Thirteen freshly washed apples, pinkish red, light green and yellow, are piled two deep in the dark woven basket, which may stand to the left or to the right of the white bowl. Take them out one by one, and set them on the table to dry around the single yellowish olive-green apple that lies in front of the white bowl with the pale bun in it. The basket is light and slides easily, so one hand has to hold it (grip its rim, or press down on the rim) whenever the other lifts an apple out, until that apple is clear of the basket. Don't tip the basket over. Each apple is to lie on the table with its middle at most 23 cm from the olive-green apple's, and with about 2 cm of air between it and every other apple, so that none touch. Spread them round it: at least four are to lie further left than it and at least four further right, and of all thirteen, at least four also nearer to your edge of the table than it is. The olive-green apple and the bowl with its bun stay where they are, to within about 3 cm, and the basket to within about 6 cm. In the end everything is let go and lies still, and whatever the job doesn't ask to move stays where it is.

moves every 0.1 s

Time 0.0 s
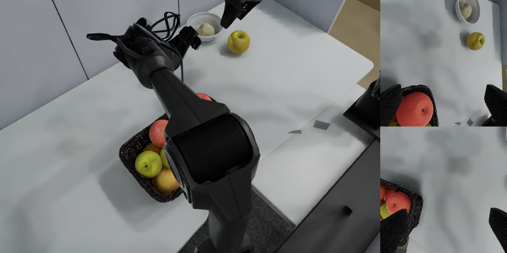C559 R528635410458589484549538579100 L496638376531576557568440542100

R497501492500503502500 L492504489499501502460
R493501484499507503500 L484507478498502504460
R487501469496513501500 L473511462497504507460
R482497460495518499500 L465511452496505509478
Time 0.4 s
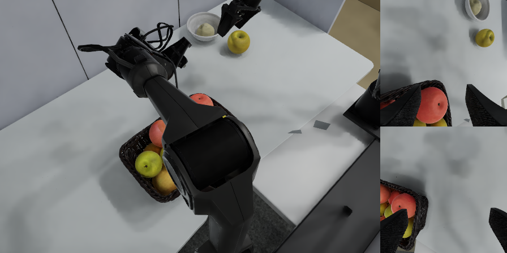C559 R525637402457589483556540573100 L490642369529579554571444543050

R479497452494522498500 L462512446496506510491
R478498448493525498500 L461513443496507510500
R477499446493526498500 L461513443496507510500
R476499446493527499500 L461514443496507510500
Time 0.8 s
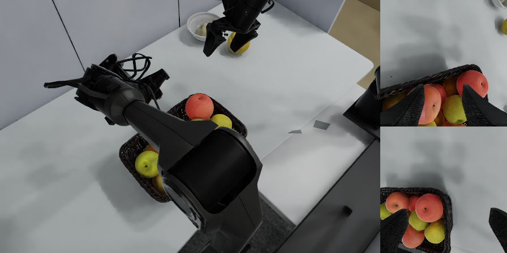C559 R518638383459590487574542552100 L476647350524584549578454542045

R475500446491525501500 L462514443495507511500
R473501447489524504500 L462514442495507511500
R472500447488523506500 L464513445495507510500
R471499446488522507500 L466512449496507509500
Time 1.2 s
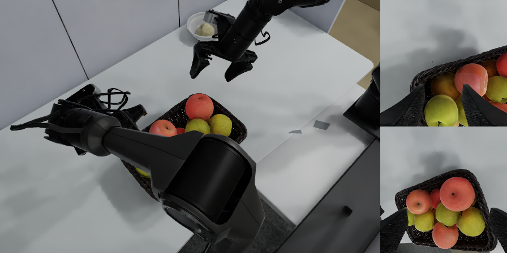C559 R510640364455588488585547525100 L462652332516589543585465539045

R473499449489520506500 L474510459497506507500
R474498453489519506500 L480509467497505505500
R478496464491515506500 L490507480498504502500
R482496472493512506500 L497504490
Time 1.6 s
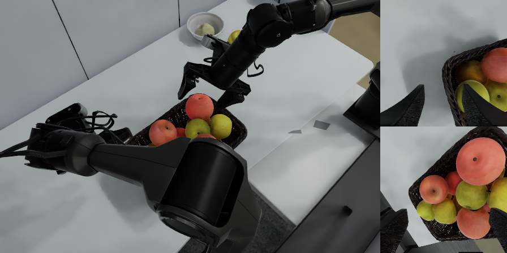C559 R504642349450586488586551503100 L455654322512591540589472537045

R487494485496507505500 L501502496
R491494494499504504500 L502501498
R493493500500502503500 L502501499
R494493502501501503500
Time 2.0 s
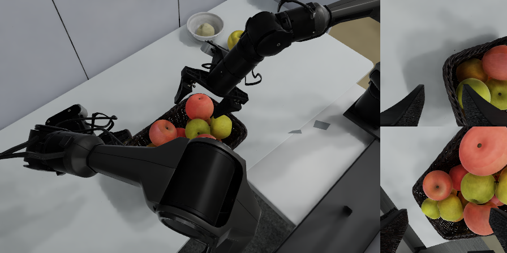C559 R502642346448585489585552497100 L455655322513591540589472535045

R495493501
R496494501
R496494501
R496494501
R496494501
R496494501
R496494501
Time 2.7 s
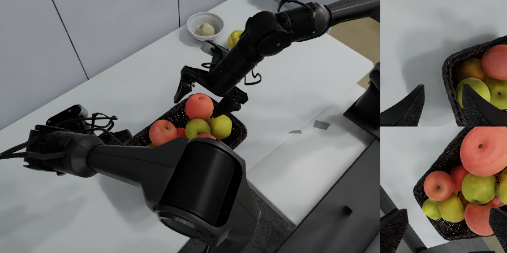C559 R502642347447584489585553497100 L455655322514591540589471535045

R496495500
R497496500
R498498500
hold
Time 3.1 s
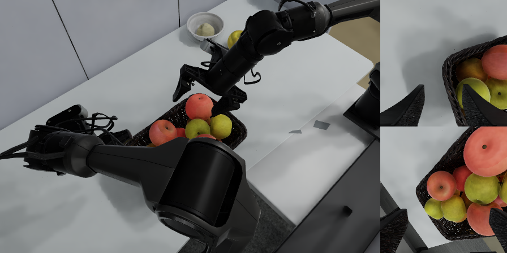C559 R501641347446584490584554497100 L455655322514591540589471535045

hold
L509503491501493498500
L519506482503486495500
L530507472505476492500
L534507468507470491500
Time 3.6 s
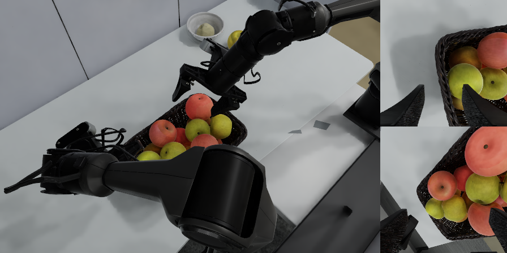C559 R501641347446583490584554497100 L465658314516589543579462548045

L537508465507466491500
L538509463507465490500
L536512467507467491500
L534514472507469491500
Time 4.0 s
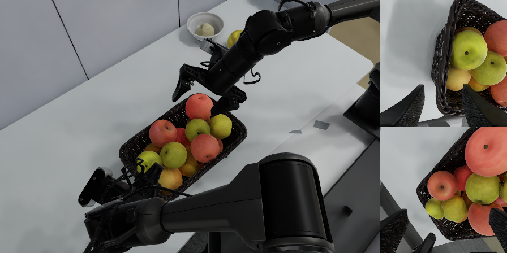C559 R501641347446584490584554497100 L478662301507584554550450571045

L524518489505480494500
L513521504503490498500
L502518510501496501500
L496515510500498503500
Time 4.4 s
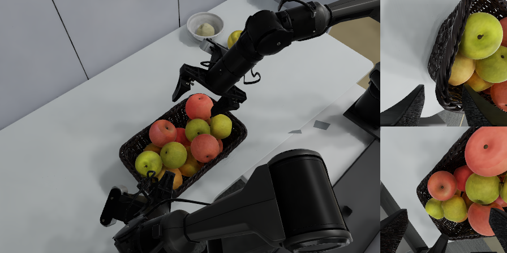C559 R501641347446584490584554497100 L485668301504582557538445575045

L495509506
L496505503
L497502501500499501495
L497501501500499501495
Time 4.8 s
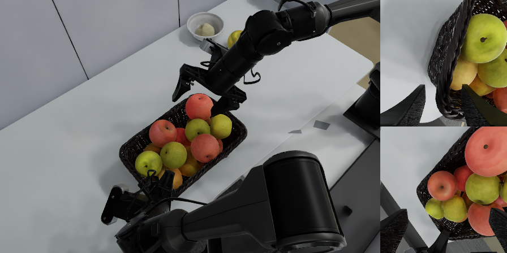C559 R501641347446584490584554497100 L484670302504582558538446575042

L497501501500499501490
L497501501500499501490
L497501500500500501490
L498501500499500501490
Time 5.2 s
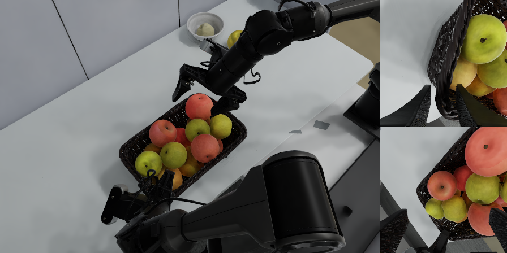C559 R501641347446584490584554497100 L484670302503581558538445575027

L498501500499500501490
L497501500499499501490
L497501500499499501490
L497501499499499501491
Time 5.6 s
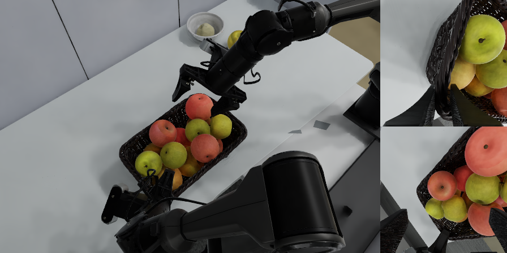C559 R501641347446584490584554497100 L484670303504581558537445575016

L497501498499500501492
L497501498499501502493
L497501499499503503493
L498501499499503504505
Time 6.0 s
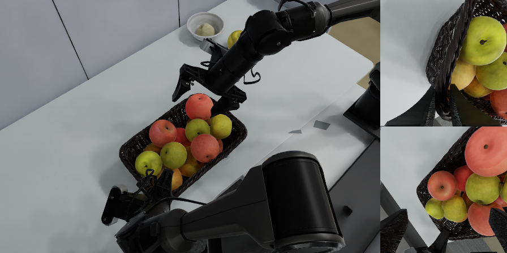C559 R501641347446584490584554497100 L484670303504581558534444575015

L498501499499503504500
L497501499499503503500
L497501499499503503500
L497501499499503503500
L497501498499503504500
L497501498499503504500
L497501499499503503500
L498501499499503503500
L498501499499503504500
L497501499499503504500
L498501499499503503500
L498501499499503503500
L497501499499503504500
L497501498499503503500
R504508494508491497492 L497501498499503503500
R507516488515483495492 L497501499499503504500
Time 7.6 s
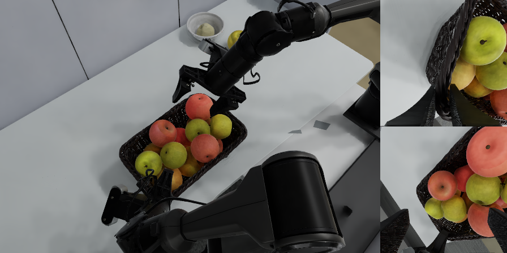C559 R501641346447584490584554503095 L484670303504581558534444575015

R512523483522476492500 L498501499499503504500
R514526481524474490500 L498501499499503503500
R515526483525474490500 L498501499499503503500
R515526484525475490500 L498501499499503504500
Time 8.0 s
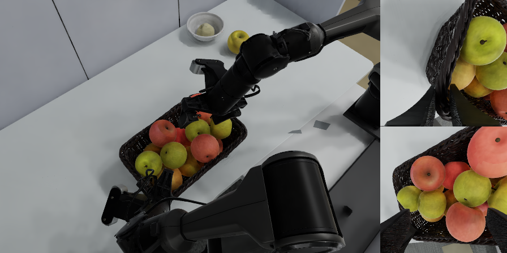C559 R504650338456590498582541541093 L484670303504581558534444575015

R514525485525475490500 L497501499499503503500
R514525485525475490500 L497501499499503503500
R513526487525475490500 L497501499499503504500
R511527489525475491500 L497501498499503504500
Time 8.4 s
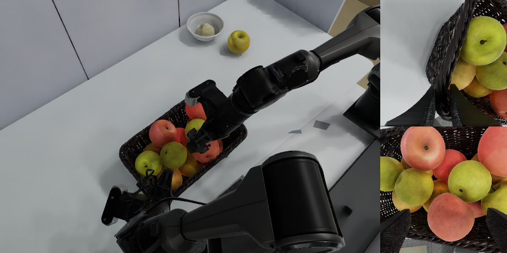C559 R508658332463592511567519572093 L484670303504581558534444575015

R507528493519481493500 L497501498499503503500
R504527497513488495500 L497501499499503503500
R501523501507495497500 L498501499499503504500
R498520503504498498500 L498501499499503503500
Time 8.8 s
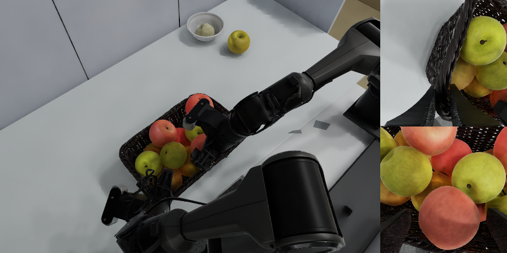C559 R509667330465592518557505582093 L484670303504581558534444575015

R499515503 L497501499499503503500
R501511504 L497501499499503504500
R502507504501501498460 L497501499499503504500
R502505505501501498460 L497501498499503503500
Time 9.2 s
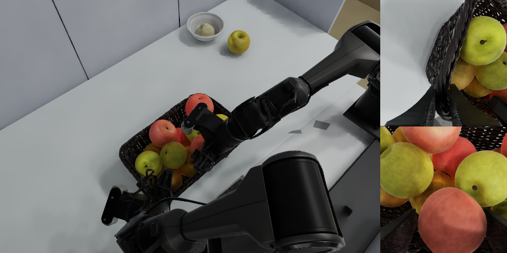C559 R508669330466592518556504583073 L484670303504581558534444575015

R503504505501501498460 L497501498499503503500
R501503502500500499460 L497501499499503504500
R501503502500500499460 L498501499499503504500
R501503502500501499460 L498501499499503503500
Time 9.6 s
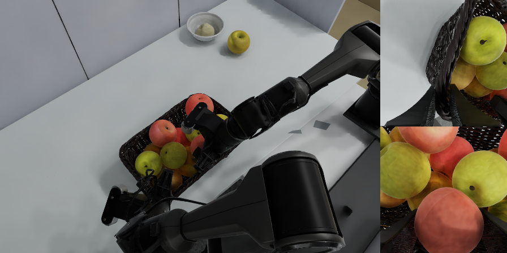C559 R508669330466592519556504583068 L484670303504581558534444575015

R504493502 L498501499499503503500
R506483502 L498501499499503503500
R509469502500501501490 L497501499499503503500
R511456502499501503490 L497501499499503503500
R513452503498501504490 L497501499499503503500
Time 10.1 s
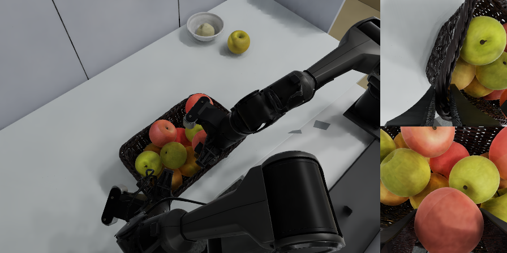C559 R510663331465592519556504583068 L484670303504581558534444575015

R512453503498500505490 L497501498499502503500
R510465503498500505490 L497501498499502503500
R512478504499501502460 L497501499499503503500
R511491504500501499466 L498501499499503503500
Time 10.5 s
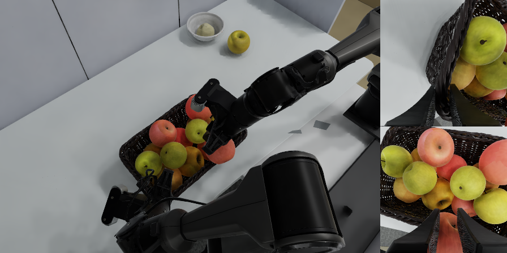C559 R511651331459590516555511583013 L484670303504581558534444575015

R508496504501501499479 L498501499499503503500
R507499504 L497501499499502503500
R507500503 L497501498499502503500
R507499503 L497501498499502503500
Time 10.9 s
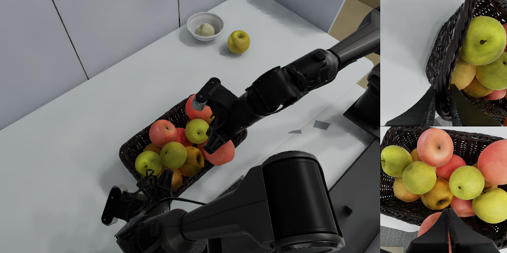C559 R511651331459590516555510583000 L484670303504581558534444575015

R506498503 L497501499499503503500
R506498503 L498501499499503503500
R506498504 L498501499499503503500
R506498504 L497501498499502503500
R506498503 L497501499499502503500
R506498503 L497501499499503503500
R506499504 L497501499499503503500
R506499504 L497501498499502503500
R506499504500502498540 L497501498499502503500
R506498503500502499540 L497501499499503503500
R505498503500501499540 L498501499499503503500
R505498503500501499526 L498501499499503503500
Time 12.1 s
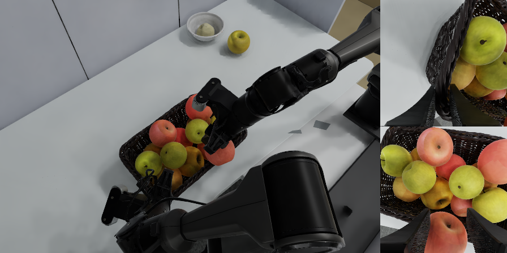C559 R512651331459590516555510583049 L484670303504581558534444575015

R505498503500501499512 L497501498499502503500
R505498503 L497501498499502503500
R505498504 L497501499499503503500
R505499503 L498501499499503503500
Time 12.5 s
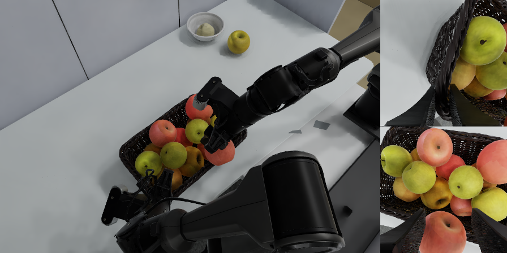C559 R512650331459590516555510583056 L484670303504581558534444575015

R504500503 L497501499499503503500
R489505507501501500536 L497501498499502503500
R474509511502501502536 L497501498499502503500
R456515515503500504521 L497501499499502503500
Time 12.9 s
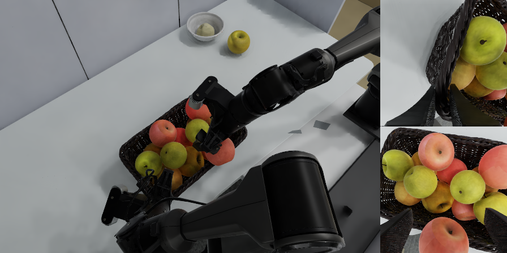C559 R508651333458589517555511583089 L484670303504581558534444575015

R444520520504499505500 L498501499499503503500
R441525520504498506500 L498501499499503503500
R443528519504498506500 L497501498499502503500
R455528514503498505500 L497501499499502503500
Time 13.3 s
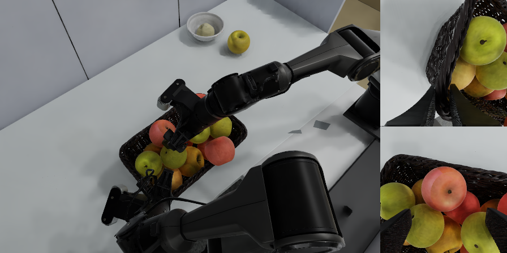C559 R490660339453586519554510584091 L484670303504581558534444575015

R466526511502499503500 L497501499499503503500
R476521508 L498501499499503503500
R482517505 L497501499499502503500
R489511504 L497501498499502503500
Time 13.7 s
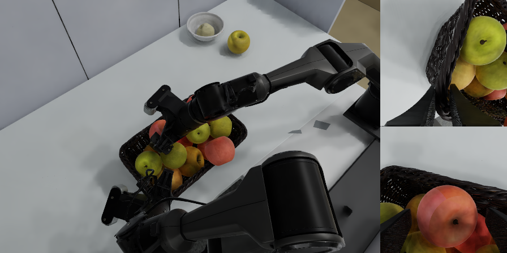C559 R483667342452585521553510584091 L484670303504581558534444575015

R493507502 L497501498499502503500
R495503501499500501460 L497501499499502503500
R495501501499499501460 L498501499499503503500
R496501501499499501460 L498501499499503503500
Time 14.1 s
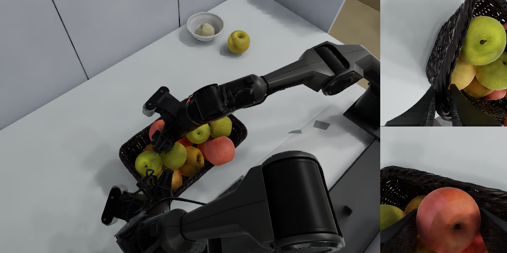C559 R482668342452585520553510584069 L484670303504581558534444575015

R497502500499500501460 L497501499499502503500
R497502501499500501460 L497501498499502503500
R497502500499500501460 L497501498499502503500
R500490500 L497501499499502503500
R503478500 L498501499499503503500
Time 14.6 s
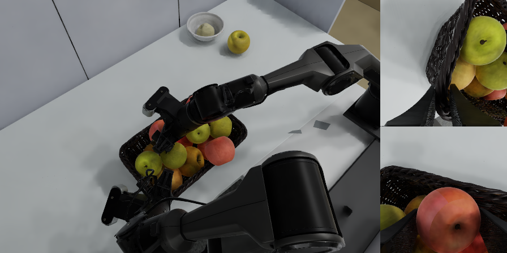C559 R482668342452585520552509585069 L484670303504581558535444575015

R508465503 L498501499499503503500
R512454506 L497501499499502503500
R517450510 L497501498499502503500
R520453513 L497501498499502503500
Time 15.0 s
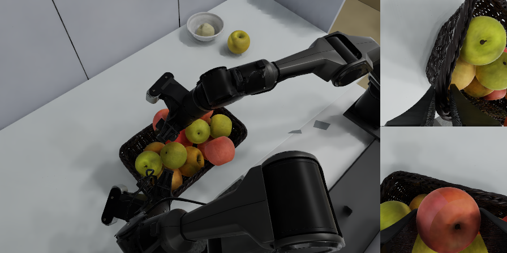C559 R486656344452585520552509585069 L484670303504581558535444575015

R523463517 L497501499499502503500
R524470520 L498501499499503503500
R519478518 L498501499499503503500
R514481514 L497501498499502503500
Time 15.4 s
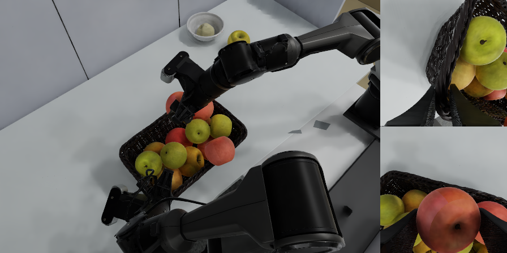C559 R494648350453586521553509584069 L484670303504581558535444575015

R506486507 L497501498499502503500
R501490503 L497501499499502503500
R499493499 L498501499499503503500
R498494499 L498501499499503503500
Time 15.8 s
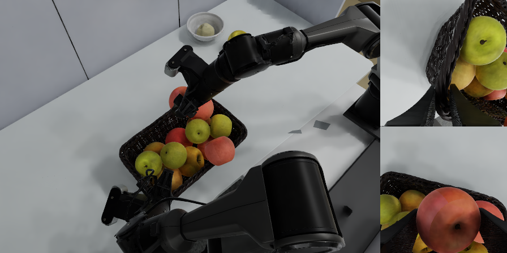C559 R496646351453586521553509584069 L484670303504581558535444575015

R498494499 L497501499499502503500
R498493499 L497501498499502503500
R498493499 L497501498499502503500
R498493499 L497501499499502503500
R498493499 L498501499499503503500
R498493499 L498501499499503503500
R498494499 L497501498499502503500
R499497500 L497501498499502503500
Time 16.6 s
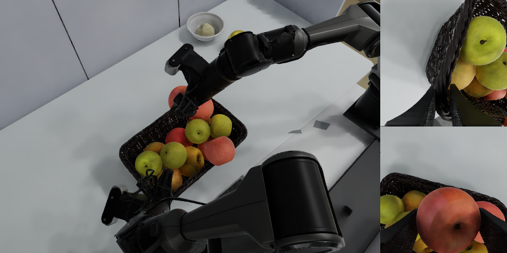C559 R495645351451585520553510584069 L484670303504581558535444575015

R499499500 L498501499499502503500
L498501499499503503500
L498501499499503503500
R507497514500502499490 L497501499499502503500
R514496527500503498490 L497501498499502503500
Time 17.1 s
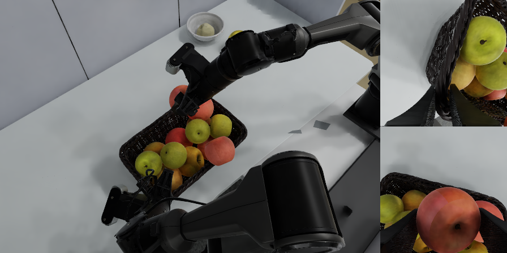C559 R497645352452585520553510584069 L484670303504581558535444575015

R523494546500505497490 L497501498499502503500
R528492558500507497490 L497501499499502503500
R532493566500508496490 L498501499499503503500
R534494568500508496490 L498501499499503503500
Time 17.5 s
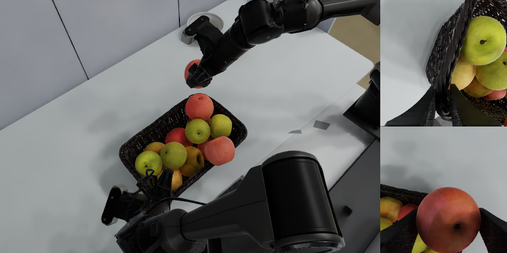C559 R506642372457587524560508579069 L484670303504581558535444575015

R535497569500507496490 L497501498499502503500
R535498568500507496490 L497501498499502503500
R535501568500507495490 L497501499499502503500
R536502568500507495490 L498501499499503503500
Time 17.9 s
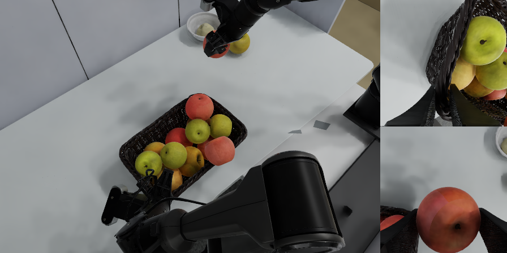C559 R518641396464589527568505573069 L484670303504581558535444575015

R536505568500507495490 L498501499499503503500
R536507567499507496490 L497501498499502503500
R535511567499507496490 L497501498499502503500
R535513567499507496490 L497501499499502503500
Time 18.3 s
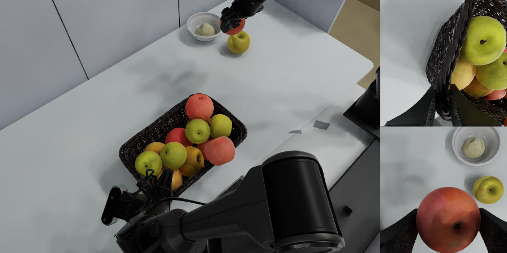C559 R531643419471591529574502567069 L484670303504581558535444575015

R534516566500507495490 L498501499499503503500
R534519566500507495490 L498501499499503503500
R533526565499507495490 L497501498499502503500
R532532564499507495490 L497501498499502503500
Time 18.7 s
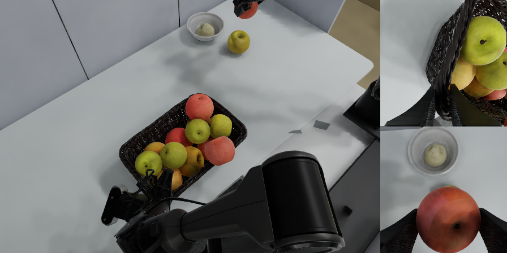C559 R543648442478592532580498560069 L484670303504581558535444575015

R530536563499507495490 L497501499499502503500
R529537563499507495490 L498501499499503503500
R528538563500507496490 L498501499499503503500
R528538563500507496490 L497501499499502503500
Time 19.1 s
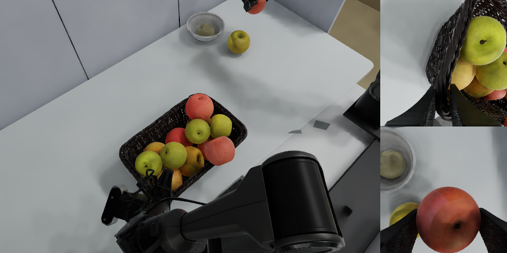C559 R554661463487594532585494552069 L484670303504581558535444575015

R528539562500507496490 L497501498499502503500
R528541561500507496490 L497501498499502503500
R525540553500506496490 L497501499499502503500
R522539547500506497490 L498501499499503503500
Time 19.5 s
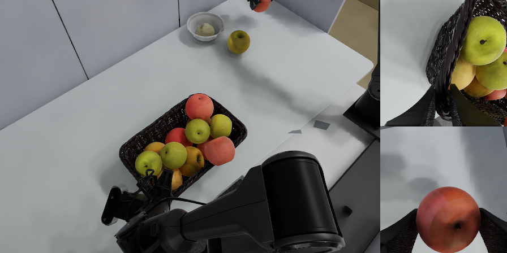C559 R564674482493594533589491545069 L484670303504581558535444575015

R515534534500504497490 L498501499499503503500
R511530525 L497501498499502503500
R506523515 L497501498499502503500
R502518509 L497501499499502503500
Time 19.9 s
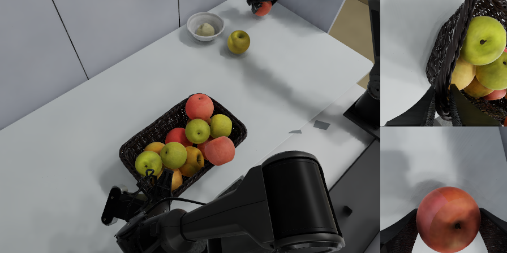C559 R567684488496595532590490542069 L484670303504581558535444575015

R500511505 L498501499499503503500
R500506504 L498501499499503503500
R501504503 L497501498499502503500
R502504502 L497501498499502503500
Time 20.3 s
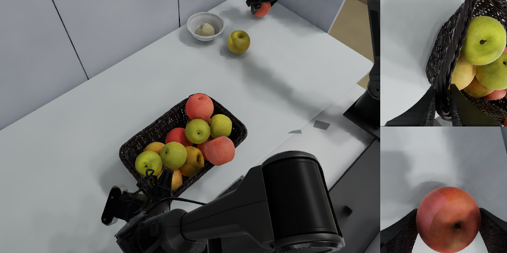C559 R567685489495594533590490543069 L484670303504581558535444575015

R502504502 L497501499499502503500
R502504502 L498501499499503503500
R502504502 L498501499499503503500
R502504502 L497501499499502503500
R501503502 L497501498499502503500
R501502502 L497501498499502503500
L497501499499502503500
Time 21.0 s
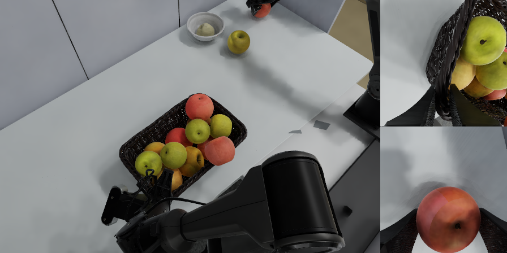C559 R568686489496595532590489543069 L484670303504581558535444575015

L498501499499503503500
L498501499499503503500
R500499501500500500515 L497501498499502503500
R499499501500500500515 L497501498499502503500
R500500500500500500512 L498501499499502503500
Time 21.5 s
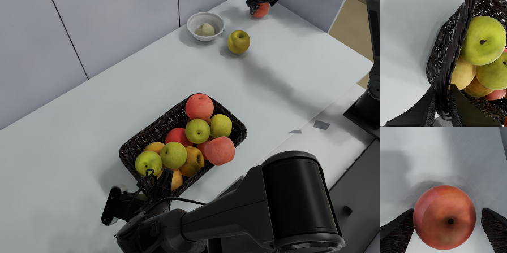C559 R567685490496594533590489543081 L484670303504581558535444575015

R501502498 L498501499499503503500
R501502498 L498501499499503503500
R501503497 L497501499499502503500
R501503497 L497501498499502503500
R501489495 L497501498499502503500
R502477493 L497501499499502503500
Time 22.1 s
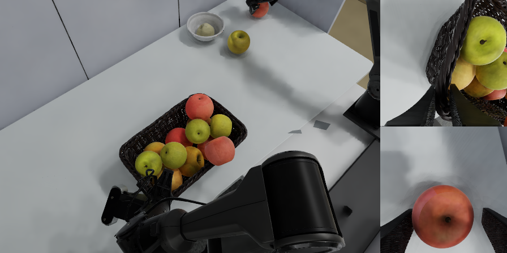C559 R567684490496594534590489543082 L484670303504581558535444575015

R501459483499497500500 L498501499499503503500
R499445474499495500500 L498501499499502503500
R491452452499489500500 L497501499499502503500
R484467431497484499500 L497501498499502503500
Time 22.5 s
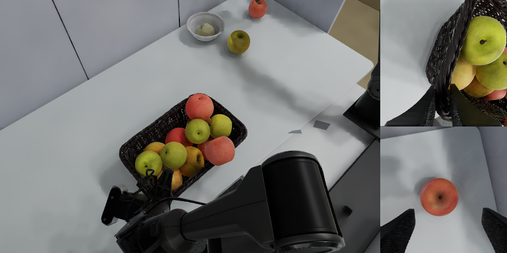C559 R567666483493593536587487548082 L484670303504581558535444575015

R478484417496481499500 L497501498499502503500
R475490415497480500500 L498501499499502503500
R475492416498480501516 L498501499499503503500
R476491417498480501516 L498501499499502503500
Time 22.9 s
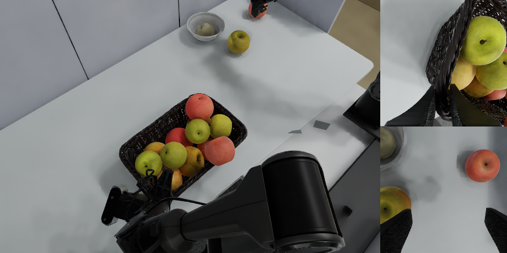C559 R560661456486594533573488567093 L484670303504581558535444575015

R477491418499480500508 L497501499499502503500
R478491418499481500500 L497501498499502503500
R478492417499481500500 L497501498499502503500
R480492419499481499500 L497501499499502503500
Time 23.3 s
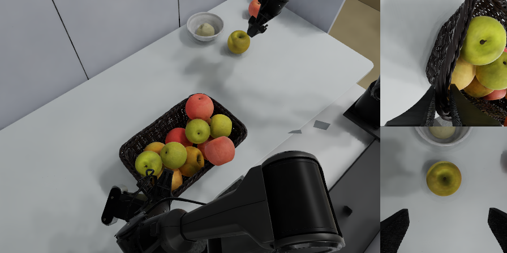C559 R551656430477593529555488583097 L484670303504581558535444575015

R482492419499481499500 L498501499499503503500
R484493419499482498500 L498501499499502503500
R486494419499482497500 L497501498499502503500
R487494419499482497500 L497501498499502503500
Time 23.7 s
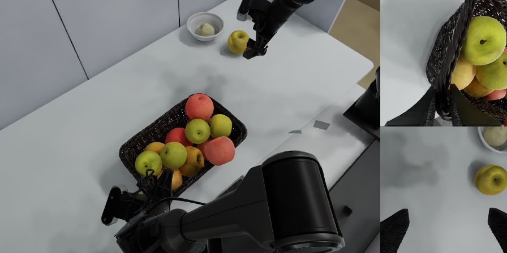C559 R543652404470592524534488593097 L484670303504581558535444575015

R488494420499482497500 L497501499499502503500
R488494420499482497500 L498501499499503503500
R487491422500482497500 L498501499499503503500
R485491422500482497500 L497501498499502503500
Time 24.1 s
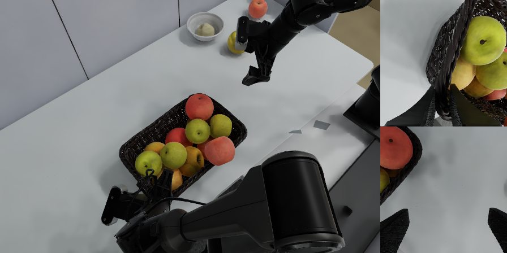C559 R537647377465592516512488598097 L484670303504581558535444575015

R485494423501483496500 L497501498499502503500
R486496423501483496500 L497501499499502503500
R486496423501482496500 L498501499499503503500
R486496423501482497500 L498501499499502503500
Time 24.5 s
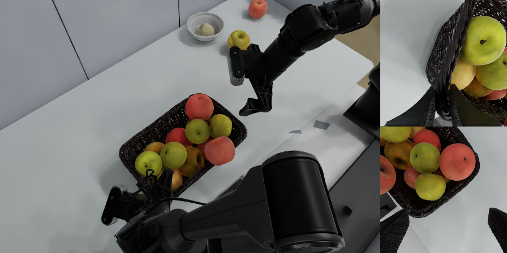C559 R530644351462592509491487599097 L484670303504581558535444575015

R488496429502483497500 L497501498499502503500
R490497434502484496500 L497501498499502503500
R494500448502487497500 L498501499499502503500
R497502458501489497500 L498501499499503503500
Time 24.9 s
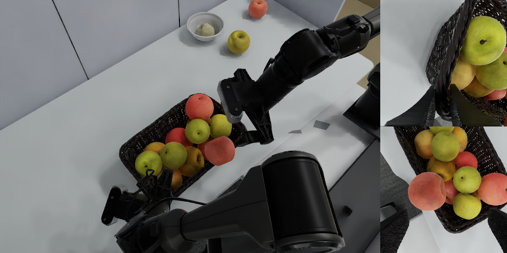C559 R524641331460591503474486596097 L484670303504581558535444575015

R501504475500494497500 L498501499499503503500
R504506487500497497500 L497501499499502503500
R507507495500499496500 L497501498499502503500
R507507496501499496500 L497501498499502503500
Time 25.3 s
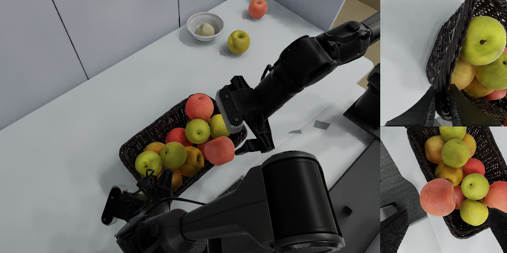C559 R523640327459591501471485594097 L484670303504581558535444575015

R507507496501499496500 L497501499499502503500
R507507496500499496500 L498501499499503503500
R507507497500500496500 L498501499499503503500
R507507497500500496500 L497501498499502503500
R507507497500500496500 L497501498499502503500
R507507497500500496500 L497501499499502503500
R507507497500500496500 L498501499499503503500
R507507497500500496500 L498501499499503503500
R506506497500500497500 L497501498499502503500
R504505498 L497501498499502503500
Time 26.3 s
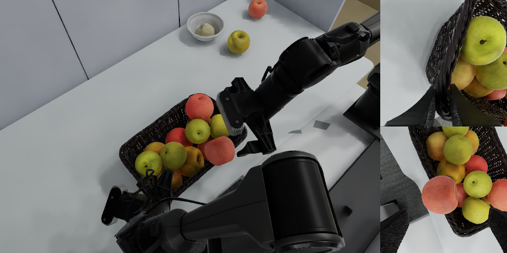C559 R524641326461592501470486594097 L484670303504581558535444575015

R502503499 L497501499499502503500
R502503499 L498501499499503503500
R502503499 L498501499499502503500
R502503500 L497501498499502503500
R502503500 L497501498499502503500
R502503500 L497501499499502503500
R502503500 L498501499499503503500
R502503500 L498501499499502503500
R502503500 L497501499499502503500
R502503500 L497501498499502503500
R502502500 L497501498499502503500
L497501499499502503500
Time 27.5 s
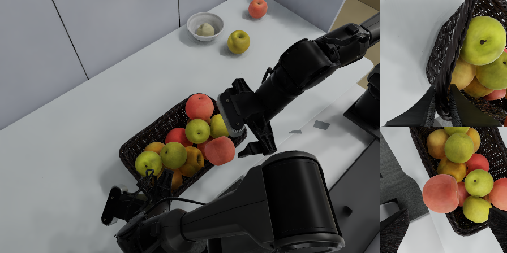C559 R525642326462592501470486594097 L484670303504581558535444575015

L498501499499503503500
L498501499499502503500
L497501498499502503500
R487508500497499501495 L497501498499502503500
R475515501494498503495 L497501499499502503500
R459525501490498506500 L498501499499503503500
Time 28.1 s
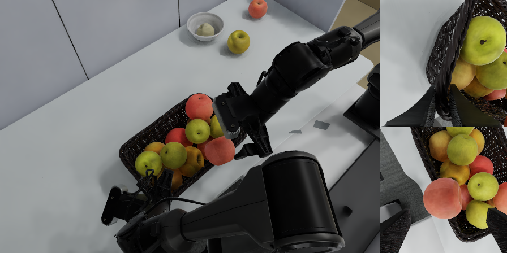C559 R521645326462592497469490594093 L484670303504581558535444575015

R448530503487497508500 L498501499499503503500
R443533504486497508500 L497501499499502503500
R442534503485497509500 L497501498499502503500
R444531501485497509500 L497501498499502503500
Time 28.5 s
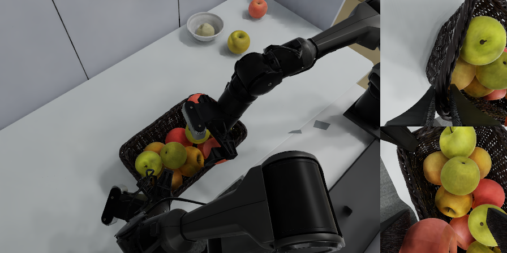C559 R505658326456588482467503594093 L484670303504581558535444575015

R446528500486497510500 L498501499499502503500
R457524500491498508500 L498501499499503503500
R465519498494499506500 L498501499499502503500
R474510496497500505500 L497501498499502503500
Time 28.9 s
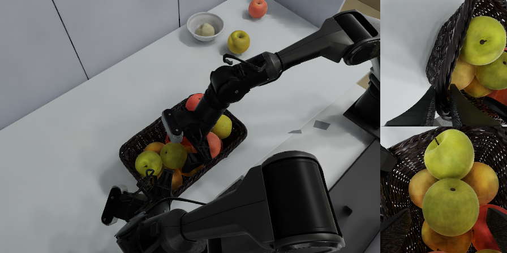C559 R493669326453584473465511593093 L484670303504581558535444575015

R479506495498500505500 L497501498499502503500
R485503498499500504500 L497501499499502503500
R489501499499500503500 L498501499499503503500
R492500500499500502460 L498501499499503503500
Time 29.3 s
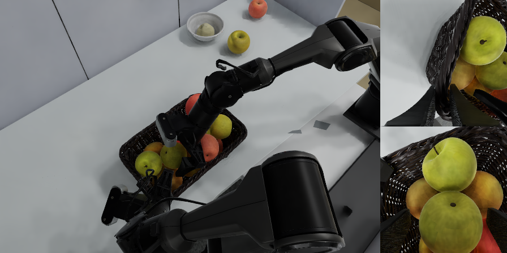C559 R490671325452583471464511593086 L484670303504581558535444575015

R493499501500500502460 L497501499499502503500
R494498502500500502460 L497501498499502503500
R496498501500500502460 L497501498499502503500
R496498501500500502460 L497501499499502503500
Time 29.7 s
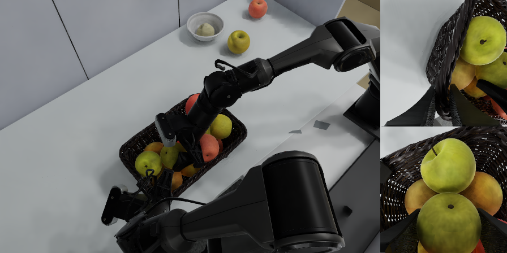C559 R489671325452583471464511593063 L484670303504581558535444575015

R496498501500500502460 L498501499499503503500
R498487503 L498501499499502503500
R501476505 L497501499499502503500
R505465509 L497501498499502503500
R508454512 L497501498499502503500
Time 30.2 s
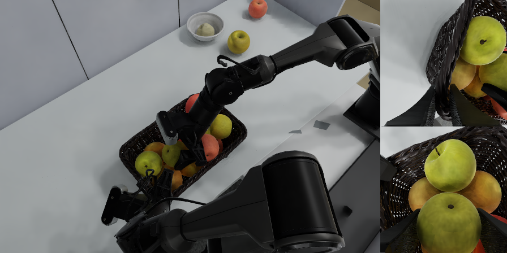C559 R491668325453583471464512592063 L484670303504581558535444575015

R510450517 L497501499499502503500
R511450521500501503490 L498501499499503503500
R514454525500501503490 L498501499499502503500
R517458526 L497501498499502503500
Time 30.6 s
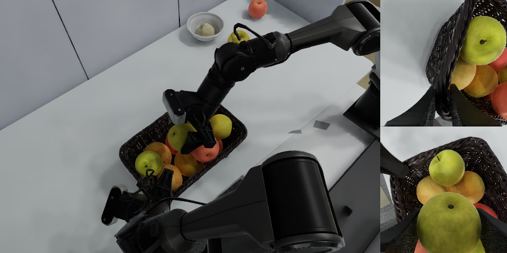C559 R496655331453583471464512592063 L484670303504581558535444575015

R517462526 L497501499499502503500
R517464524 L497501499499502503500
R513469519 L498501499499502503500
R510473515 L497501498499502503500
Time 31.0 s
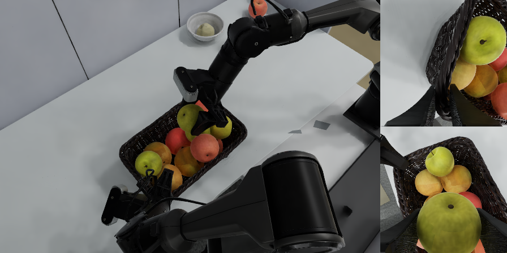C559 R501647338452583472464511593063 L484670303504581558535444575015

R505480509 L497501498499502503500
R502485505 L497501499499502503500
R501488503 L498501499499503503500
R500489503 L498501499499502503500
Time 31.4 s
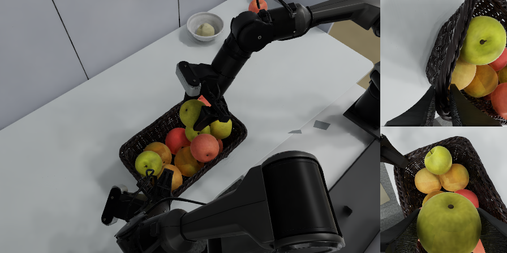C559 R502646339453583472464511593063 L484670303504581558535444575015

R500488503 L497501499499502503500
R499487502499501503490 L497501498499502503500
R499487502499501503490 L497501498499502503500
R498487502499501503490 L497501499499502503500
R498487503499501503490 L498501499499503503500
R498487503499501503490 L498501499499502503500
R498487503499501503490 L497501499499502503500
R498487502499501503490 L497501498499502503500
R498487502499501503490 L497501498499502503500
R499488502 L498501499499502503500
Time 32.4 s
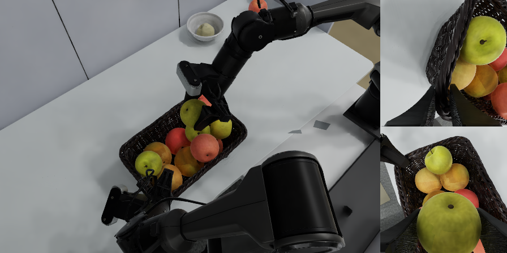C559 R502645339452583472464511593063 L484670303504581558535444575015

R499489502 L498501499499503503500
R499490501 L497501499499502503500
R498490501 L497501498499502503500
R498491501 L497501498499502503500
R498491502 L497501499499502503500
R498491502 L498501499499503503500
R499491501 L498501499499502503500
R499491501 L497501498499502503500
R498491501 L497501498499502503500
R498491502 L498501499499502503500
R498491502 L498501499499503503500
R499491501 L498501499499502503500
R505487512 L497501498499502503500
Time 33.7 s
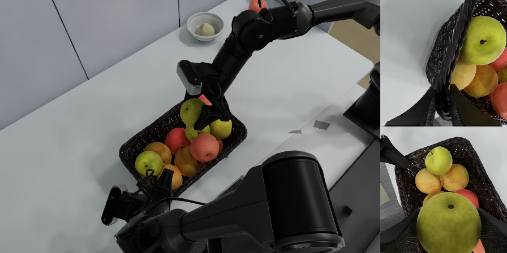C559 R503645339452583471464511593063 L484670303504581558535444575015

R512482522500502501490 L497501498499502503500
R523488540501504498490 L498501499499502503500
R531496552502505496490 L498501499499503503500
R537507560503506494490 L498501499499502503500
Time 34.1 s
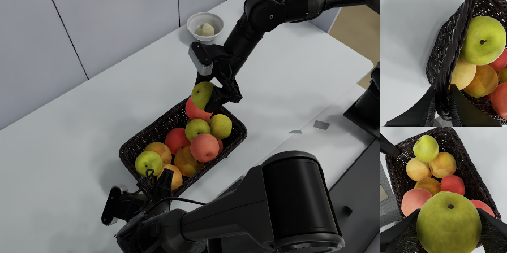C559 R510643352454585475468511594063 L484670303504581558535444575015

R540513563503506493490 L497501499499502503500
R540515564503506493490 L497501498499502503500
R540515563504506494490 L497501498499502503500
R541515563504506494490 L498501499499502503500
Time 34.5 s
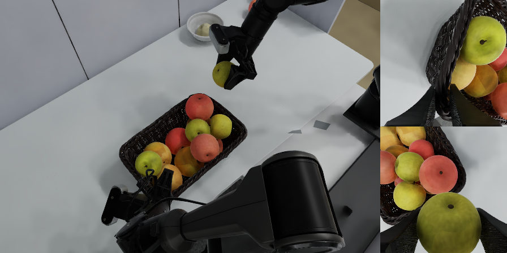C559 R524649373460590481477510597063 L484670303504581558535444575015

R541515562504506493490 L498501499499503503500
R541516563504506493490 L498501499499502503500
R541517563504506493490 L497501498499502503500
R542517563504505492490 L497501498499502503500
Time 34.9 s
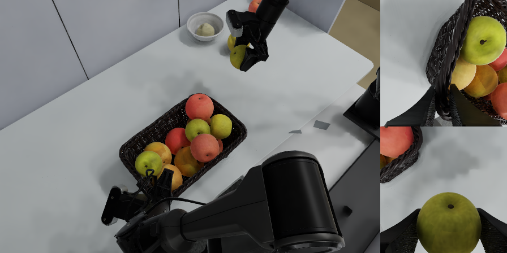C559 R537655394467593487486509599063 L484670303504581558535444575015

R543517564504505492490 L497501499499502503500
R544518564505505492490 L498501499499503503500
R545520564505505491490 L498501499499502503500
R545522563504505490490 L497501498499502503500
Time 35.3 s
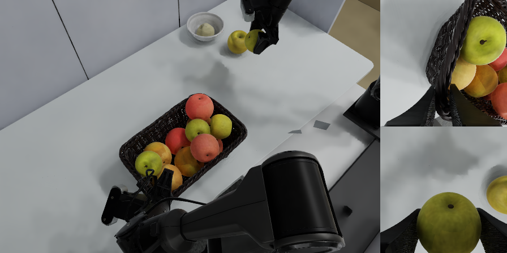C559 R551661416473596493494505600063 L484670303504581558535444575015

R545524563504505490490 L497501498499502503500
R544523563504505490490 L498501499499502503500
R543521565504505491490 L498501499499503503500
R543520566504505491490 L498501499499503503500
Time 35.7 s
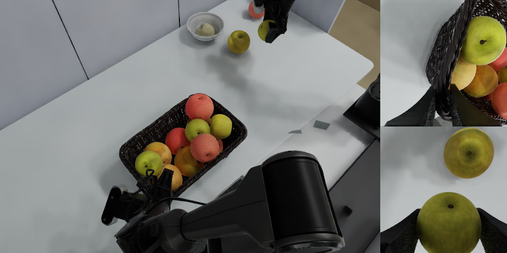C559 R565669436482598498502502600063 L484670303504581558535444575015

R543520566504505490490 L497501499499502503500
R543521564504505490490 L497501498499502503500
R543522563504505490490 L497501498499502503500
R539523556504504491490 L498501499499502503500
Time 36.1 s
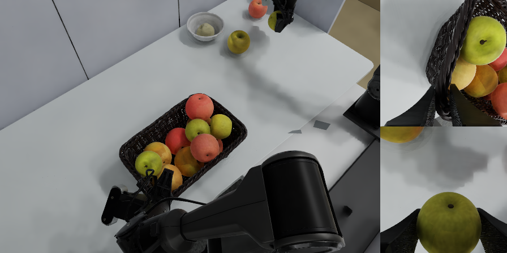C559 R578677457491600503510498600063 L484670303504581558535444575015

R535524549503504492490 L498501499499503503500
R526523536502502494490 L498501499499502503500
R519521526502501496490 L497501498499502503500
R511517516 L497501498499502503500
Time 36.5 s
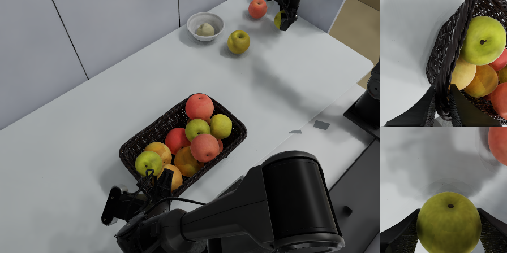C559 R586685467498600503513497599063 L484670303504581558535444575015

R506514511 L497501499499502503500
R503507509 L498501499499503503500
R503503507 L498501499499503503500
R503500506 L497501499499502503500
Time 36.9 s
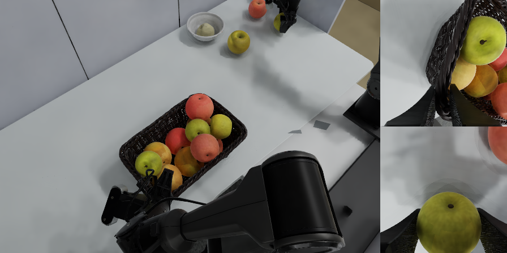C559 R586688468498600504513496599063 L484670303504581558535444575015

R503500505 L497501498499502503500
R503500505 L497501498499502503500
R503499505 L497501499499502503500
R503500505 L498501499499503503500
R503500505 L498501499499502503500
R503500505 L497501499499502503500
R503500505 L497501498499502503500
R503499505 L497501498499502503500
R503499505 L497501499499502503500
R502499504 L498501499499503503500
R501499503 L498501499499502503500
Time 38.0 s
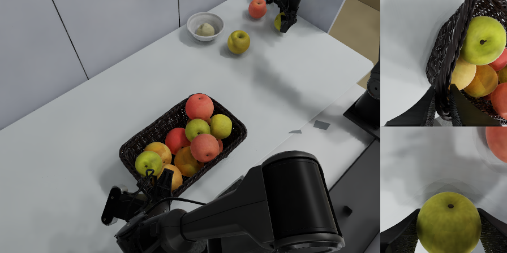C559 R587688469498600505512495599063 L484670303504581558535444575015

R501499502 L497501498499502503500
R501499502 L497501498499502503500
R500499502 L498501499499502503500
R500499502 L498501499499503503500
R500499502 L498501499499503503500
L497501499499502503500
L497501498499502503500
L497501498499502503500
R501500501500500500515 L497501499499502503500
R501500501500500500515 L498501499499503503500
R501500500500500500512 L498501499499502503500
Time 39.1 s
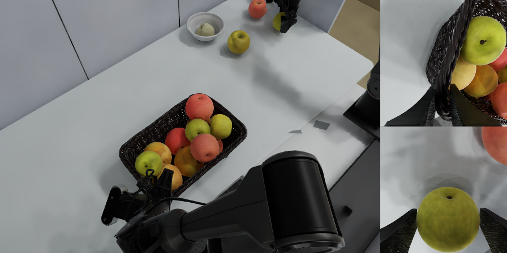C559 R587688470498600506512495599076 L484670303504581558535444575015

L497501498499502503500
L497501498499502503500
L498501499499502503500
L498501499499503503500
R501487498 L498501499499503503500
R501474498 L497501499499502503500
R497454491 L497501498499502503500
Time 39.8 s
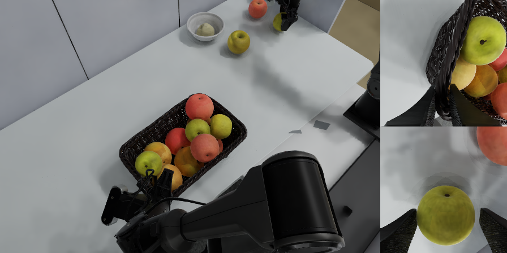C559 R587684470498600506512494599077 L484670303504581558535444575015

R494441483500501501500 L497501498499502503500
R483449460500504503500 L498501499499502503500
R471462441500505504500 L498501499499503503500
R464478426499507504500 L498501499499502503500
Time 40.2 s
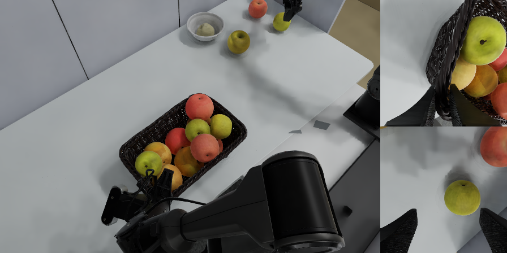C559 R582667458496600508515492599077 L484670303504581558535444575015

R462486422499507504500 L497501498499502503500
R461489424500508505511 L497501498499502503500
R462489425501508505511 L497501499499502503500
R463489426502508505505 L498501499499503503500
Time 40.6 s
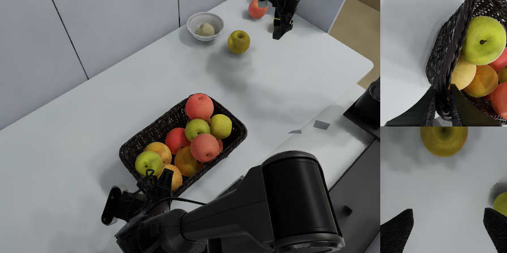C559 R568663433492599509522493597087 L484670303504581558535444575015

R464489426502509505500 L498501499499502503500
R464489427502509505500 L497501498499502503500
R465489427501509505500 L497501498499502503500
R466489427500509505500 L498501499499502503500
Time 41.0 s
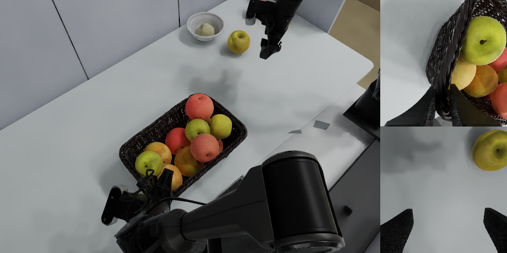C559 R555659409488598513529491595087 L484670303504581558535444575015

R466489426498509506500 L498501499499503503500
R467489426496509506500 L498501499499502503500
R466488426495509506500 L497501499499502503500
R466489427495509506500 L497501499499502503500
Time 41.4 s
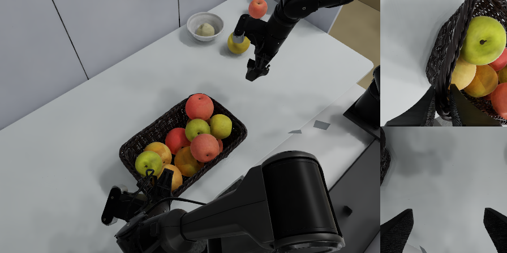C559 R542654384480597511537497593087 L484670303504581558535444575015

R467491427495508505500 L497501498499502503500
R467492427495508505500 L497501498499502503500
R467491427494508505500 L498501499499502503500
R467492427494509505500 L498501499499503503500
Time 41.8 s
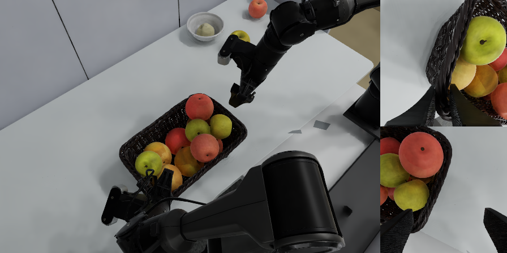C559 R530650359473596507544506590087 L484670303504581558535444575015

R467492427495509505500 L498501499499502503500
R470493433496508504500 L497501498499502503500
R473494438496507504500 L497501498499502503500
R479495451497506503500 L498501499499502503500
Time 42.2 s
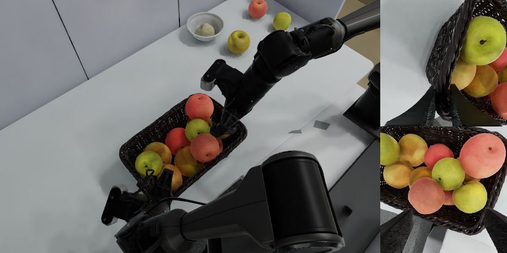C559 R518647337466594504550514585087 L484670303504581558535444575015

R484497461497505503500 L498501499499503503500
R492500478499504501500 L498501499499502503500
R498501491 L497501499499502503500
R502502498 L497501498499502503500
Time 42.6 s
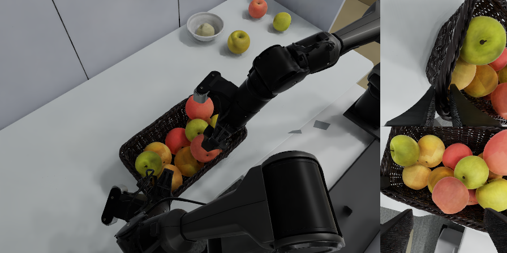C559 R514646329464593503552518583087 L484670303504581558535444575015

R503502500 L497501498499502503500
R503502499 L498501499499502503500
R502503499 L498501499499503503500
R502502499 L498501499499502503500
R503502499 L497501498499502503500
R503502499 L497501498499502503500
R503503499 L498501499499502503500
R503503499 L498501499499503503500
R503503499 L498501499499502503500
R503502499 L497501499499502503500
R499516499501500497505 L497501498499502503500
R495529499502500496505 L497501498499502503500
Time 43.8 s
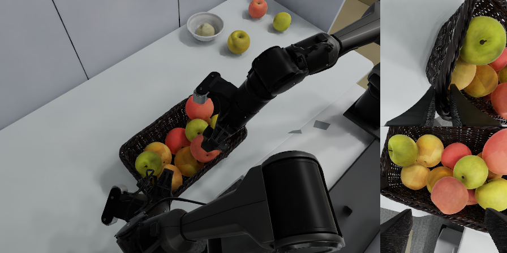C559 R514648329465594504553516583090 L484670303504581558535444575015

R490541499502500495500 L497501499499502503500
R487547499502500495500 L498501499499503503500
R487542501501500497500 L498501499499502503500
R488535501 L497501498499502503500
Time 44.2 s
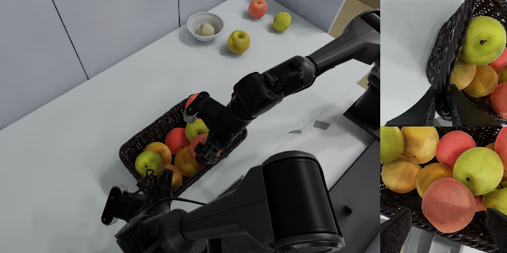C559 R511663329470595506553512584091 L484670303504581558535444575015

R490525501 L497501498499502503500
R492521501 L498501499499502503500
R496516501 L498501499499503503500
R498511502 L498501499499502503500
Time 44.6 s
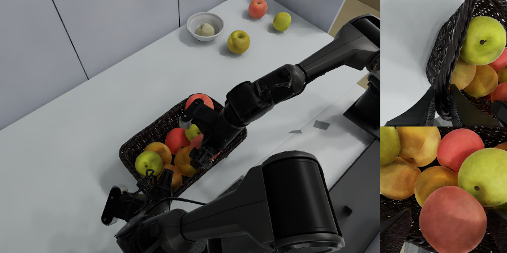C559 R508668329469595505553513584091 L484670303504581558535444575015

R499507502501501499460 L497501498499502503500
R500505502501501499460 L497501498499502503500
R500504502500500499460 L498501499499502503500
R499502500500500500460 L498501499499503503500
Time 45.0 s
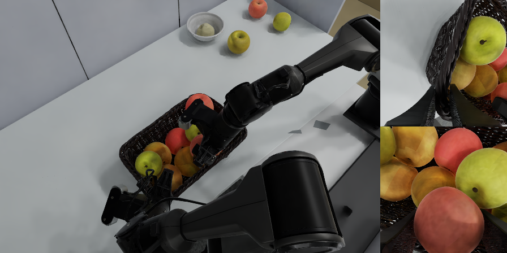C559 R508669330470595506553512584067 L484670303504581558535444575015

R499503500500500500460 L498501499499502503500
R499502499500500500460 L497501498499502503500
R501492500 L497501498499502503500
R503482500 L498501499499502503500
R506469501499501501490 L498501499499503503500
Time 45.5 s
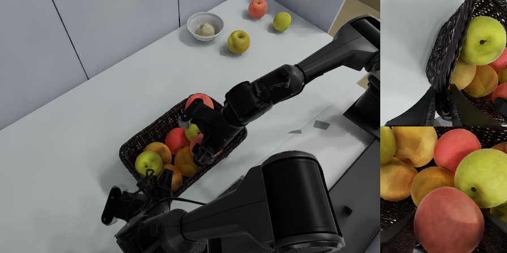C559 R509668330471595507554511584067 L484670303504581558535444575015

R509457501498500503490 L498501499499502503500
R509453500498500505490 L497501499499502503500
R509454499497499506490 L497501498499502503500
R508464499498499505490 L497501498499502503500
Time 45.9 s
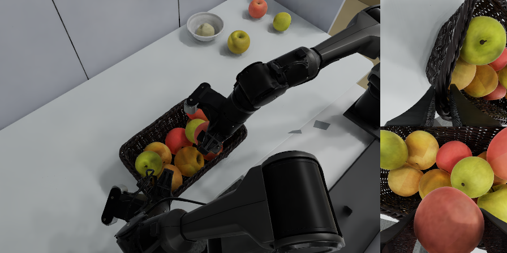C559 R511655331467594505554514583067 L484670303504581558535444575015

R507473500498499503490 L498501499499502503500
R506485500 L498501499499503503500
R505491500 L498501499499502503500
R504494499 L498501499499502503500
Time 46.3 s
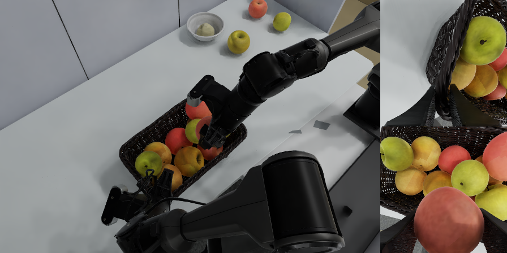C559 R511651331465594505553515583067 L484670303504581558535444575015

R504494499 L497501498499502503500
R503494499 L497501498499502503500
R503494498 L497501499499502503500
R503494498 L498501499499503503500
R503494498 L498501499499502503500
R503494498 L497501498499502503500
R503494499 L497501498499502503500
R503494498 L498501499499502503500
R503494498 L498501499499503503500
R503494498 L498501499499502503500
R506492514499498500490 L497501498499502503500
R509490529500497500490 L497501498499502503500
R511489550500496500490 L498501499499502503500
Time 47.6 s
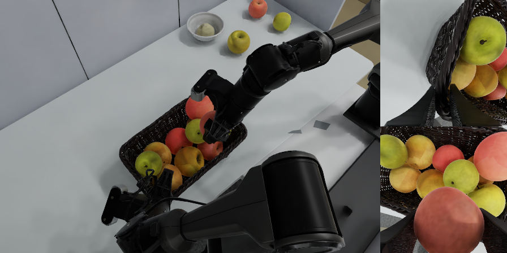C559 R514650337467594505551514585067 L484670303504581558535444575015

R509488564500495501490 L498501499499503503500
R510489571500493501490 L498501499499502503500
R511489574501492501490 L497501499499502503500
R512491574501492501490 L497501498499502503500
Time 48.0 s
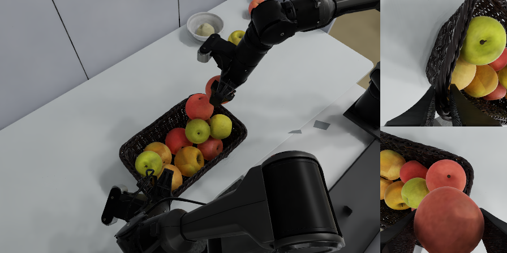C559 R519647361468595503546512588067 L484670303504581558535444575015

R512492574501492501490 L497501498499502503500
R512494574500492501490 L497501499499502503500
R512495574500492501490 L498501499499503503500
R512497574501491501490 L498501499499502503500
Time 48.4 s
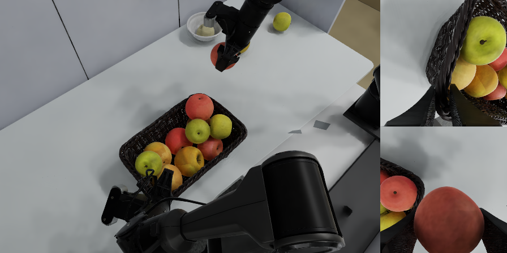C559 R523646388468595502540511591067 L484670303504581558535444575015

R514499574501491500490 L497501499499502503500
R513500574501492501490 L497501498499502503500
R511503574502492502490 L497501498499502503500
R511508574503493503490 L497501499499502503500
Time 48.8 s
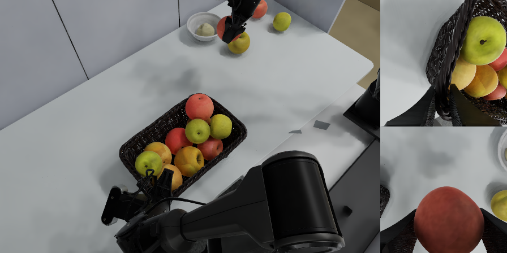C559 R528647414468595501532510594067 L484670303504581558535444575015

R511510574504493504490 L498501499499503503500
R510514574505494505490 L498501499499502503500
R508516574505494506490 L497501498499502503500
R507519574506494506490 L497501498499502503500
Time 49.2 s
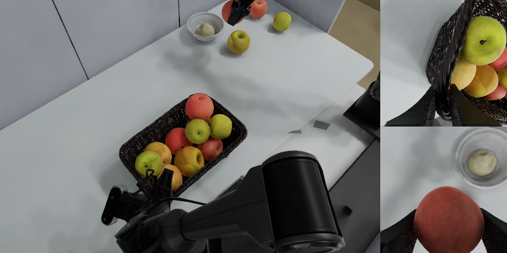C559 R534653439465594503526506596067 L484670303504581558535444575015

R506521575506495507490 L497501499499502503500
R506524574506495507490 L498501499499503503500
R506526574506495507490 L498501499499502503500
R505531571507495507490 L497501499499502503500
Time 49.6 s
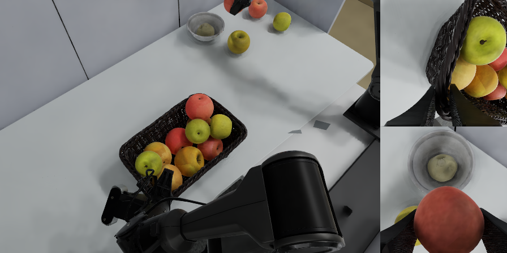C559 R538664464460592506520502598067 L484670303504581558535444575015

R505535567507495507490 L497501498499502503500
R504539554506496506490 L497501498499502503500
R502541544505497506490 L498501499499502503500
R499536529503498505490 L498501499499503503500
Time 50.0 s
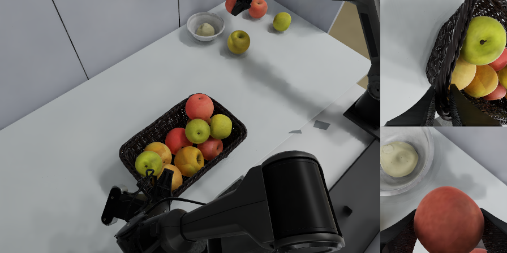C559 R541679481456590509515498599067 L484670303504581558535444575015

R496529518502499504490 L498501499499502503500
R495519509502500503490 L497501498499502503500
R494511506502501503490 L497501498499502503500
R494503504502501503490 L498501499499502503500
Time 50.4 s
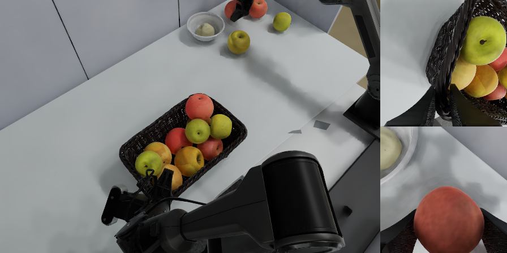C559 R541687484456589510514497599067 L484670303504581558535444575015

R495501502501501503490 L498501499499503503500
R496500501 L498501499499503503500
R496499500 L497501499499502503500
R496499500 L497501499499502503500
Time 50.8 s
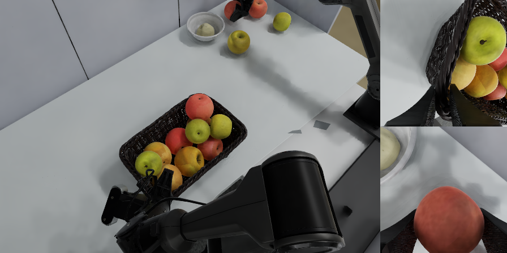C559 R541687484455589510514496599067 L484670303504581558535444575015

R497499500 L497501498499502503500
R497499500 L497501498499502503500
R496498501 L497501499499502503500
R496497501 L498501499499503503500
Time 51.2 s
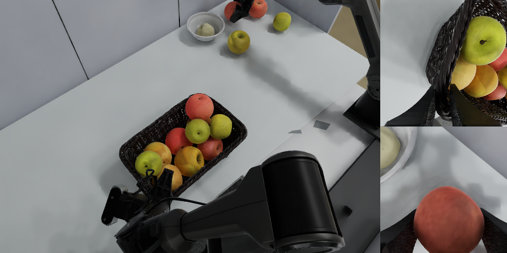C559 R541688484455589510514496599067 L484670303504581558535444575015

R496496501 L498501499499502503500
R496496501 L497501498499502503500
R496497501 L497501498499502503500
R496497501 L498501499499502503500
R496497501500501502515 L498501499499503503500
R496497501500501502515 L498501499499502503500
R496496501500501502512 L497501498499502503500
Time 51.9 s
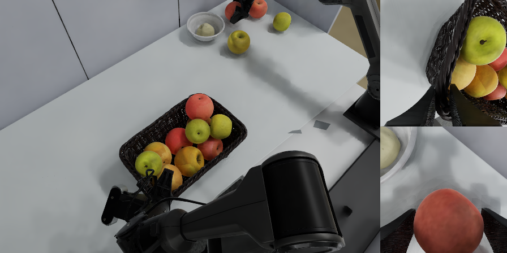C559 R541688484455589510514496599079 L484670303504581558535444575015

R496497501 L497501498499502503500
R496497501 L498501499499502503500
R496497501 L498501499499503503500
R496497501 L498501499499502503500
R500485501 L497501499499502503500
R503473500 L497501499499502503500
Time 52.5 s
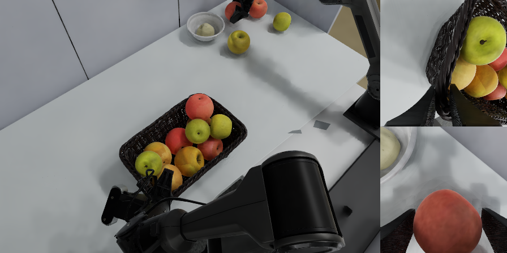C559 R541686484455589510514496599080 L484670303504581558535444575015

R506456492500499502500 L497501498499502503500
R508444486501498501500 L497501498499502503500
R504450464502494499500 L497501499499502503500
R498463445503490498500 L498501499499503503500
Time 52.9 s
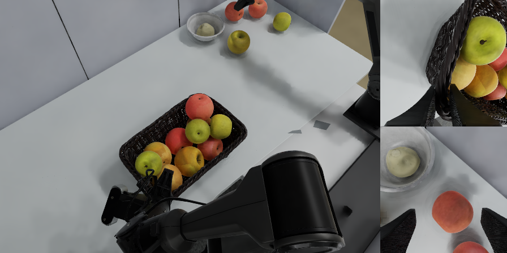C559 R543669478453588511511494599080 L484670303504581558535444575015

R490479430504487496500 L498501499499502503500
R483487425505485496500 L497501498499502503500
R482490425506486497512 L497501498499502503500
R484490427507486497512 L498501499499502503500
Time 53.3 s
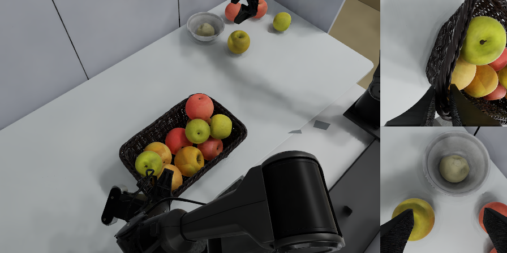C559 R538663453455589507495490599088 L484670303504581558535444575015

R484490428508486497507 L498501499499503503500
R484490428507487497500 L498501499499502503500
R485490428507488497500 L497501499499502503500
R485490428506488497500 L497501498499502503500
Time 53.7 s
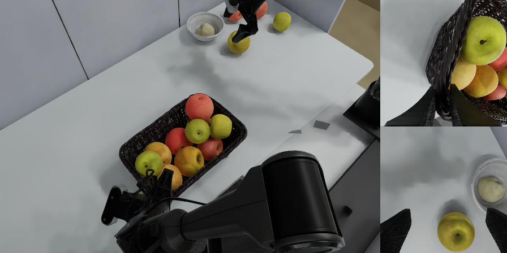C559 R532659428457590506477482596092 L484670303504581558535444575015

R485490428506488497500 L497501498499502503500
R485490427506488497500 L497501499499502503500
R486491427506488497500 L498501499499503503500
R486491428507488497500 L498501499499502503500
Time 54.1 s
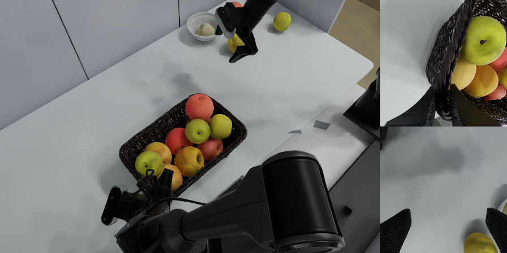C559 R526655403458591506462476589092 L484670303504581558535444575015

R487491428506488497500 L497501499499502503500
R488491428506488496500 L497501498499502503500
R487489428506488496500 L497501498499502503500
R485490429507488496500 L497501499499502503500
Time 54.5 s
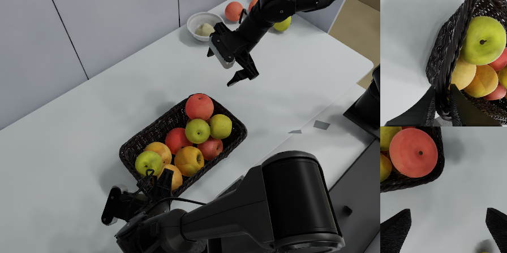C559 R521651378460591506447472580092 L484670303504581558535444575015

R485493429507488496500 L498501499499502503500
R486495430507488495500 L498501499499502503500
R488495436506490496500 L497501498499502503500
R489496442506491496500 L497501498499502503500
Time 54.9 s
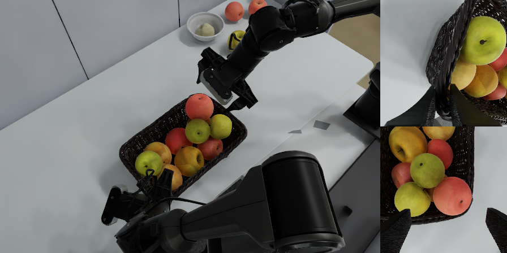C559 R515647354461592506435468569092 L484670303504581558535444575015

R492498455505493497500 L498501499499502503500
R494499465504494498500 L498501499499503503500
R497502481503497499500 L498501499499502503500
R499503493 L497501499499502503500
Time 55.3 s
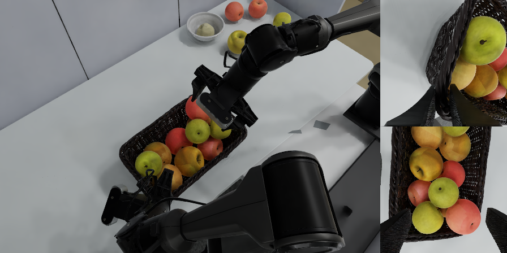C559 R513646343462592506430467563092 L484670303504581558535444575015

R500504500 L497501498499502503500
R500504502 L497501498499502503500
R500504501 L498501499499502503500
R500504501 L498501499499503503500
R500504501 L498501499499502503500
R500503501 L497501499499502503500
R500504501 L497501498499502503500
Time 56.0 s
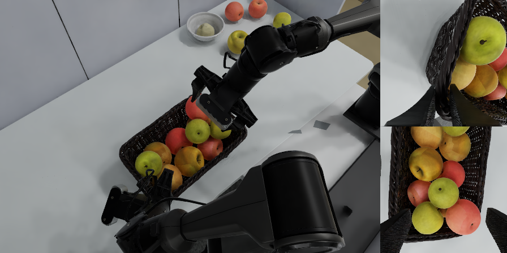C559 R513646343462592507430466563092 L484670303504581558535444575015

R500503501 L497501498499502503500
R500502501 L497501499499502503500
R500502500 L498501499499503503500
R500502501 L498501499499502503500
R501502501 L497501498499502503500
R501503501 L497501498499502503500
R501503501 L498501499499502503500
R501502501 L498501499499503503500
R501502501 L498501499499502503500
R501502501 L497501499499502503500
R495517501501501498500 L497501498499502503500
R490532502501500496500 L497501498499502503500
R484547503501500495500 L498501499499502503500
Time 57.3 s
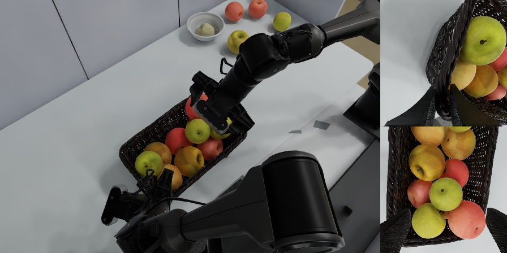C559 R512653343465593508429468563092 L484670303504581558535444575015

R479553503501500495500 L498501499499503503500
R480547504501500497500 L498501499499502503500
R482539503 L497501498499502503500
R486527502 L497501498499502503500
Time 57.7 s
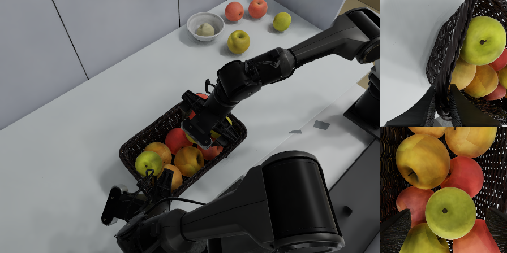C559 R508668344470595509428471563092 L484670303504581558535444575015

R487520502 L498501499499502503500
R491512502 L498501499499503503500
R492510502 L498501499499502503500
R493510503499500501460 L497501499499502503500
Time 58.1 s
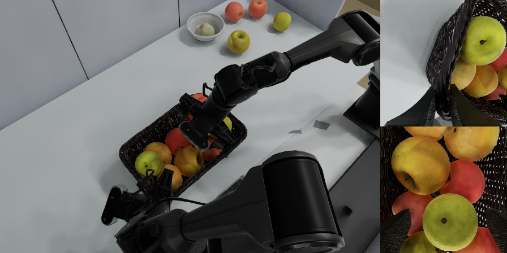C559 R506670343469595509428471563086 L484670303504581558535444575015

R494510503500500500460 L497501498499502503500
R494510505500500500460 L497501498499502503500
R498509504500500499460 L498501499499502503500
R498509503500500499460 L498501499499503503500
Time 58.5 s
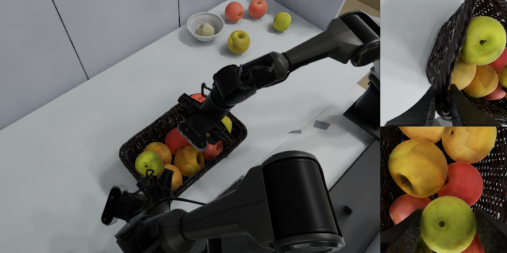C559 R505670343468594508428470563062 L484670303504581559535444575015

R498509503500500499460 L498501499499502503500
R499497502 L497501498499502503500
R501484501 L497501498499502503500
R503468500500500502490 L498501499499502503500
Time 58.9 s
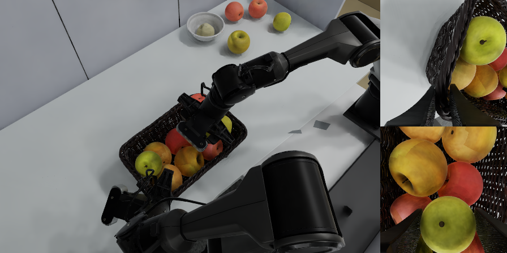C559 R505669343469595509428471563062 L484670303504581559535444575015

R505453499499500505490 L498501499499503503500
R505446501498500507490 L498501499499502503500
R505443502498500509490 L497501498499502503500
R503454502498500508490 L497501498499502503500
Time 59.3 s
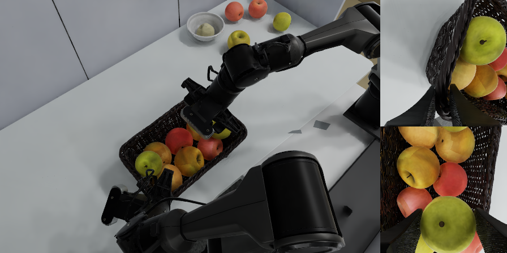C559 R507655344464593508430468564062 L484670303504581559535444575015

R503465501499499506490 L498501499499502503500
R502478500500499504490 L498501499499503503500
R501486500500499503490 L498501499499503503500
R499489500 L498501498499502503500
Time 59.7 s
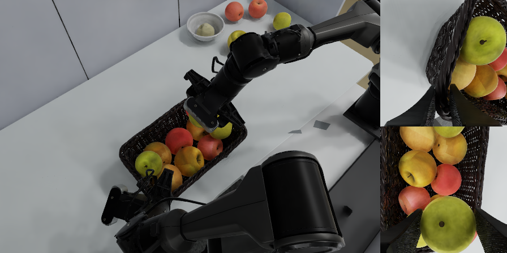C559 R508651344462592507431467564062 L484670303504581559535444575015

R499490500 L497501498499502503500
R499490500 L498501499499502503500
R499490500 L498501499499503503500
R499491500 L498501499499502503500
R499491500 L497501499499502503500
R499490500 L497501498499502503500
R499490500 L498501498499502503500
R499491500 L498501499499502503500
R499491500 L498501499499503503500
R499490500 L498501499499502503500
R507486510 L497501498499502503500
R516481520501500501490 L498501498499502503500
R529488536502501498490 L498501499499502503500
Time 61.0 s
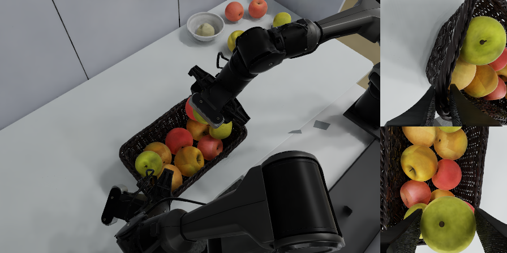C559 R511648347463593508431467564062 L484670303504581559535444575015

R537498549503502495490 L498501499499503503500
R544509557503502493490 L498501499499503503500
R546514558503502492490 L497501499499502503500
R547516558503502492490 L497501498499502503500
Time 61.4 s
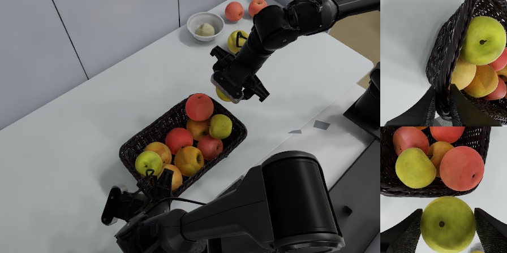C559 R527652366474595513430471565062 L484670303504581559535444575015

R547516557503502493490 L498501498499502503500
R548517556503502493490 L498501499499502503500
R548517556503502493490 L498501499499503503500
R548517557503502492490 L498501499499502503500
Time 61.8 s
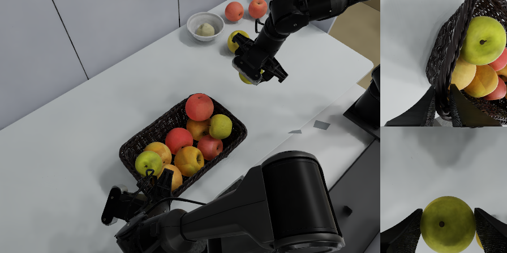C559 R544658385485597517429477567062 L484670303504581559535444575015

R547518558504501492490 L497501499499502503500
R547518559504501492490 L497501498499502503500
R548519560505501492490 L498501498499502503500
R549519560505501492490 L498501499499502503500
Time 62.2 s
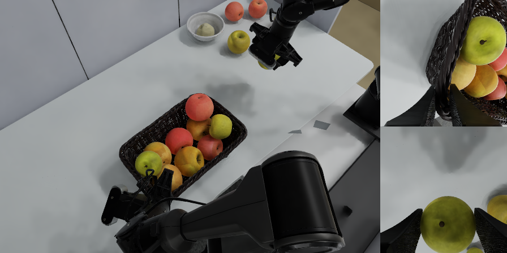C559 R561665404497598521430483569062 L484670303504581559535444575015

R549519560505501491490 L498501499499503503500
R549518560505501491490 L498501499499502503500
R550519560505501491490 L497501498499502503500
R550522559505500490490 L497501498499502503500
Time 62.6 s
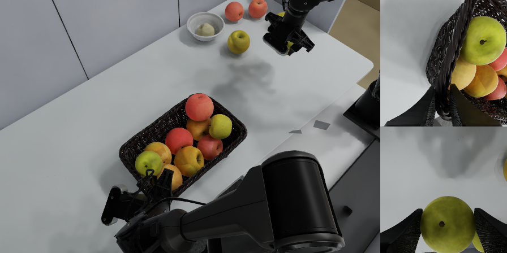C559 R578670424507596526431486571062 L484670303504581559535444575015

R551525558505500489490 L498501499499502503500
R546527551504500490490 L498501499499503503500
R541528545503500491490 L498501499499502503500
R529527533502499494490 L498501498499502503500
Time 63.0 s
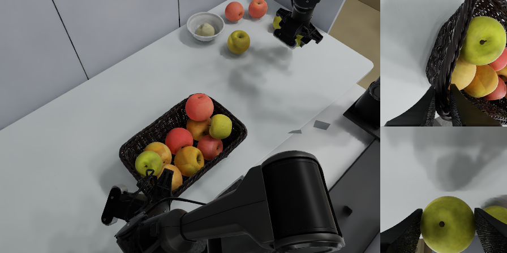C559 R592679441518594529431491572062 L484670303504581559535444575015

R521526523501499496490 L497501498499502503500
R512522512 L498501499499502503500
R507519505 L498501499499503503500
R504512502 L498501499499503503500
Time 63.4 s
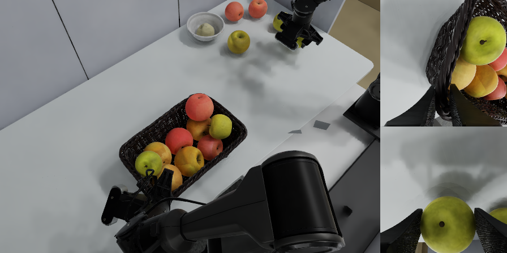C559 R595685445519593530430491571062 L484670303504581559535444575015

R503507500 L498501499499502503500
R504504499 L497501498499502503500
R504503499 L497501498499502503500
R504503499 L498501499499502503500
R504503499 L498501499499503503500
R503503499 L498501499499502503500
R503503499 L497501499499502503500
R503502499 L498501498499502503500
R503502499 L498501498499502503500
R503502499 L497501499499502503500
R502502499 L498501499499503503500
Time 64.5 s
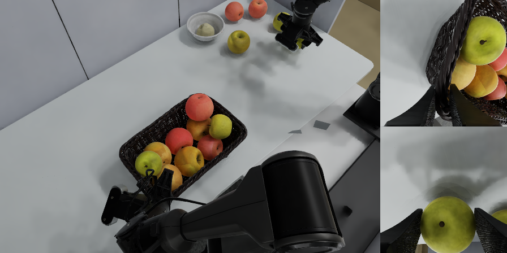C559 R596686445519593530430492571062 L484670303504581559535444575015

R502502499 L498501499499503503500
R502502499 L497501498499502503500
R502502499 L497501498499502503500
R502502499 L498501499499502503500
R502501499 L498501499499503503500
L498501499499502503500
L498501498499502503500
L498501498499502503500
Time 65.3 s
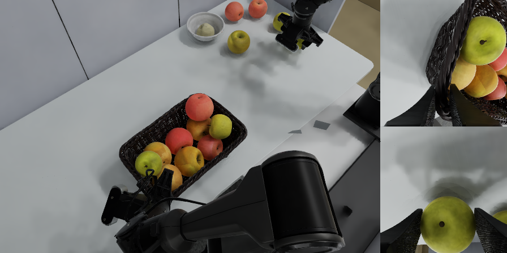C559 R596686445519593530430492571062 L484670303504581559535444575015

R501500500500500500515 L497501499499502503500
R500500500500500500515 L498501499499503503500
R500500500500500500512 L498501499499502503500
L498501499499502503500
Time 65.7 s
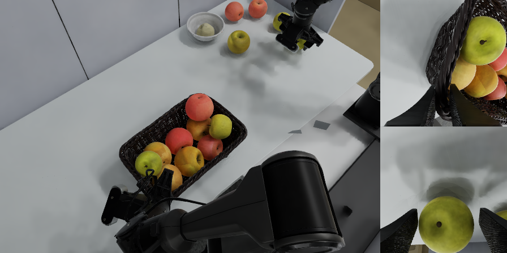C559 R596686445519593530430492571075 L484670303504581559535444575015

L497501498499502503500
L497501498499502503500
L498501499499502503500
R499488498 L498501499499503503500
R497476496 L498501499499502503500
R493458490500502502500 L497501498499502503500
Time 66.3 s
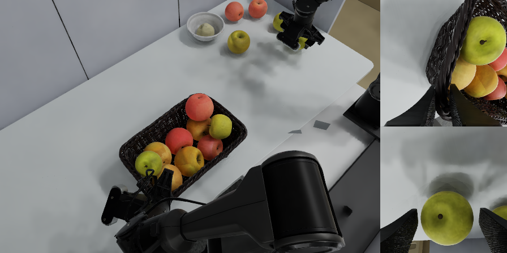C559 R596682445520593530430492571075 L484670303504581559535444575015

R487446484500503504500 L497501498499502503500
R473450468499507509500 L498501499499502503500
R462458455498511513500 L498501499499503503500
R454470445497514516500 L498501499499503503500
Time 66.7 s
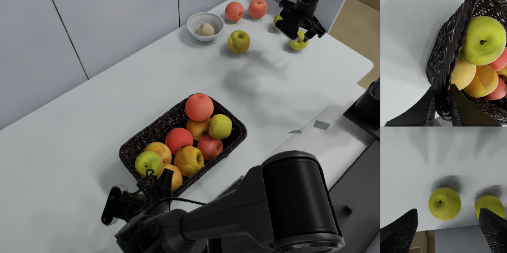C559 R587668435513595530436485576075 L484670303504581559535444575015

R450477441497517518500 L497501499499502503500
R449480439498517518524 L497501498499502503500
R448481439498518518524 L497501498499502503500
R448481440498518518513 L498501499499502503500
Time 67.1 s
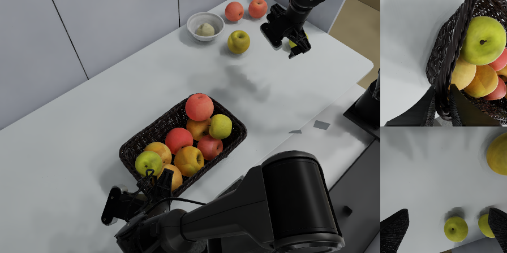C559 R570663416500596528454475585098 L484670303504581559535444575015

R448481440498518519500 L498501499499503503500
R449480440498517519500 L498501499499502503500
R449480440497517518500 L497501498499502503500
R449481440497517518500 L497501498499502503500
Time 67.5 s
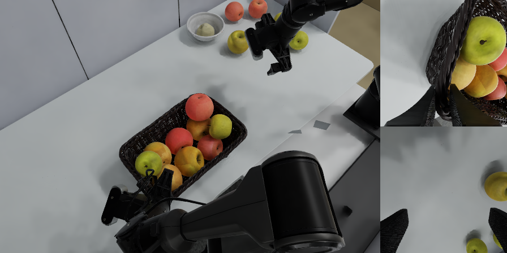C559 R552657396485595528476469592099 L484670303504581559535444575015

R450483442498517517500 L498501499499502503500
R451484442499517516500 L498501499499503503500
R450483443499517516500 L498501499499502503500
R450483443499516517500 L498501499499502503500
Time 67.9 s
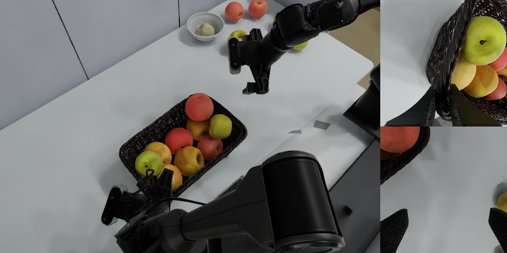C559 R535652376473591530498468595099 L484670303504581559535444575015

R451483444499516517500 L497501498499502503500
R455484449499515516500 L497501498499502503500
R459485453499514514500 L498501499499502503500
R468488463499512512500 L498501499499503503500
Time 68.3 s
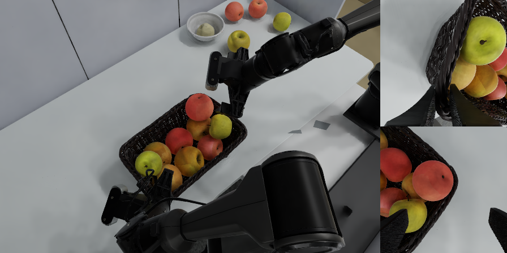C559 R519649359462586534519471594099 L484670303504581559535444575015

R475490471499510511500 L498501499499502503500
R486493484500506507500 L497501498499502503500
R494495493501503503500 L497501498499502503500
R498496498 L498501499499502503500
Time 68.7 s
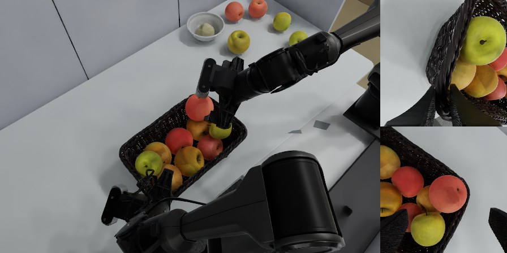C559 R514647353459583537526473592099 L484670303504581559535444575015

R500496499 L498501499499503503500
R500496498 L498501499499502503500
R500496498 L498501498499502503500
R499496498 L497501498499502503500
R499497498 L498501499499502503500
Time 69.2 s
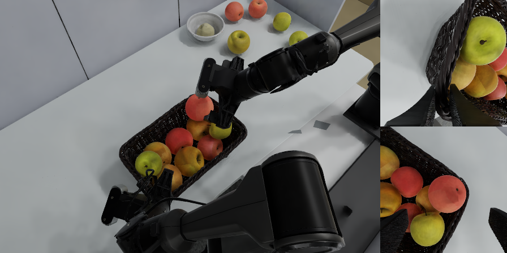C559 R514647354459583537527472592099 L484670303504581559535444575015

R500497498 L498501499499503503500
R500497498 L498501499499503503500
R500497498 L498501499499502503500
R500497498 L497501498499502503500
R500497498 L497501498499502503500
R494509505499503501500 L498501499499502503500
R489522511498507501500 L498501499499503503500
R484536519497510501500 L498501499499503503500
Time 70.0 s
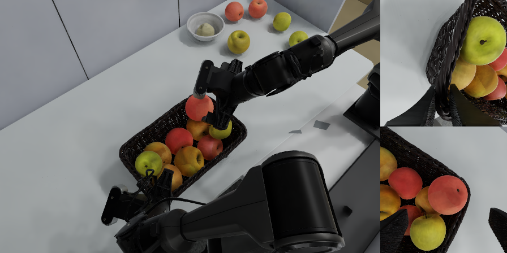C559 R512651355460584538531473591099 L484670303504581559535444575015

R480544523496512502500 L497501498499502503500
R481541521497509502500 L497501498499502503500
R484535518498506501500 L498501499499502503500
R488526513 L498501499499503503500
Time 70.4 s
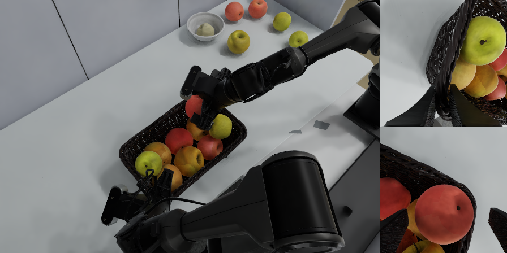C559 R507664362464584540541475588099 L484670303504581559535444575015

R490519510 L498501499499502503500
R493512506 L497501498499502503500
R495508504 L498501498499502503500
R497504502499499501460 L498501499499502503500
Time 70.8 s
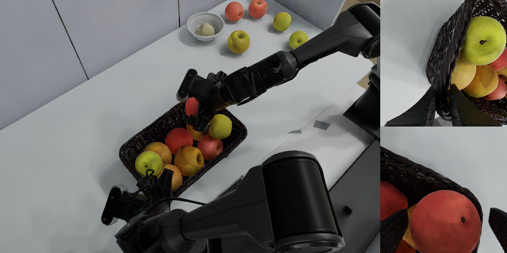C559 R505668363464584540541476588092 L484670303504581559535444575015

R498503502499500501460 L498501499499503503500
R499502502500500501460 L498501499499503503500
R500502504500500500460 L497501498499502503500
R501502504500500499460 L497501498499502503500
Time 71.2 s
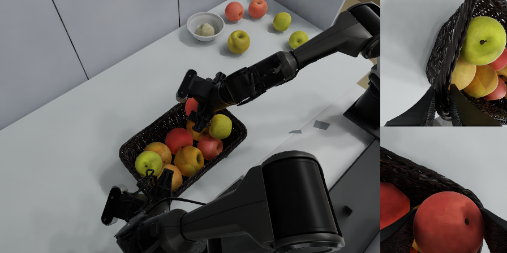C559 R504668363463584539541477588072 L484670303504581559535444575015

R501502504500500499460 L498501499499502503500
R503492502 L498501499499503503500
R505483500 L498501499499502503500
R507471497 L497501499499502503500
R510459497500501501490 L498501498499502503500
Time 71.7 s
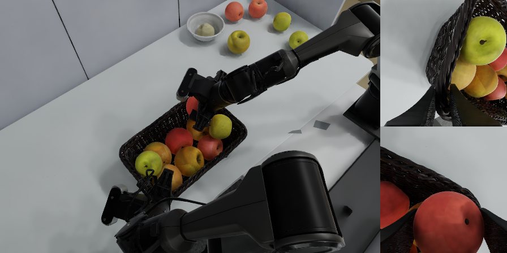C559 R506665363464584540541476588072 L484670303504581559535444575015

R510456497 L498501498499502503500
R509458496499500504490 L498501499499502503500
R507466497499499503490 L498501499499503503500
R506473498498499503490 L498501499499503503500
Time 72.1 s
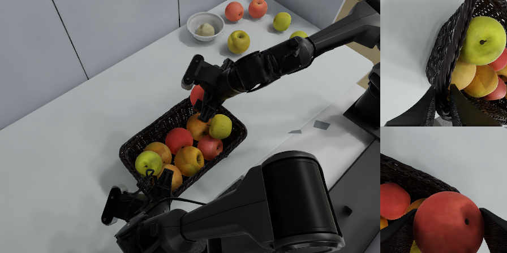C559 R508655362463583541542476588072 L484670303504581559535444575015

R504481499 L497501498499502503500
R502486498 L497501498499502503500
R501490498 L498501499499502503500
R501492498 L498501499499503503500
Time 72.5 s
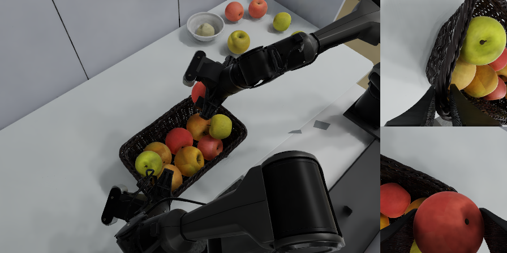C559 R509653362462583540542477588072 L484670303504581559535444575015

R500491498 L498501499499503503500
R500491498 L498501499499502503500
R501491498 L497501498499502503500
R500491498 L497501498499502503500
R500491498 L498501499499502503500
R500491498 L498501499499503503500
R500491498 L498501499499502503500
R500491498 L497501498499502503500
R500492499 L497501498499502503500
R500494499 L498501499499502503500
R500497499 L498501499499503503500
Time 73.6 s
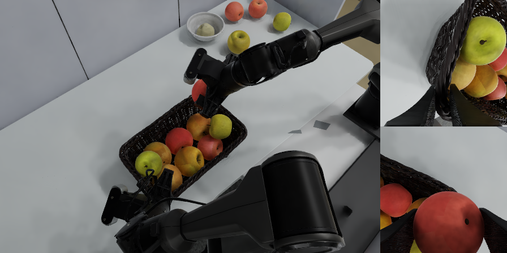C559 R509651362461583539542478588072 L484670303504581559535444575015

L498501499499502503500
L497501498499502503500
L497501498499502503500
L498501499499502503500
R507501514498503500490 L498501499499503503500
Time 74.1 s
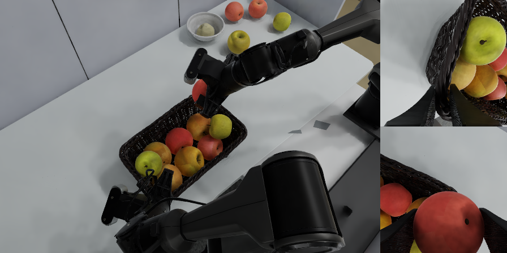C559 R509651362461584539542478588072 L484670303504581559535444575015

R514503528496506500490 L498501499499502503500
R522507546493510500490 L498501499499502503500
R527511560492513500490 L498501498499502503500
R531513567490515500490 L497501498499502503500
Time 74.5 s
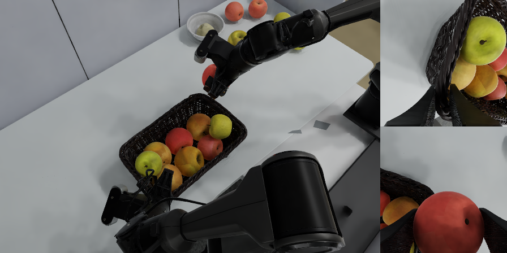C559 R517651377466586537551484584072 L484670303504581559535444575015

R533513569489516500490 L497501499499502503500
R533513569489515501490 L498501499499503503500
R533513568489515501490 L498501499499502503500
R533513568489514501490 L497501498499502503500
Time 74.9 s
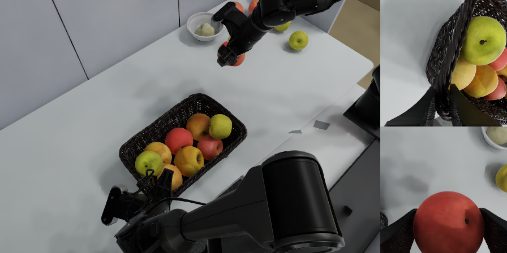C559 R528654400473591532567494574072 L484670303504581559535444575015

R534513568488514501490 L498501498499502503500
R534514568488514501490 L498501499499502503500
R534514567489515501490 L498501499499503503500
R534514567489515501490 L498501499499503503500
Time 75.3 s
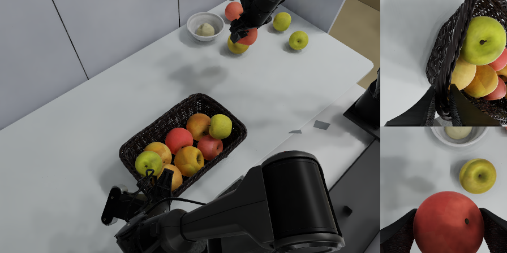C559 R540656424477594525579503561072 L484670303504581559535444575015

R533514568489514500490 L498501498499502503500
R532519568488514500490 L497501498499502503500
R533523567488515500490 L498501499499502503500
R532533562487515500490 L498501499499503503500
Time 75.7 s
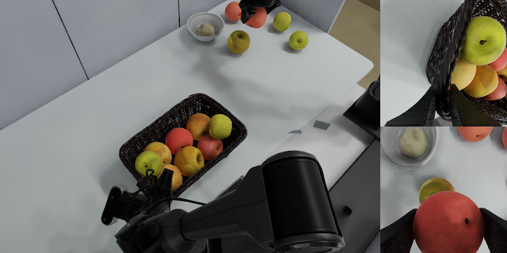C559 R551660447480596518589510545072 L484670303504581559535444575015

R531541559487515500490 L498501499499502503500
R524549545489512500490 L497501499499502503500
R518553532492509500490 L498501498499502503500
R510548518495505500490 L498501498499502503500
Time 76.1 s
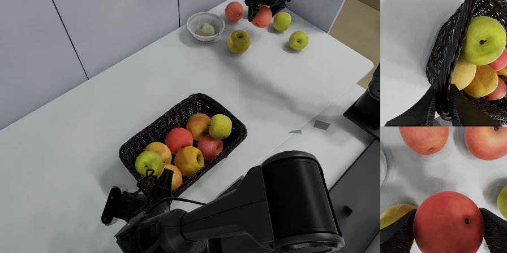C559 R560675462483598509594513531072 L484670303504581559535444575015

R502541511498502501490 L497501499499502503500
R500531506 L498501499499503503500
R500525503 L498501499499502503500
R502519501 L498501498499502503500
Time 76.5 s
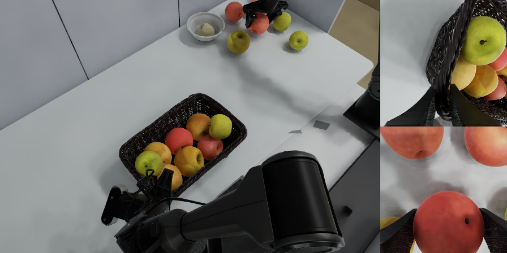C559 R559682463482598509594514532072 L484670303504581559535444575015

R502514500 L497501498499502503500
R503511500 L498501499499502503500
R503510500 L498501499499503503500
R503510500 L498501499499502503500
R503510500 L498501499499502503500
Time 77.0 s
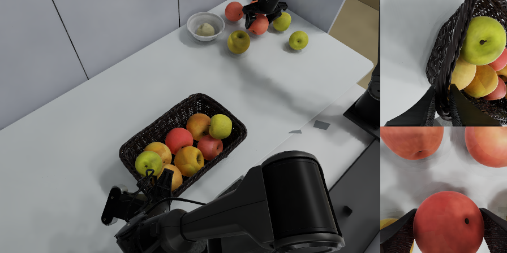C559 R559683464482598509594514532072 L484670303504581559535444575015

R503510499 L497501498499502503500
R503508499 L497501498499502503500
R502505500 L498501499499502503500
R501503500 L498501499499503503500
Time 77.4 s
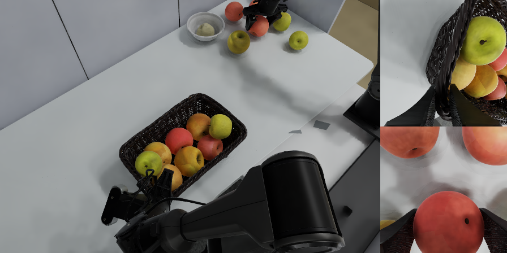C559 R559685463482598508594514531072 L484670303504581559535444575015

R501502500 L498501499499503503500
R501503500 L497501498499502503500
R501503500 L498501498499502503500
R501502500 L498501499499502503500
R501502500 L498501499499503503500
R501502500 L498501499499503503500
R501502500 L498501498499502503500
R501503500 L498501498499502503500
R501503500 L498501499499502503500
R500502500 L498501499499503503500
L498501499499503503500
L498501499499502503500
L497501498499502503500
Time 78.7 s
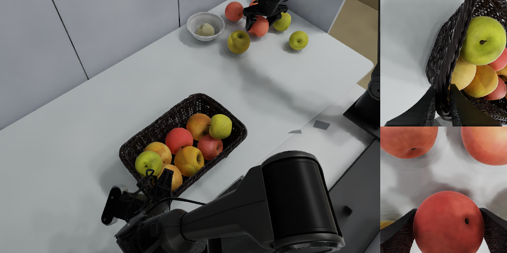C559 R560685463482598508594514530072 L484670303504581559535444575015

R500501500500500500515 L497501498499502503500
R500501500500500500515 L498501499499502503500
R500500500500500500512 L498501499499503503500
L498501499499502503500
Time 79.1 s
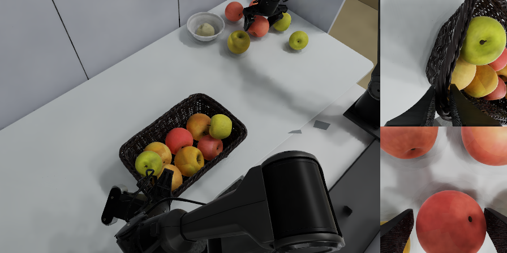C559 R560685463482598508594515530086 L484670303504581559535444575015

L497501498499502503500
L498501498499502503500
L498501499499502503500
R502488499 L498501499499503503500
R503475498 L498501499499502503500
R503457492500497500500 L498501499499502503500
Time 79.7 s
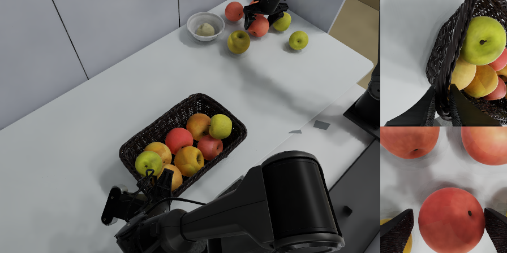C559 R560682463482598508594515531086 L484670303504581559535444575015

R502443487501494500500 L498501498499502503500
R494448467503484499500 L497501498499502503500
R487458448505475499500 L498501499499502503500
R479474432505468499500 L498501499499503503500
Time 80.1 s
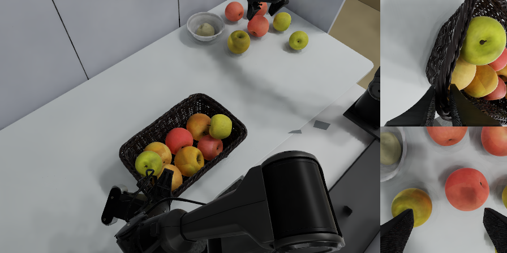C559 R557665452479597508587515547086 L484670303504581559535444575015

R477485425505466498500 L498501499499502503500
R477489426506467498500 L498501498499502503500
R476488428507467499500 L498501498499502503500
R476488429507467499500 L498501499499502503500
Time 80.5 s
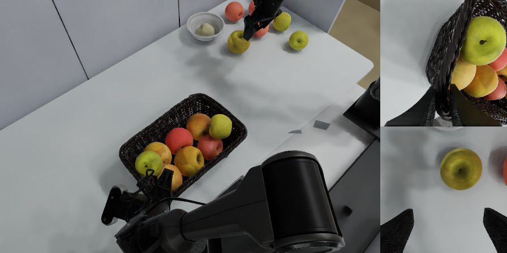C559 R549661427477597504564511576086 L484670303504581559535444575015

R477488430507467499500 L498501499499503503500
R477488430507467499500 L498501499499503503500
R477488429508467500500 L497501499499502503500
R478488429508468499500 L497501498499502503500
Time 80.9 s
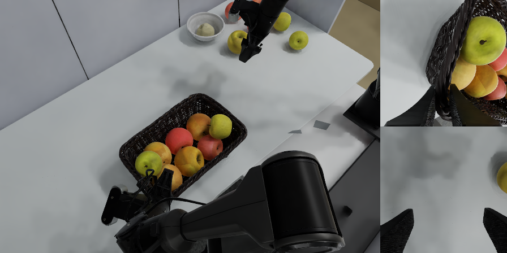C559 R540657402475597502531506595086 L484670303504581559535444575015

R480489429507468499500 L498501498499502503500
R480489430507468499500 L498501499499502503500
R478487430507467499500 L498501499499503503500
R477488430507467499500 L498501499499502503500
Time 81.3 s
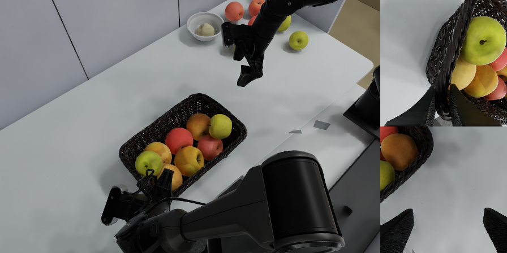C559 R533653378474596499494500600086 L484670303504581559535444575015

R478490431507468498500 L498501498499502503500
R480492437507470498500 L498501498499502503500
R482493443507473499500 L498501499499502503500
R486495455506478500500 L498501499499503503500
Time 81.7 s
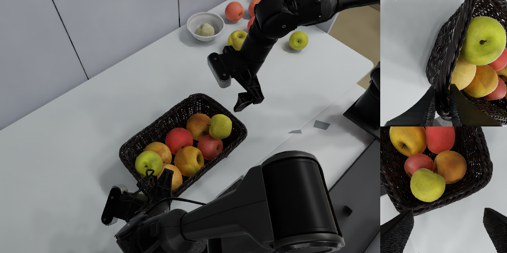C559 R526650356474596495462494592086 L484670303504581559535444575015

R489496464505483500500 L498501499499502503500
R495498480504490500500 L497501498499502503500
R499500492503495499500 L498501498499502503500
R501501500503498499500 L498501499499502503500
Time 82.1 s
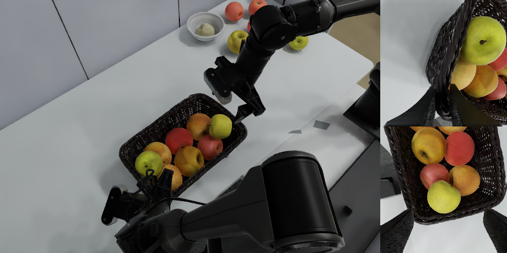C559 R524649349474596494452492587086 L484670303504581559535444575015

R501501502503499499500 L498501499499503503500
R501501502 L498501499499503503500
L498501499499502503500
L498501499499502503500
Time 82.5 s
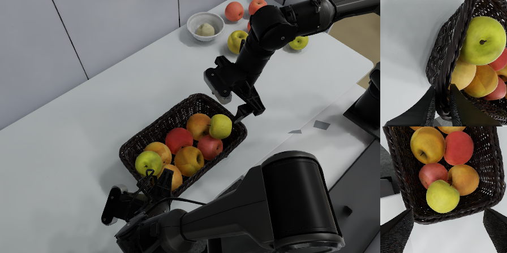C559 R523649350474596495451491587086 L484670303504581559535444575015

L497501498499502503500
L497501498499502503500
L498501499499502503500
L498501499499503503500
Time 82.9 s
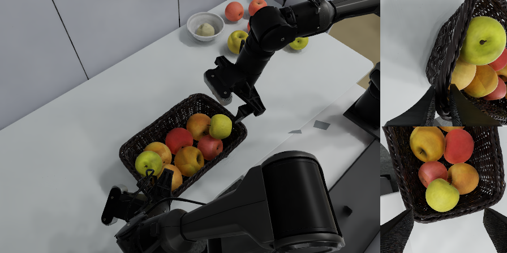C559 R524649350475597496451490586086 L484670303504581559535444575015

L498501499499502503500
L497501498499502503500
R497513499500500498500 L497501498499502503500
R495526498500500497500 L498501499499502503500
R493539498501500495500 L498501499499503503500
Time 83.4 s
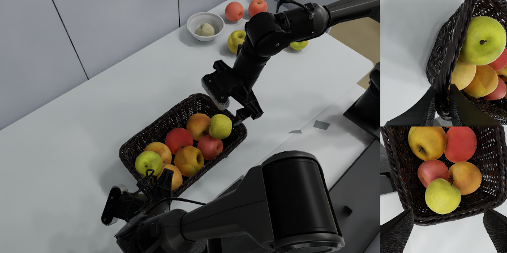C559 R523654350478597497450491586086 L484670303504581559535444575015

R491545497501500495500 L498501499499502503500
R492542498500500497500 L497501498499502503500
R494535499 L498501498499502503500
R495526500 L498501499499502503500
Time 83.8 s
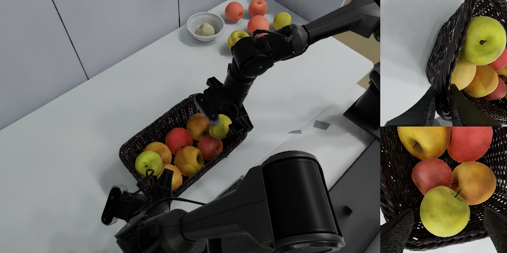C559 R521667349482598498449493586086 L484670303504581559535444575015

R495521500 L498501499499503503500
R496515501 L498501499499502503500
R497510502 L498501498499502503500
R499506502500501500460 L498501498499502503500
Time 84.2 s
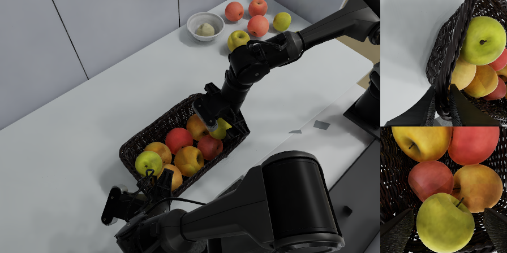C559 R520671348481598497449493586079 L484670303504581559535444575015

R500504502500501500460 L498501499499502503500
R500503502500501500460 L498501499499503503500
R500503503500500500460 L498501499499503503500
R499502503500500500460 L498501499499502503500
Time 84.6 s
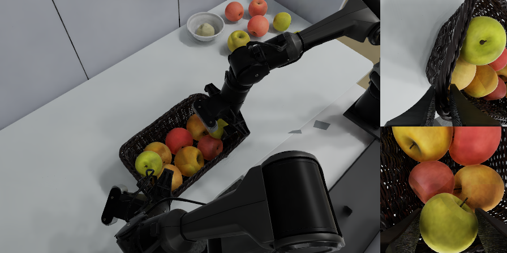C559 R520671348481598497449493586063 L484670303504581559535444575015

R499502503500501500460 L497501498499502503500
R500489503 L497501498499502503500
R500477503 L498501499499502503500
R501464505499500502490 L498501499499503503500
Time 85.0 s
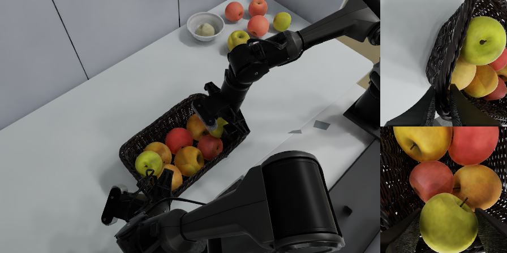C559 R520669348482598498449493586063 L484670303504581559535444575015

R501454506499500505490 L498501499499502503500
R503457507499501505490 L498501498499502503500
R502463507498501506490 L498501498499502503500
R501476506498501504490 L498501499499502503500
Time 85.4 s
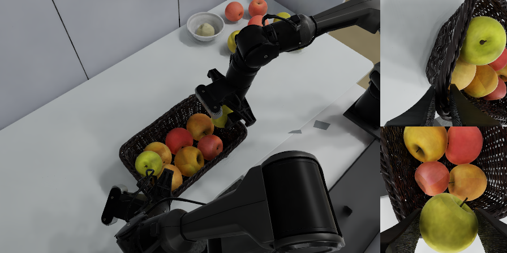C559 R521658349479598497449492586063 L484670303504581559535444575015

R500485504499500503490 L498501499499503503500
R499490502 L498501499499502503500
R499491502 L498501499499502503500
R498491502499501503490 L498501498499502503500
R498491502499501503490 L497501498499502503500
R498491501 L497501499499502503500
R498491502499500503490 L498501499499503503500
R498491502 L498501499499502503500
R498491502499501503490 L497501498499502503500
R498491502499501503490 L498501498499502503500
R498491502 L498501499499502503500
R498491502499501503490 L498501499499503503500
R505486514499502502490 L498501499499502503500
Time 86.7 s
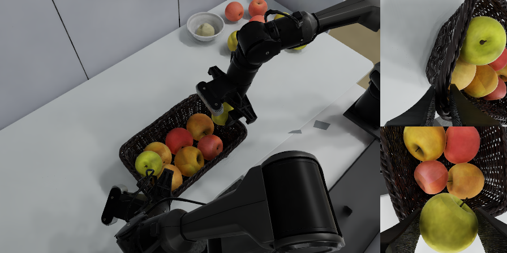C559 R522657350479598497449491586063 L484670303504581559535444575015

R511481526499503502490 L498501498499502503500
R523490545499506500490 L498501498499502503500
R532502558499509498490 L498501499499502503500
R537513565499511497490 L498501499499503503500
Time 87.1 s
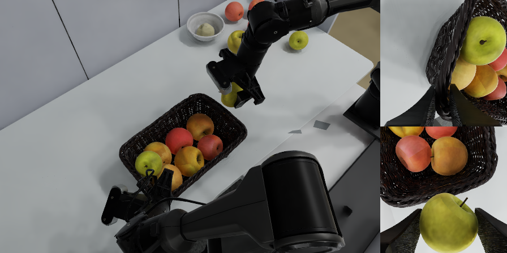C559 R530656365482598500455492589063 L484670303504581559535444575015

R536517566499512498490 L498501499499503503500
R536517566499512499490 L498501499499502503500
R536517567499512499490 L498501499499502503500
R536518567499512499490 L497501498499502503500
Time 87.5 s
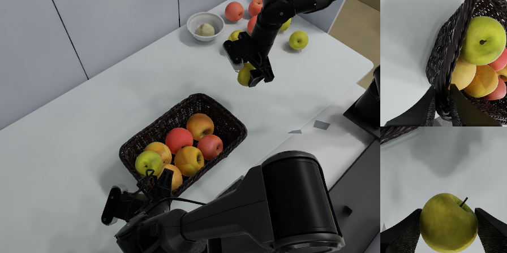C559 R543663388488599502468494594063 L484670303504581559535444575015

R536518567500512499490 L497501498499502503500
R536519567500512499490 L498501499499502503500
R536519567500512499490 L498501499499502503500
R536519567500512499490 L498501499499502503500
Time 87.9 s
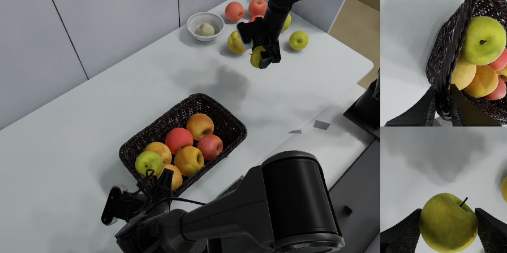C559 R556670411493600504481495598063 L484670303504581559535444575015

R537522567500512498490 L497501498499502503500
R534526560500511498490 L497501498499502503500
R531528554500510498490 L498501499499502503500
R521527540501507499490 L498501499499503503500
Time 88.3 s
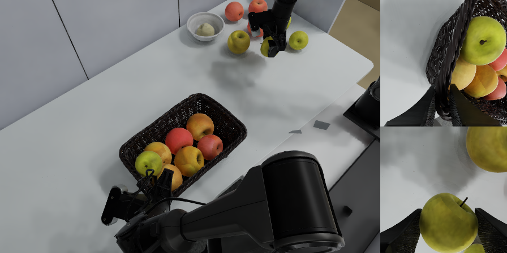C559 R567679429498600503494497600063 L484670303504581559535444575015

R513525530501504501490 L498501499499502503500
R506519519502502502490 L497501498499502503500
R502515511 L497501498499502503500
R500509506 L498501499499502503500
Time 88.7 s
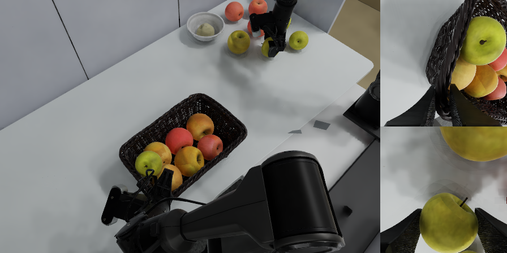C559 R569685435497600504496496600063 L484670303504581559535444575015

R501505502 L498501499499503503500
R502503501 L498501499499502503500
R502501501 L498501498499502503500
R502501501 L498501498499502503500
R502501501 L498501499499502503500
R502501501 L498501499499503503500
R502501501 L498501499499503503500
R502501501 L498501499499502503500
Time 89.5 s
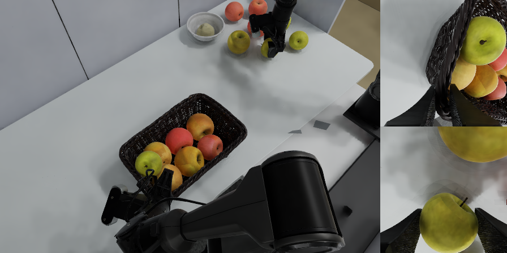C559 R569686435497600504496496600063 L484670303504581559535444575015

R502501500 L498501498499502503500
L497501498499502503500
L498501499499502503500
L498501499499503503500
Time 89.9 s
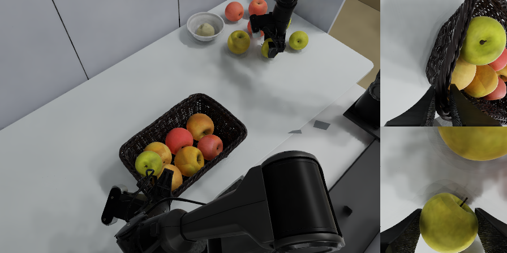C559 R570686436497600505496495600063 L484670303504581559535444575015

R501500500500500500515 L498501499499502503500
R501500500500500500515 L497501498499502503500
R500500500500500500512 L498501498499502503500
L498501499499502503500
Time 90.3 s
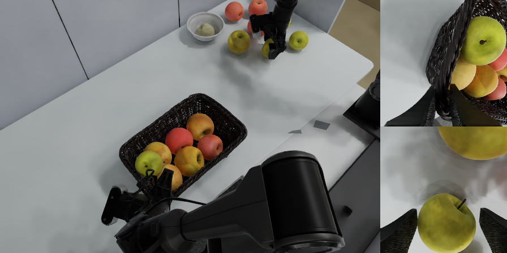C559 R570686436497600505496495600076 L484670303504581559535444575015

L498501499499503503500
L498501499499502503500
L498501498499502503500
R500486499 L498501498499502503500
R500472499 L498501499499502503500
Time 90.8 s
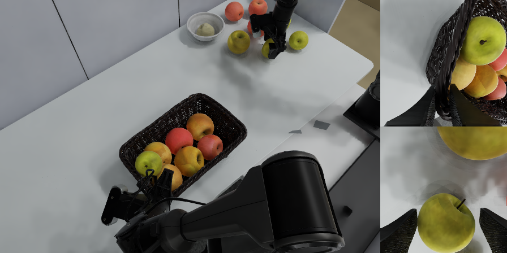C559 R570685436496600505497495600076 L484670303504581559535444575015

R496454492499499502500 L498501499499503503500
R491441486498497504500 L498501499499503503500
R475449466496494508500 L498501499499502503500
R460462447494492511500 L498501498499502503500
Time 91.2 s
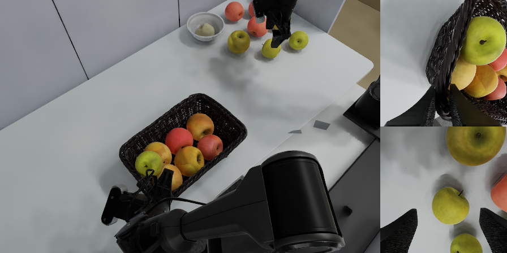C559 R566669431491600504493496600076 L484670303504581559535444575015

R451476435492490513500 L497501498499502503500
R449484431491490513500 L498501499499502503500
R449488430491491513509 L498501499499503503500
R448489431492491514509 L498501499499502503500
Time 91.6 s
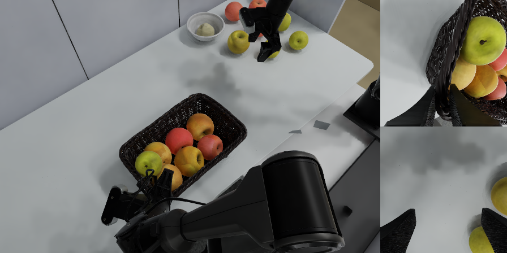C559 R549664409478597493480502598082 L484670303504581559535444575015

R447488432492492514505 L498501498499502503500
R447487432492492515500 L498501498499502503500
R447487432492492514500 L498501499499502503500
R445488433492492515500 L498501499499503503500
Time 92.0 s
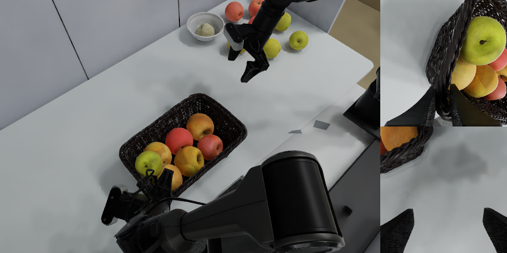C559 R533661387464592483468505595085 L484670303504581559535444575015

R445488434492492514500 L498501499499502503500
R445488434492492514500 L498501499499502503500
R445487433492492514500 L498501498499502503500
R445487432492491515500 L497501498499502503500
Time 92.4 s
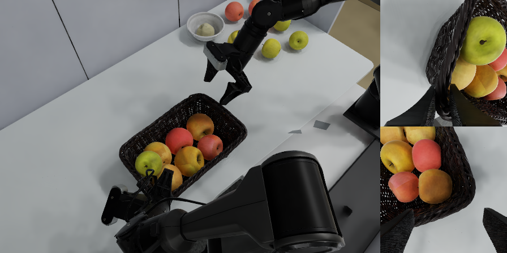C559 R516658365454584472458508591085 L484670303504581559535444575015

R445487432492491515500 L498501499499502503500
R445487432492491515500 L498501499499503503500
R449487437493491514500 L498501499499502503500
R454488442493492513500 L498501498499502503500
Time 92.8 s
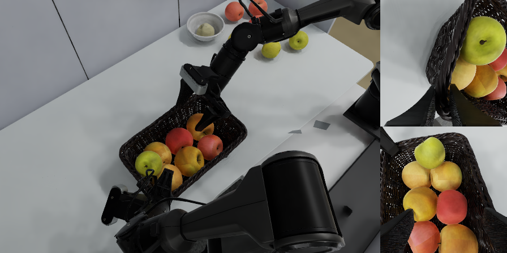C559 R499656344445574460448507585085 L484670303504581559535444575015

R463489453494493511500 L498501498499502503500
R470490461495495509500 L498501499499502503500
R481493476497497505500 L498501499499503503500
R490494487498499503500 L498501499499503503500
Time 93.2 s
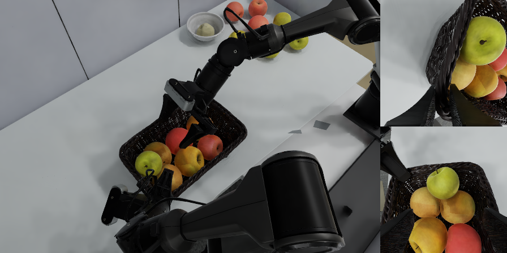C559 R490655334442568454443506582085 L484670303504581559535444575015

R495495494 L498501499499502503500
R497496496 L498501498499502503500
R497496496 L497501498499502503500
R497496496 L498501499499502503500
R497496496 L498501499499503503500
R497496496 L498501499499502503500
R497496496 L498501498499502503500
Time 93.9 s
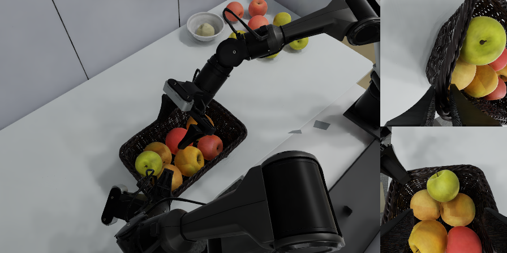C559 R490654333442567454443506582085 L484670303504581559535444575015

R498497497 L497501498499502503500
R499499498 L498501499499502503500
L498501499499503503500
L498501499499503503500
L498501499499502503500
L498501498499502503500
R490508491498503496500 L498501498499502503500
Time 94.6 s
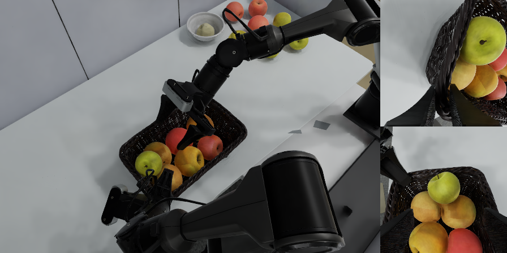C559 R488654332441566454443506582085 L484670303504581559535444575015

R480516483497505492500 L498501499499502503500
R473527476496507487500 L498501499499503503500
R472535472496508484500 L498501499499502503500
R478535476497506486500 L498501498499502503500
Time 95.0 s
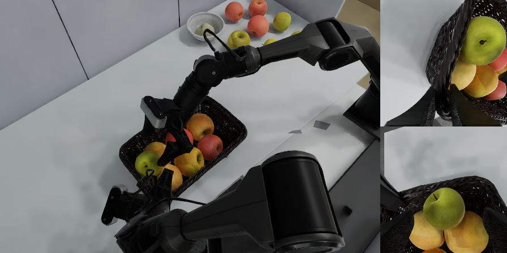C559 R478661324445570454451517586085 L484670303504581559535444575015

R483531482499505490500 L497501498499502503500
R489524488500502495500 L498501499499502503500
R491518492 L498501499499503503500
R495511496 L498501499499502503500
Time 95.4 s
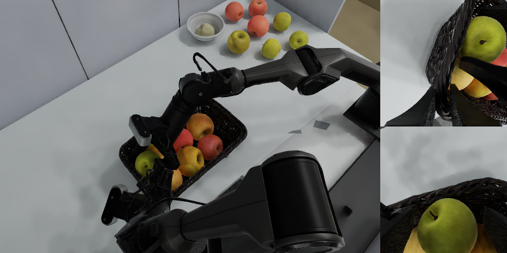C559 R473669319447571455455521586085 L484670303504581559535444575015

R498507499 L498501499499502503500
R500507501502500500460 L498501499499502503500
R501507501502500499460 L498501499499502503500
R501508501502500499460 L498501499499502503500
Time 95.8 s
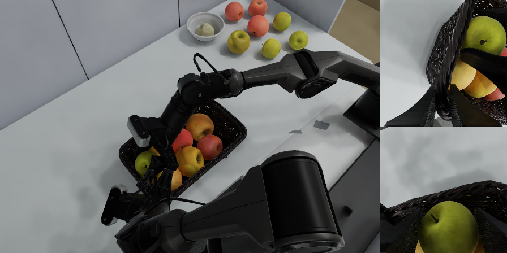C559 R473668318447571454454521586063 L484670303503581558535444575015

R501507502501500499460 L498501499499502503500
R501508502502500499460 L498501499499502503500
R501508502502500499460 L498501499499502503500
R505497507 L498501499499502503500
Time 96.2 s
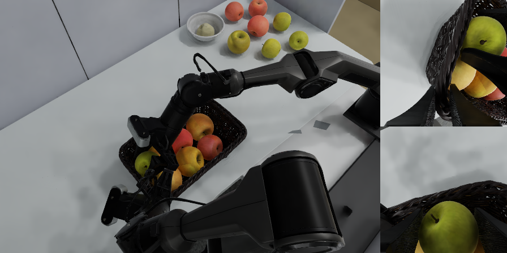C559 R473668318447571454454521586063 L484670303503581559535444575015

R510485511 L499501499499502502500
R518477518 L499501499499502502500
R523470524 L499501499499502502500
R526469530
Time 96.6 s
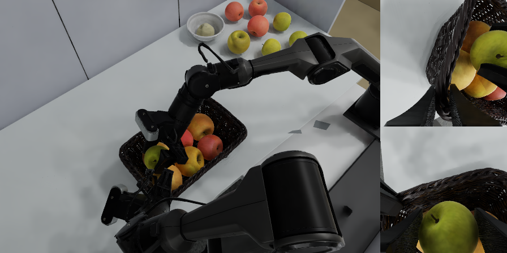C559 R480665322450574455454521586063 L484670303503581559535444575015

R525470535500501503490
R525473536500501504490
R525476534500501504490
R520481528500501503490
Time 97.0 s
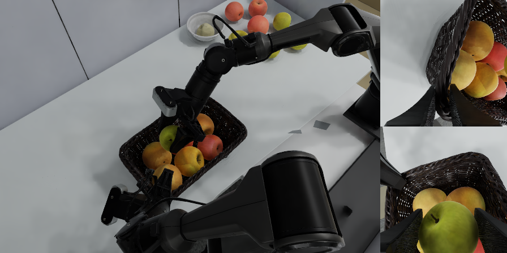C559 R489659332450574455454521586063 L484670303503581559535444575015

R515483522500501503490
R508487514500501503490
R504489508
R501490504
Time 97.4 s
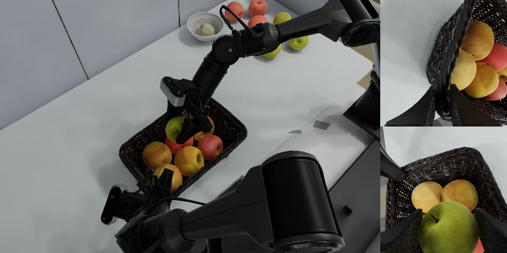C559 R491657336449573455455521587063 L484670303503581559536444575015

R500490504
R500490504
R500490504
R500490504
R500490504
R500490504
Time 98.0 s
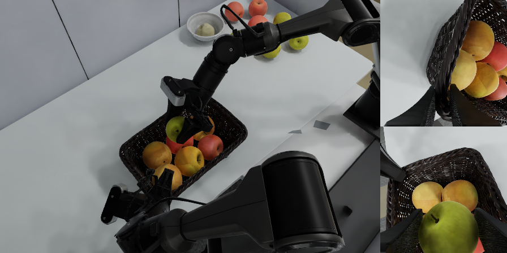C559 R491656336448573455455521587063 L484670303503581559537445575015

R500492503
R500496502
hold
hold
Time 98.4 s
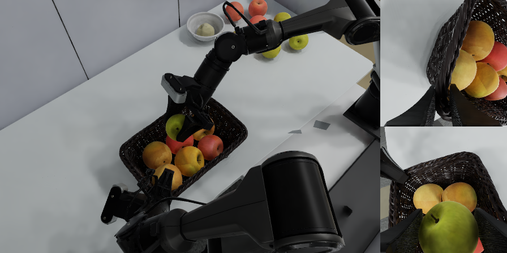C559 R492655336447572455454520587063 L484670303503581559537445575015

hold
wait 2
R512498511501501497490
R525496522502503495490
R541495536504505491490
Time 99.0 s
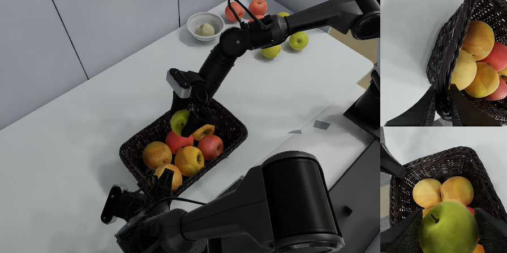C559 R496653340448574457457521588063 L484670303503581558537445575015

R552495545506505489490
R560497551507506487490
R564500553508506486490
R566503554508506485490
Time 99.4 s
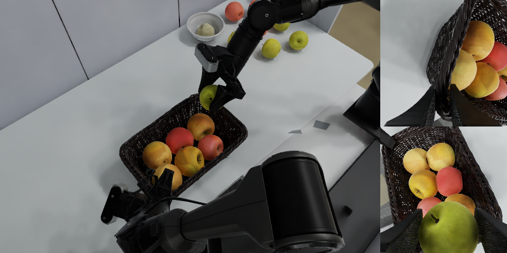C559 R514650357454582466466519592063 L484670303503581558537445575015

R567506554508506484490
R567510554508506484490
R567513554508507484490
R567517554507507484490
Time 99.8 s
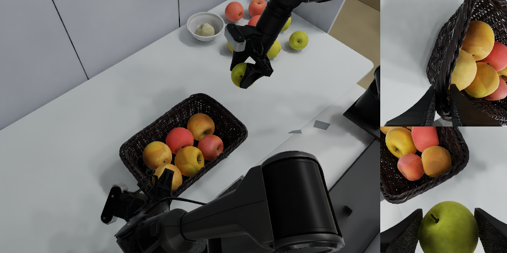C559 R535651375464590477477515596063 L484670303503581558537445575015

R567520553507506483490
R566526552507506483490
R566530551507505483490
R564535550507505484490
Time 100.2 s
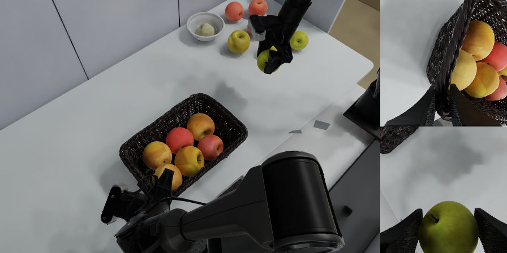C559 R556658393476596486488511599063 L484670303503581558537445575015

R563539549507505484490
R561542548507505484490
R559543549508505484490
R553543544507504485490
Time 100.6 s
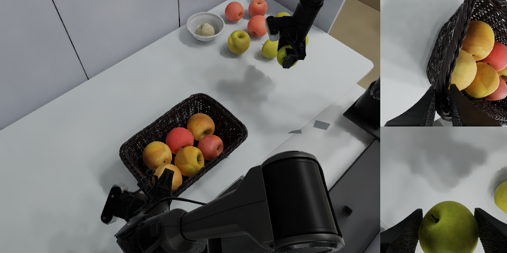C559 R574670409490599495498505600063 L484670303503581558537445575015

R548544538506503486490
R536541527504502489490
R527537518502500492490
R517530509500499495490
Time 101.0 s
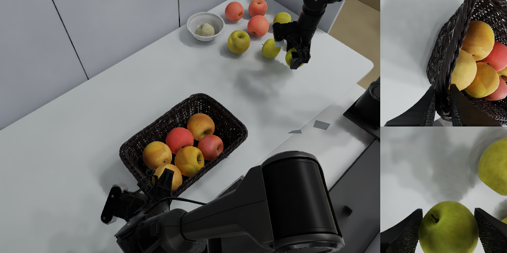C559 R584682418498600500502500600063 L484670303503581558537445575015

R511524504499498496490
R508516500499498496490
R507511498499498496490
R507508498498499496490
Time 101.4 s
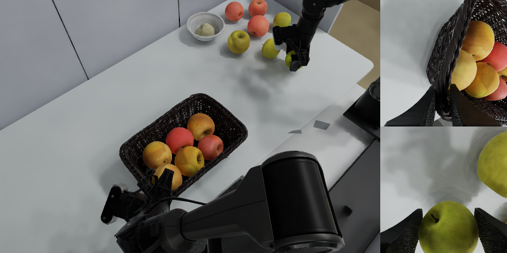C559 R585685419498600501502499600063 L484670303503581558537445575015

R507507497498499496490
R507507497498499496490
R506507497498499496490
R506507497498499496490
R506507497498499496490
R506506497498499496490
R506506497498499496490
R505505498499499497490
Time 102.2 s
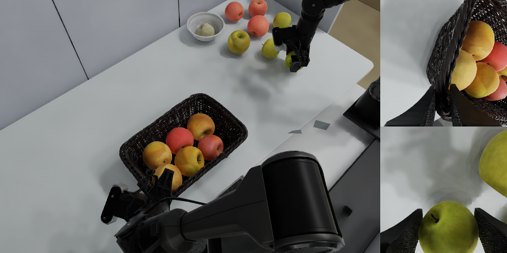C559 R586686419499600501501499600063 L484670303503581558537445575015

R505504498499499497490
R505504498499499497490
R505504498
R505504497
R505504497
R504504497
R504504497
R505504497
R505504498
R504504498
R504504497499499498515
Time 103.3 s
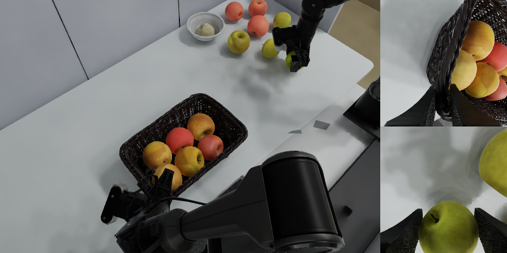C559 R586686419499600501501499600063 L484670303503581558537445575015

R504504497499499498515
R504504497499499498512
R505504497498499498500
R505504497498499497500
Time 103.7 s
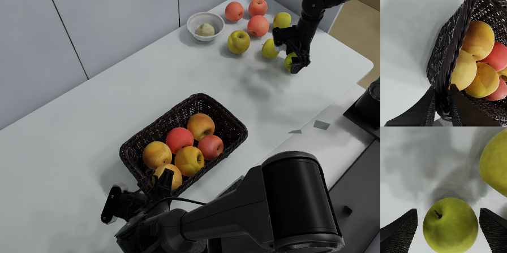C559 R586686419499600501501499600076 L484670303503581558537445575015

R504503498
R504503498
R503490498
R503476498
R499456495500497499500
R494441492500494500500
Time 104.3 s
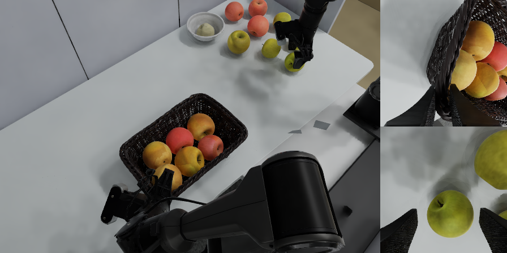C559 R585677419499600501500499600076 L484670303503581558537445575015

R477445477501485502500
R463453463502478503500
R450470451502473504500
R445481447503472505500
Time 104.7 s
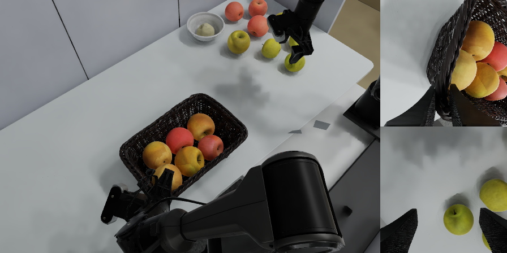C559 R572663407493600503474495597076 L484670303503581558537445575015

R442488445503473505513
R440491445503473506513
R439493447503473505507
R438493448504473506500
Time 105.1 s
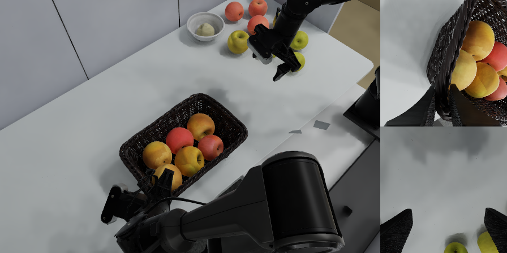C559 R553660389486599502446490584088 L484670303503581558537445575015

R438493448505473506500
R438493448505472506500
R438493448505471506500
R438493448505471506500
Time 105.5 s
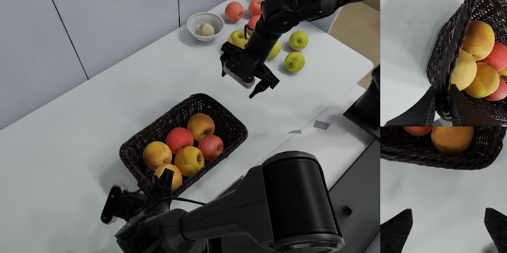C559 R532658372476597500424481562089 L484670303503581558537445575015

R440494448505471506500
R442494447505471505500
R447495451505473505500
R452496454505475504500
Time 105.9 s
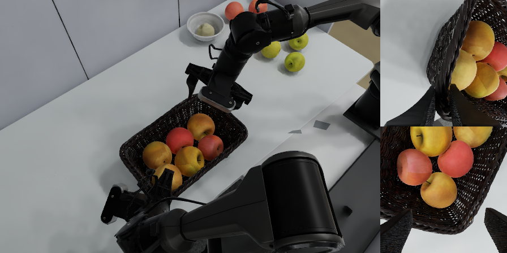C559 R511655355468595496411472535089 L484670303503581558537445575015

R463497463504480504500
R471498470503484503500
R485500482502490501500
R495502491501495500500
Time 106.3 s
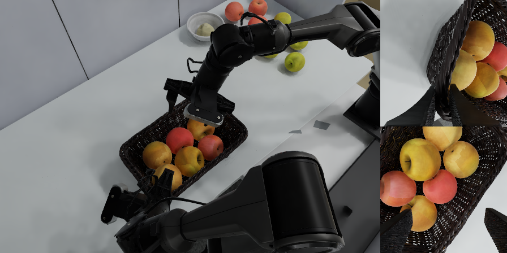C559 R501655347464593494408466519089 L484670303503581558537445575015

R501502496
R501502497
R501502497
R501502497
R501502497
R501502497
R502502498
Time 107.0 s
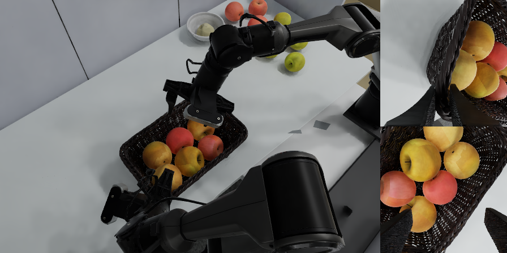C559 R501655347465593494407466518089 L484670303503581558537445575015

R502501498
R501500498
hold
hold
hold
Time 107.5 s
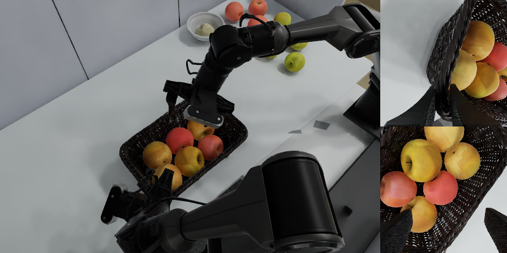C559 R501655346465594493407467517089 L484670303503581558537445575015

hold
R497516498501500498496
R492531496501500497500
R488546495501500496500
R484554495501500496500
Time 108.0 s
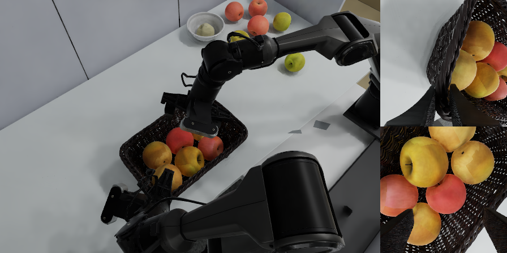C559 R500666345470595494406472516086 L484670303503581558537445575015

R483547496
R484538497
R486526498
R490521499
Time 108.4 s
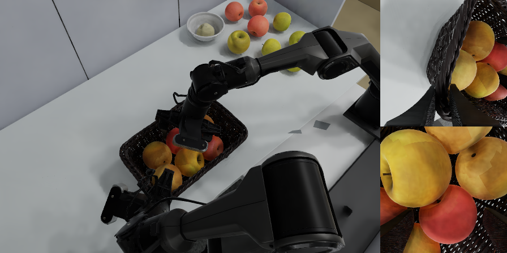C559 R496679344472596494405473516085 L484670303503581558537445575015

R493514500
R496510501
R498507502500501499460
R499505502500501499460
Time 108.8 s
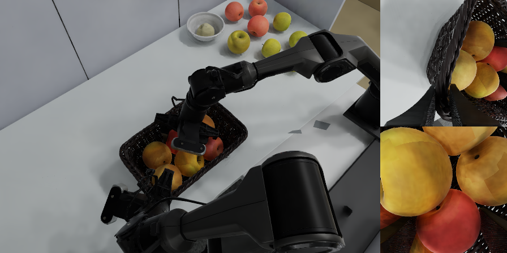C559 R495681343472596494405473516073 L484670303503581558537445575015

R498502502500501501460
R498502502500501501460
R498502502500501501460
R499492503
R500481504
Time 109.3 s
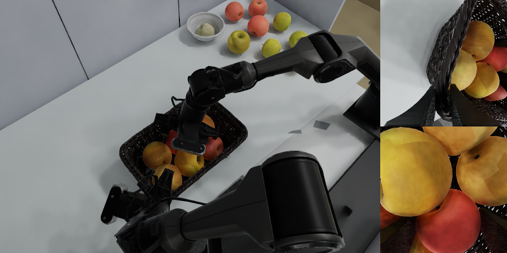C559 R495681343472596494405473516073 L484670303503581558537445575015

R502467506500501502490
R502454507500501505490
R503444509499501507490
R504440510499501509490
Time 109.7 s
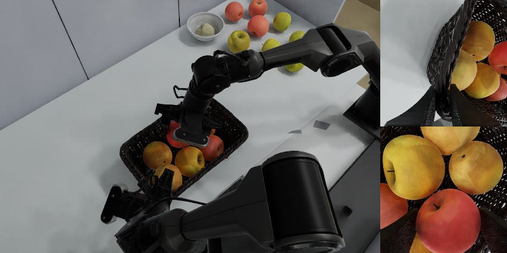C559 R496670344469595494406471516073 L484670303503581558538445575015

R504448510499501508490
R504456510499501507490
R503466509499501506490
R503473509499501505490
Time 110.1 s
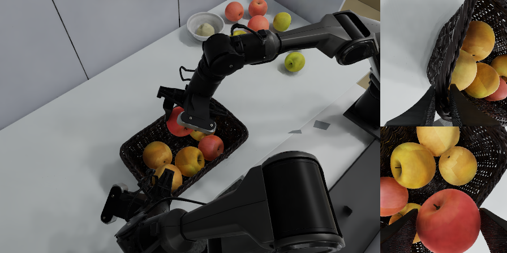C559 R497658345463593493408465517073 L484670303503581558538445575015

R502482507500501503490
R500487506
R499491505
R499491505
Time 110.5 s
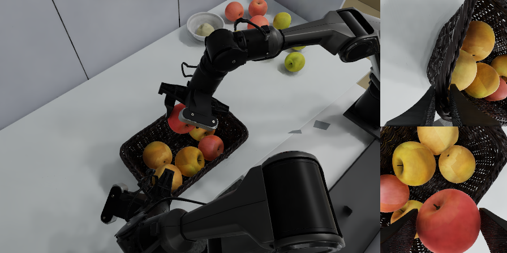C559 R498656346463593493408465517073 L484670303503581558538445575015

R498490505
R498490505
R498490505
R498490505
R498490505
R498491504
R498493503
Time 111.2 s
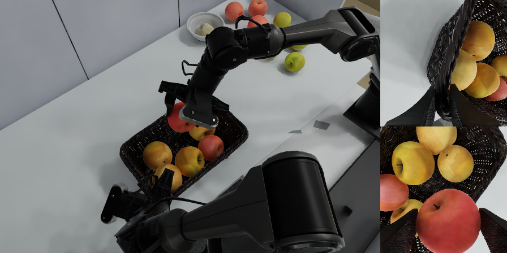C559 R498655346463592493408464517073 L484670303503581558538445575015

R498495503
R499495502
R499495502
R498495502
R499496502
R499496502
R498496502
R499496502
R499496502
R498496502
R498496502
R498493518498505502490
R497490534497510503490
R495487555495516504490
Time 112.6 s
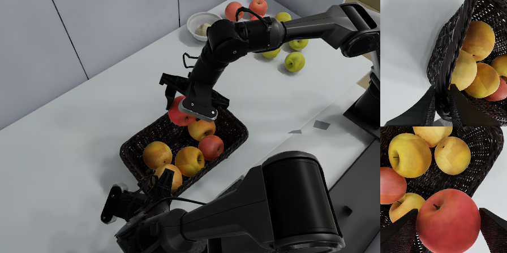C559 R498654352462592494409464522073 L484670303503581558538445575015

R493485568493521505490
R492488576492524506490
R492491579492526506490
R493497579492526506490
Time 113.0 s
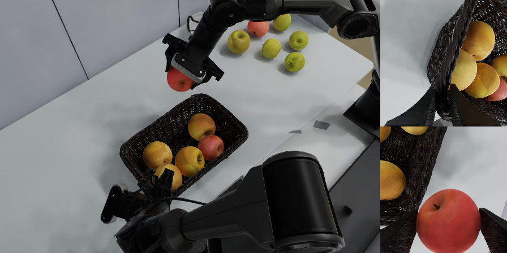C559 R496651377457590498420463548073 L484670303503581558538445575015

R493502578491526505490
R493510577491526505490
R492517577491526506490
R491529574491526506490
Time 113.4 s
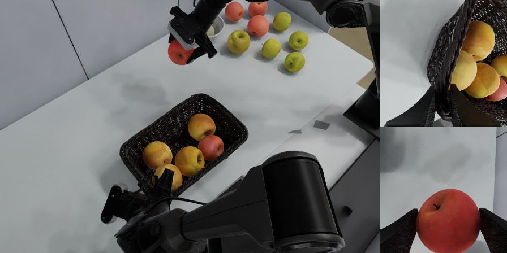C559 R495655403454588503440465572073 L484670303503581558538445575015

R490535571492526506490
R490541568492526506490
R490543566492526506490
R491542558493524506490
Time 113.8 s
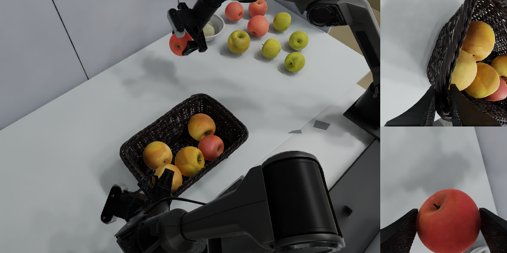C559 R493670425453588510464471589073 L484670303503581558538445575015

R492541550493522506490
R493534536496515505490
R493528525498509504490
R493519513499504504490
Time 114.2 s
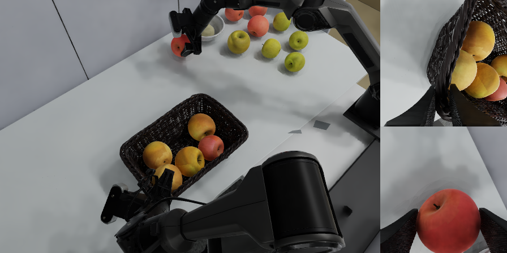C559 R493683436453587513479474594073 L484670303503581558538445575015

R493513507500503504490
R494507504500502503490
R497507503
R499507502
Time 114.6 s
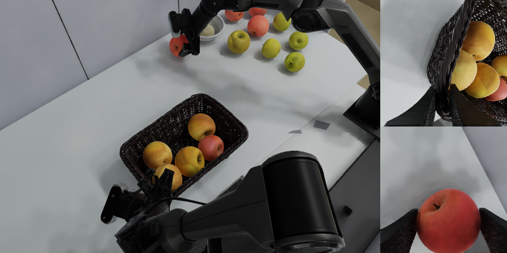C559 R492683437451586514480474594073 L484670303503581558538445575015

R499507502
R498507501
R498506501
R498507501
R499507501
R499507502
R499507501
R499506501
R499507501
R499507501
R499509501
R499511501
R499510501500501501515
R499510501500501501515
R500511501500501500512
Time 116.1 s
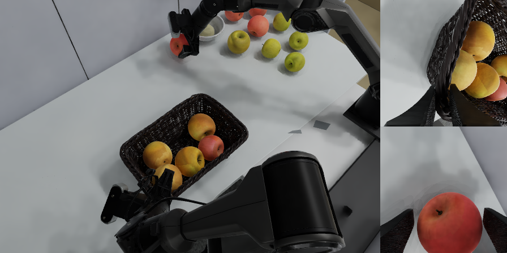C559 R491684438450585515481473594086 L484670303503581558538445575015

R501510501
R501510500
R501509500
R501509500
R505496499
R509483498
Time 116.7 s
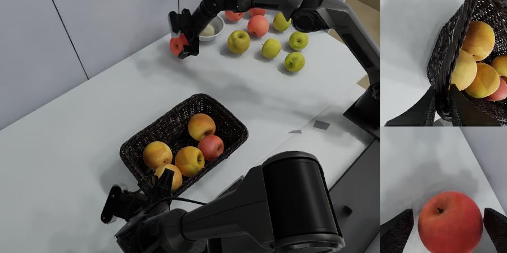C559 R491683438450585515481473594086 L484670303503581558538445575015

R513464490496503499500
R516449482494506500500
R513451460488511500500
R508460439484515500500
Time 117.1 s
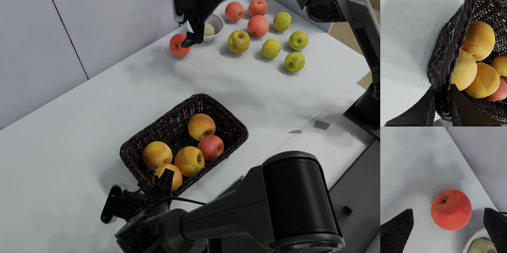C559 R495666431449585512490480597086 L484670303503581558538445575015

R504473423481517499500
R503481416480518499500
R503485417480519499514
R503487419481520499514
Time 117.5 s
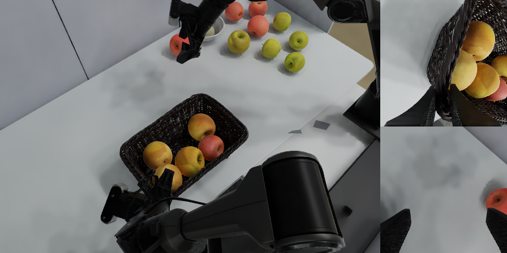C559 R494656403450587503509502600096 L484670303503581558538445575015

R502490420482520498507
R502493420482520497500
R503497419483521496500
R503500419483521496500
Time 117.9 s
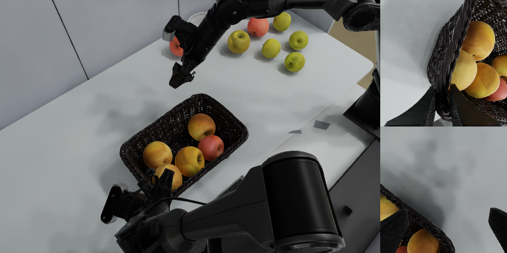C559 R493652375452587497531521593099 L484670303503581558538445575015

R503502419483521495500
R503504420483521495500
R501505427485520496500
R500508432486519496500
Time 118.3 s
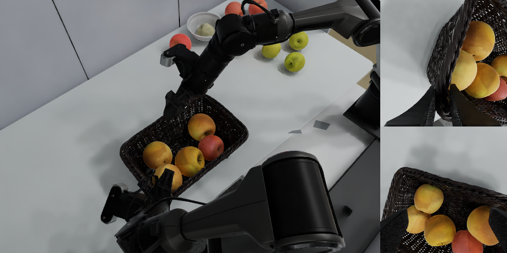C559 R493650348453588491552536577099 L484670303503581558538445575015

R500510447489515496500
R500510458492512496500
R500509478496508497500
R500508492499504498500
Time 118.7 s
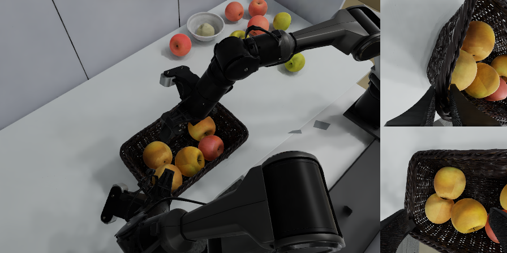C559 R493651335454588487562542566099 L484670303503581558538445575015

R500508500
R499508502
R499508502
R499508502
R500507502
R500507502
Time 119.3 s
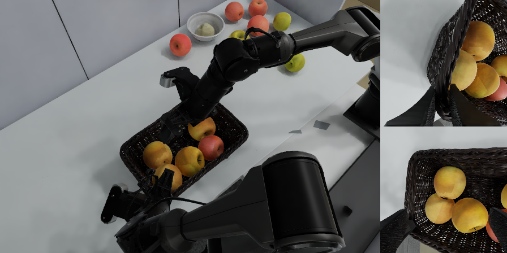C559 R492651334454588488562542566099 L484670303503581558538445575015

R500506502
R500505502
R500505502
R500505501
R500504501
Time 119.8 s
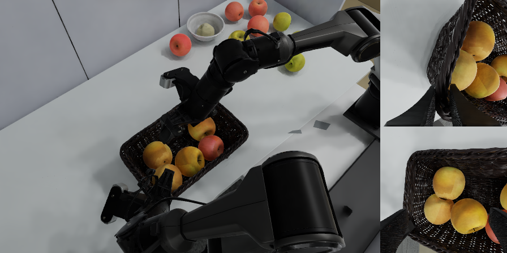C559 R492652335454588488563541566099 L484670303503581558538445575015

R500503501
R500503501
R500503501
R500503501
R500503501
R500502501
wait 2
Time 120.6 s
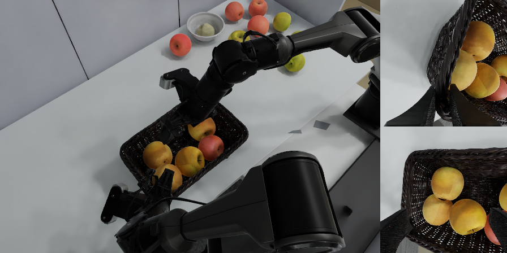C559 R492653335455589489563540566099 L484670303503581558538445575015

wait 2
R493513499
R487525497
R478540496
R471548495
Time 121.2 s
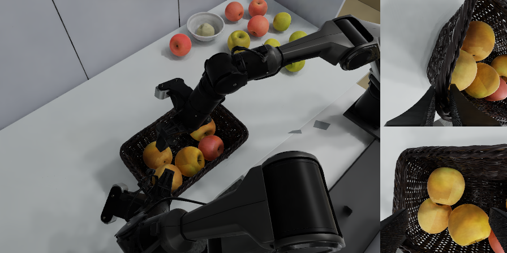C559 R489662333456589489563539567099 L484670303503581558538445575015

R470548496
R471545496
R475535497
R479526498
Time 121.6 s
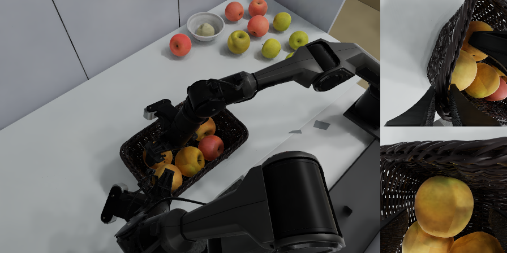C559 R481678332457590490564538567099 L484670303503581558538445575015

R483518498
R486513498
R491508499
R495505500
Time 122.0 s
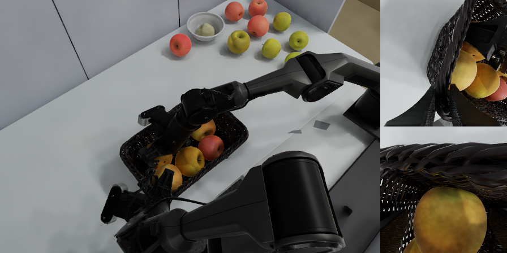C559 R477682331455588489563540566099 L484670303503581558538445575015

R498503501500500500460
R500503501500500499460
R501502502500500499460
R499500502500500500460
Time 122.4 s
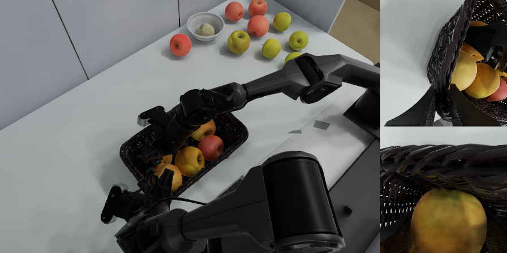C559 R476683331455589489563540566072 L484670303503581558538445575015

R499501502500500500460
R499500502500500500460
R503490503
R506479504
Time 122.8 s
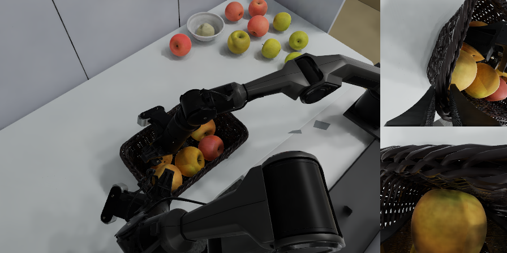C559 R477683332456589490564539566072 L484670303503581558538445575015

R511468506
R514458506
R515453509
R517452511499499503490
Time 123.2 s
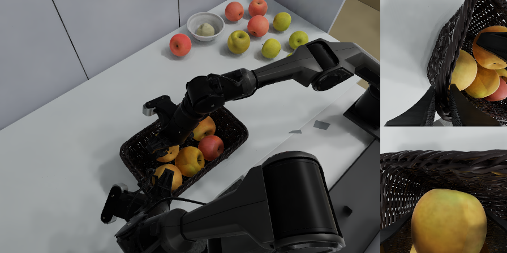C559 R482674334458590490565537567072 L484670303503581558538445575015

R519458516
R521462518499499503490
R521464521499500503490
R521465521498500504490
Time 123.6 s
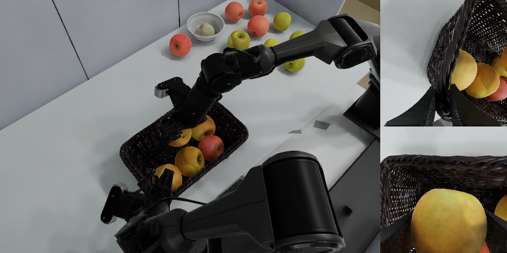C559 R491664340459591491565536567072 L484670303503581558538445575015

R519466519498500504490
R518468517498499504490
R514473513498499504490
R511477510498499504490
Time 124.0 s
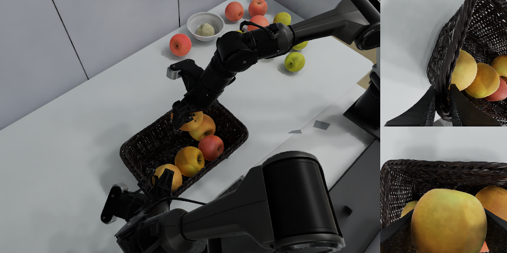C559 R497657346458590491564536567072 L484670303503581558538445575015

R505483505498500504490
R500487501498500504490
R498490499498500504490
R498490498498500503490
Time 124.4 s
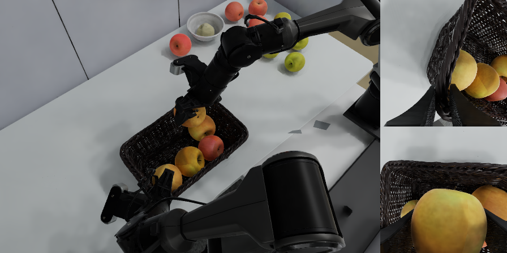C559 R498655348458590491564537567072 L484670303503581558538445575015

R498490498498500503490
R498490499498500503490
R498490499498500503490
R498490499498500503490
R498490498498500503490
R498490498498500503490
R498491498498500503490
R498491499498500503490
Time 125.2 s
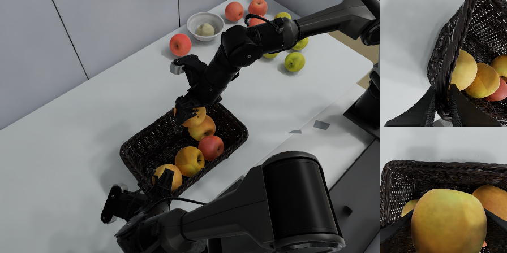C559 R498655347458590491564537567072 L484670303503581558538445575015

R498492499498500503490
R498492499499499503490
R498493499499499503490
R498493499
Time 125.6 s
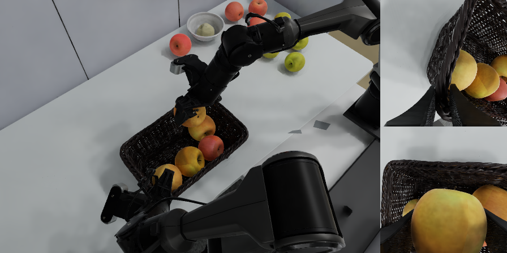C559 R498655347457590490564537567072 L484670303503581558538445575015

R498493499
R498493499
R498493499
R498493499
R498493499
R498493499
R498494500
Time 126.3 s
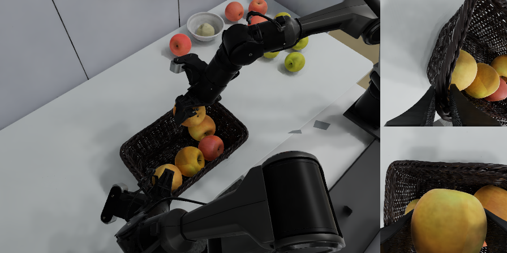C559 R498653347456589490563539567072 L484670303503581558538445575015

R499497500
hold
hold
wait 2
R513497509501501498490
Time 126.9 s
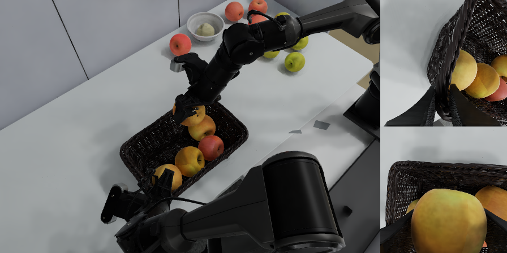C559 R498653347456589489563539567072 L484670303503581558538445575015

R525494518502501496490
R540492530503501494490
R551493537503500492490
R561497543504500490490
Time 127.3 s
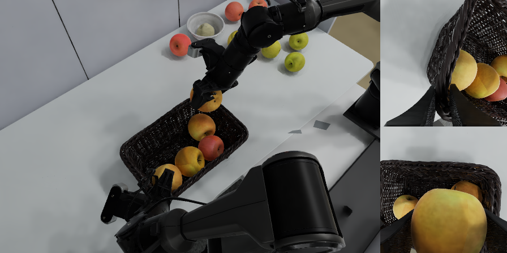C559 R511650357460591492565535567072 L484670303503581558538445575015

R565501544504500490490
R566507544505500489490
R566513544505500489490
R565522543504500489490
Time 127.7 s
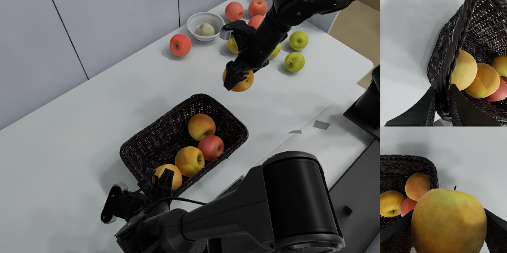C559 R532651372468595497569525568072 L484670303503581558538445575015

R563528542504499488490
R559537540504499489490
R554542537504499490490
R551547536505500490490
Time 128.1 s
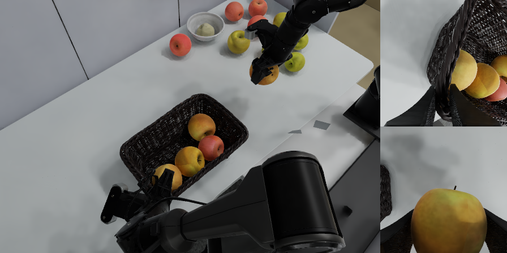C559 R552662386480598501571514569072 L484670303503581558538445575015

R549549535505500491490
R542547531505499491490
R536545527505498492490
R524539519503498494490
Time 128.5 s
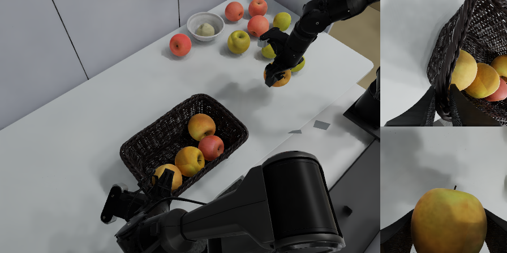C559 R566676395487599505573506568072 L484670303503581558538445575015

R518536513502499496490
R511528507501499497490
R507523504500499497490
R505515501500498497490
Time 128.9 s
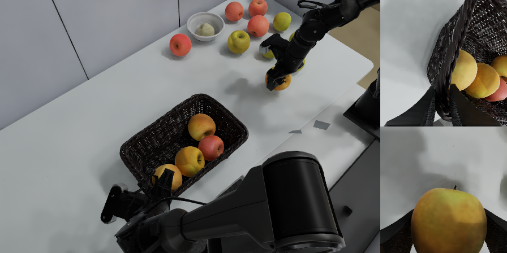C559 R568684398487599506573505568072 L484670303503581558538445575015

R505511500500498497490
R505508499500499496490
R505507499500499496490
R506507499499499496490
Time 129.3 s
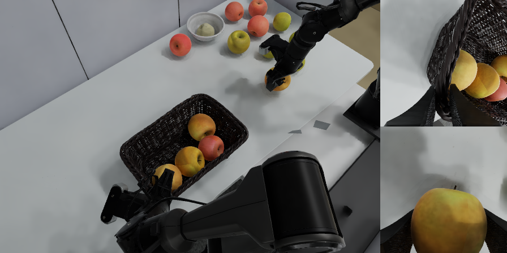C559 R568684398487599507572505569072 L484670303503581558538445575015

R506506499499499496490
R505506499499499496490
R505506499499500497490
R505506498499500497490
R505506498499500496490
R505506498499500496490
R505506498499500497490
R505506498499500497490
R505508498499500496490
R505510498499500496490
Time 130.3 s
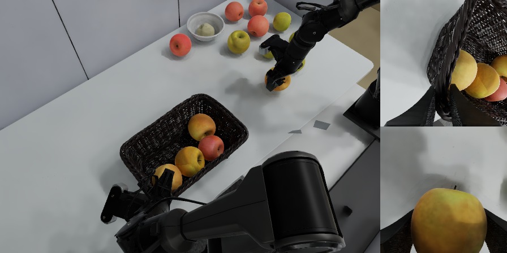C559 R568685398487599507572504569072 L484670303503581558538445575015

R505510498499500497515
R505508499499500497515
R505508498499500497512
R507508498499500496500
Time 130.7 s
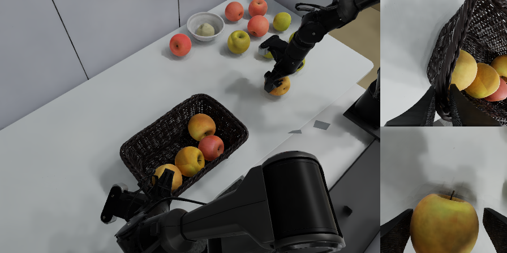C559 R568685398487599507572505569085 L484670303503581558538445575015

R507508498499500496500
R507508497499500496500
R507508497499500496500
R508495497499500496500
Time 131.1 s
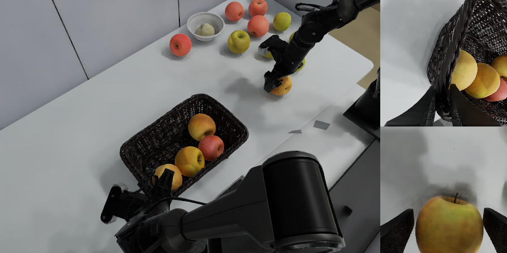C559 R567685398486599507572505569085 L484670303503581558538445575015

R509483497499500495500
R507466493498498496500
R503453490498496496500
R488453475497490498500
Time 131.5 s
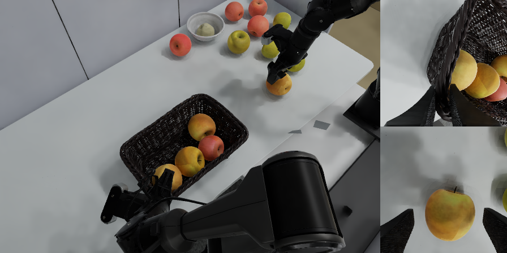C559 R567673397486599507570505571085 L484670303503581558538445575015

R475457462496486499500
R464467452496483500500
R458474447496482501500
R456482445496482500509
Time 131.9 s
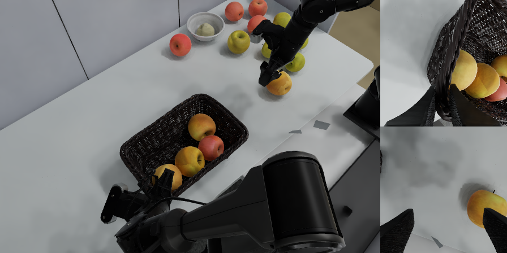C559 R553659383479598501554510583087 L484670303503581558538445575015

R455488445496483499509
R454492445497483499500
R453495445497482499500
R452498444497482499500
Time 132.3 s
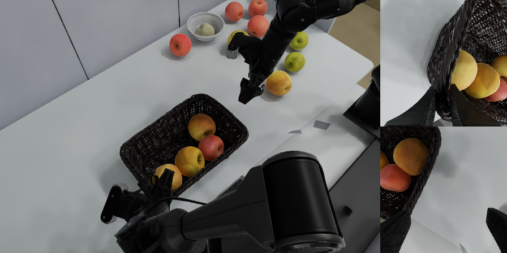C559 R535654365475597493536515592093 L484670303503581558538445575015

R453501444497482499500
R453504444497481499500
R453505445498481500500
R458507449498482500500
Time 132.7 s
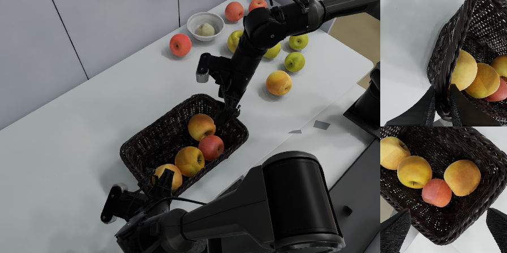C559 R517652347473595485516520597093 L484670303503581558538445575015

R463508454499484500500
R472510462499487499500
R478510469499490499500
R490510481500493498500
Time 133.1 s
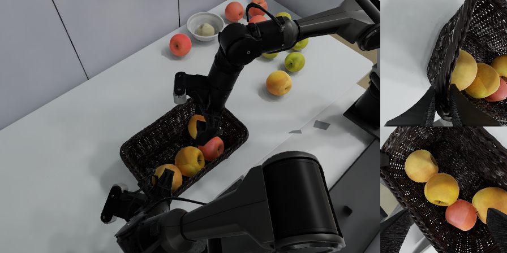C559 R506653336471593479502522598093 L484670303503581558538445575015

R499510490500496497500
R504510495500498496500
R504509496500499496500
R504510497501499496500
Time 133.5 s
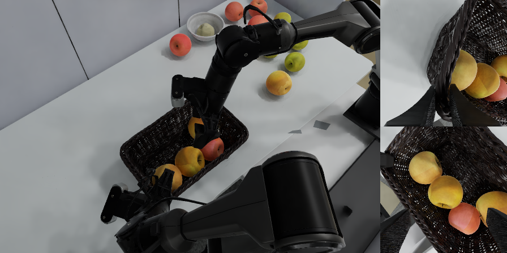C559 R505653335471593478500523597093 L484670303503581558538445575015

R504510497501499496500
R505510497501499496500
R505510497501499496500
R505510497501499496500
R505510497501499496500
R505510497501499496500
R504508498501499496500
R503506499
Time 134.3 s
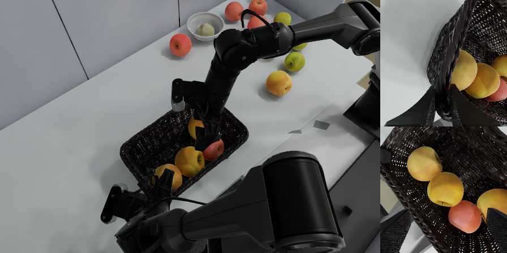C559 R506655334474594479500522598093 L484670303503581558538445575015

R501502500
hold
hold
hold
hold
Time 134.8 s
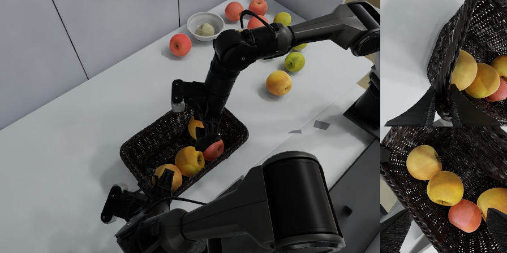C559 R506655334475594479500522598093 L484670303503581558538445575015

R496515496
R492530492500500499500
R487547487500500498500
R485557485
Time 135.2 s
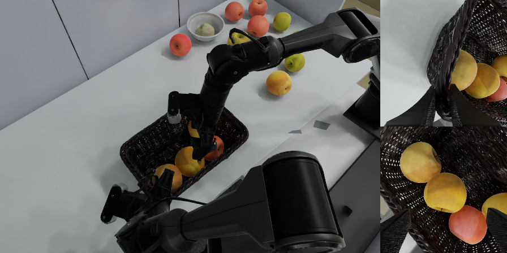C559 R504665332478595479500521598093 L484670303503581558538445574015

R486552486500501499500
R486540488
R488526491
R490520492
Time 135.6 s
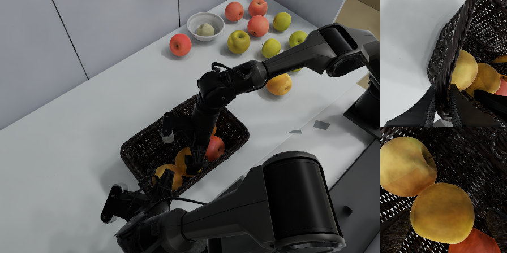C559 R501679329478595480501521598093 L484670303503581558539446574015

R495515492
R498511493
R501509494500499499460
R502509494500499499460 L501499501501498498500
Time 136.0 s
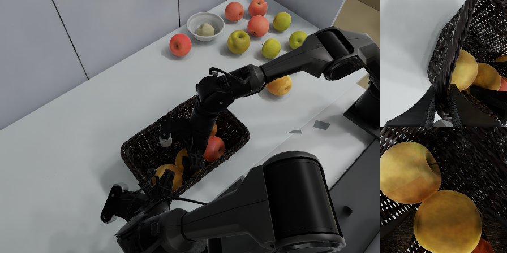C559 R499680327476595478500522597078 L484670303503581558540446574015

R502509498501500498460 L501500501501498498500
R502509501501500498460 L501500501500498498500
R502509501501500498460
R502509501501500499460 L501500501501498498500
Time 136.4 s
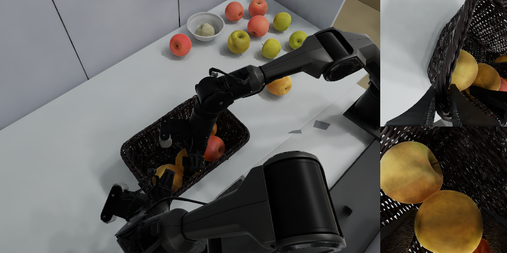C559 R499680327477595478500522597076 L484670303503581558540446574015

R503498502 L501500501501498498500
R505486503 L501500501501498498500
R507472505501500500490 L501500501501498498500
R507457507500500502490
R507445508499500504490 L501500501501498498500
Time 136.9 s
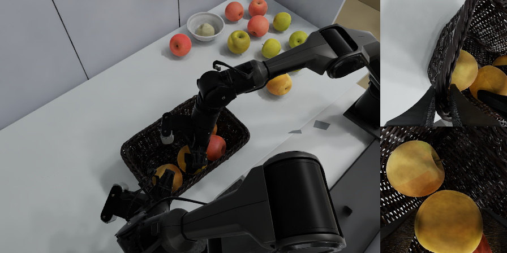C559 R501674327478595478499522598076 L484670303503581558540446574015

R506440509499501507490 L501500501501498498500
R503445509498501507490 L501500501501498498500
R502452510498501507490 L501500501501498498500
R503463509499501505490 L501500501501498497500
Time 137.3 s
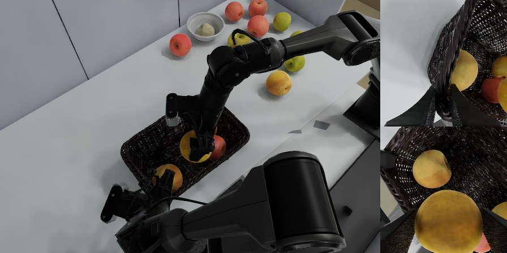C559 R503659328473593477498523597076 L484670303503581558540446574015

R501470508499501505490 L501500501501498498500
R500479507499501504490 L501500501501498498500
R499485506500501503490 L501500501501498498500
R499490505 L501500501501498497500
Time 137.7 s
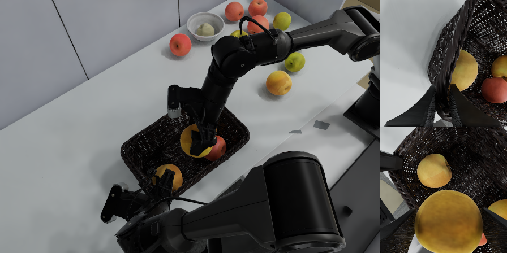C559 R503655329471593476498524597076 L484670303503581558540446574015

R499491504 L501500501501498497500
R498491504 L501500501501498498500
R498491505 L501499501501498498500
R498490505 L501500501501498498500
R498490504 L501500501501498497500
R498491504 L501500501501498497500
R498490505 L501500501501498498500
R498490505 L501500501501498498500
R498491505 L501500501501498497500
R498490504 L501500501501498497500
R500488519501504502490 L501500501501498498500
R502485534502507501490 L501500501501498498500
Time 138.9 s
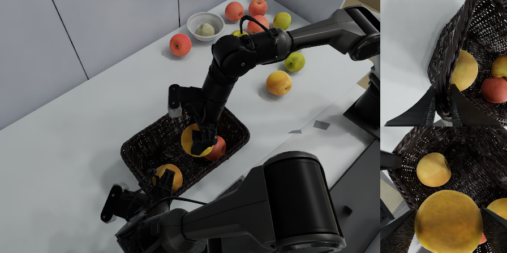C559 R504654331471593477498524597076 L484670303503581558540446574015

R505483554503511500490 L501500501501498497500
R507482568505514500490 L501500501501498497500
R509484577506515500490 L501500501501498498500
R510487580506516501490 L501500501501498498500
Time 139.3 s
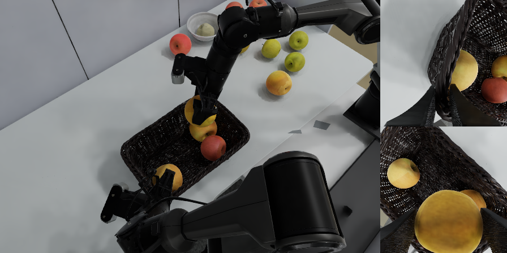C559 R506651351470594485512519598076 L484670303503581558540446574015

R511492581507516500490 L501500501501498497500
R511495581507516500490 L501500501501498497500
R510500580507516499490 L501500501501498498500
R511505580507516498490 L501500501501498498500
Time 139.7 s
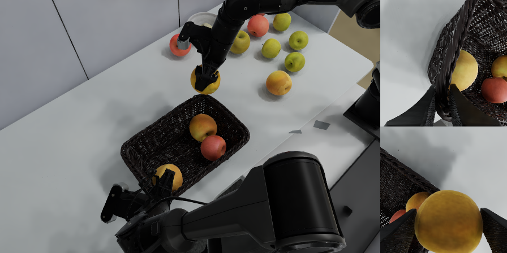C559 R509652377472596497529511595076 L484670303503581558540446574015

R511512578507516498490 L501500501501498497500
R512518576507516497490 L501500501501498497500
R510528573507516497490 L501499501501498498500
R508535571507515497490 L501500501501498498500
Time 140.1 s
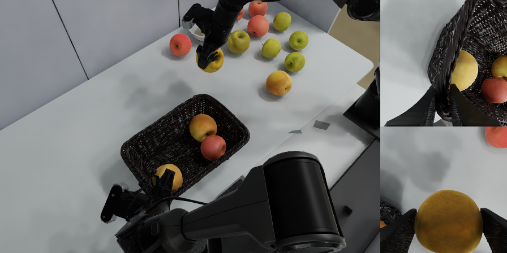C559 R513659401477597508545503589076 L484670303503581558540446574015

R508541568507515498490 L501500501501498497500
R508542567507515498490 L501500501501498497500
R507540558507514499490 L501500501501498498500
R506537550507512499490 L501500501501498498500
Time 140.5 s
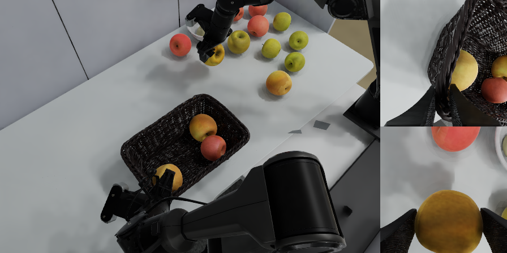C559 R516674421484597517559496581076 L484670303503581558540446574015

R503531536505508501490 L501500501501498497500
R501526525504504501490 L501500501501498497500
R500518515502502502490 L501500501501498498500
R500513510 L501500501501498498500
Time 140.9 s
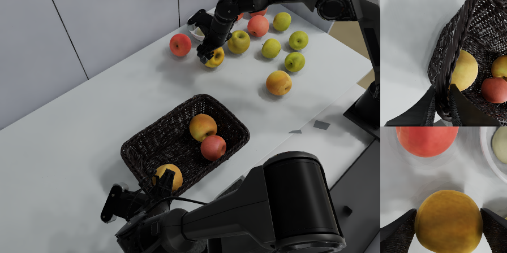C559 R517683427485597520562493578076 L484670303503581558540446574015

R500506507 L501500501501498497500
R499504506 L501500501501498497500
R500504505 L501499501501498498500
R501504505 L501500501501498497500
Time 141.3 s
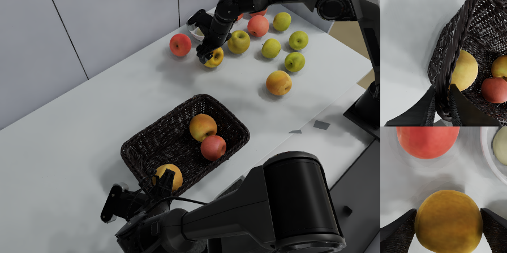C559 R516683427484597520562494578076 L484670303503581558540446574015

R501504505 L501500501501498497500
R501504505 L501500501501498498500
R501504505 L501500501501498497500
R501504505 L501500501501498497500
R501504505 L501499501501498498500
R501504505 L501500501501498497500
R502504504 L501500501501498497500
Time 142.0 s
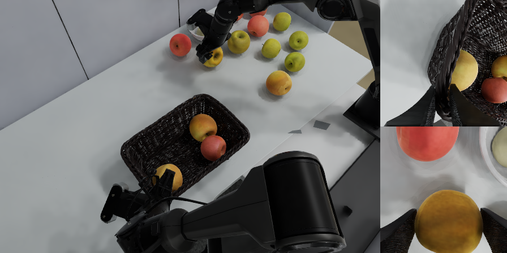C559 R516683428483596521563494578076 L484670303503581558540446574015

R502504503 L501499501501498498500
R503504502 L501500501501498497500
R503504502 L501500501501498497500
R503504502 L501500501501498497500
R503504502 L501500501501498497500
R503504502 L501499501501498498500
R503504502 L501500501501498497500
R503503502 L501500501501498497500
R503503502 L501500501501498497500
R503503502 L501500501501498497500
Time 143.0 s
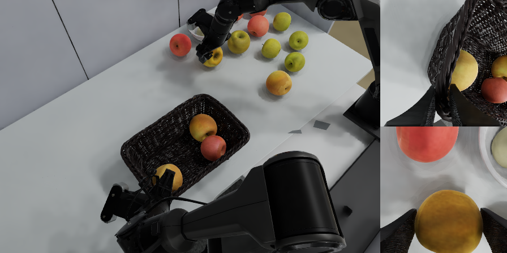C559 R516683428483596521563494578076 L484670303503581558540446574015

R503503502500500499515 L501500501501498497500
R502503502500500499515 L501499501501498498500
R502503501500500499512 L501500501501498497500
R500498498 L501500501501498497500
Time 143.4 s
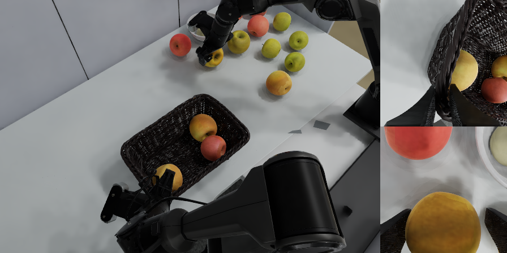C559 R517685429484596521563493577090 L484670303503581558540446574015

R498494497 L501500501501498497500
R497493497 L501500501501498497500
R497493497 L501500501501498497500
R498479496 L501499501501498497500
R500467495 L501500501501498497500
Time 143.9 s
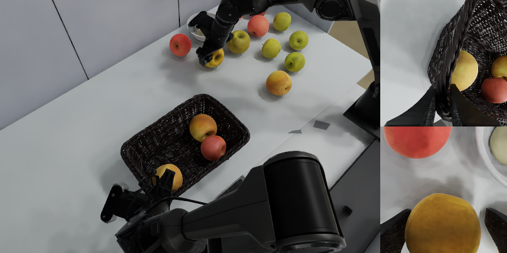C559 R517685429485597521563493577090 L484670303503581558540446574015

R501447488499501501500 L501500501501498497500
R500431482497502502500 L501500501501498497500
R494432459492504505500 L501499501501498497500
R489440438486505507500 L501500501501498497500
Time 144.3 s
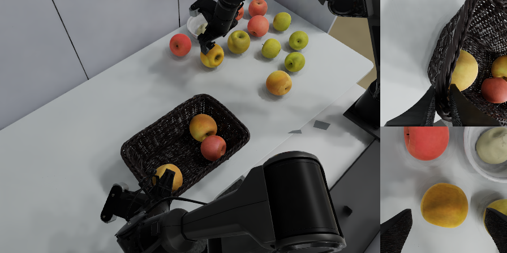C559 R518668424484597519566496575090 L484670303503581558540446574015

R484458420482507508500 L501500501501498497500
R481471412480507508500 L501499501501498497500
R481478410479507507500 L501500501501498497500
R482481409479507505500 L501500501501498497500
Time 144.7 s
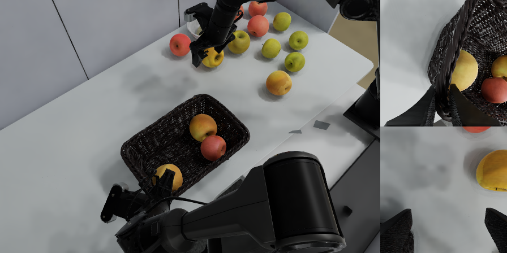C559 R511661399477597502572515568090 L484670303503581558540446574015

R484482410478508504500 L501500501501498497500
R484481410478508503500 L501499501501498497500
R483479410478507503500 L501500501501498497500
R483479410478507502500 L501500501501498497500
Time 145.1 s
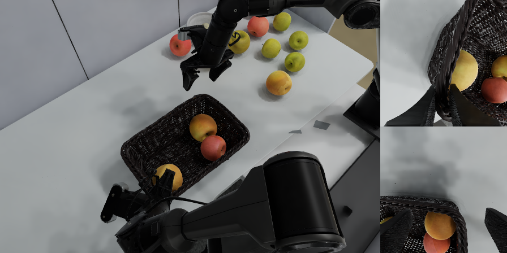C559 R505657372473595484577531555090 L484670303503581558540446574015

R483482410479507501500 L501499501501498497500
R484483411479507500500 L501500501501498497500
R485484417480507500500 L501500501501498497500
R486483423482506500500 L501500501501498497500
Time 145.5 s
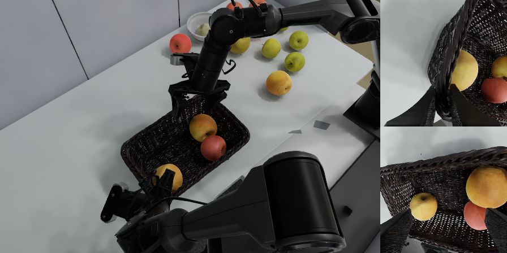C559 R499655347472591468583540540090 L484670303503581558540446574015

R488484436485505502500 L501500501501498497500
R490484447487504502500 L501500501501498497500
R494486465491502502500 L501500501501498497500
R497487479494501502500 L501500501501498497500
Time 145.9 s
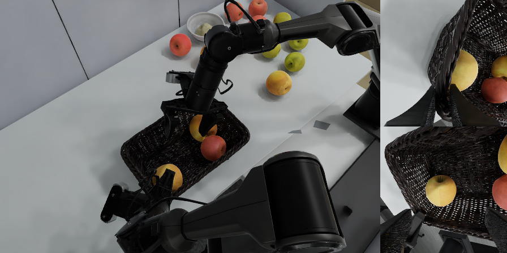C559 R496654334470587461584543531090 L484670303503581558540446574015

R499488488496499502500 L501500501501498497500
R500489490497499502500 L501500501501498497500
R500489490497498502500 L501499501501498497500
R501489490498498502500 L501500501501498497500
R501489490498498501500 L501500501501498497500
R501489490498498501500 L501500501501498497500
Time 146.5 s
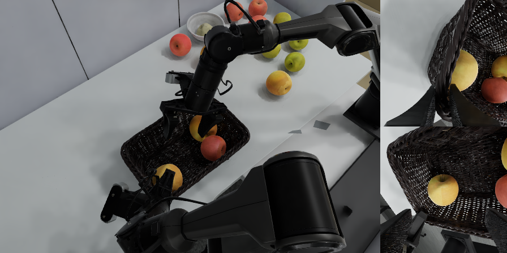C559 R496654333469586461584544530090 L484670303503581558540446574015

R501489490498498501500 L501500501501498497500
R503490491498498501500 L501499501501498497500
R503491491498498501500 L501499501501498497500
R503491490498498501500 L501500501501498497500
R503491491498498501500 L501500501501498497500
R503491491498498501500 L501500501501498497500
R503491491498498501500 L501500501501498497500
R503491491498498501500 L501499501501498497500
R498503484498498501500 L501500501501498497500
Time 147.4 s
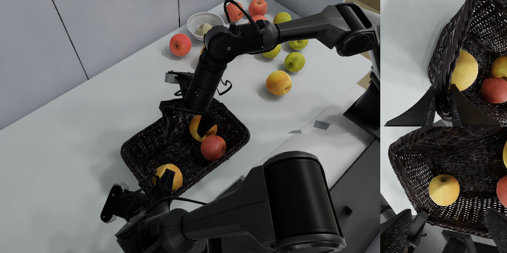C559 R495653333468586460584545530090 L484670303502581558540446574015

R493516479 L501500501501498497500
R486533472 L501500501501498497500
R481545470 L501500501501498497500
R479547470 L501500501501498497500
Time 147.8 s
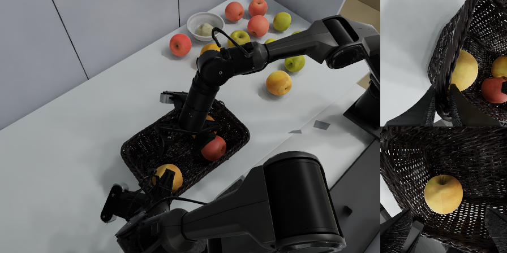C559 R492666325469586460584544531090 L484670303503581558540446574015

R479544471 L501500501501498497500
R482534475 L501500501501498497500
R484525479 L501499501501498497500
R488516484 L501499501501498497500
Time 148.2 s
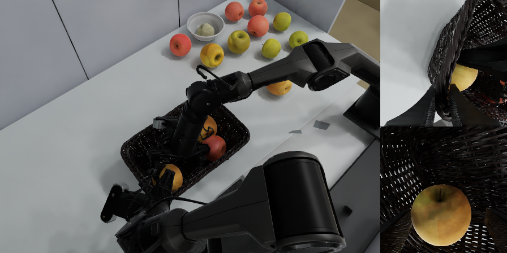C559 R487680318470586459584544531090 L484670303502581558540446574015

R490511488 L501500501501498497500
R493505492 L501500501501498497500
R494502494 L501499501501498497500
R496500495500500501460 L502499502501498497500
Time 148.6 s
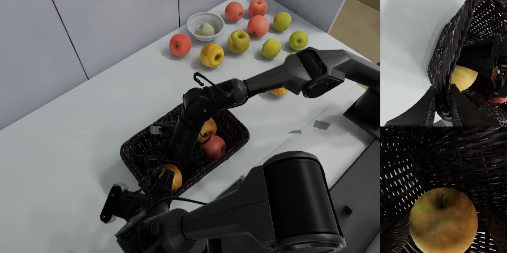C559 R485682316469586459584545530083 L483670303502582558540446574015

R497500495500500501460 L502499502501498497500
R500501496500499500460 L502500502501498497500
R501502497500499500460 L502500502501498497500
R501502497500499500460 L502499501501498497500
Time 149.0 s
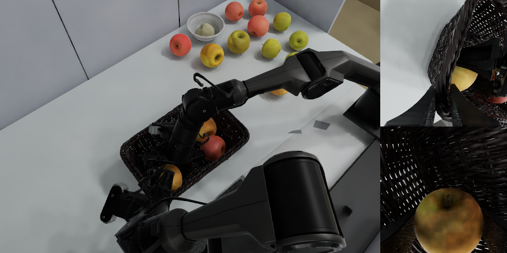C559 R484681316468585458584546530072 L483670303502582558540446574015

R502502497501499500460 L502500501501498497500
R504491500 L502500502501498497500
R507480502 L502499502501498497500
R510468506 L502499502501498497500
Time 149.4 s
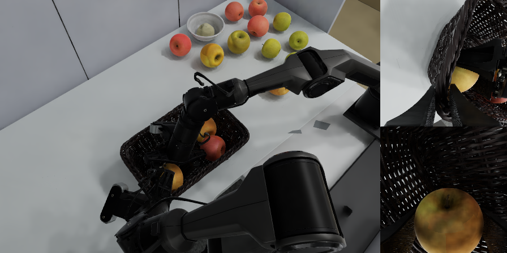C559 R485681317469586459584545530072 L483670303502582558540446574015

R512457508 L502500501501498497500
R514450512 L502500501501498497500
R514449517 L502500501501498497500
R517453521 L502500502501498497500
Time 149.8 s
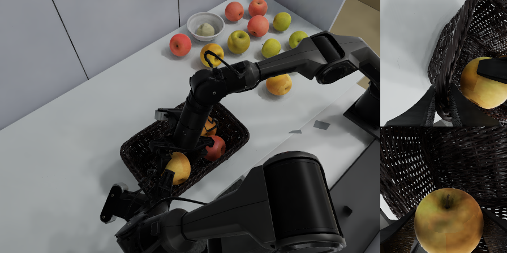C559 R490668320469586459584544531072 L483670303502582558540446574015

R518456524 L502499502501498497500
R519460523 L502500502501498497500
R518462521 L502500501501498497500
R515467516 L501499501501498497500
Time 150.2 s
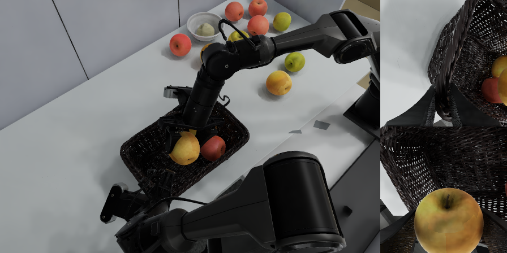C559 R495658328469586460584544531072 L483670303502582558540446574015

R512472511 L502499502501498497500
R508480506 L502500502501498497500
R505486501 L502500502501498497500
R503489499 L502500501501498497500
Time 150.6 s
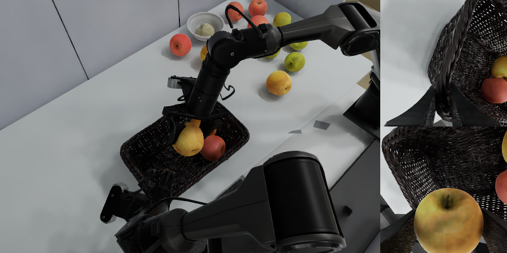C559 R497655331469586460584545531072 L483670303502582558540446574015

R502489498 L502500501501498497500
R502488498 L502500501501498497500
R502488498 L502499502501498497500
R502488498 L502499502501498497500
R502488498 L502500502501498497500
R502488498 L502500501501498497500
R502488498 L502500501501498497500
R502488498 L502499501501498497500
R501490499 L502500502501498497500
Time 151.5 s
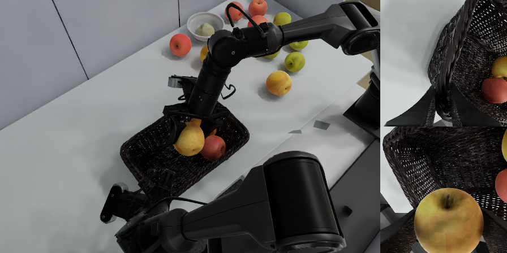C559 R497654331469586460584545531072 L483670303502582558540446574015

R501492499 L502500502501498497500
R501493499 L502499502501498497500
R501493499 L502500501501498497500
R501493499 L502500501501498497500
R500494499 L502500502501498497500
R500494500 L502499502501498497500
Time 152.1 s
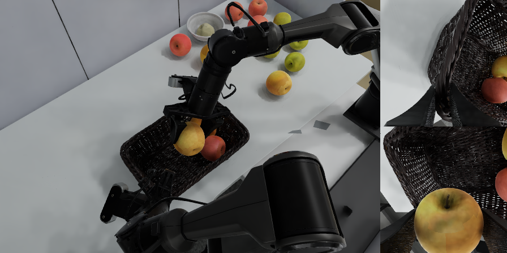C559 R498653330469586459584545531072 L483670303502582558540446574015

R500494500 L502499502501498497500
R500494500 L502500501501498497500
R500494500 L502500501501498497500
R500494499 L502500501501498497500
R500494499 L502499502501498497500
R499495500 L502500502501498497500
R499496500 L502500502501498497500
R499496500 L502499501501498497500
R499496499 L502500501501498497500
R499496499 L502500501501498497500
R499496500 L502499502501498497500
R499496500 L502500502501498497500
R499496500 L502500502501498497500
R499496500 L502500501501498497500
R499496500 L501499501501498497500
R499496500 L502499501501498497500
R507494513501500500490 L502500502501498497500
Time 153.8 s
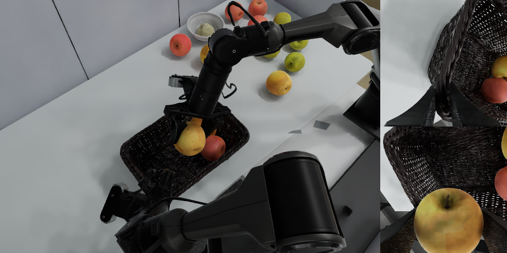C559 R498653330469586459584545531072 L483670303502582558540446574015

R514492526503499498490 L502500502501498497500
R525492543506499496490 L502500502501498497500
R532494555509499495490 L502500501501498497500
R538498564511499495490 L502500501501498497500
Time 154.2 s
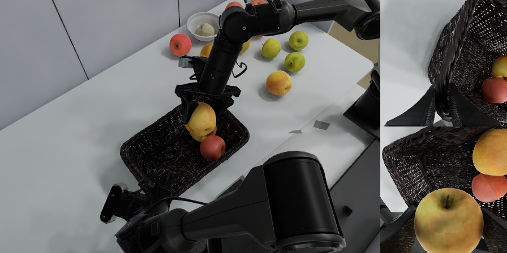C559 R506648343472588463585541534072 L483670303502582558540446574015

R540501569512498496490 L502499501501498497500
R541506570513498495490 L502500502501498497500
R542510570513498495490 L502500502501498497500
R542515569513498494490 L502499502501498497500
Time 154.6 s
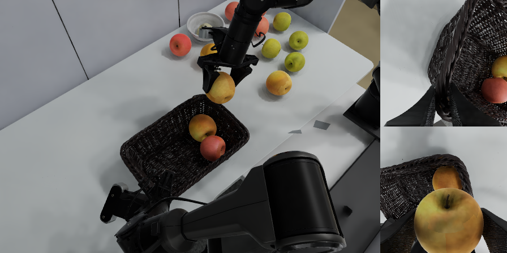C559 R519648366475593473586534539072 L483670303502582558540446574015

R542520569513498493490 L502500501501498497500
R541527567513498491490 L502500501501498497500
R540532566512498490490 L502499501501498497500
R539539563512498489490 L502499502501498497500
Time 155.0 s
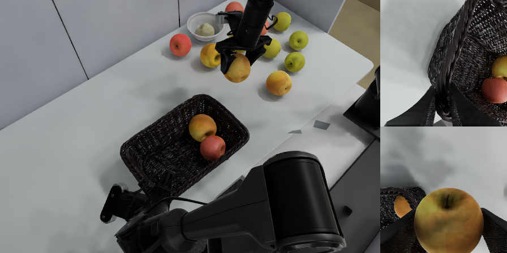C559 R532655387483597484587522543072 L483670303502582558540446574015

R538544561512497489490 L502500502501498497500
R535547559512497491490 L502500502501498497500
R533550557512497492490 L502499501501498497500
R529551550511498492490 L502500501501498497500
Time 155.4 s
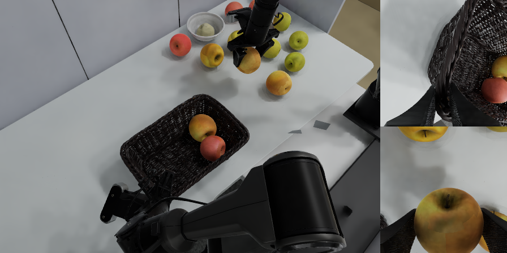C559 R543668406492600495588510547072 L483670303502582558540446574015

R525550543510498493490 L502500502501498497500
R519544531507498495490 L502499502501498497500
R513539521504498496490 L502500501501498497500
R508531512502498497490 L502500501501498497500
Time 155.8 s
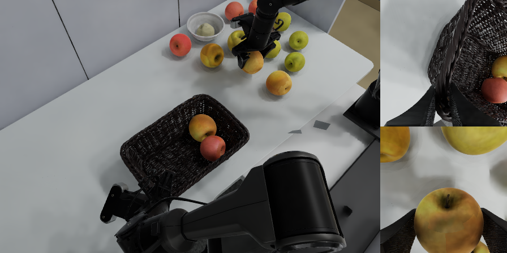C559 R548680415495600502588503547072 L483670303502582558540446574015

R506526506501498498490 L502499502501498497500
R505518503 L502499502501498497500
R505513502 L502500502501498497500
R505510501501499497490 L502500501501498497500
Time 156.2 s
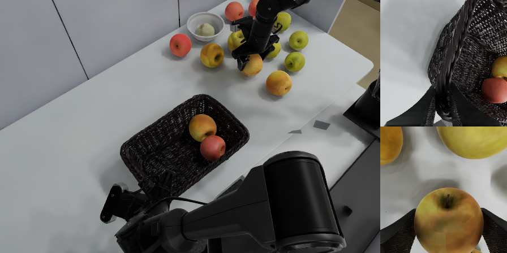C559 R548683416495600502588504548072 L483670303502582558540446574015

R505510501501499497490 L502500501501498497500
R505509501 L502500501501498497500
R505509500 L502500502501498497500
R505509500 L502500502501498497500
R505509501 L502499502501498497500
R505509501 L502500501501498497500
R505509500 L502500501501498497500
R505509500 L502500501501498497500
R505509500 L502500502501498497500
R505509501 L502499502501498497500
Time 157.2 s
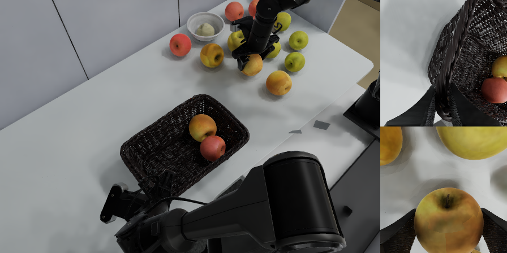C559 R549683416495600502587503549072 L483670303502582558540446574015

R505512501 L502500502501498497500
R504514500 L502500501501498497500
R503512500500500498515 L502500501501498497500
R503509500500500498515 L502500501501498497500
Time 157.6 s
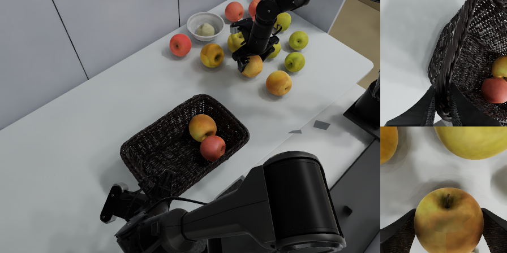C559 R549685417496600503587502549078 L483670303502582558540446574015

R503508500500500498512 L502500502501498497500
R503508500 L502500502501498497500
R504508500 L502500502501498497500
R504508500 L502500501501498497500
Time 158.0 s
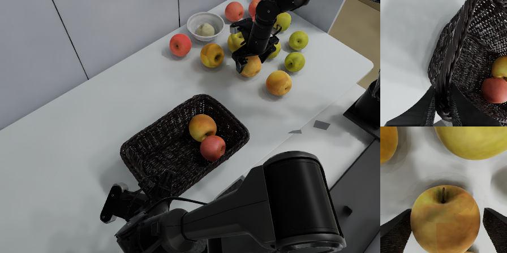C559 R549685417496600503587502549085 L483670303502582558540446574015

R503508500 L502500501501498497500
R504496499 L502500501501498497500
R504484499 L502500502501498497500
R503466495500499499500 L502499502501498497500
R501451492 L502500502501498497500
R493453472501497501500 L502500501501498497500
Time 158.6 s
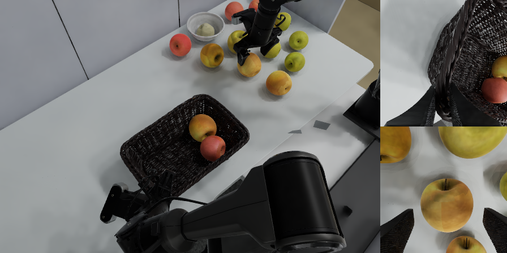C559 R548674415495600503587503550085 L483670303502582558540446574015

R486460453501495501500 L502499501501498497500
R481474438501495502500 L502500501501498497500
R479482433502495502500 L502500502501498497500
R477486433502495502500 L502499502501498497500
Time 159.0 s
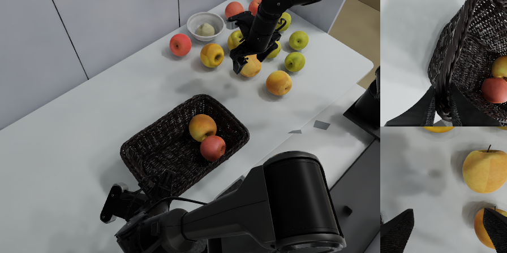C559 R541664395490599504583506556085 L483670303502582558540446574015

R477488433503495502500 L502499502501498497500
R477487434503495503500 L502500501501498497500
R477488434503495503500 L502500501501498497500
R477491435503495502500 L502499501501498497500
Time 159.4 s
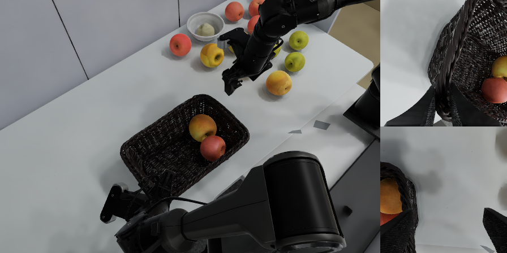C559 R532658372484599505578510562085 L483670303502582558540446574015

R477493435503496502500 L502500502501498497500
R477493435503496503500 L502500502501498497500
R476493435503496505500 L502500502501498497500
R478496441503496504500 L502500501501498497500
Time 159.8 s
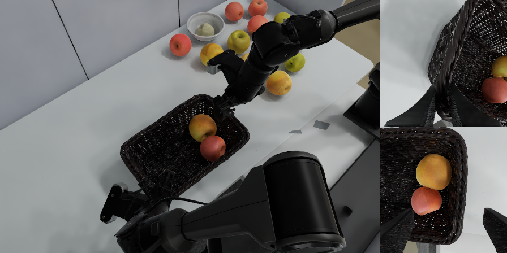C559 R523654349477597505573513567085 L483670303502582558540446574015

R479500447503496503500 L502500501501498497500
R483510464503498501500 L502499502501498497500
R487518476504499499500 L502500502501498497500
R493517490504500498500 L502500502501498497500
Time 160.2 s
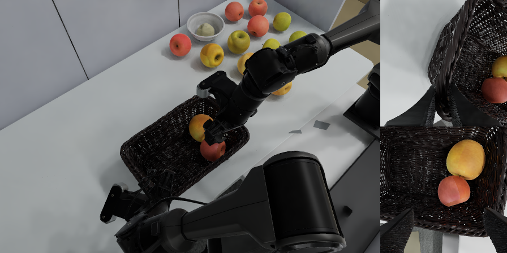C559 R518656336475597506570514569085 L483670303502582558540446574015

R497512497503500498500 L502500501501498497500
R500506501 L502500501501498497500
R500504501 L502500501501498497500
R500505501 L502500502501498497500
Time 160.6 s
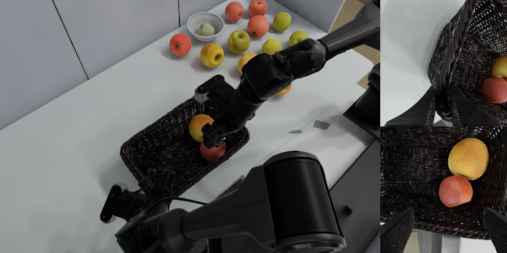C559 R517657335475597506570514570085 L483670303502582558540446574015

R500505502 L502500502501498497500
R501505502 L502500502501498497500
R501506502 L502500501501498497500
R501506502 L502500501501498497500
R501506502 L502500501501498497500
R501506502 L502499502501498497500
R501506502 L502499502501498497500
R501505501 L502500502501498497500
R501503501 L502500501501498497500
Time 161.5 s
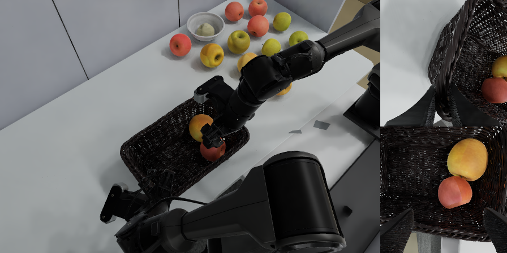C559 R517658336475597507571513570085 L483670303502582558540446574015

L502500501501498497500
L502500501501498497500
L502500502501498497500
R497515502501502497500 L502500502501498497500
R495530505501503495500 L502500502501498497500
R493546507502504492500 L502499501501498497500
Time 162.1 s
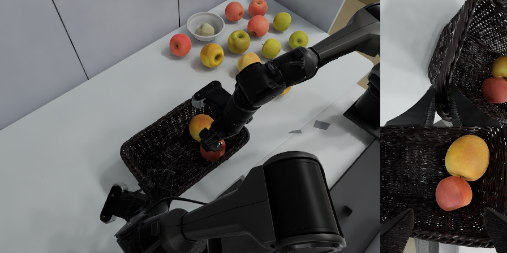C559 R517664336480597509572508569085 L483670303502582558540446574015

R493554509502505490500 L502500501501498497500
R492548508501504491500 L502500502501498497500
R493539506501503493500 L502500502501498497500
R495528503500502496500 L502500502501498497500
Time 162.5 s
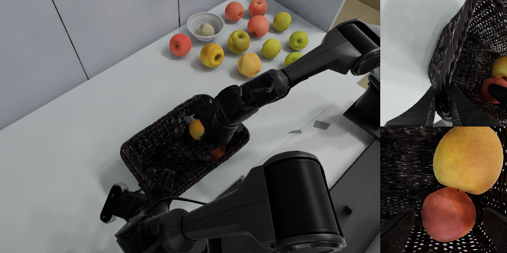C559 R515679339489599513575499567085 L483670303502582558540446574015

R496521502 L502499501501498497500
R498516502 L502500501501498497500
R500513502 L502500501501498497500
R500507502499501499460 L502499502501498497500
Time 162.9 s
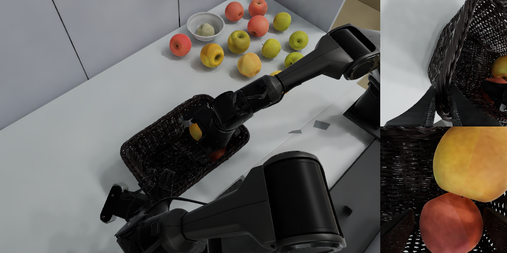C559 R514683339491599514575497566078 L483670303502582558540446574015

R500505501498501500460 L502499502501498497500
R500504501498501500460 L502500502501498497500
R500504500498500500460 L502500501501498497500
R500504500498500500460 L502500501501498497500
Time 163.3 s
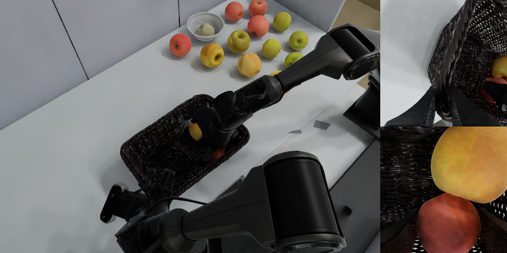C559 R514683339491599514575497566068 L483670303502582558540446574015

R500504500498501500460 L502500502501498497500
R501492499498501501490 L502500502501498497500
R502481498498501502490 L502500501501498497500
R503466497497501505490 L502499501501498497500
R504452496496501508490 L502500501501498497500
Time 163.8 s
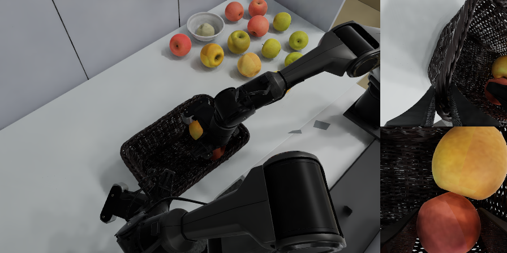C559 R514679339489599513575500566068 L483670303502582558540446574015

R505444496496500510490 L502500502501498497500
R506443496496500510490 L502500502501498497500
R506449498496500510490 L502500502501498497500
R506455500496500509490 L502500501501498497500
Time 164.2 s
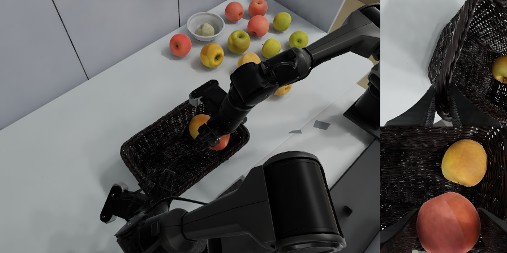C559 R515662338478597509575511566068 L483670303502582558540446574015

R505465501497500508490 L502499501501498497500
R503473501498500506490 L502499501501498497500
R502482500499500505490 L502500502501498497500
R501489500499500503490 L502500502501498497500
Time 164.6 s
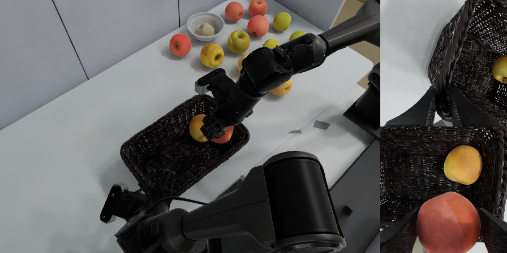C559 R517655338474596508574515565068 L483670303502582558540446574015

R500493500 L502500502501498497500
R499493500 L502500501501498497500
R499493500 L502500501501498497500
R499493500 L502499501501498497500
R499493500 L502500502501498497500
R499493500 L502500502501498497500
R499494500 L502500502501498497500
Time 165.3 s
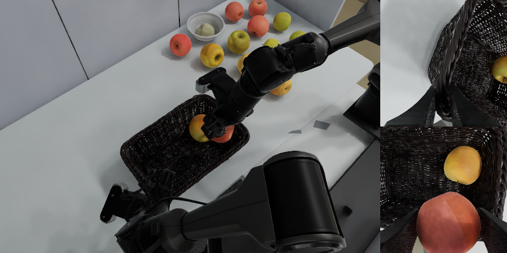C559 R517654338473596507574516565068 L483670303502582558540446574015

R499496500 L502499501501498497500
R499498500 L502500501501498497500
L502500501501498497500
L502500502501498497500
R503489510500500502490 L502499502501498497500
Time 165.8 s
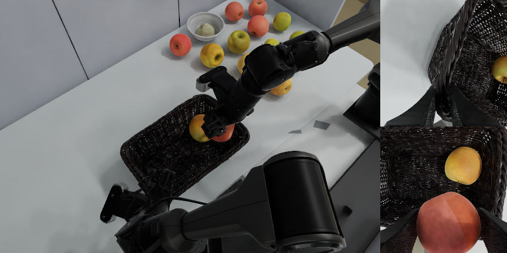C559 R517653339473596507574516565068 L483670303502582558540446574015

R507480520 L502500502501498497500
R515480540500501500490 L502500501501498497500
R522485558501502498490 L502499501501497497500
R529503568502503493490 L502499501501498497500
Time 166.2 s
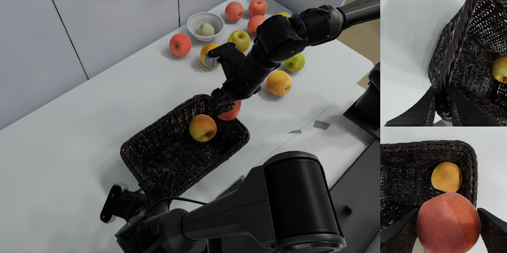C559 R522647352472596508575516564068 L483670303502582558540446574015

R530517570502503490490 L502500502501498497500
R528534564502502489490 L502500502501498497500
R526545558501501490490 L502500502501498497500
R523554552501501492490 L502500501501498497500
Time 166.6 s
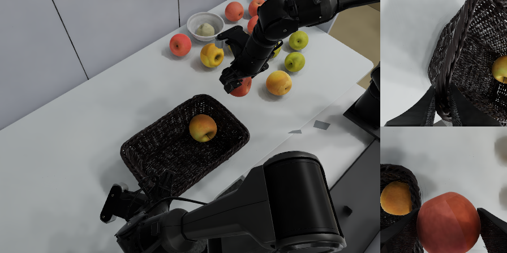C559 R532657375484598512579505561068 L483670303502582558540447574015

R521558548501501493490 L502500501501497497500
R516556541501502494490 L502499501501498497500
R513556535501501494490 L502500502501498497500
R509549525501500496490 L502500502501498497500
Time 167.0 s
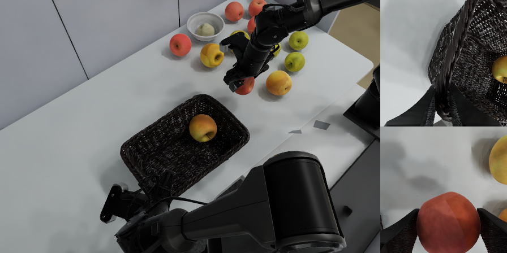C559 R538674388491599513581500558068 L483670303502582558540447574015

R507542517501499497490 L502500502501498497500
R504531509 L502500501501497497500
R502524505 L502500501501497497500
R501516502 L502500501501498497500
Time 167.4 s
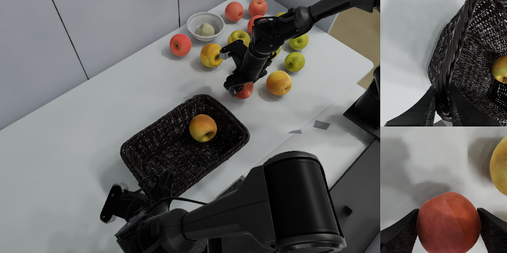C559 R539683391491599513581499558068 L483670303502582558540447574015

R501511501 L502500502501498497500
R502508501 L502500502501498497500
R503507501 L502500502501498497500
R503507501 L502500501501497497500
R503507501 L502500501501497497500
R503507501 L502500501501498497500
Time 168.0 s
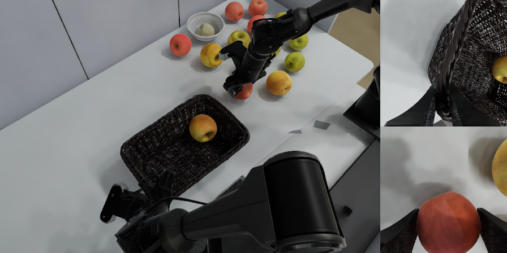C559 R539684391491599513581499559068 L483670303502582558540447574015

R503507501 L502500502501498497500
R503506501 L502500502501498497500
R502504501 L502500502501498497500
L502500501501497497500
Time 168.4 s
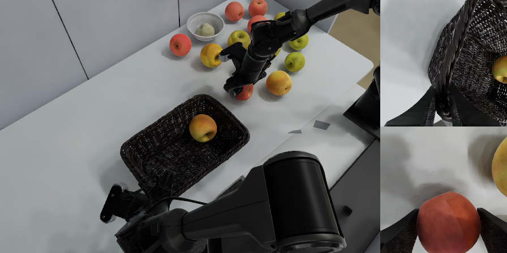C559 R539685392492599513581498559068 L483670303502582558541447574015

L502500501501497497500
L502500501501498497500
R500500500500500500515 L502500502501498497500
R500500500500500500515 L502500502501498497500
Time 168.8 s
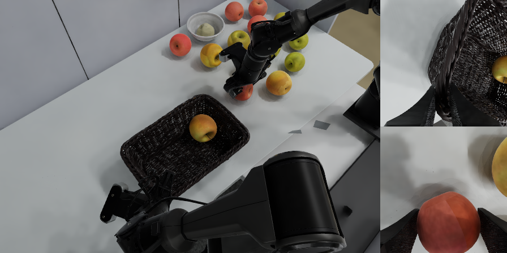C559 R539685392492599513581498559075 L483670303502582558541447574015

R500500500500500500512 L502500502501498497500
L502500501501497497500
L502500501501497497500
L502500501501497497500
L502500502501498497500
R501487499 L502500502501498497500
R502474498 L502500502501498497500
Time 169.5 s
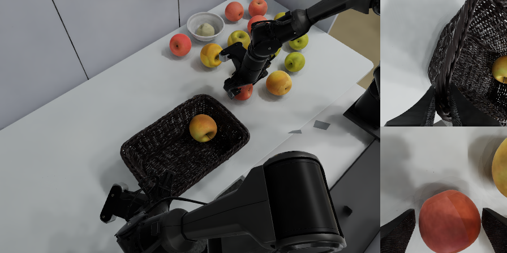C559 R539684392492599514581498559082 L483670303502582558541447574015

R500454493502496500500 L502500501501497497500
R498439487503492501500 L502500501501497497500
R489436469506483502500 L502500501501497497500
R481439455509476502500 L502500502501498497500
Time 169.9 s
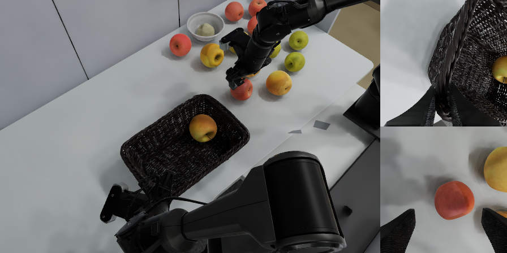C559 R537667386489598517574497567082 L483670303502582558541447574015

R474450442512471502500 L502500502501498497500
R471457437513470503500 L502500502501498497500
R469470434514470504513 L502500501501497497500
R468481432514470503513 L502500501501497497500
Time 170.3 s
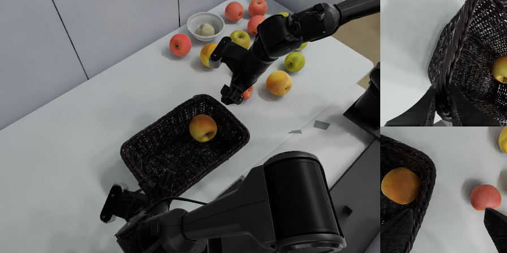C559 R527654365476594525547489588091 L483670303502582558541447574015

R470492436513472503506 L502500501501498497500
R472497440512475503500 L502500502501498497500
R477499452510480502500 L502500502501498497500
R482500462508484502500 L502500502501498497500
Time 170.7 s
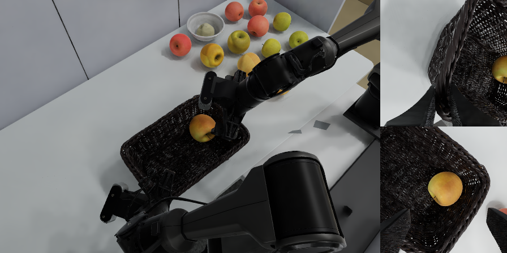C559 R517654346465590527522479595094 L483670303502582558541447574015

R490499479505490501500 L502500501501497497500
R496498491503495500500 L502500501501497497500
R499497497 L502500501501497497500
R500497498 L502500502501498497500
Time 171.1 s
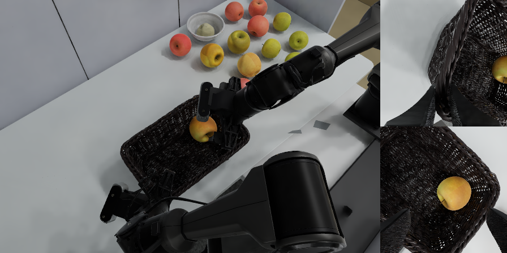C559 R515654342463589527516477596094 L483670303502582558541447574015

R500498498 L502500502501498497500
R501498498 L502500502501498497500
R501498499 L502500501501497497500
R501498499 L502500501501497497500
R501498499 L502500501501497497500
R501498499 L502500502501498497500
R501498499 L502500502501498497500
R501498498 L502500502501498497500
R500499498 L502500501501497497500
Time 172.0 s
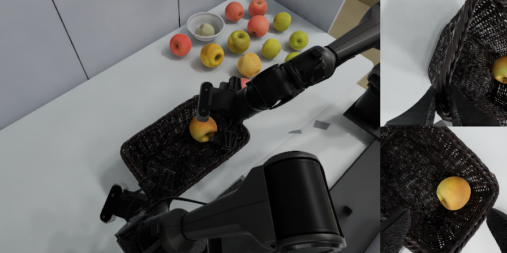C559 R516654342463589528515476596094 L483670303502582558541447574015

L502500501501497497500
L502500501501497497500
L502500502501498497500
R497512505502500498500 L502500502501498497500
R493524510504500496500 L502500502501498497500
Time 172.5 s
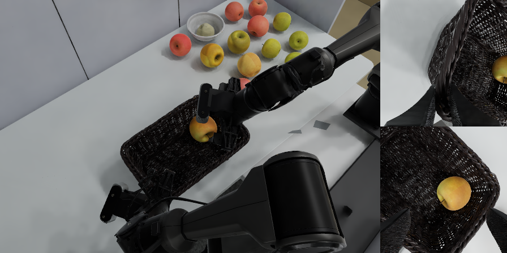C559 R515656342464589529515475596094 L483670303502582558541447574015

R489539517506500493500 L502500501501497497500
R485548523507501492500 L502500501501497497500
R484548525507501492500 L502500501501497497500
R483545523506500493500 L502500502501498497500
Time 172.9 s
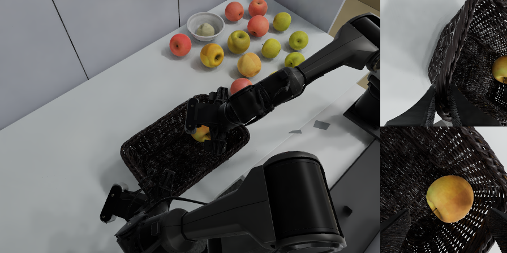C559 R512672349474589537512465593094 L483670303502582558541447574015

R485536518504500496500 L502500502501498497500
R487528514 L502500502501498497500
R490521511 L502500501501497497500
R490516508 L502500501501497497500
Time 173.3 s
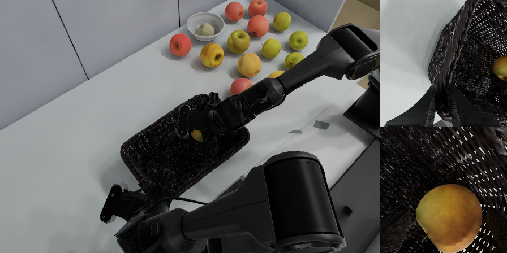C559 R509681353477589540510462592094 L483670303502582558541447574015

R493511506 L502500501501497497500
R496508505 L502500502501498497500
R497506505499501501460 L502500502501498497500
R498505506499501501460 L502500502501498497500
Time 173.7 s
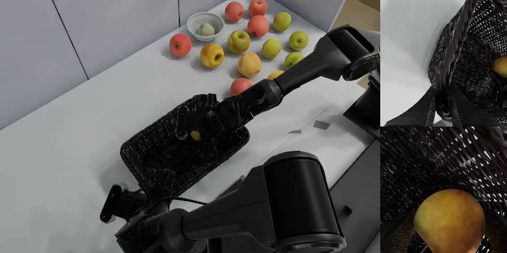C559 R508683354476589539510462592078 L483670303502582558540447574015

R499504504499501500460 L502500501501498497500
R499504503499501500460 L502500501501498497500
R499504503499501500460 L502499502501498497500
R499504503499501500460 L502500502501498497500
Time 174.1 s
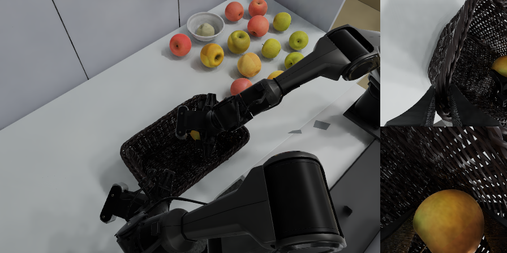C559 R508683354476589539510462592076 L483670303502582558540447574015

R502492500 L502500502501498497500
R504481498 L502500501501497497500
R506466495497501503490 L502500501501497497500
R508452493495501506490 L502500501501498497500
R509443491492501509490 L502500502501498497500
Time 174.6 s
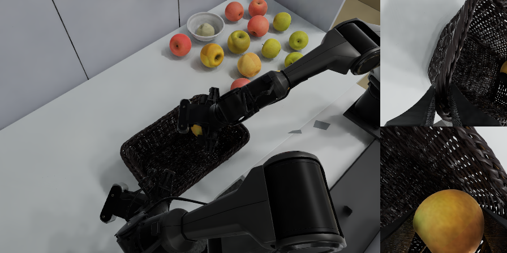C559 R509674353473589538511464593076 L483670303502582558541447574015

R510443492491501510490 L502500502501498497500
R511450494491501509490 L502500502501498497500
R510456496492500508490 L502500501501497497500
R508465497493500507490 L502500501501497497500
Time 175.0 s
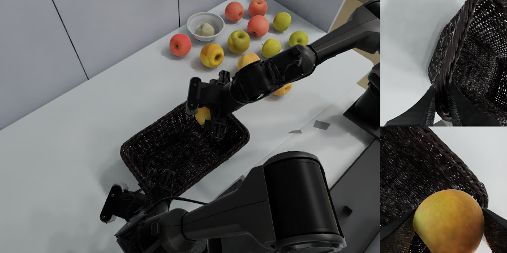C559 R512658352466588531515472595076 L483670303502582558541447574015

R506473497494500505490 L502500501501498497500
R503483497496500504490 L502500502501498497500
R502490497497500502490 L502500502501498497500
R502494498497500502490 L502500502501498497500
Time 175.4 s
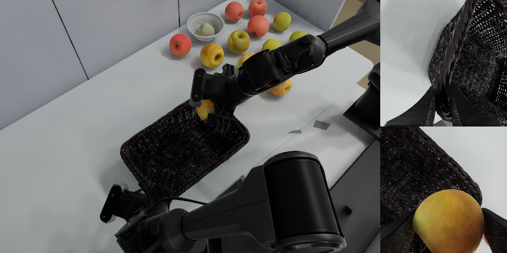C559 R512654352463588529516475595076 L483670303502582558541447574015

R501495498497500502490 L502500501501497497500
R501495498 L502500501501497497500
R500494497497500502490 L502500502501497497500
R499494497497500502490 L502500502501498497500
R499493497497500502490 L502500501501498497500
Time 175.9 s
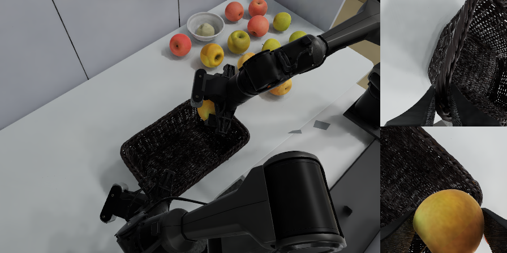C559 R513654352464589529516475596076 L483670303502582558541447574015

R499493498498500502490 L502500501501497497500
R499493498498500502490 L502500502501497497500
R499493498498500502490 L502500502501498497500
R499493498498500502490 L502500502501497497500
R499493498498500502490 L502500501501497497500
R499488511496501502490 L502500501501497497500
R499484524495501501490 L502500501501497497500
R498483543493502499490 L502500502501498497500
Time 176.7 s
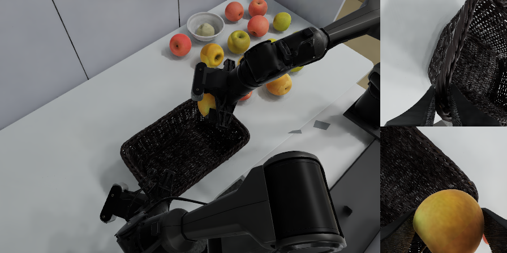C559 R513652355464590526516478596076 L483670303502582558541447574015

R498485557493503498490 L502500502501498497500
R498497565492504497490 L502500502501497497500
R499506567491504497490 L502500501501497497500
R499524561490503497490 L502500501501497496500
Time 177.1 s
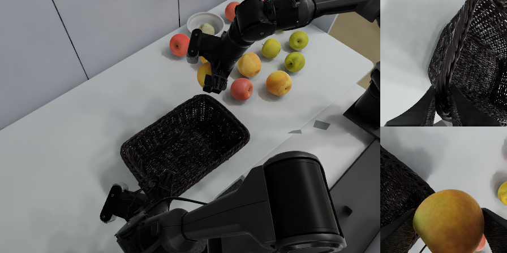C559 R513651377470593520520485597076 L483670303502582558541447574015

R498537554490503498490 L502500502501497497500
R498551545491503497490 L502500502501498497500
R499560539491503496490 L502500501501497497500
R499557530492502497490 L502500501501497497534
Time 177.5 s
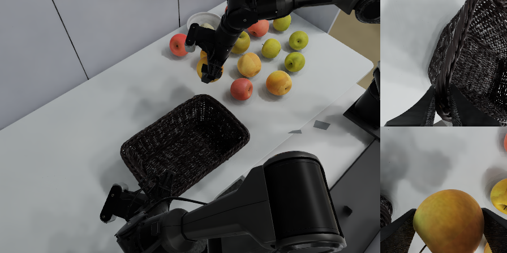C559 R513666393475596512524494597076 L483670302501582557541448574021

R499551524492502498490 L502500502501497497534
R498540515495502499490 L505498504502497495521
R498533509497501500490 L509495508505496492500
R498525503 L510495509506496491500
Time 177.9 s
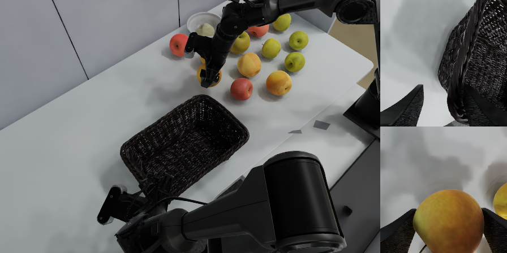C559 R514679399478597508525497597076 L481672300498585553544453576047

R499519501 L509495510506496491500
R499512501 L510485504506496491500
R499508500 L510477498506496491500
R500505500 L509469495502496495500
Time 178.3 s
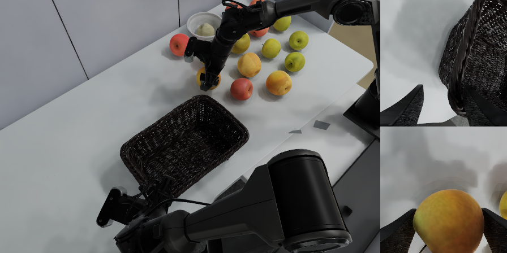C559 R513682399477597508524497597076 L481669298498585553545454576047

R500505500 L508465495498496498500
R500505500 L508465497493495501500
R500504501 L509467498490495502500
R500504500 L510469500492495501500
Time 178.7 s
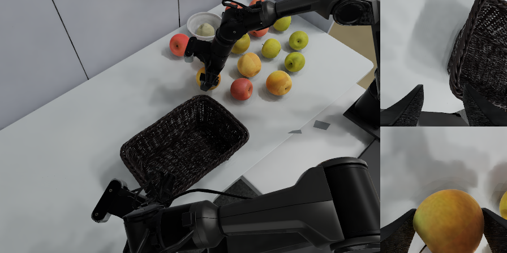C559 R513682399477597508524497597076 L480660294488591541550470582047

R500504500 L511470500495494498500
R500504501 L512479503499495495500
R500504500 L513488505502495493500
R500504500 L513494507504495492500
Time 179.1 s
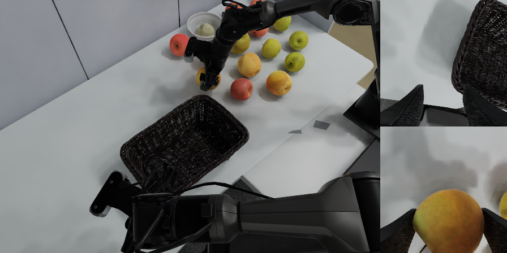C559 R513682399477597508524497597076 L480654292484592535550478584047

R500504500 L513495507504496491500
R500504500 L512496508504496491500
R500504500 L512496508505496492500
R501504501 L512496508505495492500
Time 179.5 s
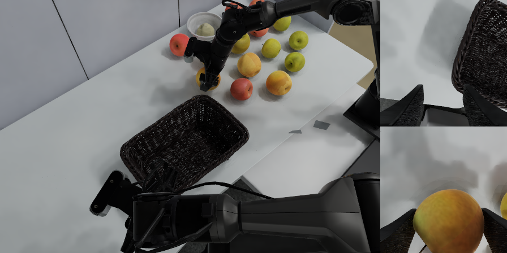C559 R513682398477597508524498597076 L480654292484593534550478584047

R501503501 L512496507505495492500
R500502501 L512496508505495491500
L512496508505496491500
L512496508505496492500
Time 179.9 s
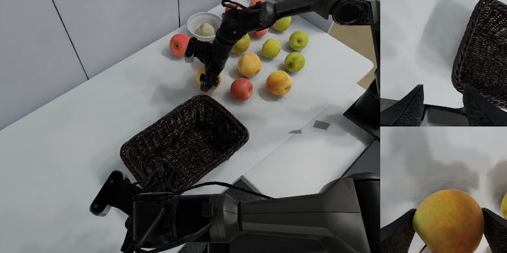C559 R513683399477597507525499597076 L480654292483593534550478584047

L512496507505495492500
L511496508505495492500
L512496508505495491500
R500500500500500501515 L512496508505496491500
R500500500500500500515 L512496507505495491500
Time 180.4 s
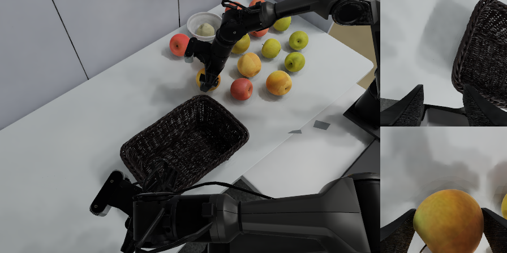C559 R513683399476597507525499597083 L480654292484593534550478584047

R500500500500500500512 L511496507505495492500
L511496508505495492500
L511496508505496492500
L512496508505496492500
L512496508505496491500
R503487499 L512496508505495491500
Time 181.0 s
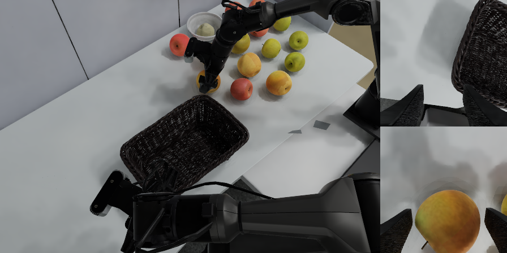C559 R513683399476597507525499597089 L480654292484593534550478584047

R505474499 L512496508505495492500
R507455498 L511496508505495492500
R507442498500500501500 L511496508505495492500
R508437498500500502500 L512496508505495491500
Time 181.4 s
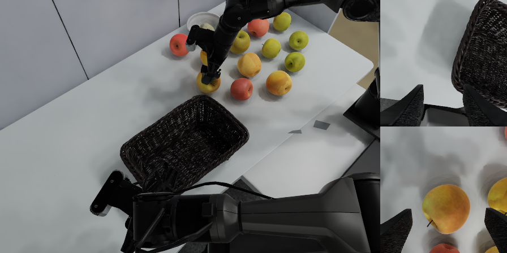C559 R514670399476597508525499597089 L480654292484593534550478584047

R510438497501500502500 L512496507505495491500
R509449497 L512496508505496491500
R508459497500500501500 L512496508505496492500
R506476496 L511496508505496492500
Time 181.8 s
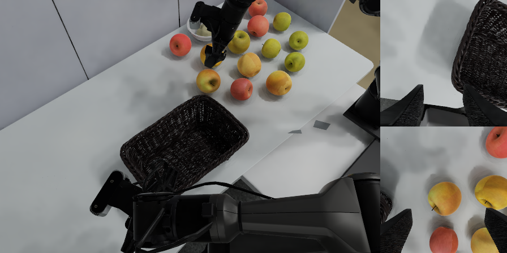C559 R516654399473596508526499597089 L480654292484593534550478584047

R504488496 L511496508505495492500
R502495497 L512496508505495492500
R502496497 L512496508505495492500
R501496497 L512496507505496491500
R501496497 L512497507505496491500
R501496497 L512496508505496492500
R501496497 L511496508505496492500
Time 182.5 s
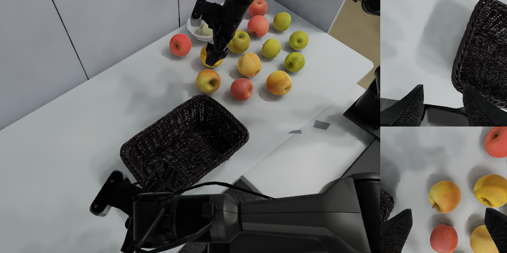C559 R517652399473596508526499597089 L480654292484593534550478584047

R501496497 L512496508505495492500
R501496497 L512496508505495491500
R501497498 L512496508505495491500
L512496508505496492500
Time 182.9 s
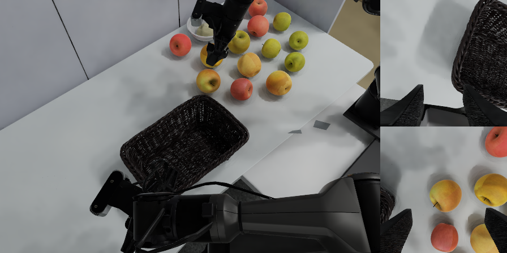C559 R517652398473596508526499597089 L480654292484593534550478584047

L511496508505496492500
L511496508505495492500
L512496508505495491500
L512496508505495491500
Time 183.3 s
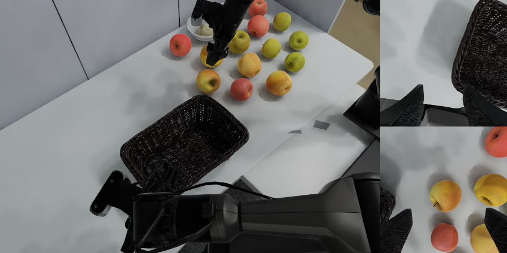C559 R517651398473596508526499597089 L480654292484593534550478584047

L512496508505496491500
L511496508505495492500
L511496508505495492500
L511496507505495492500
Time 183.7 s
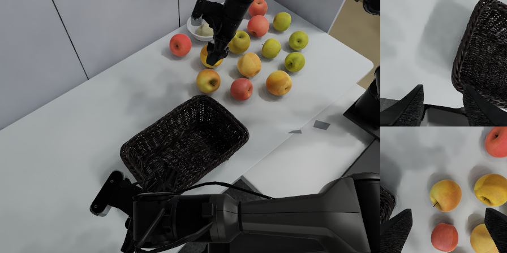C559 R517651398473596508526499597089 L480654292484593534550478584047

L512497508505496491500
L512497508505496491500
L512496508505496492500
L512496508505495492500
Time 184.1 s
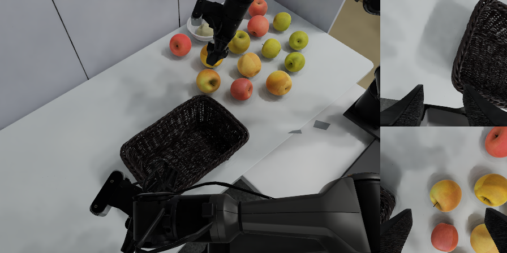C559 R517651398473596508526499597089 L480654292484593534550478584047

L512496508505495491500
done
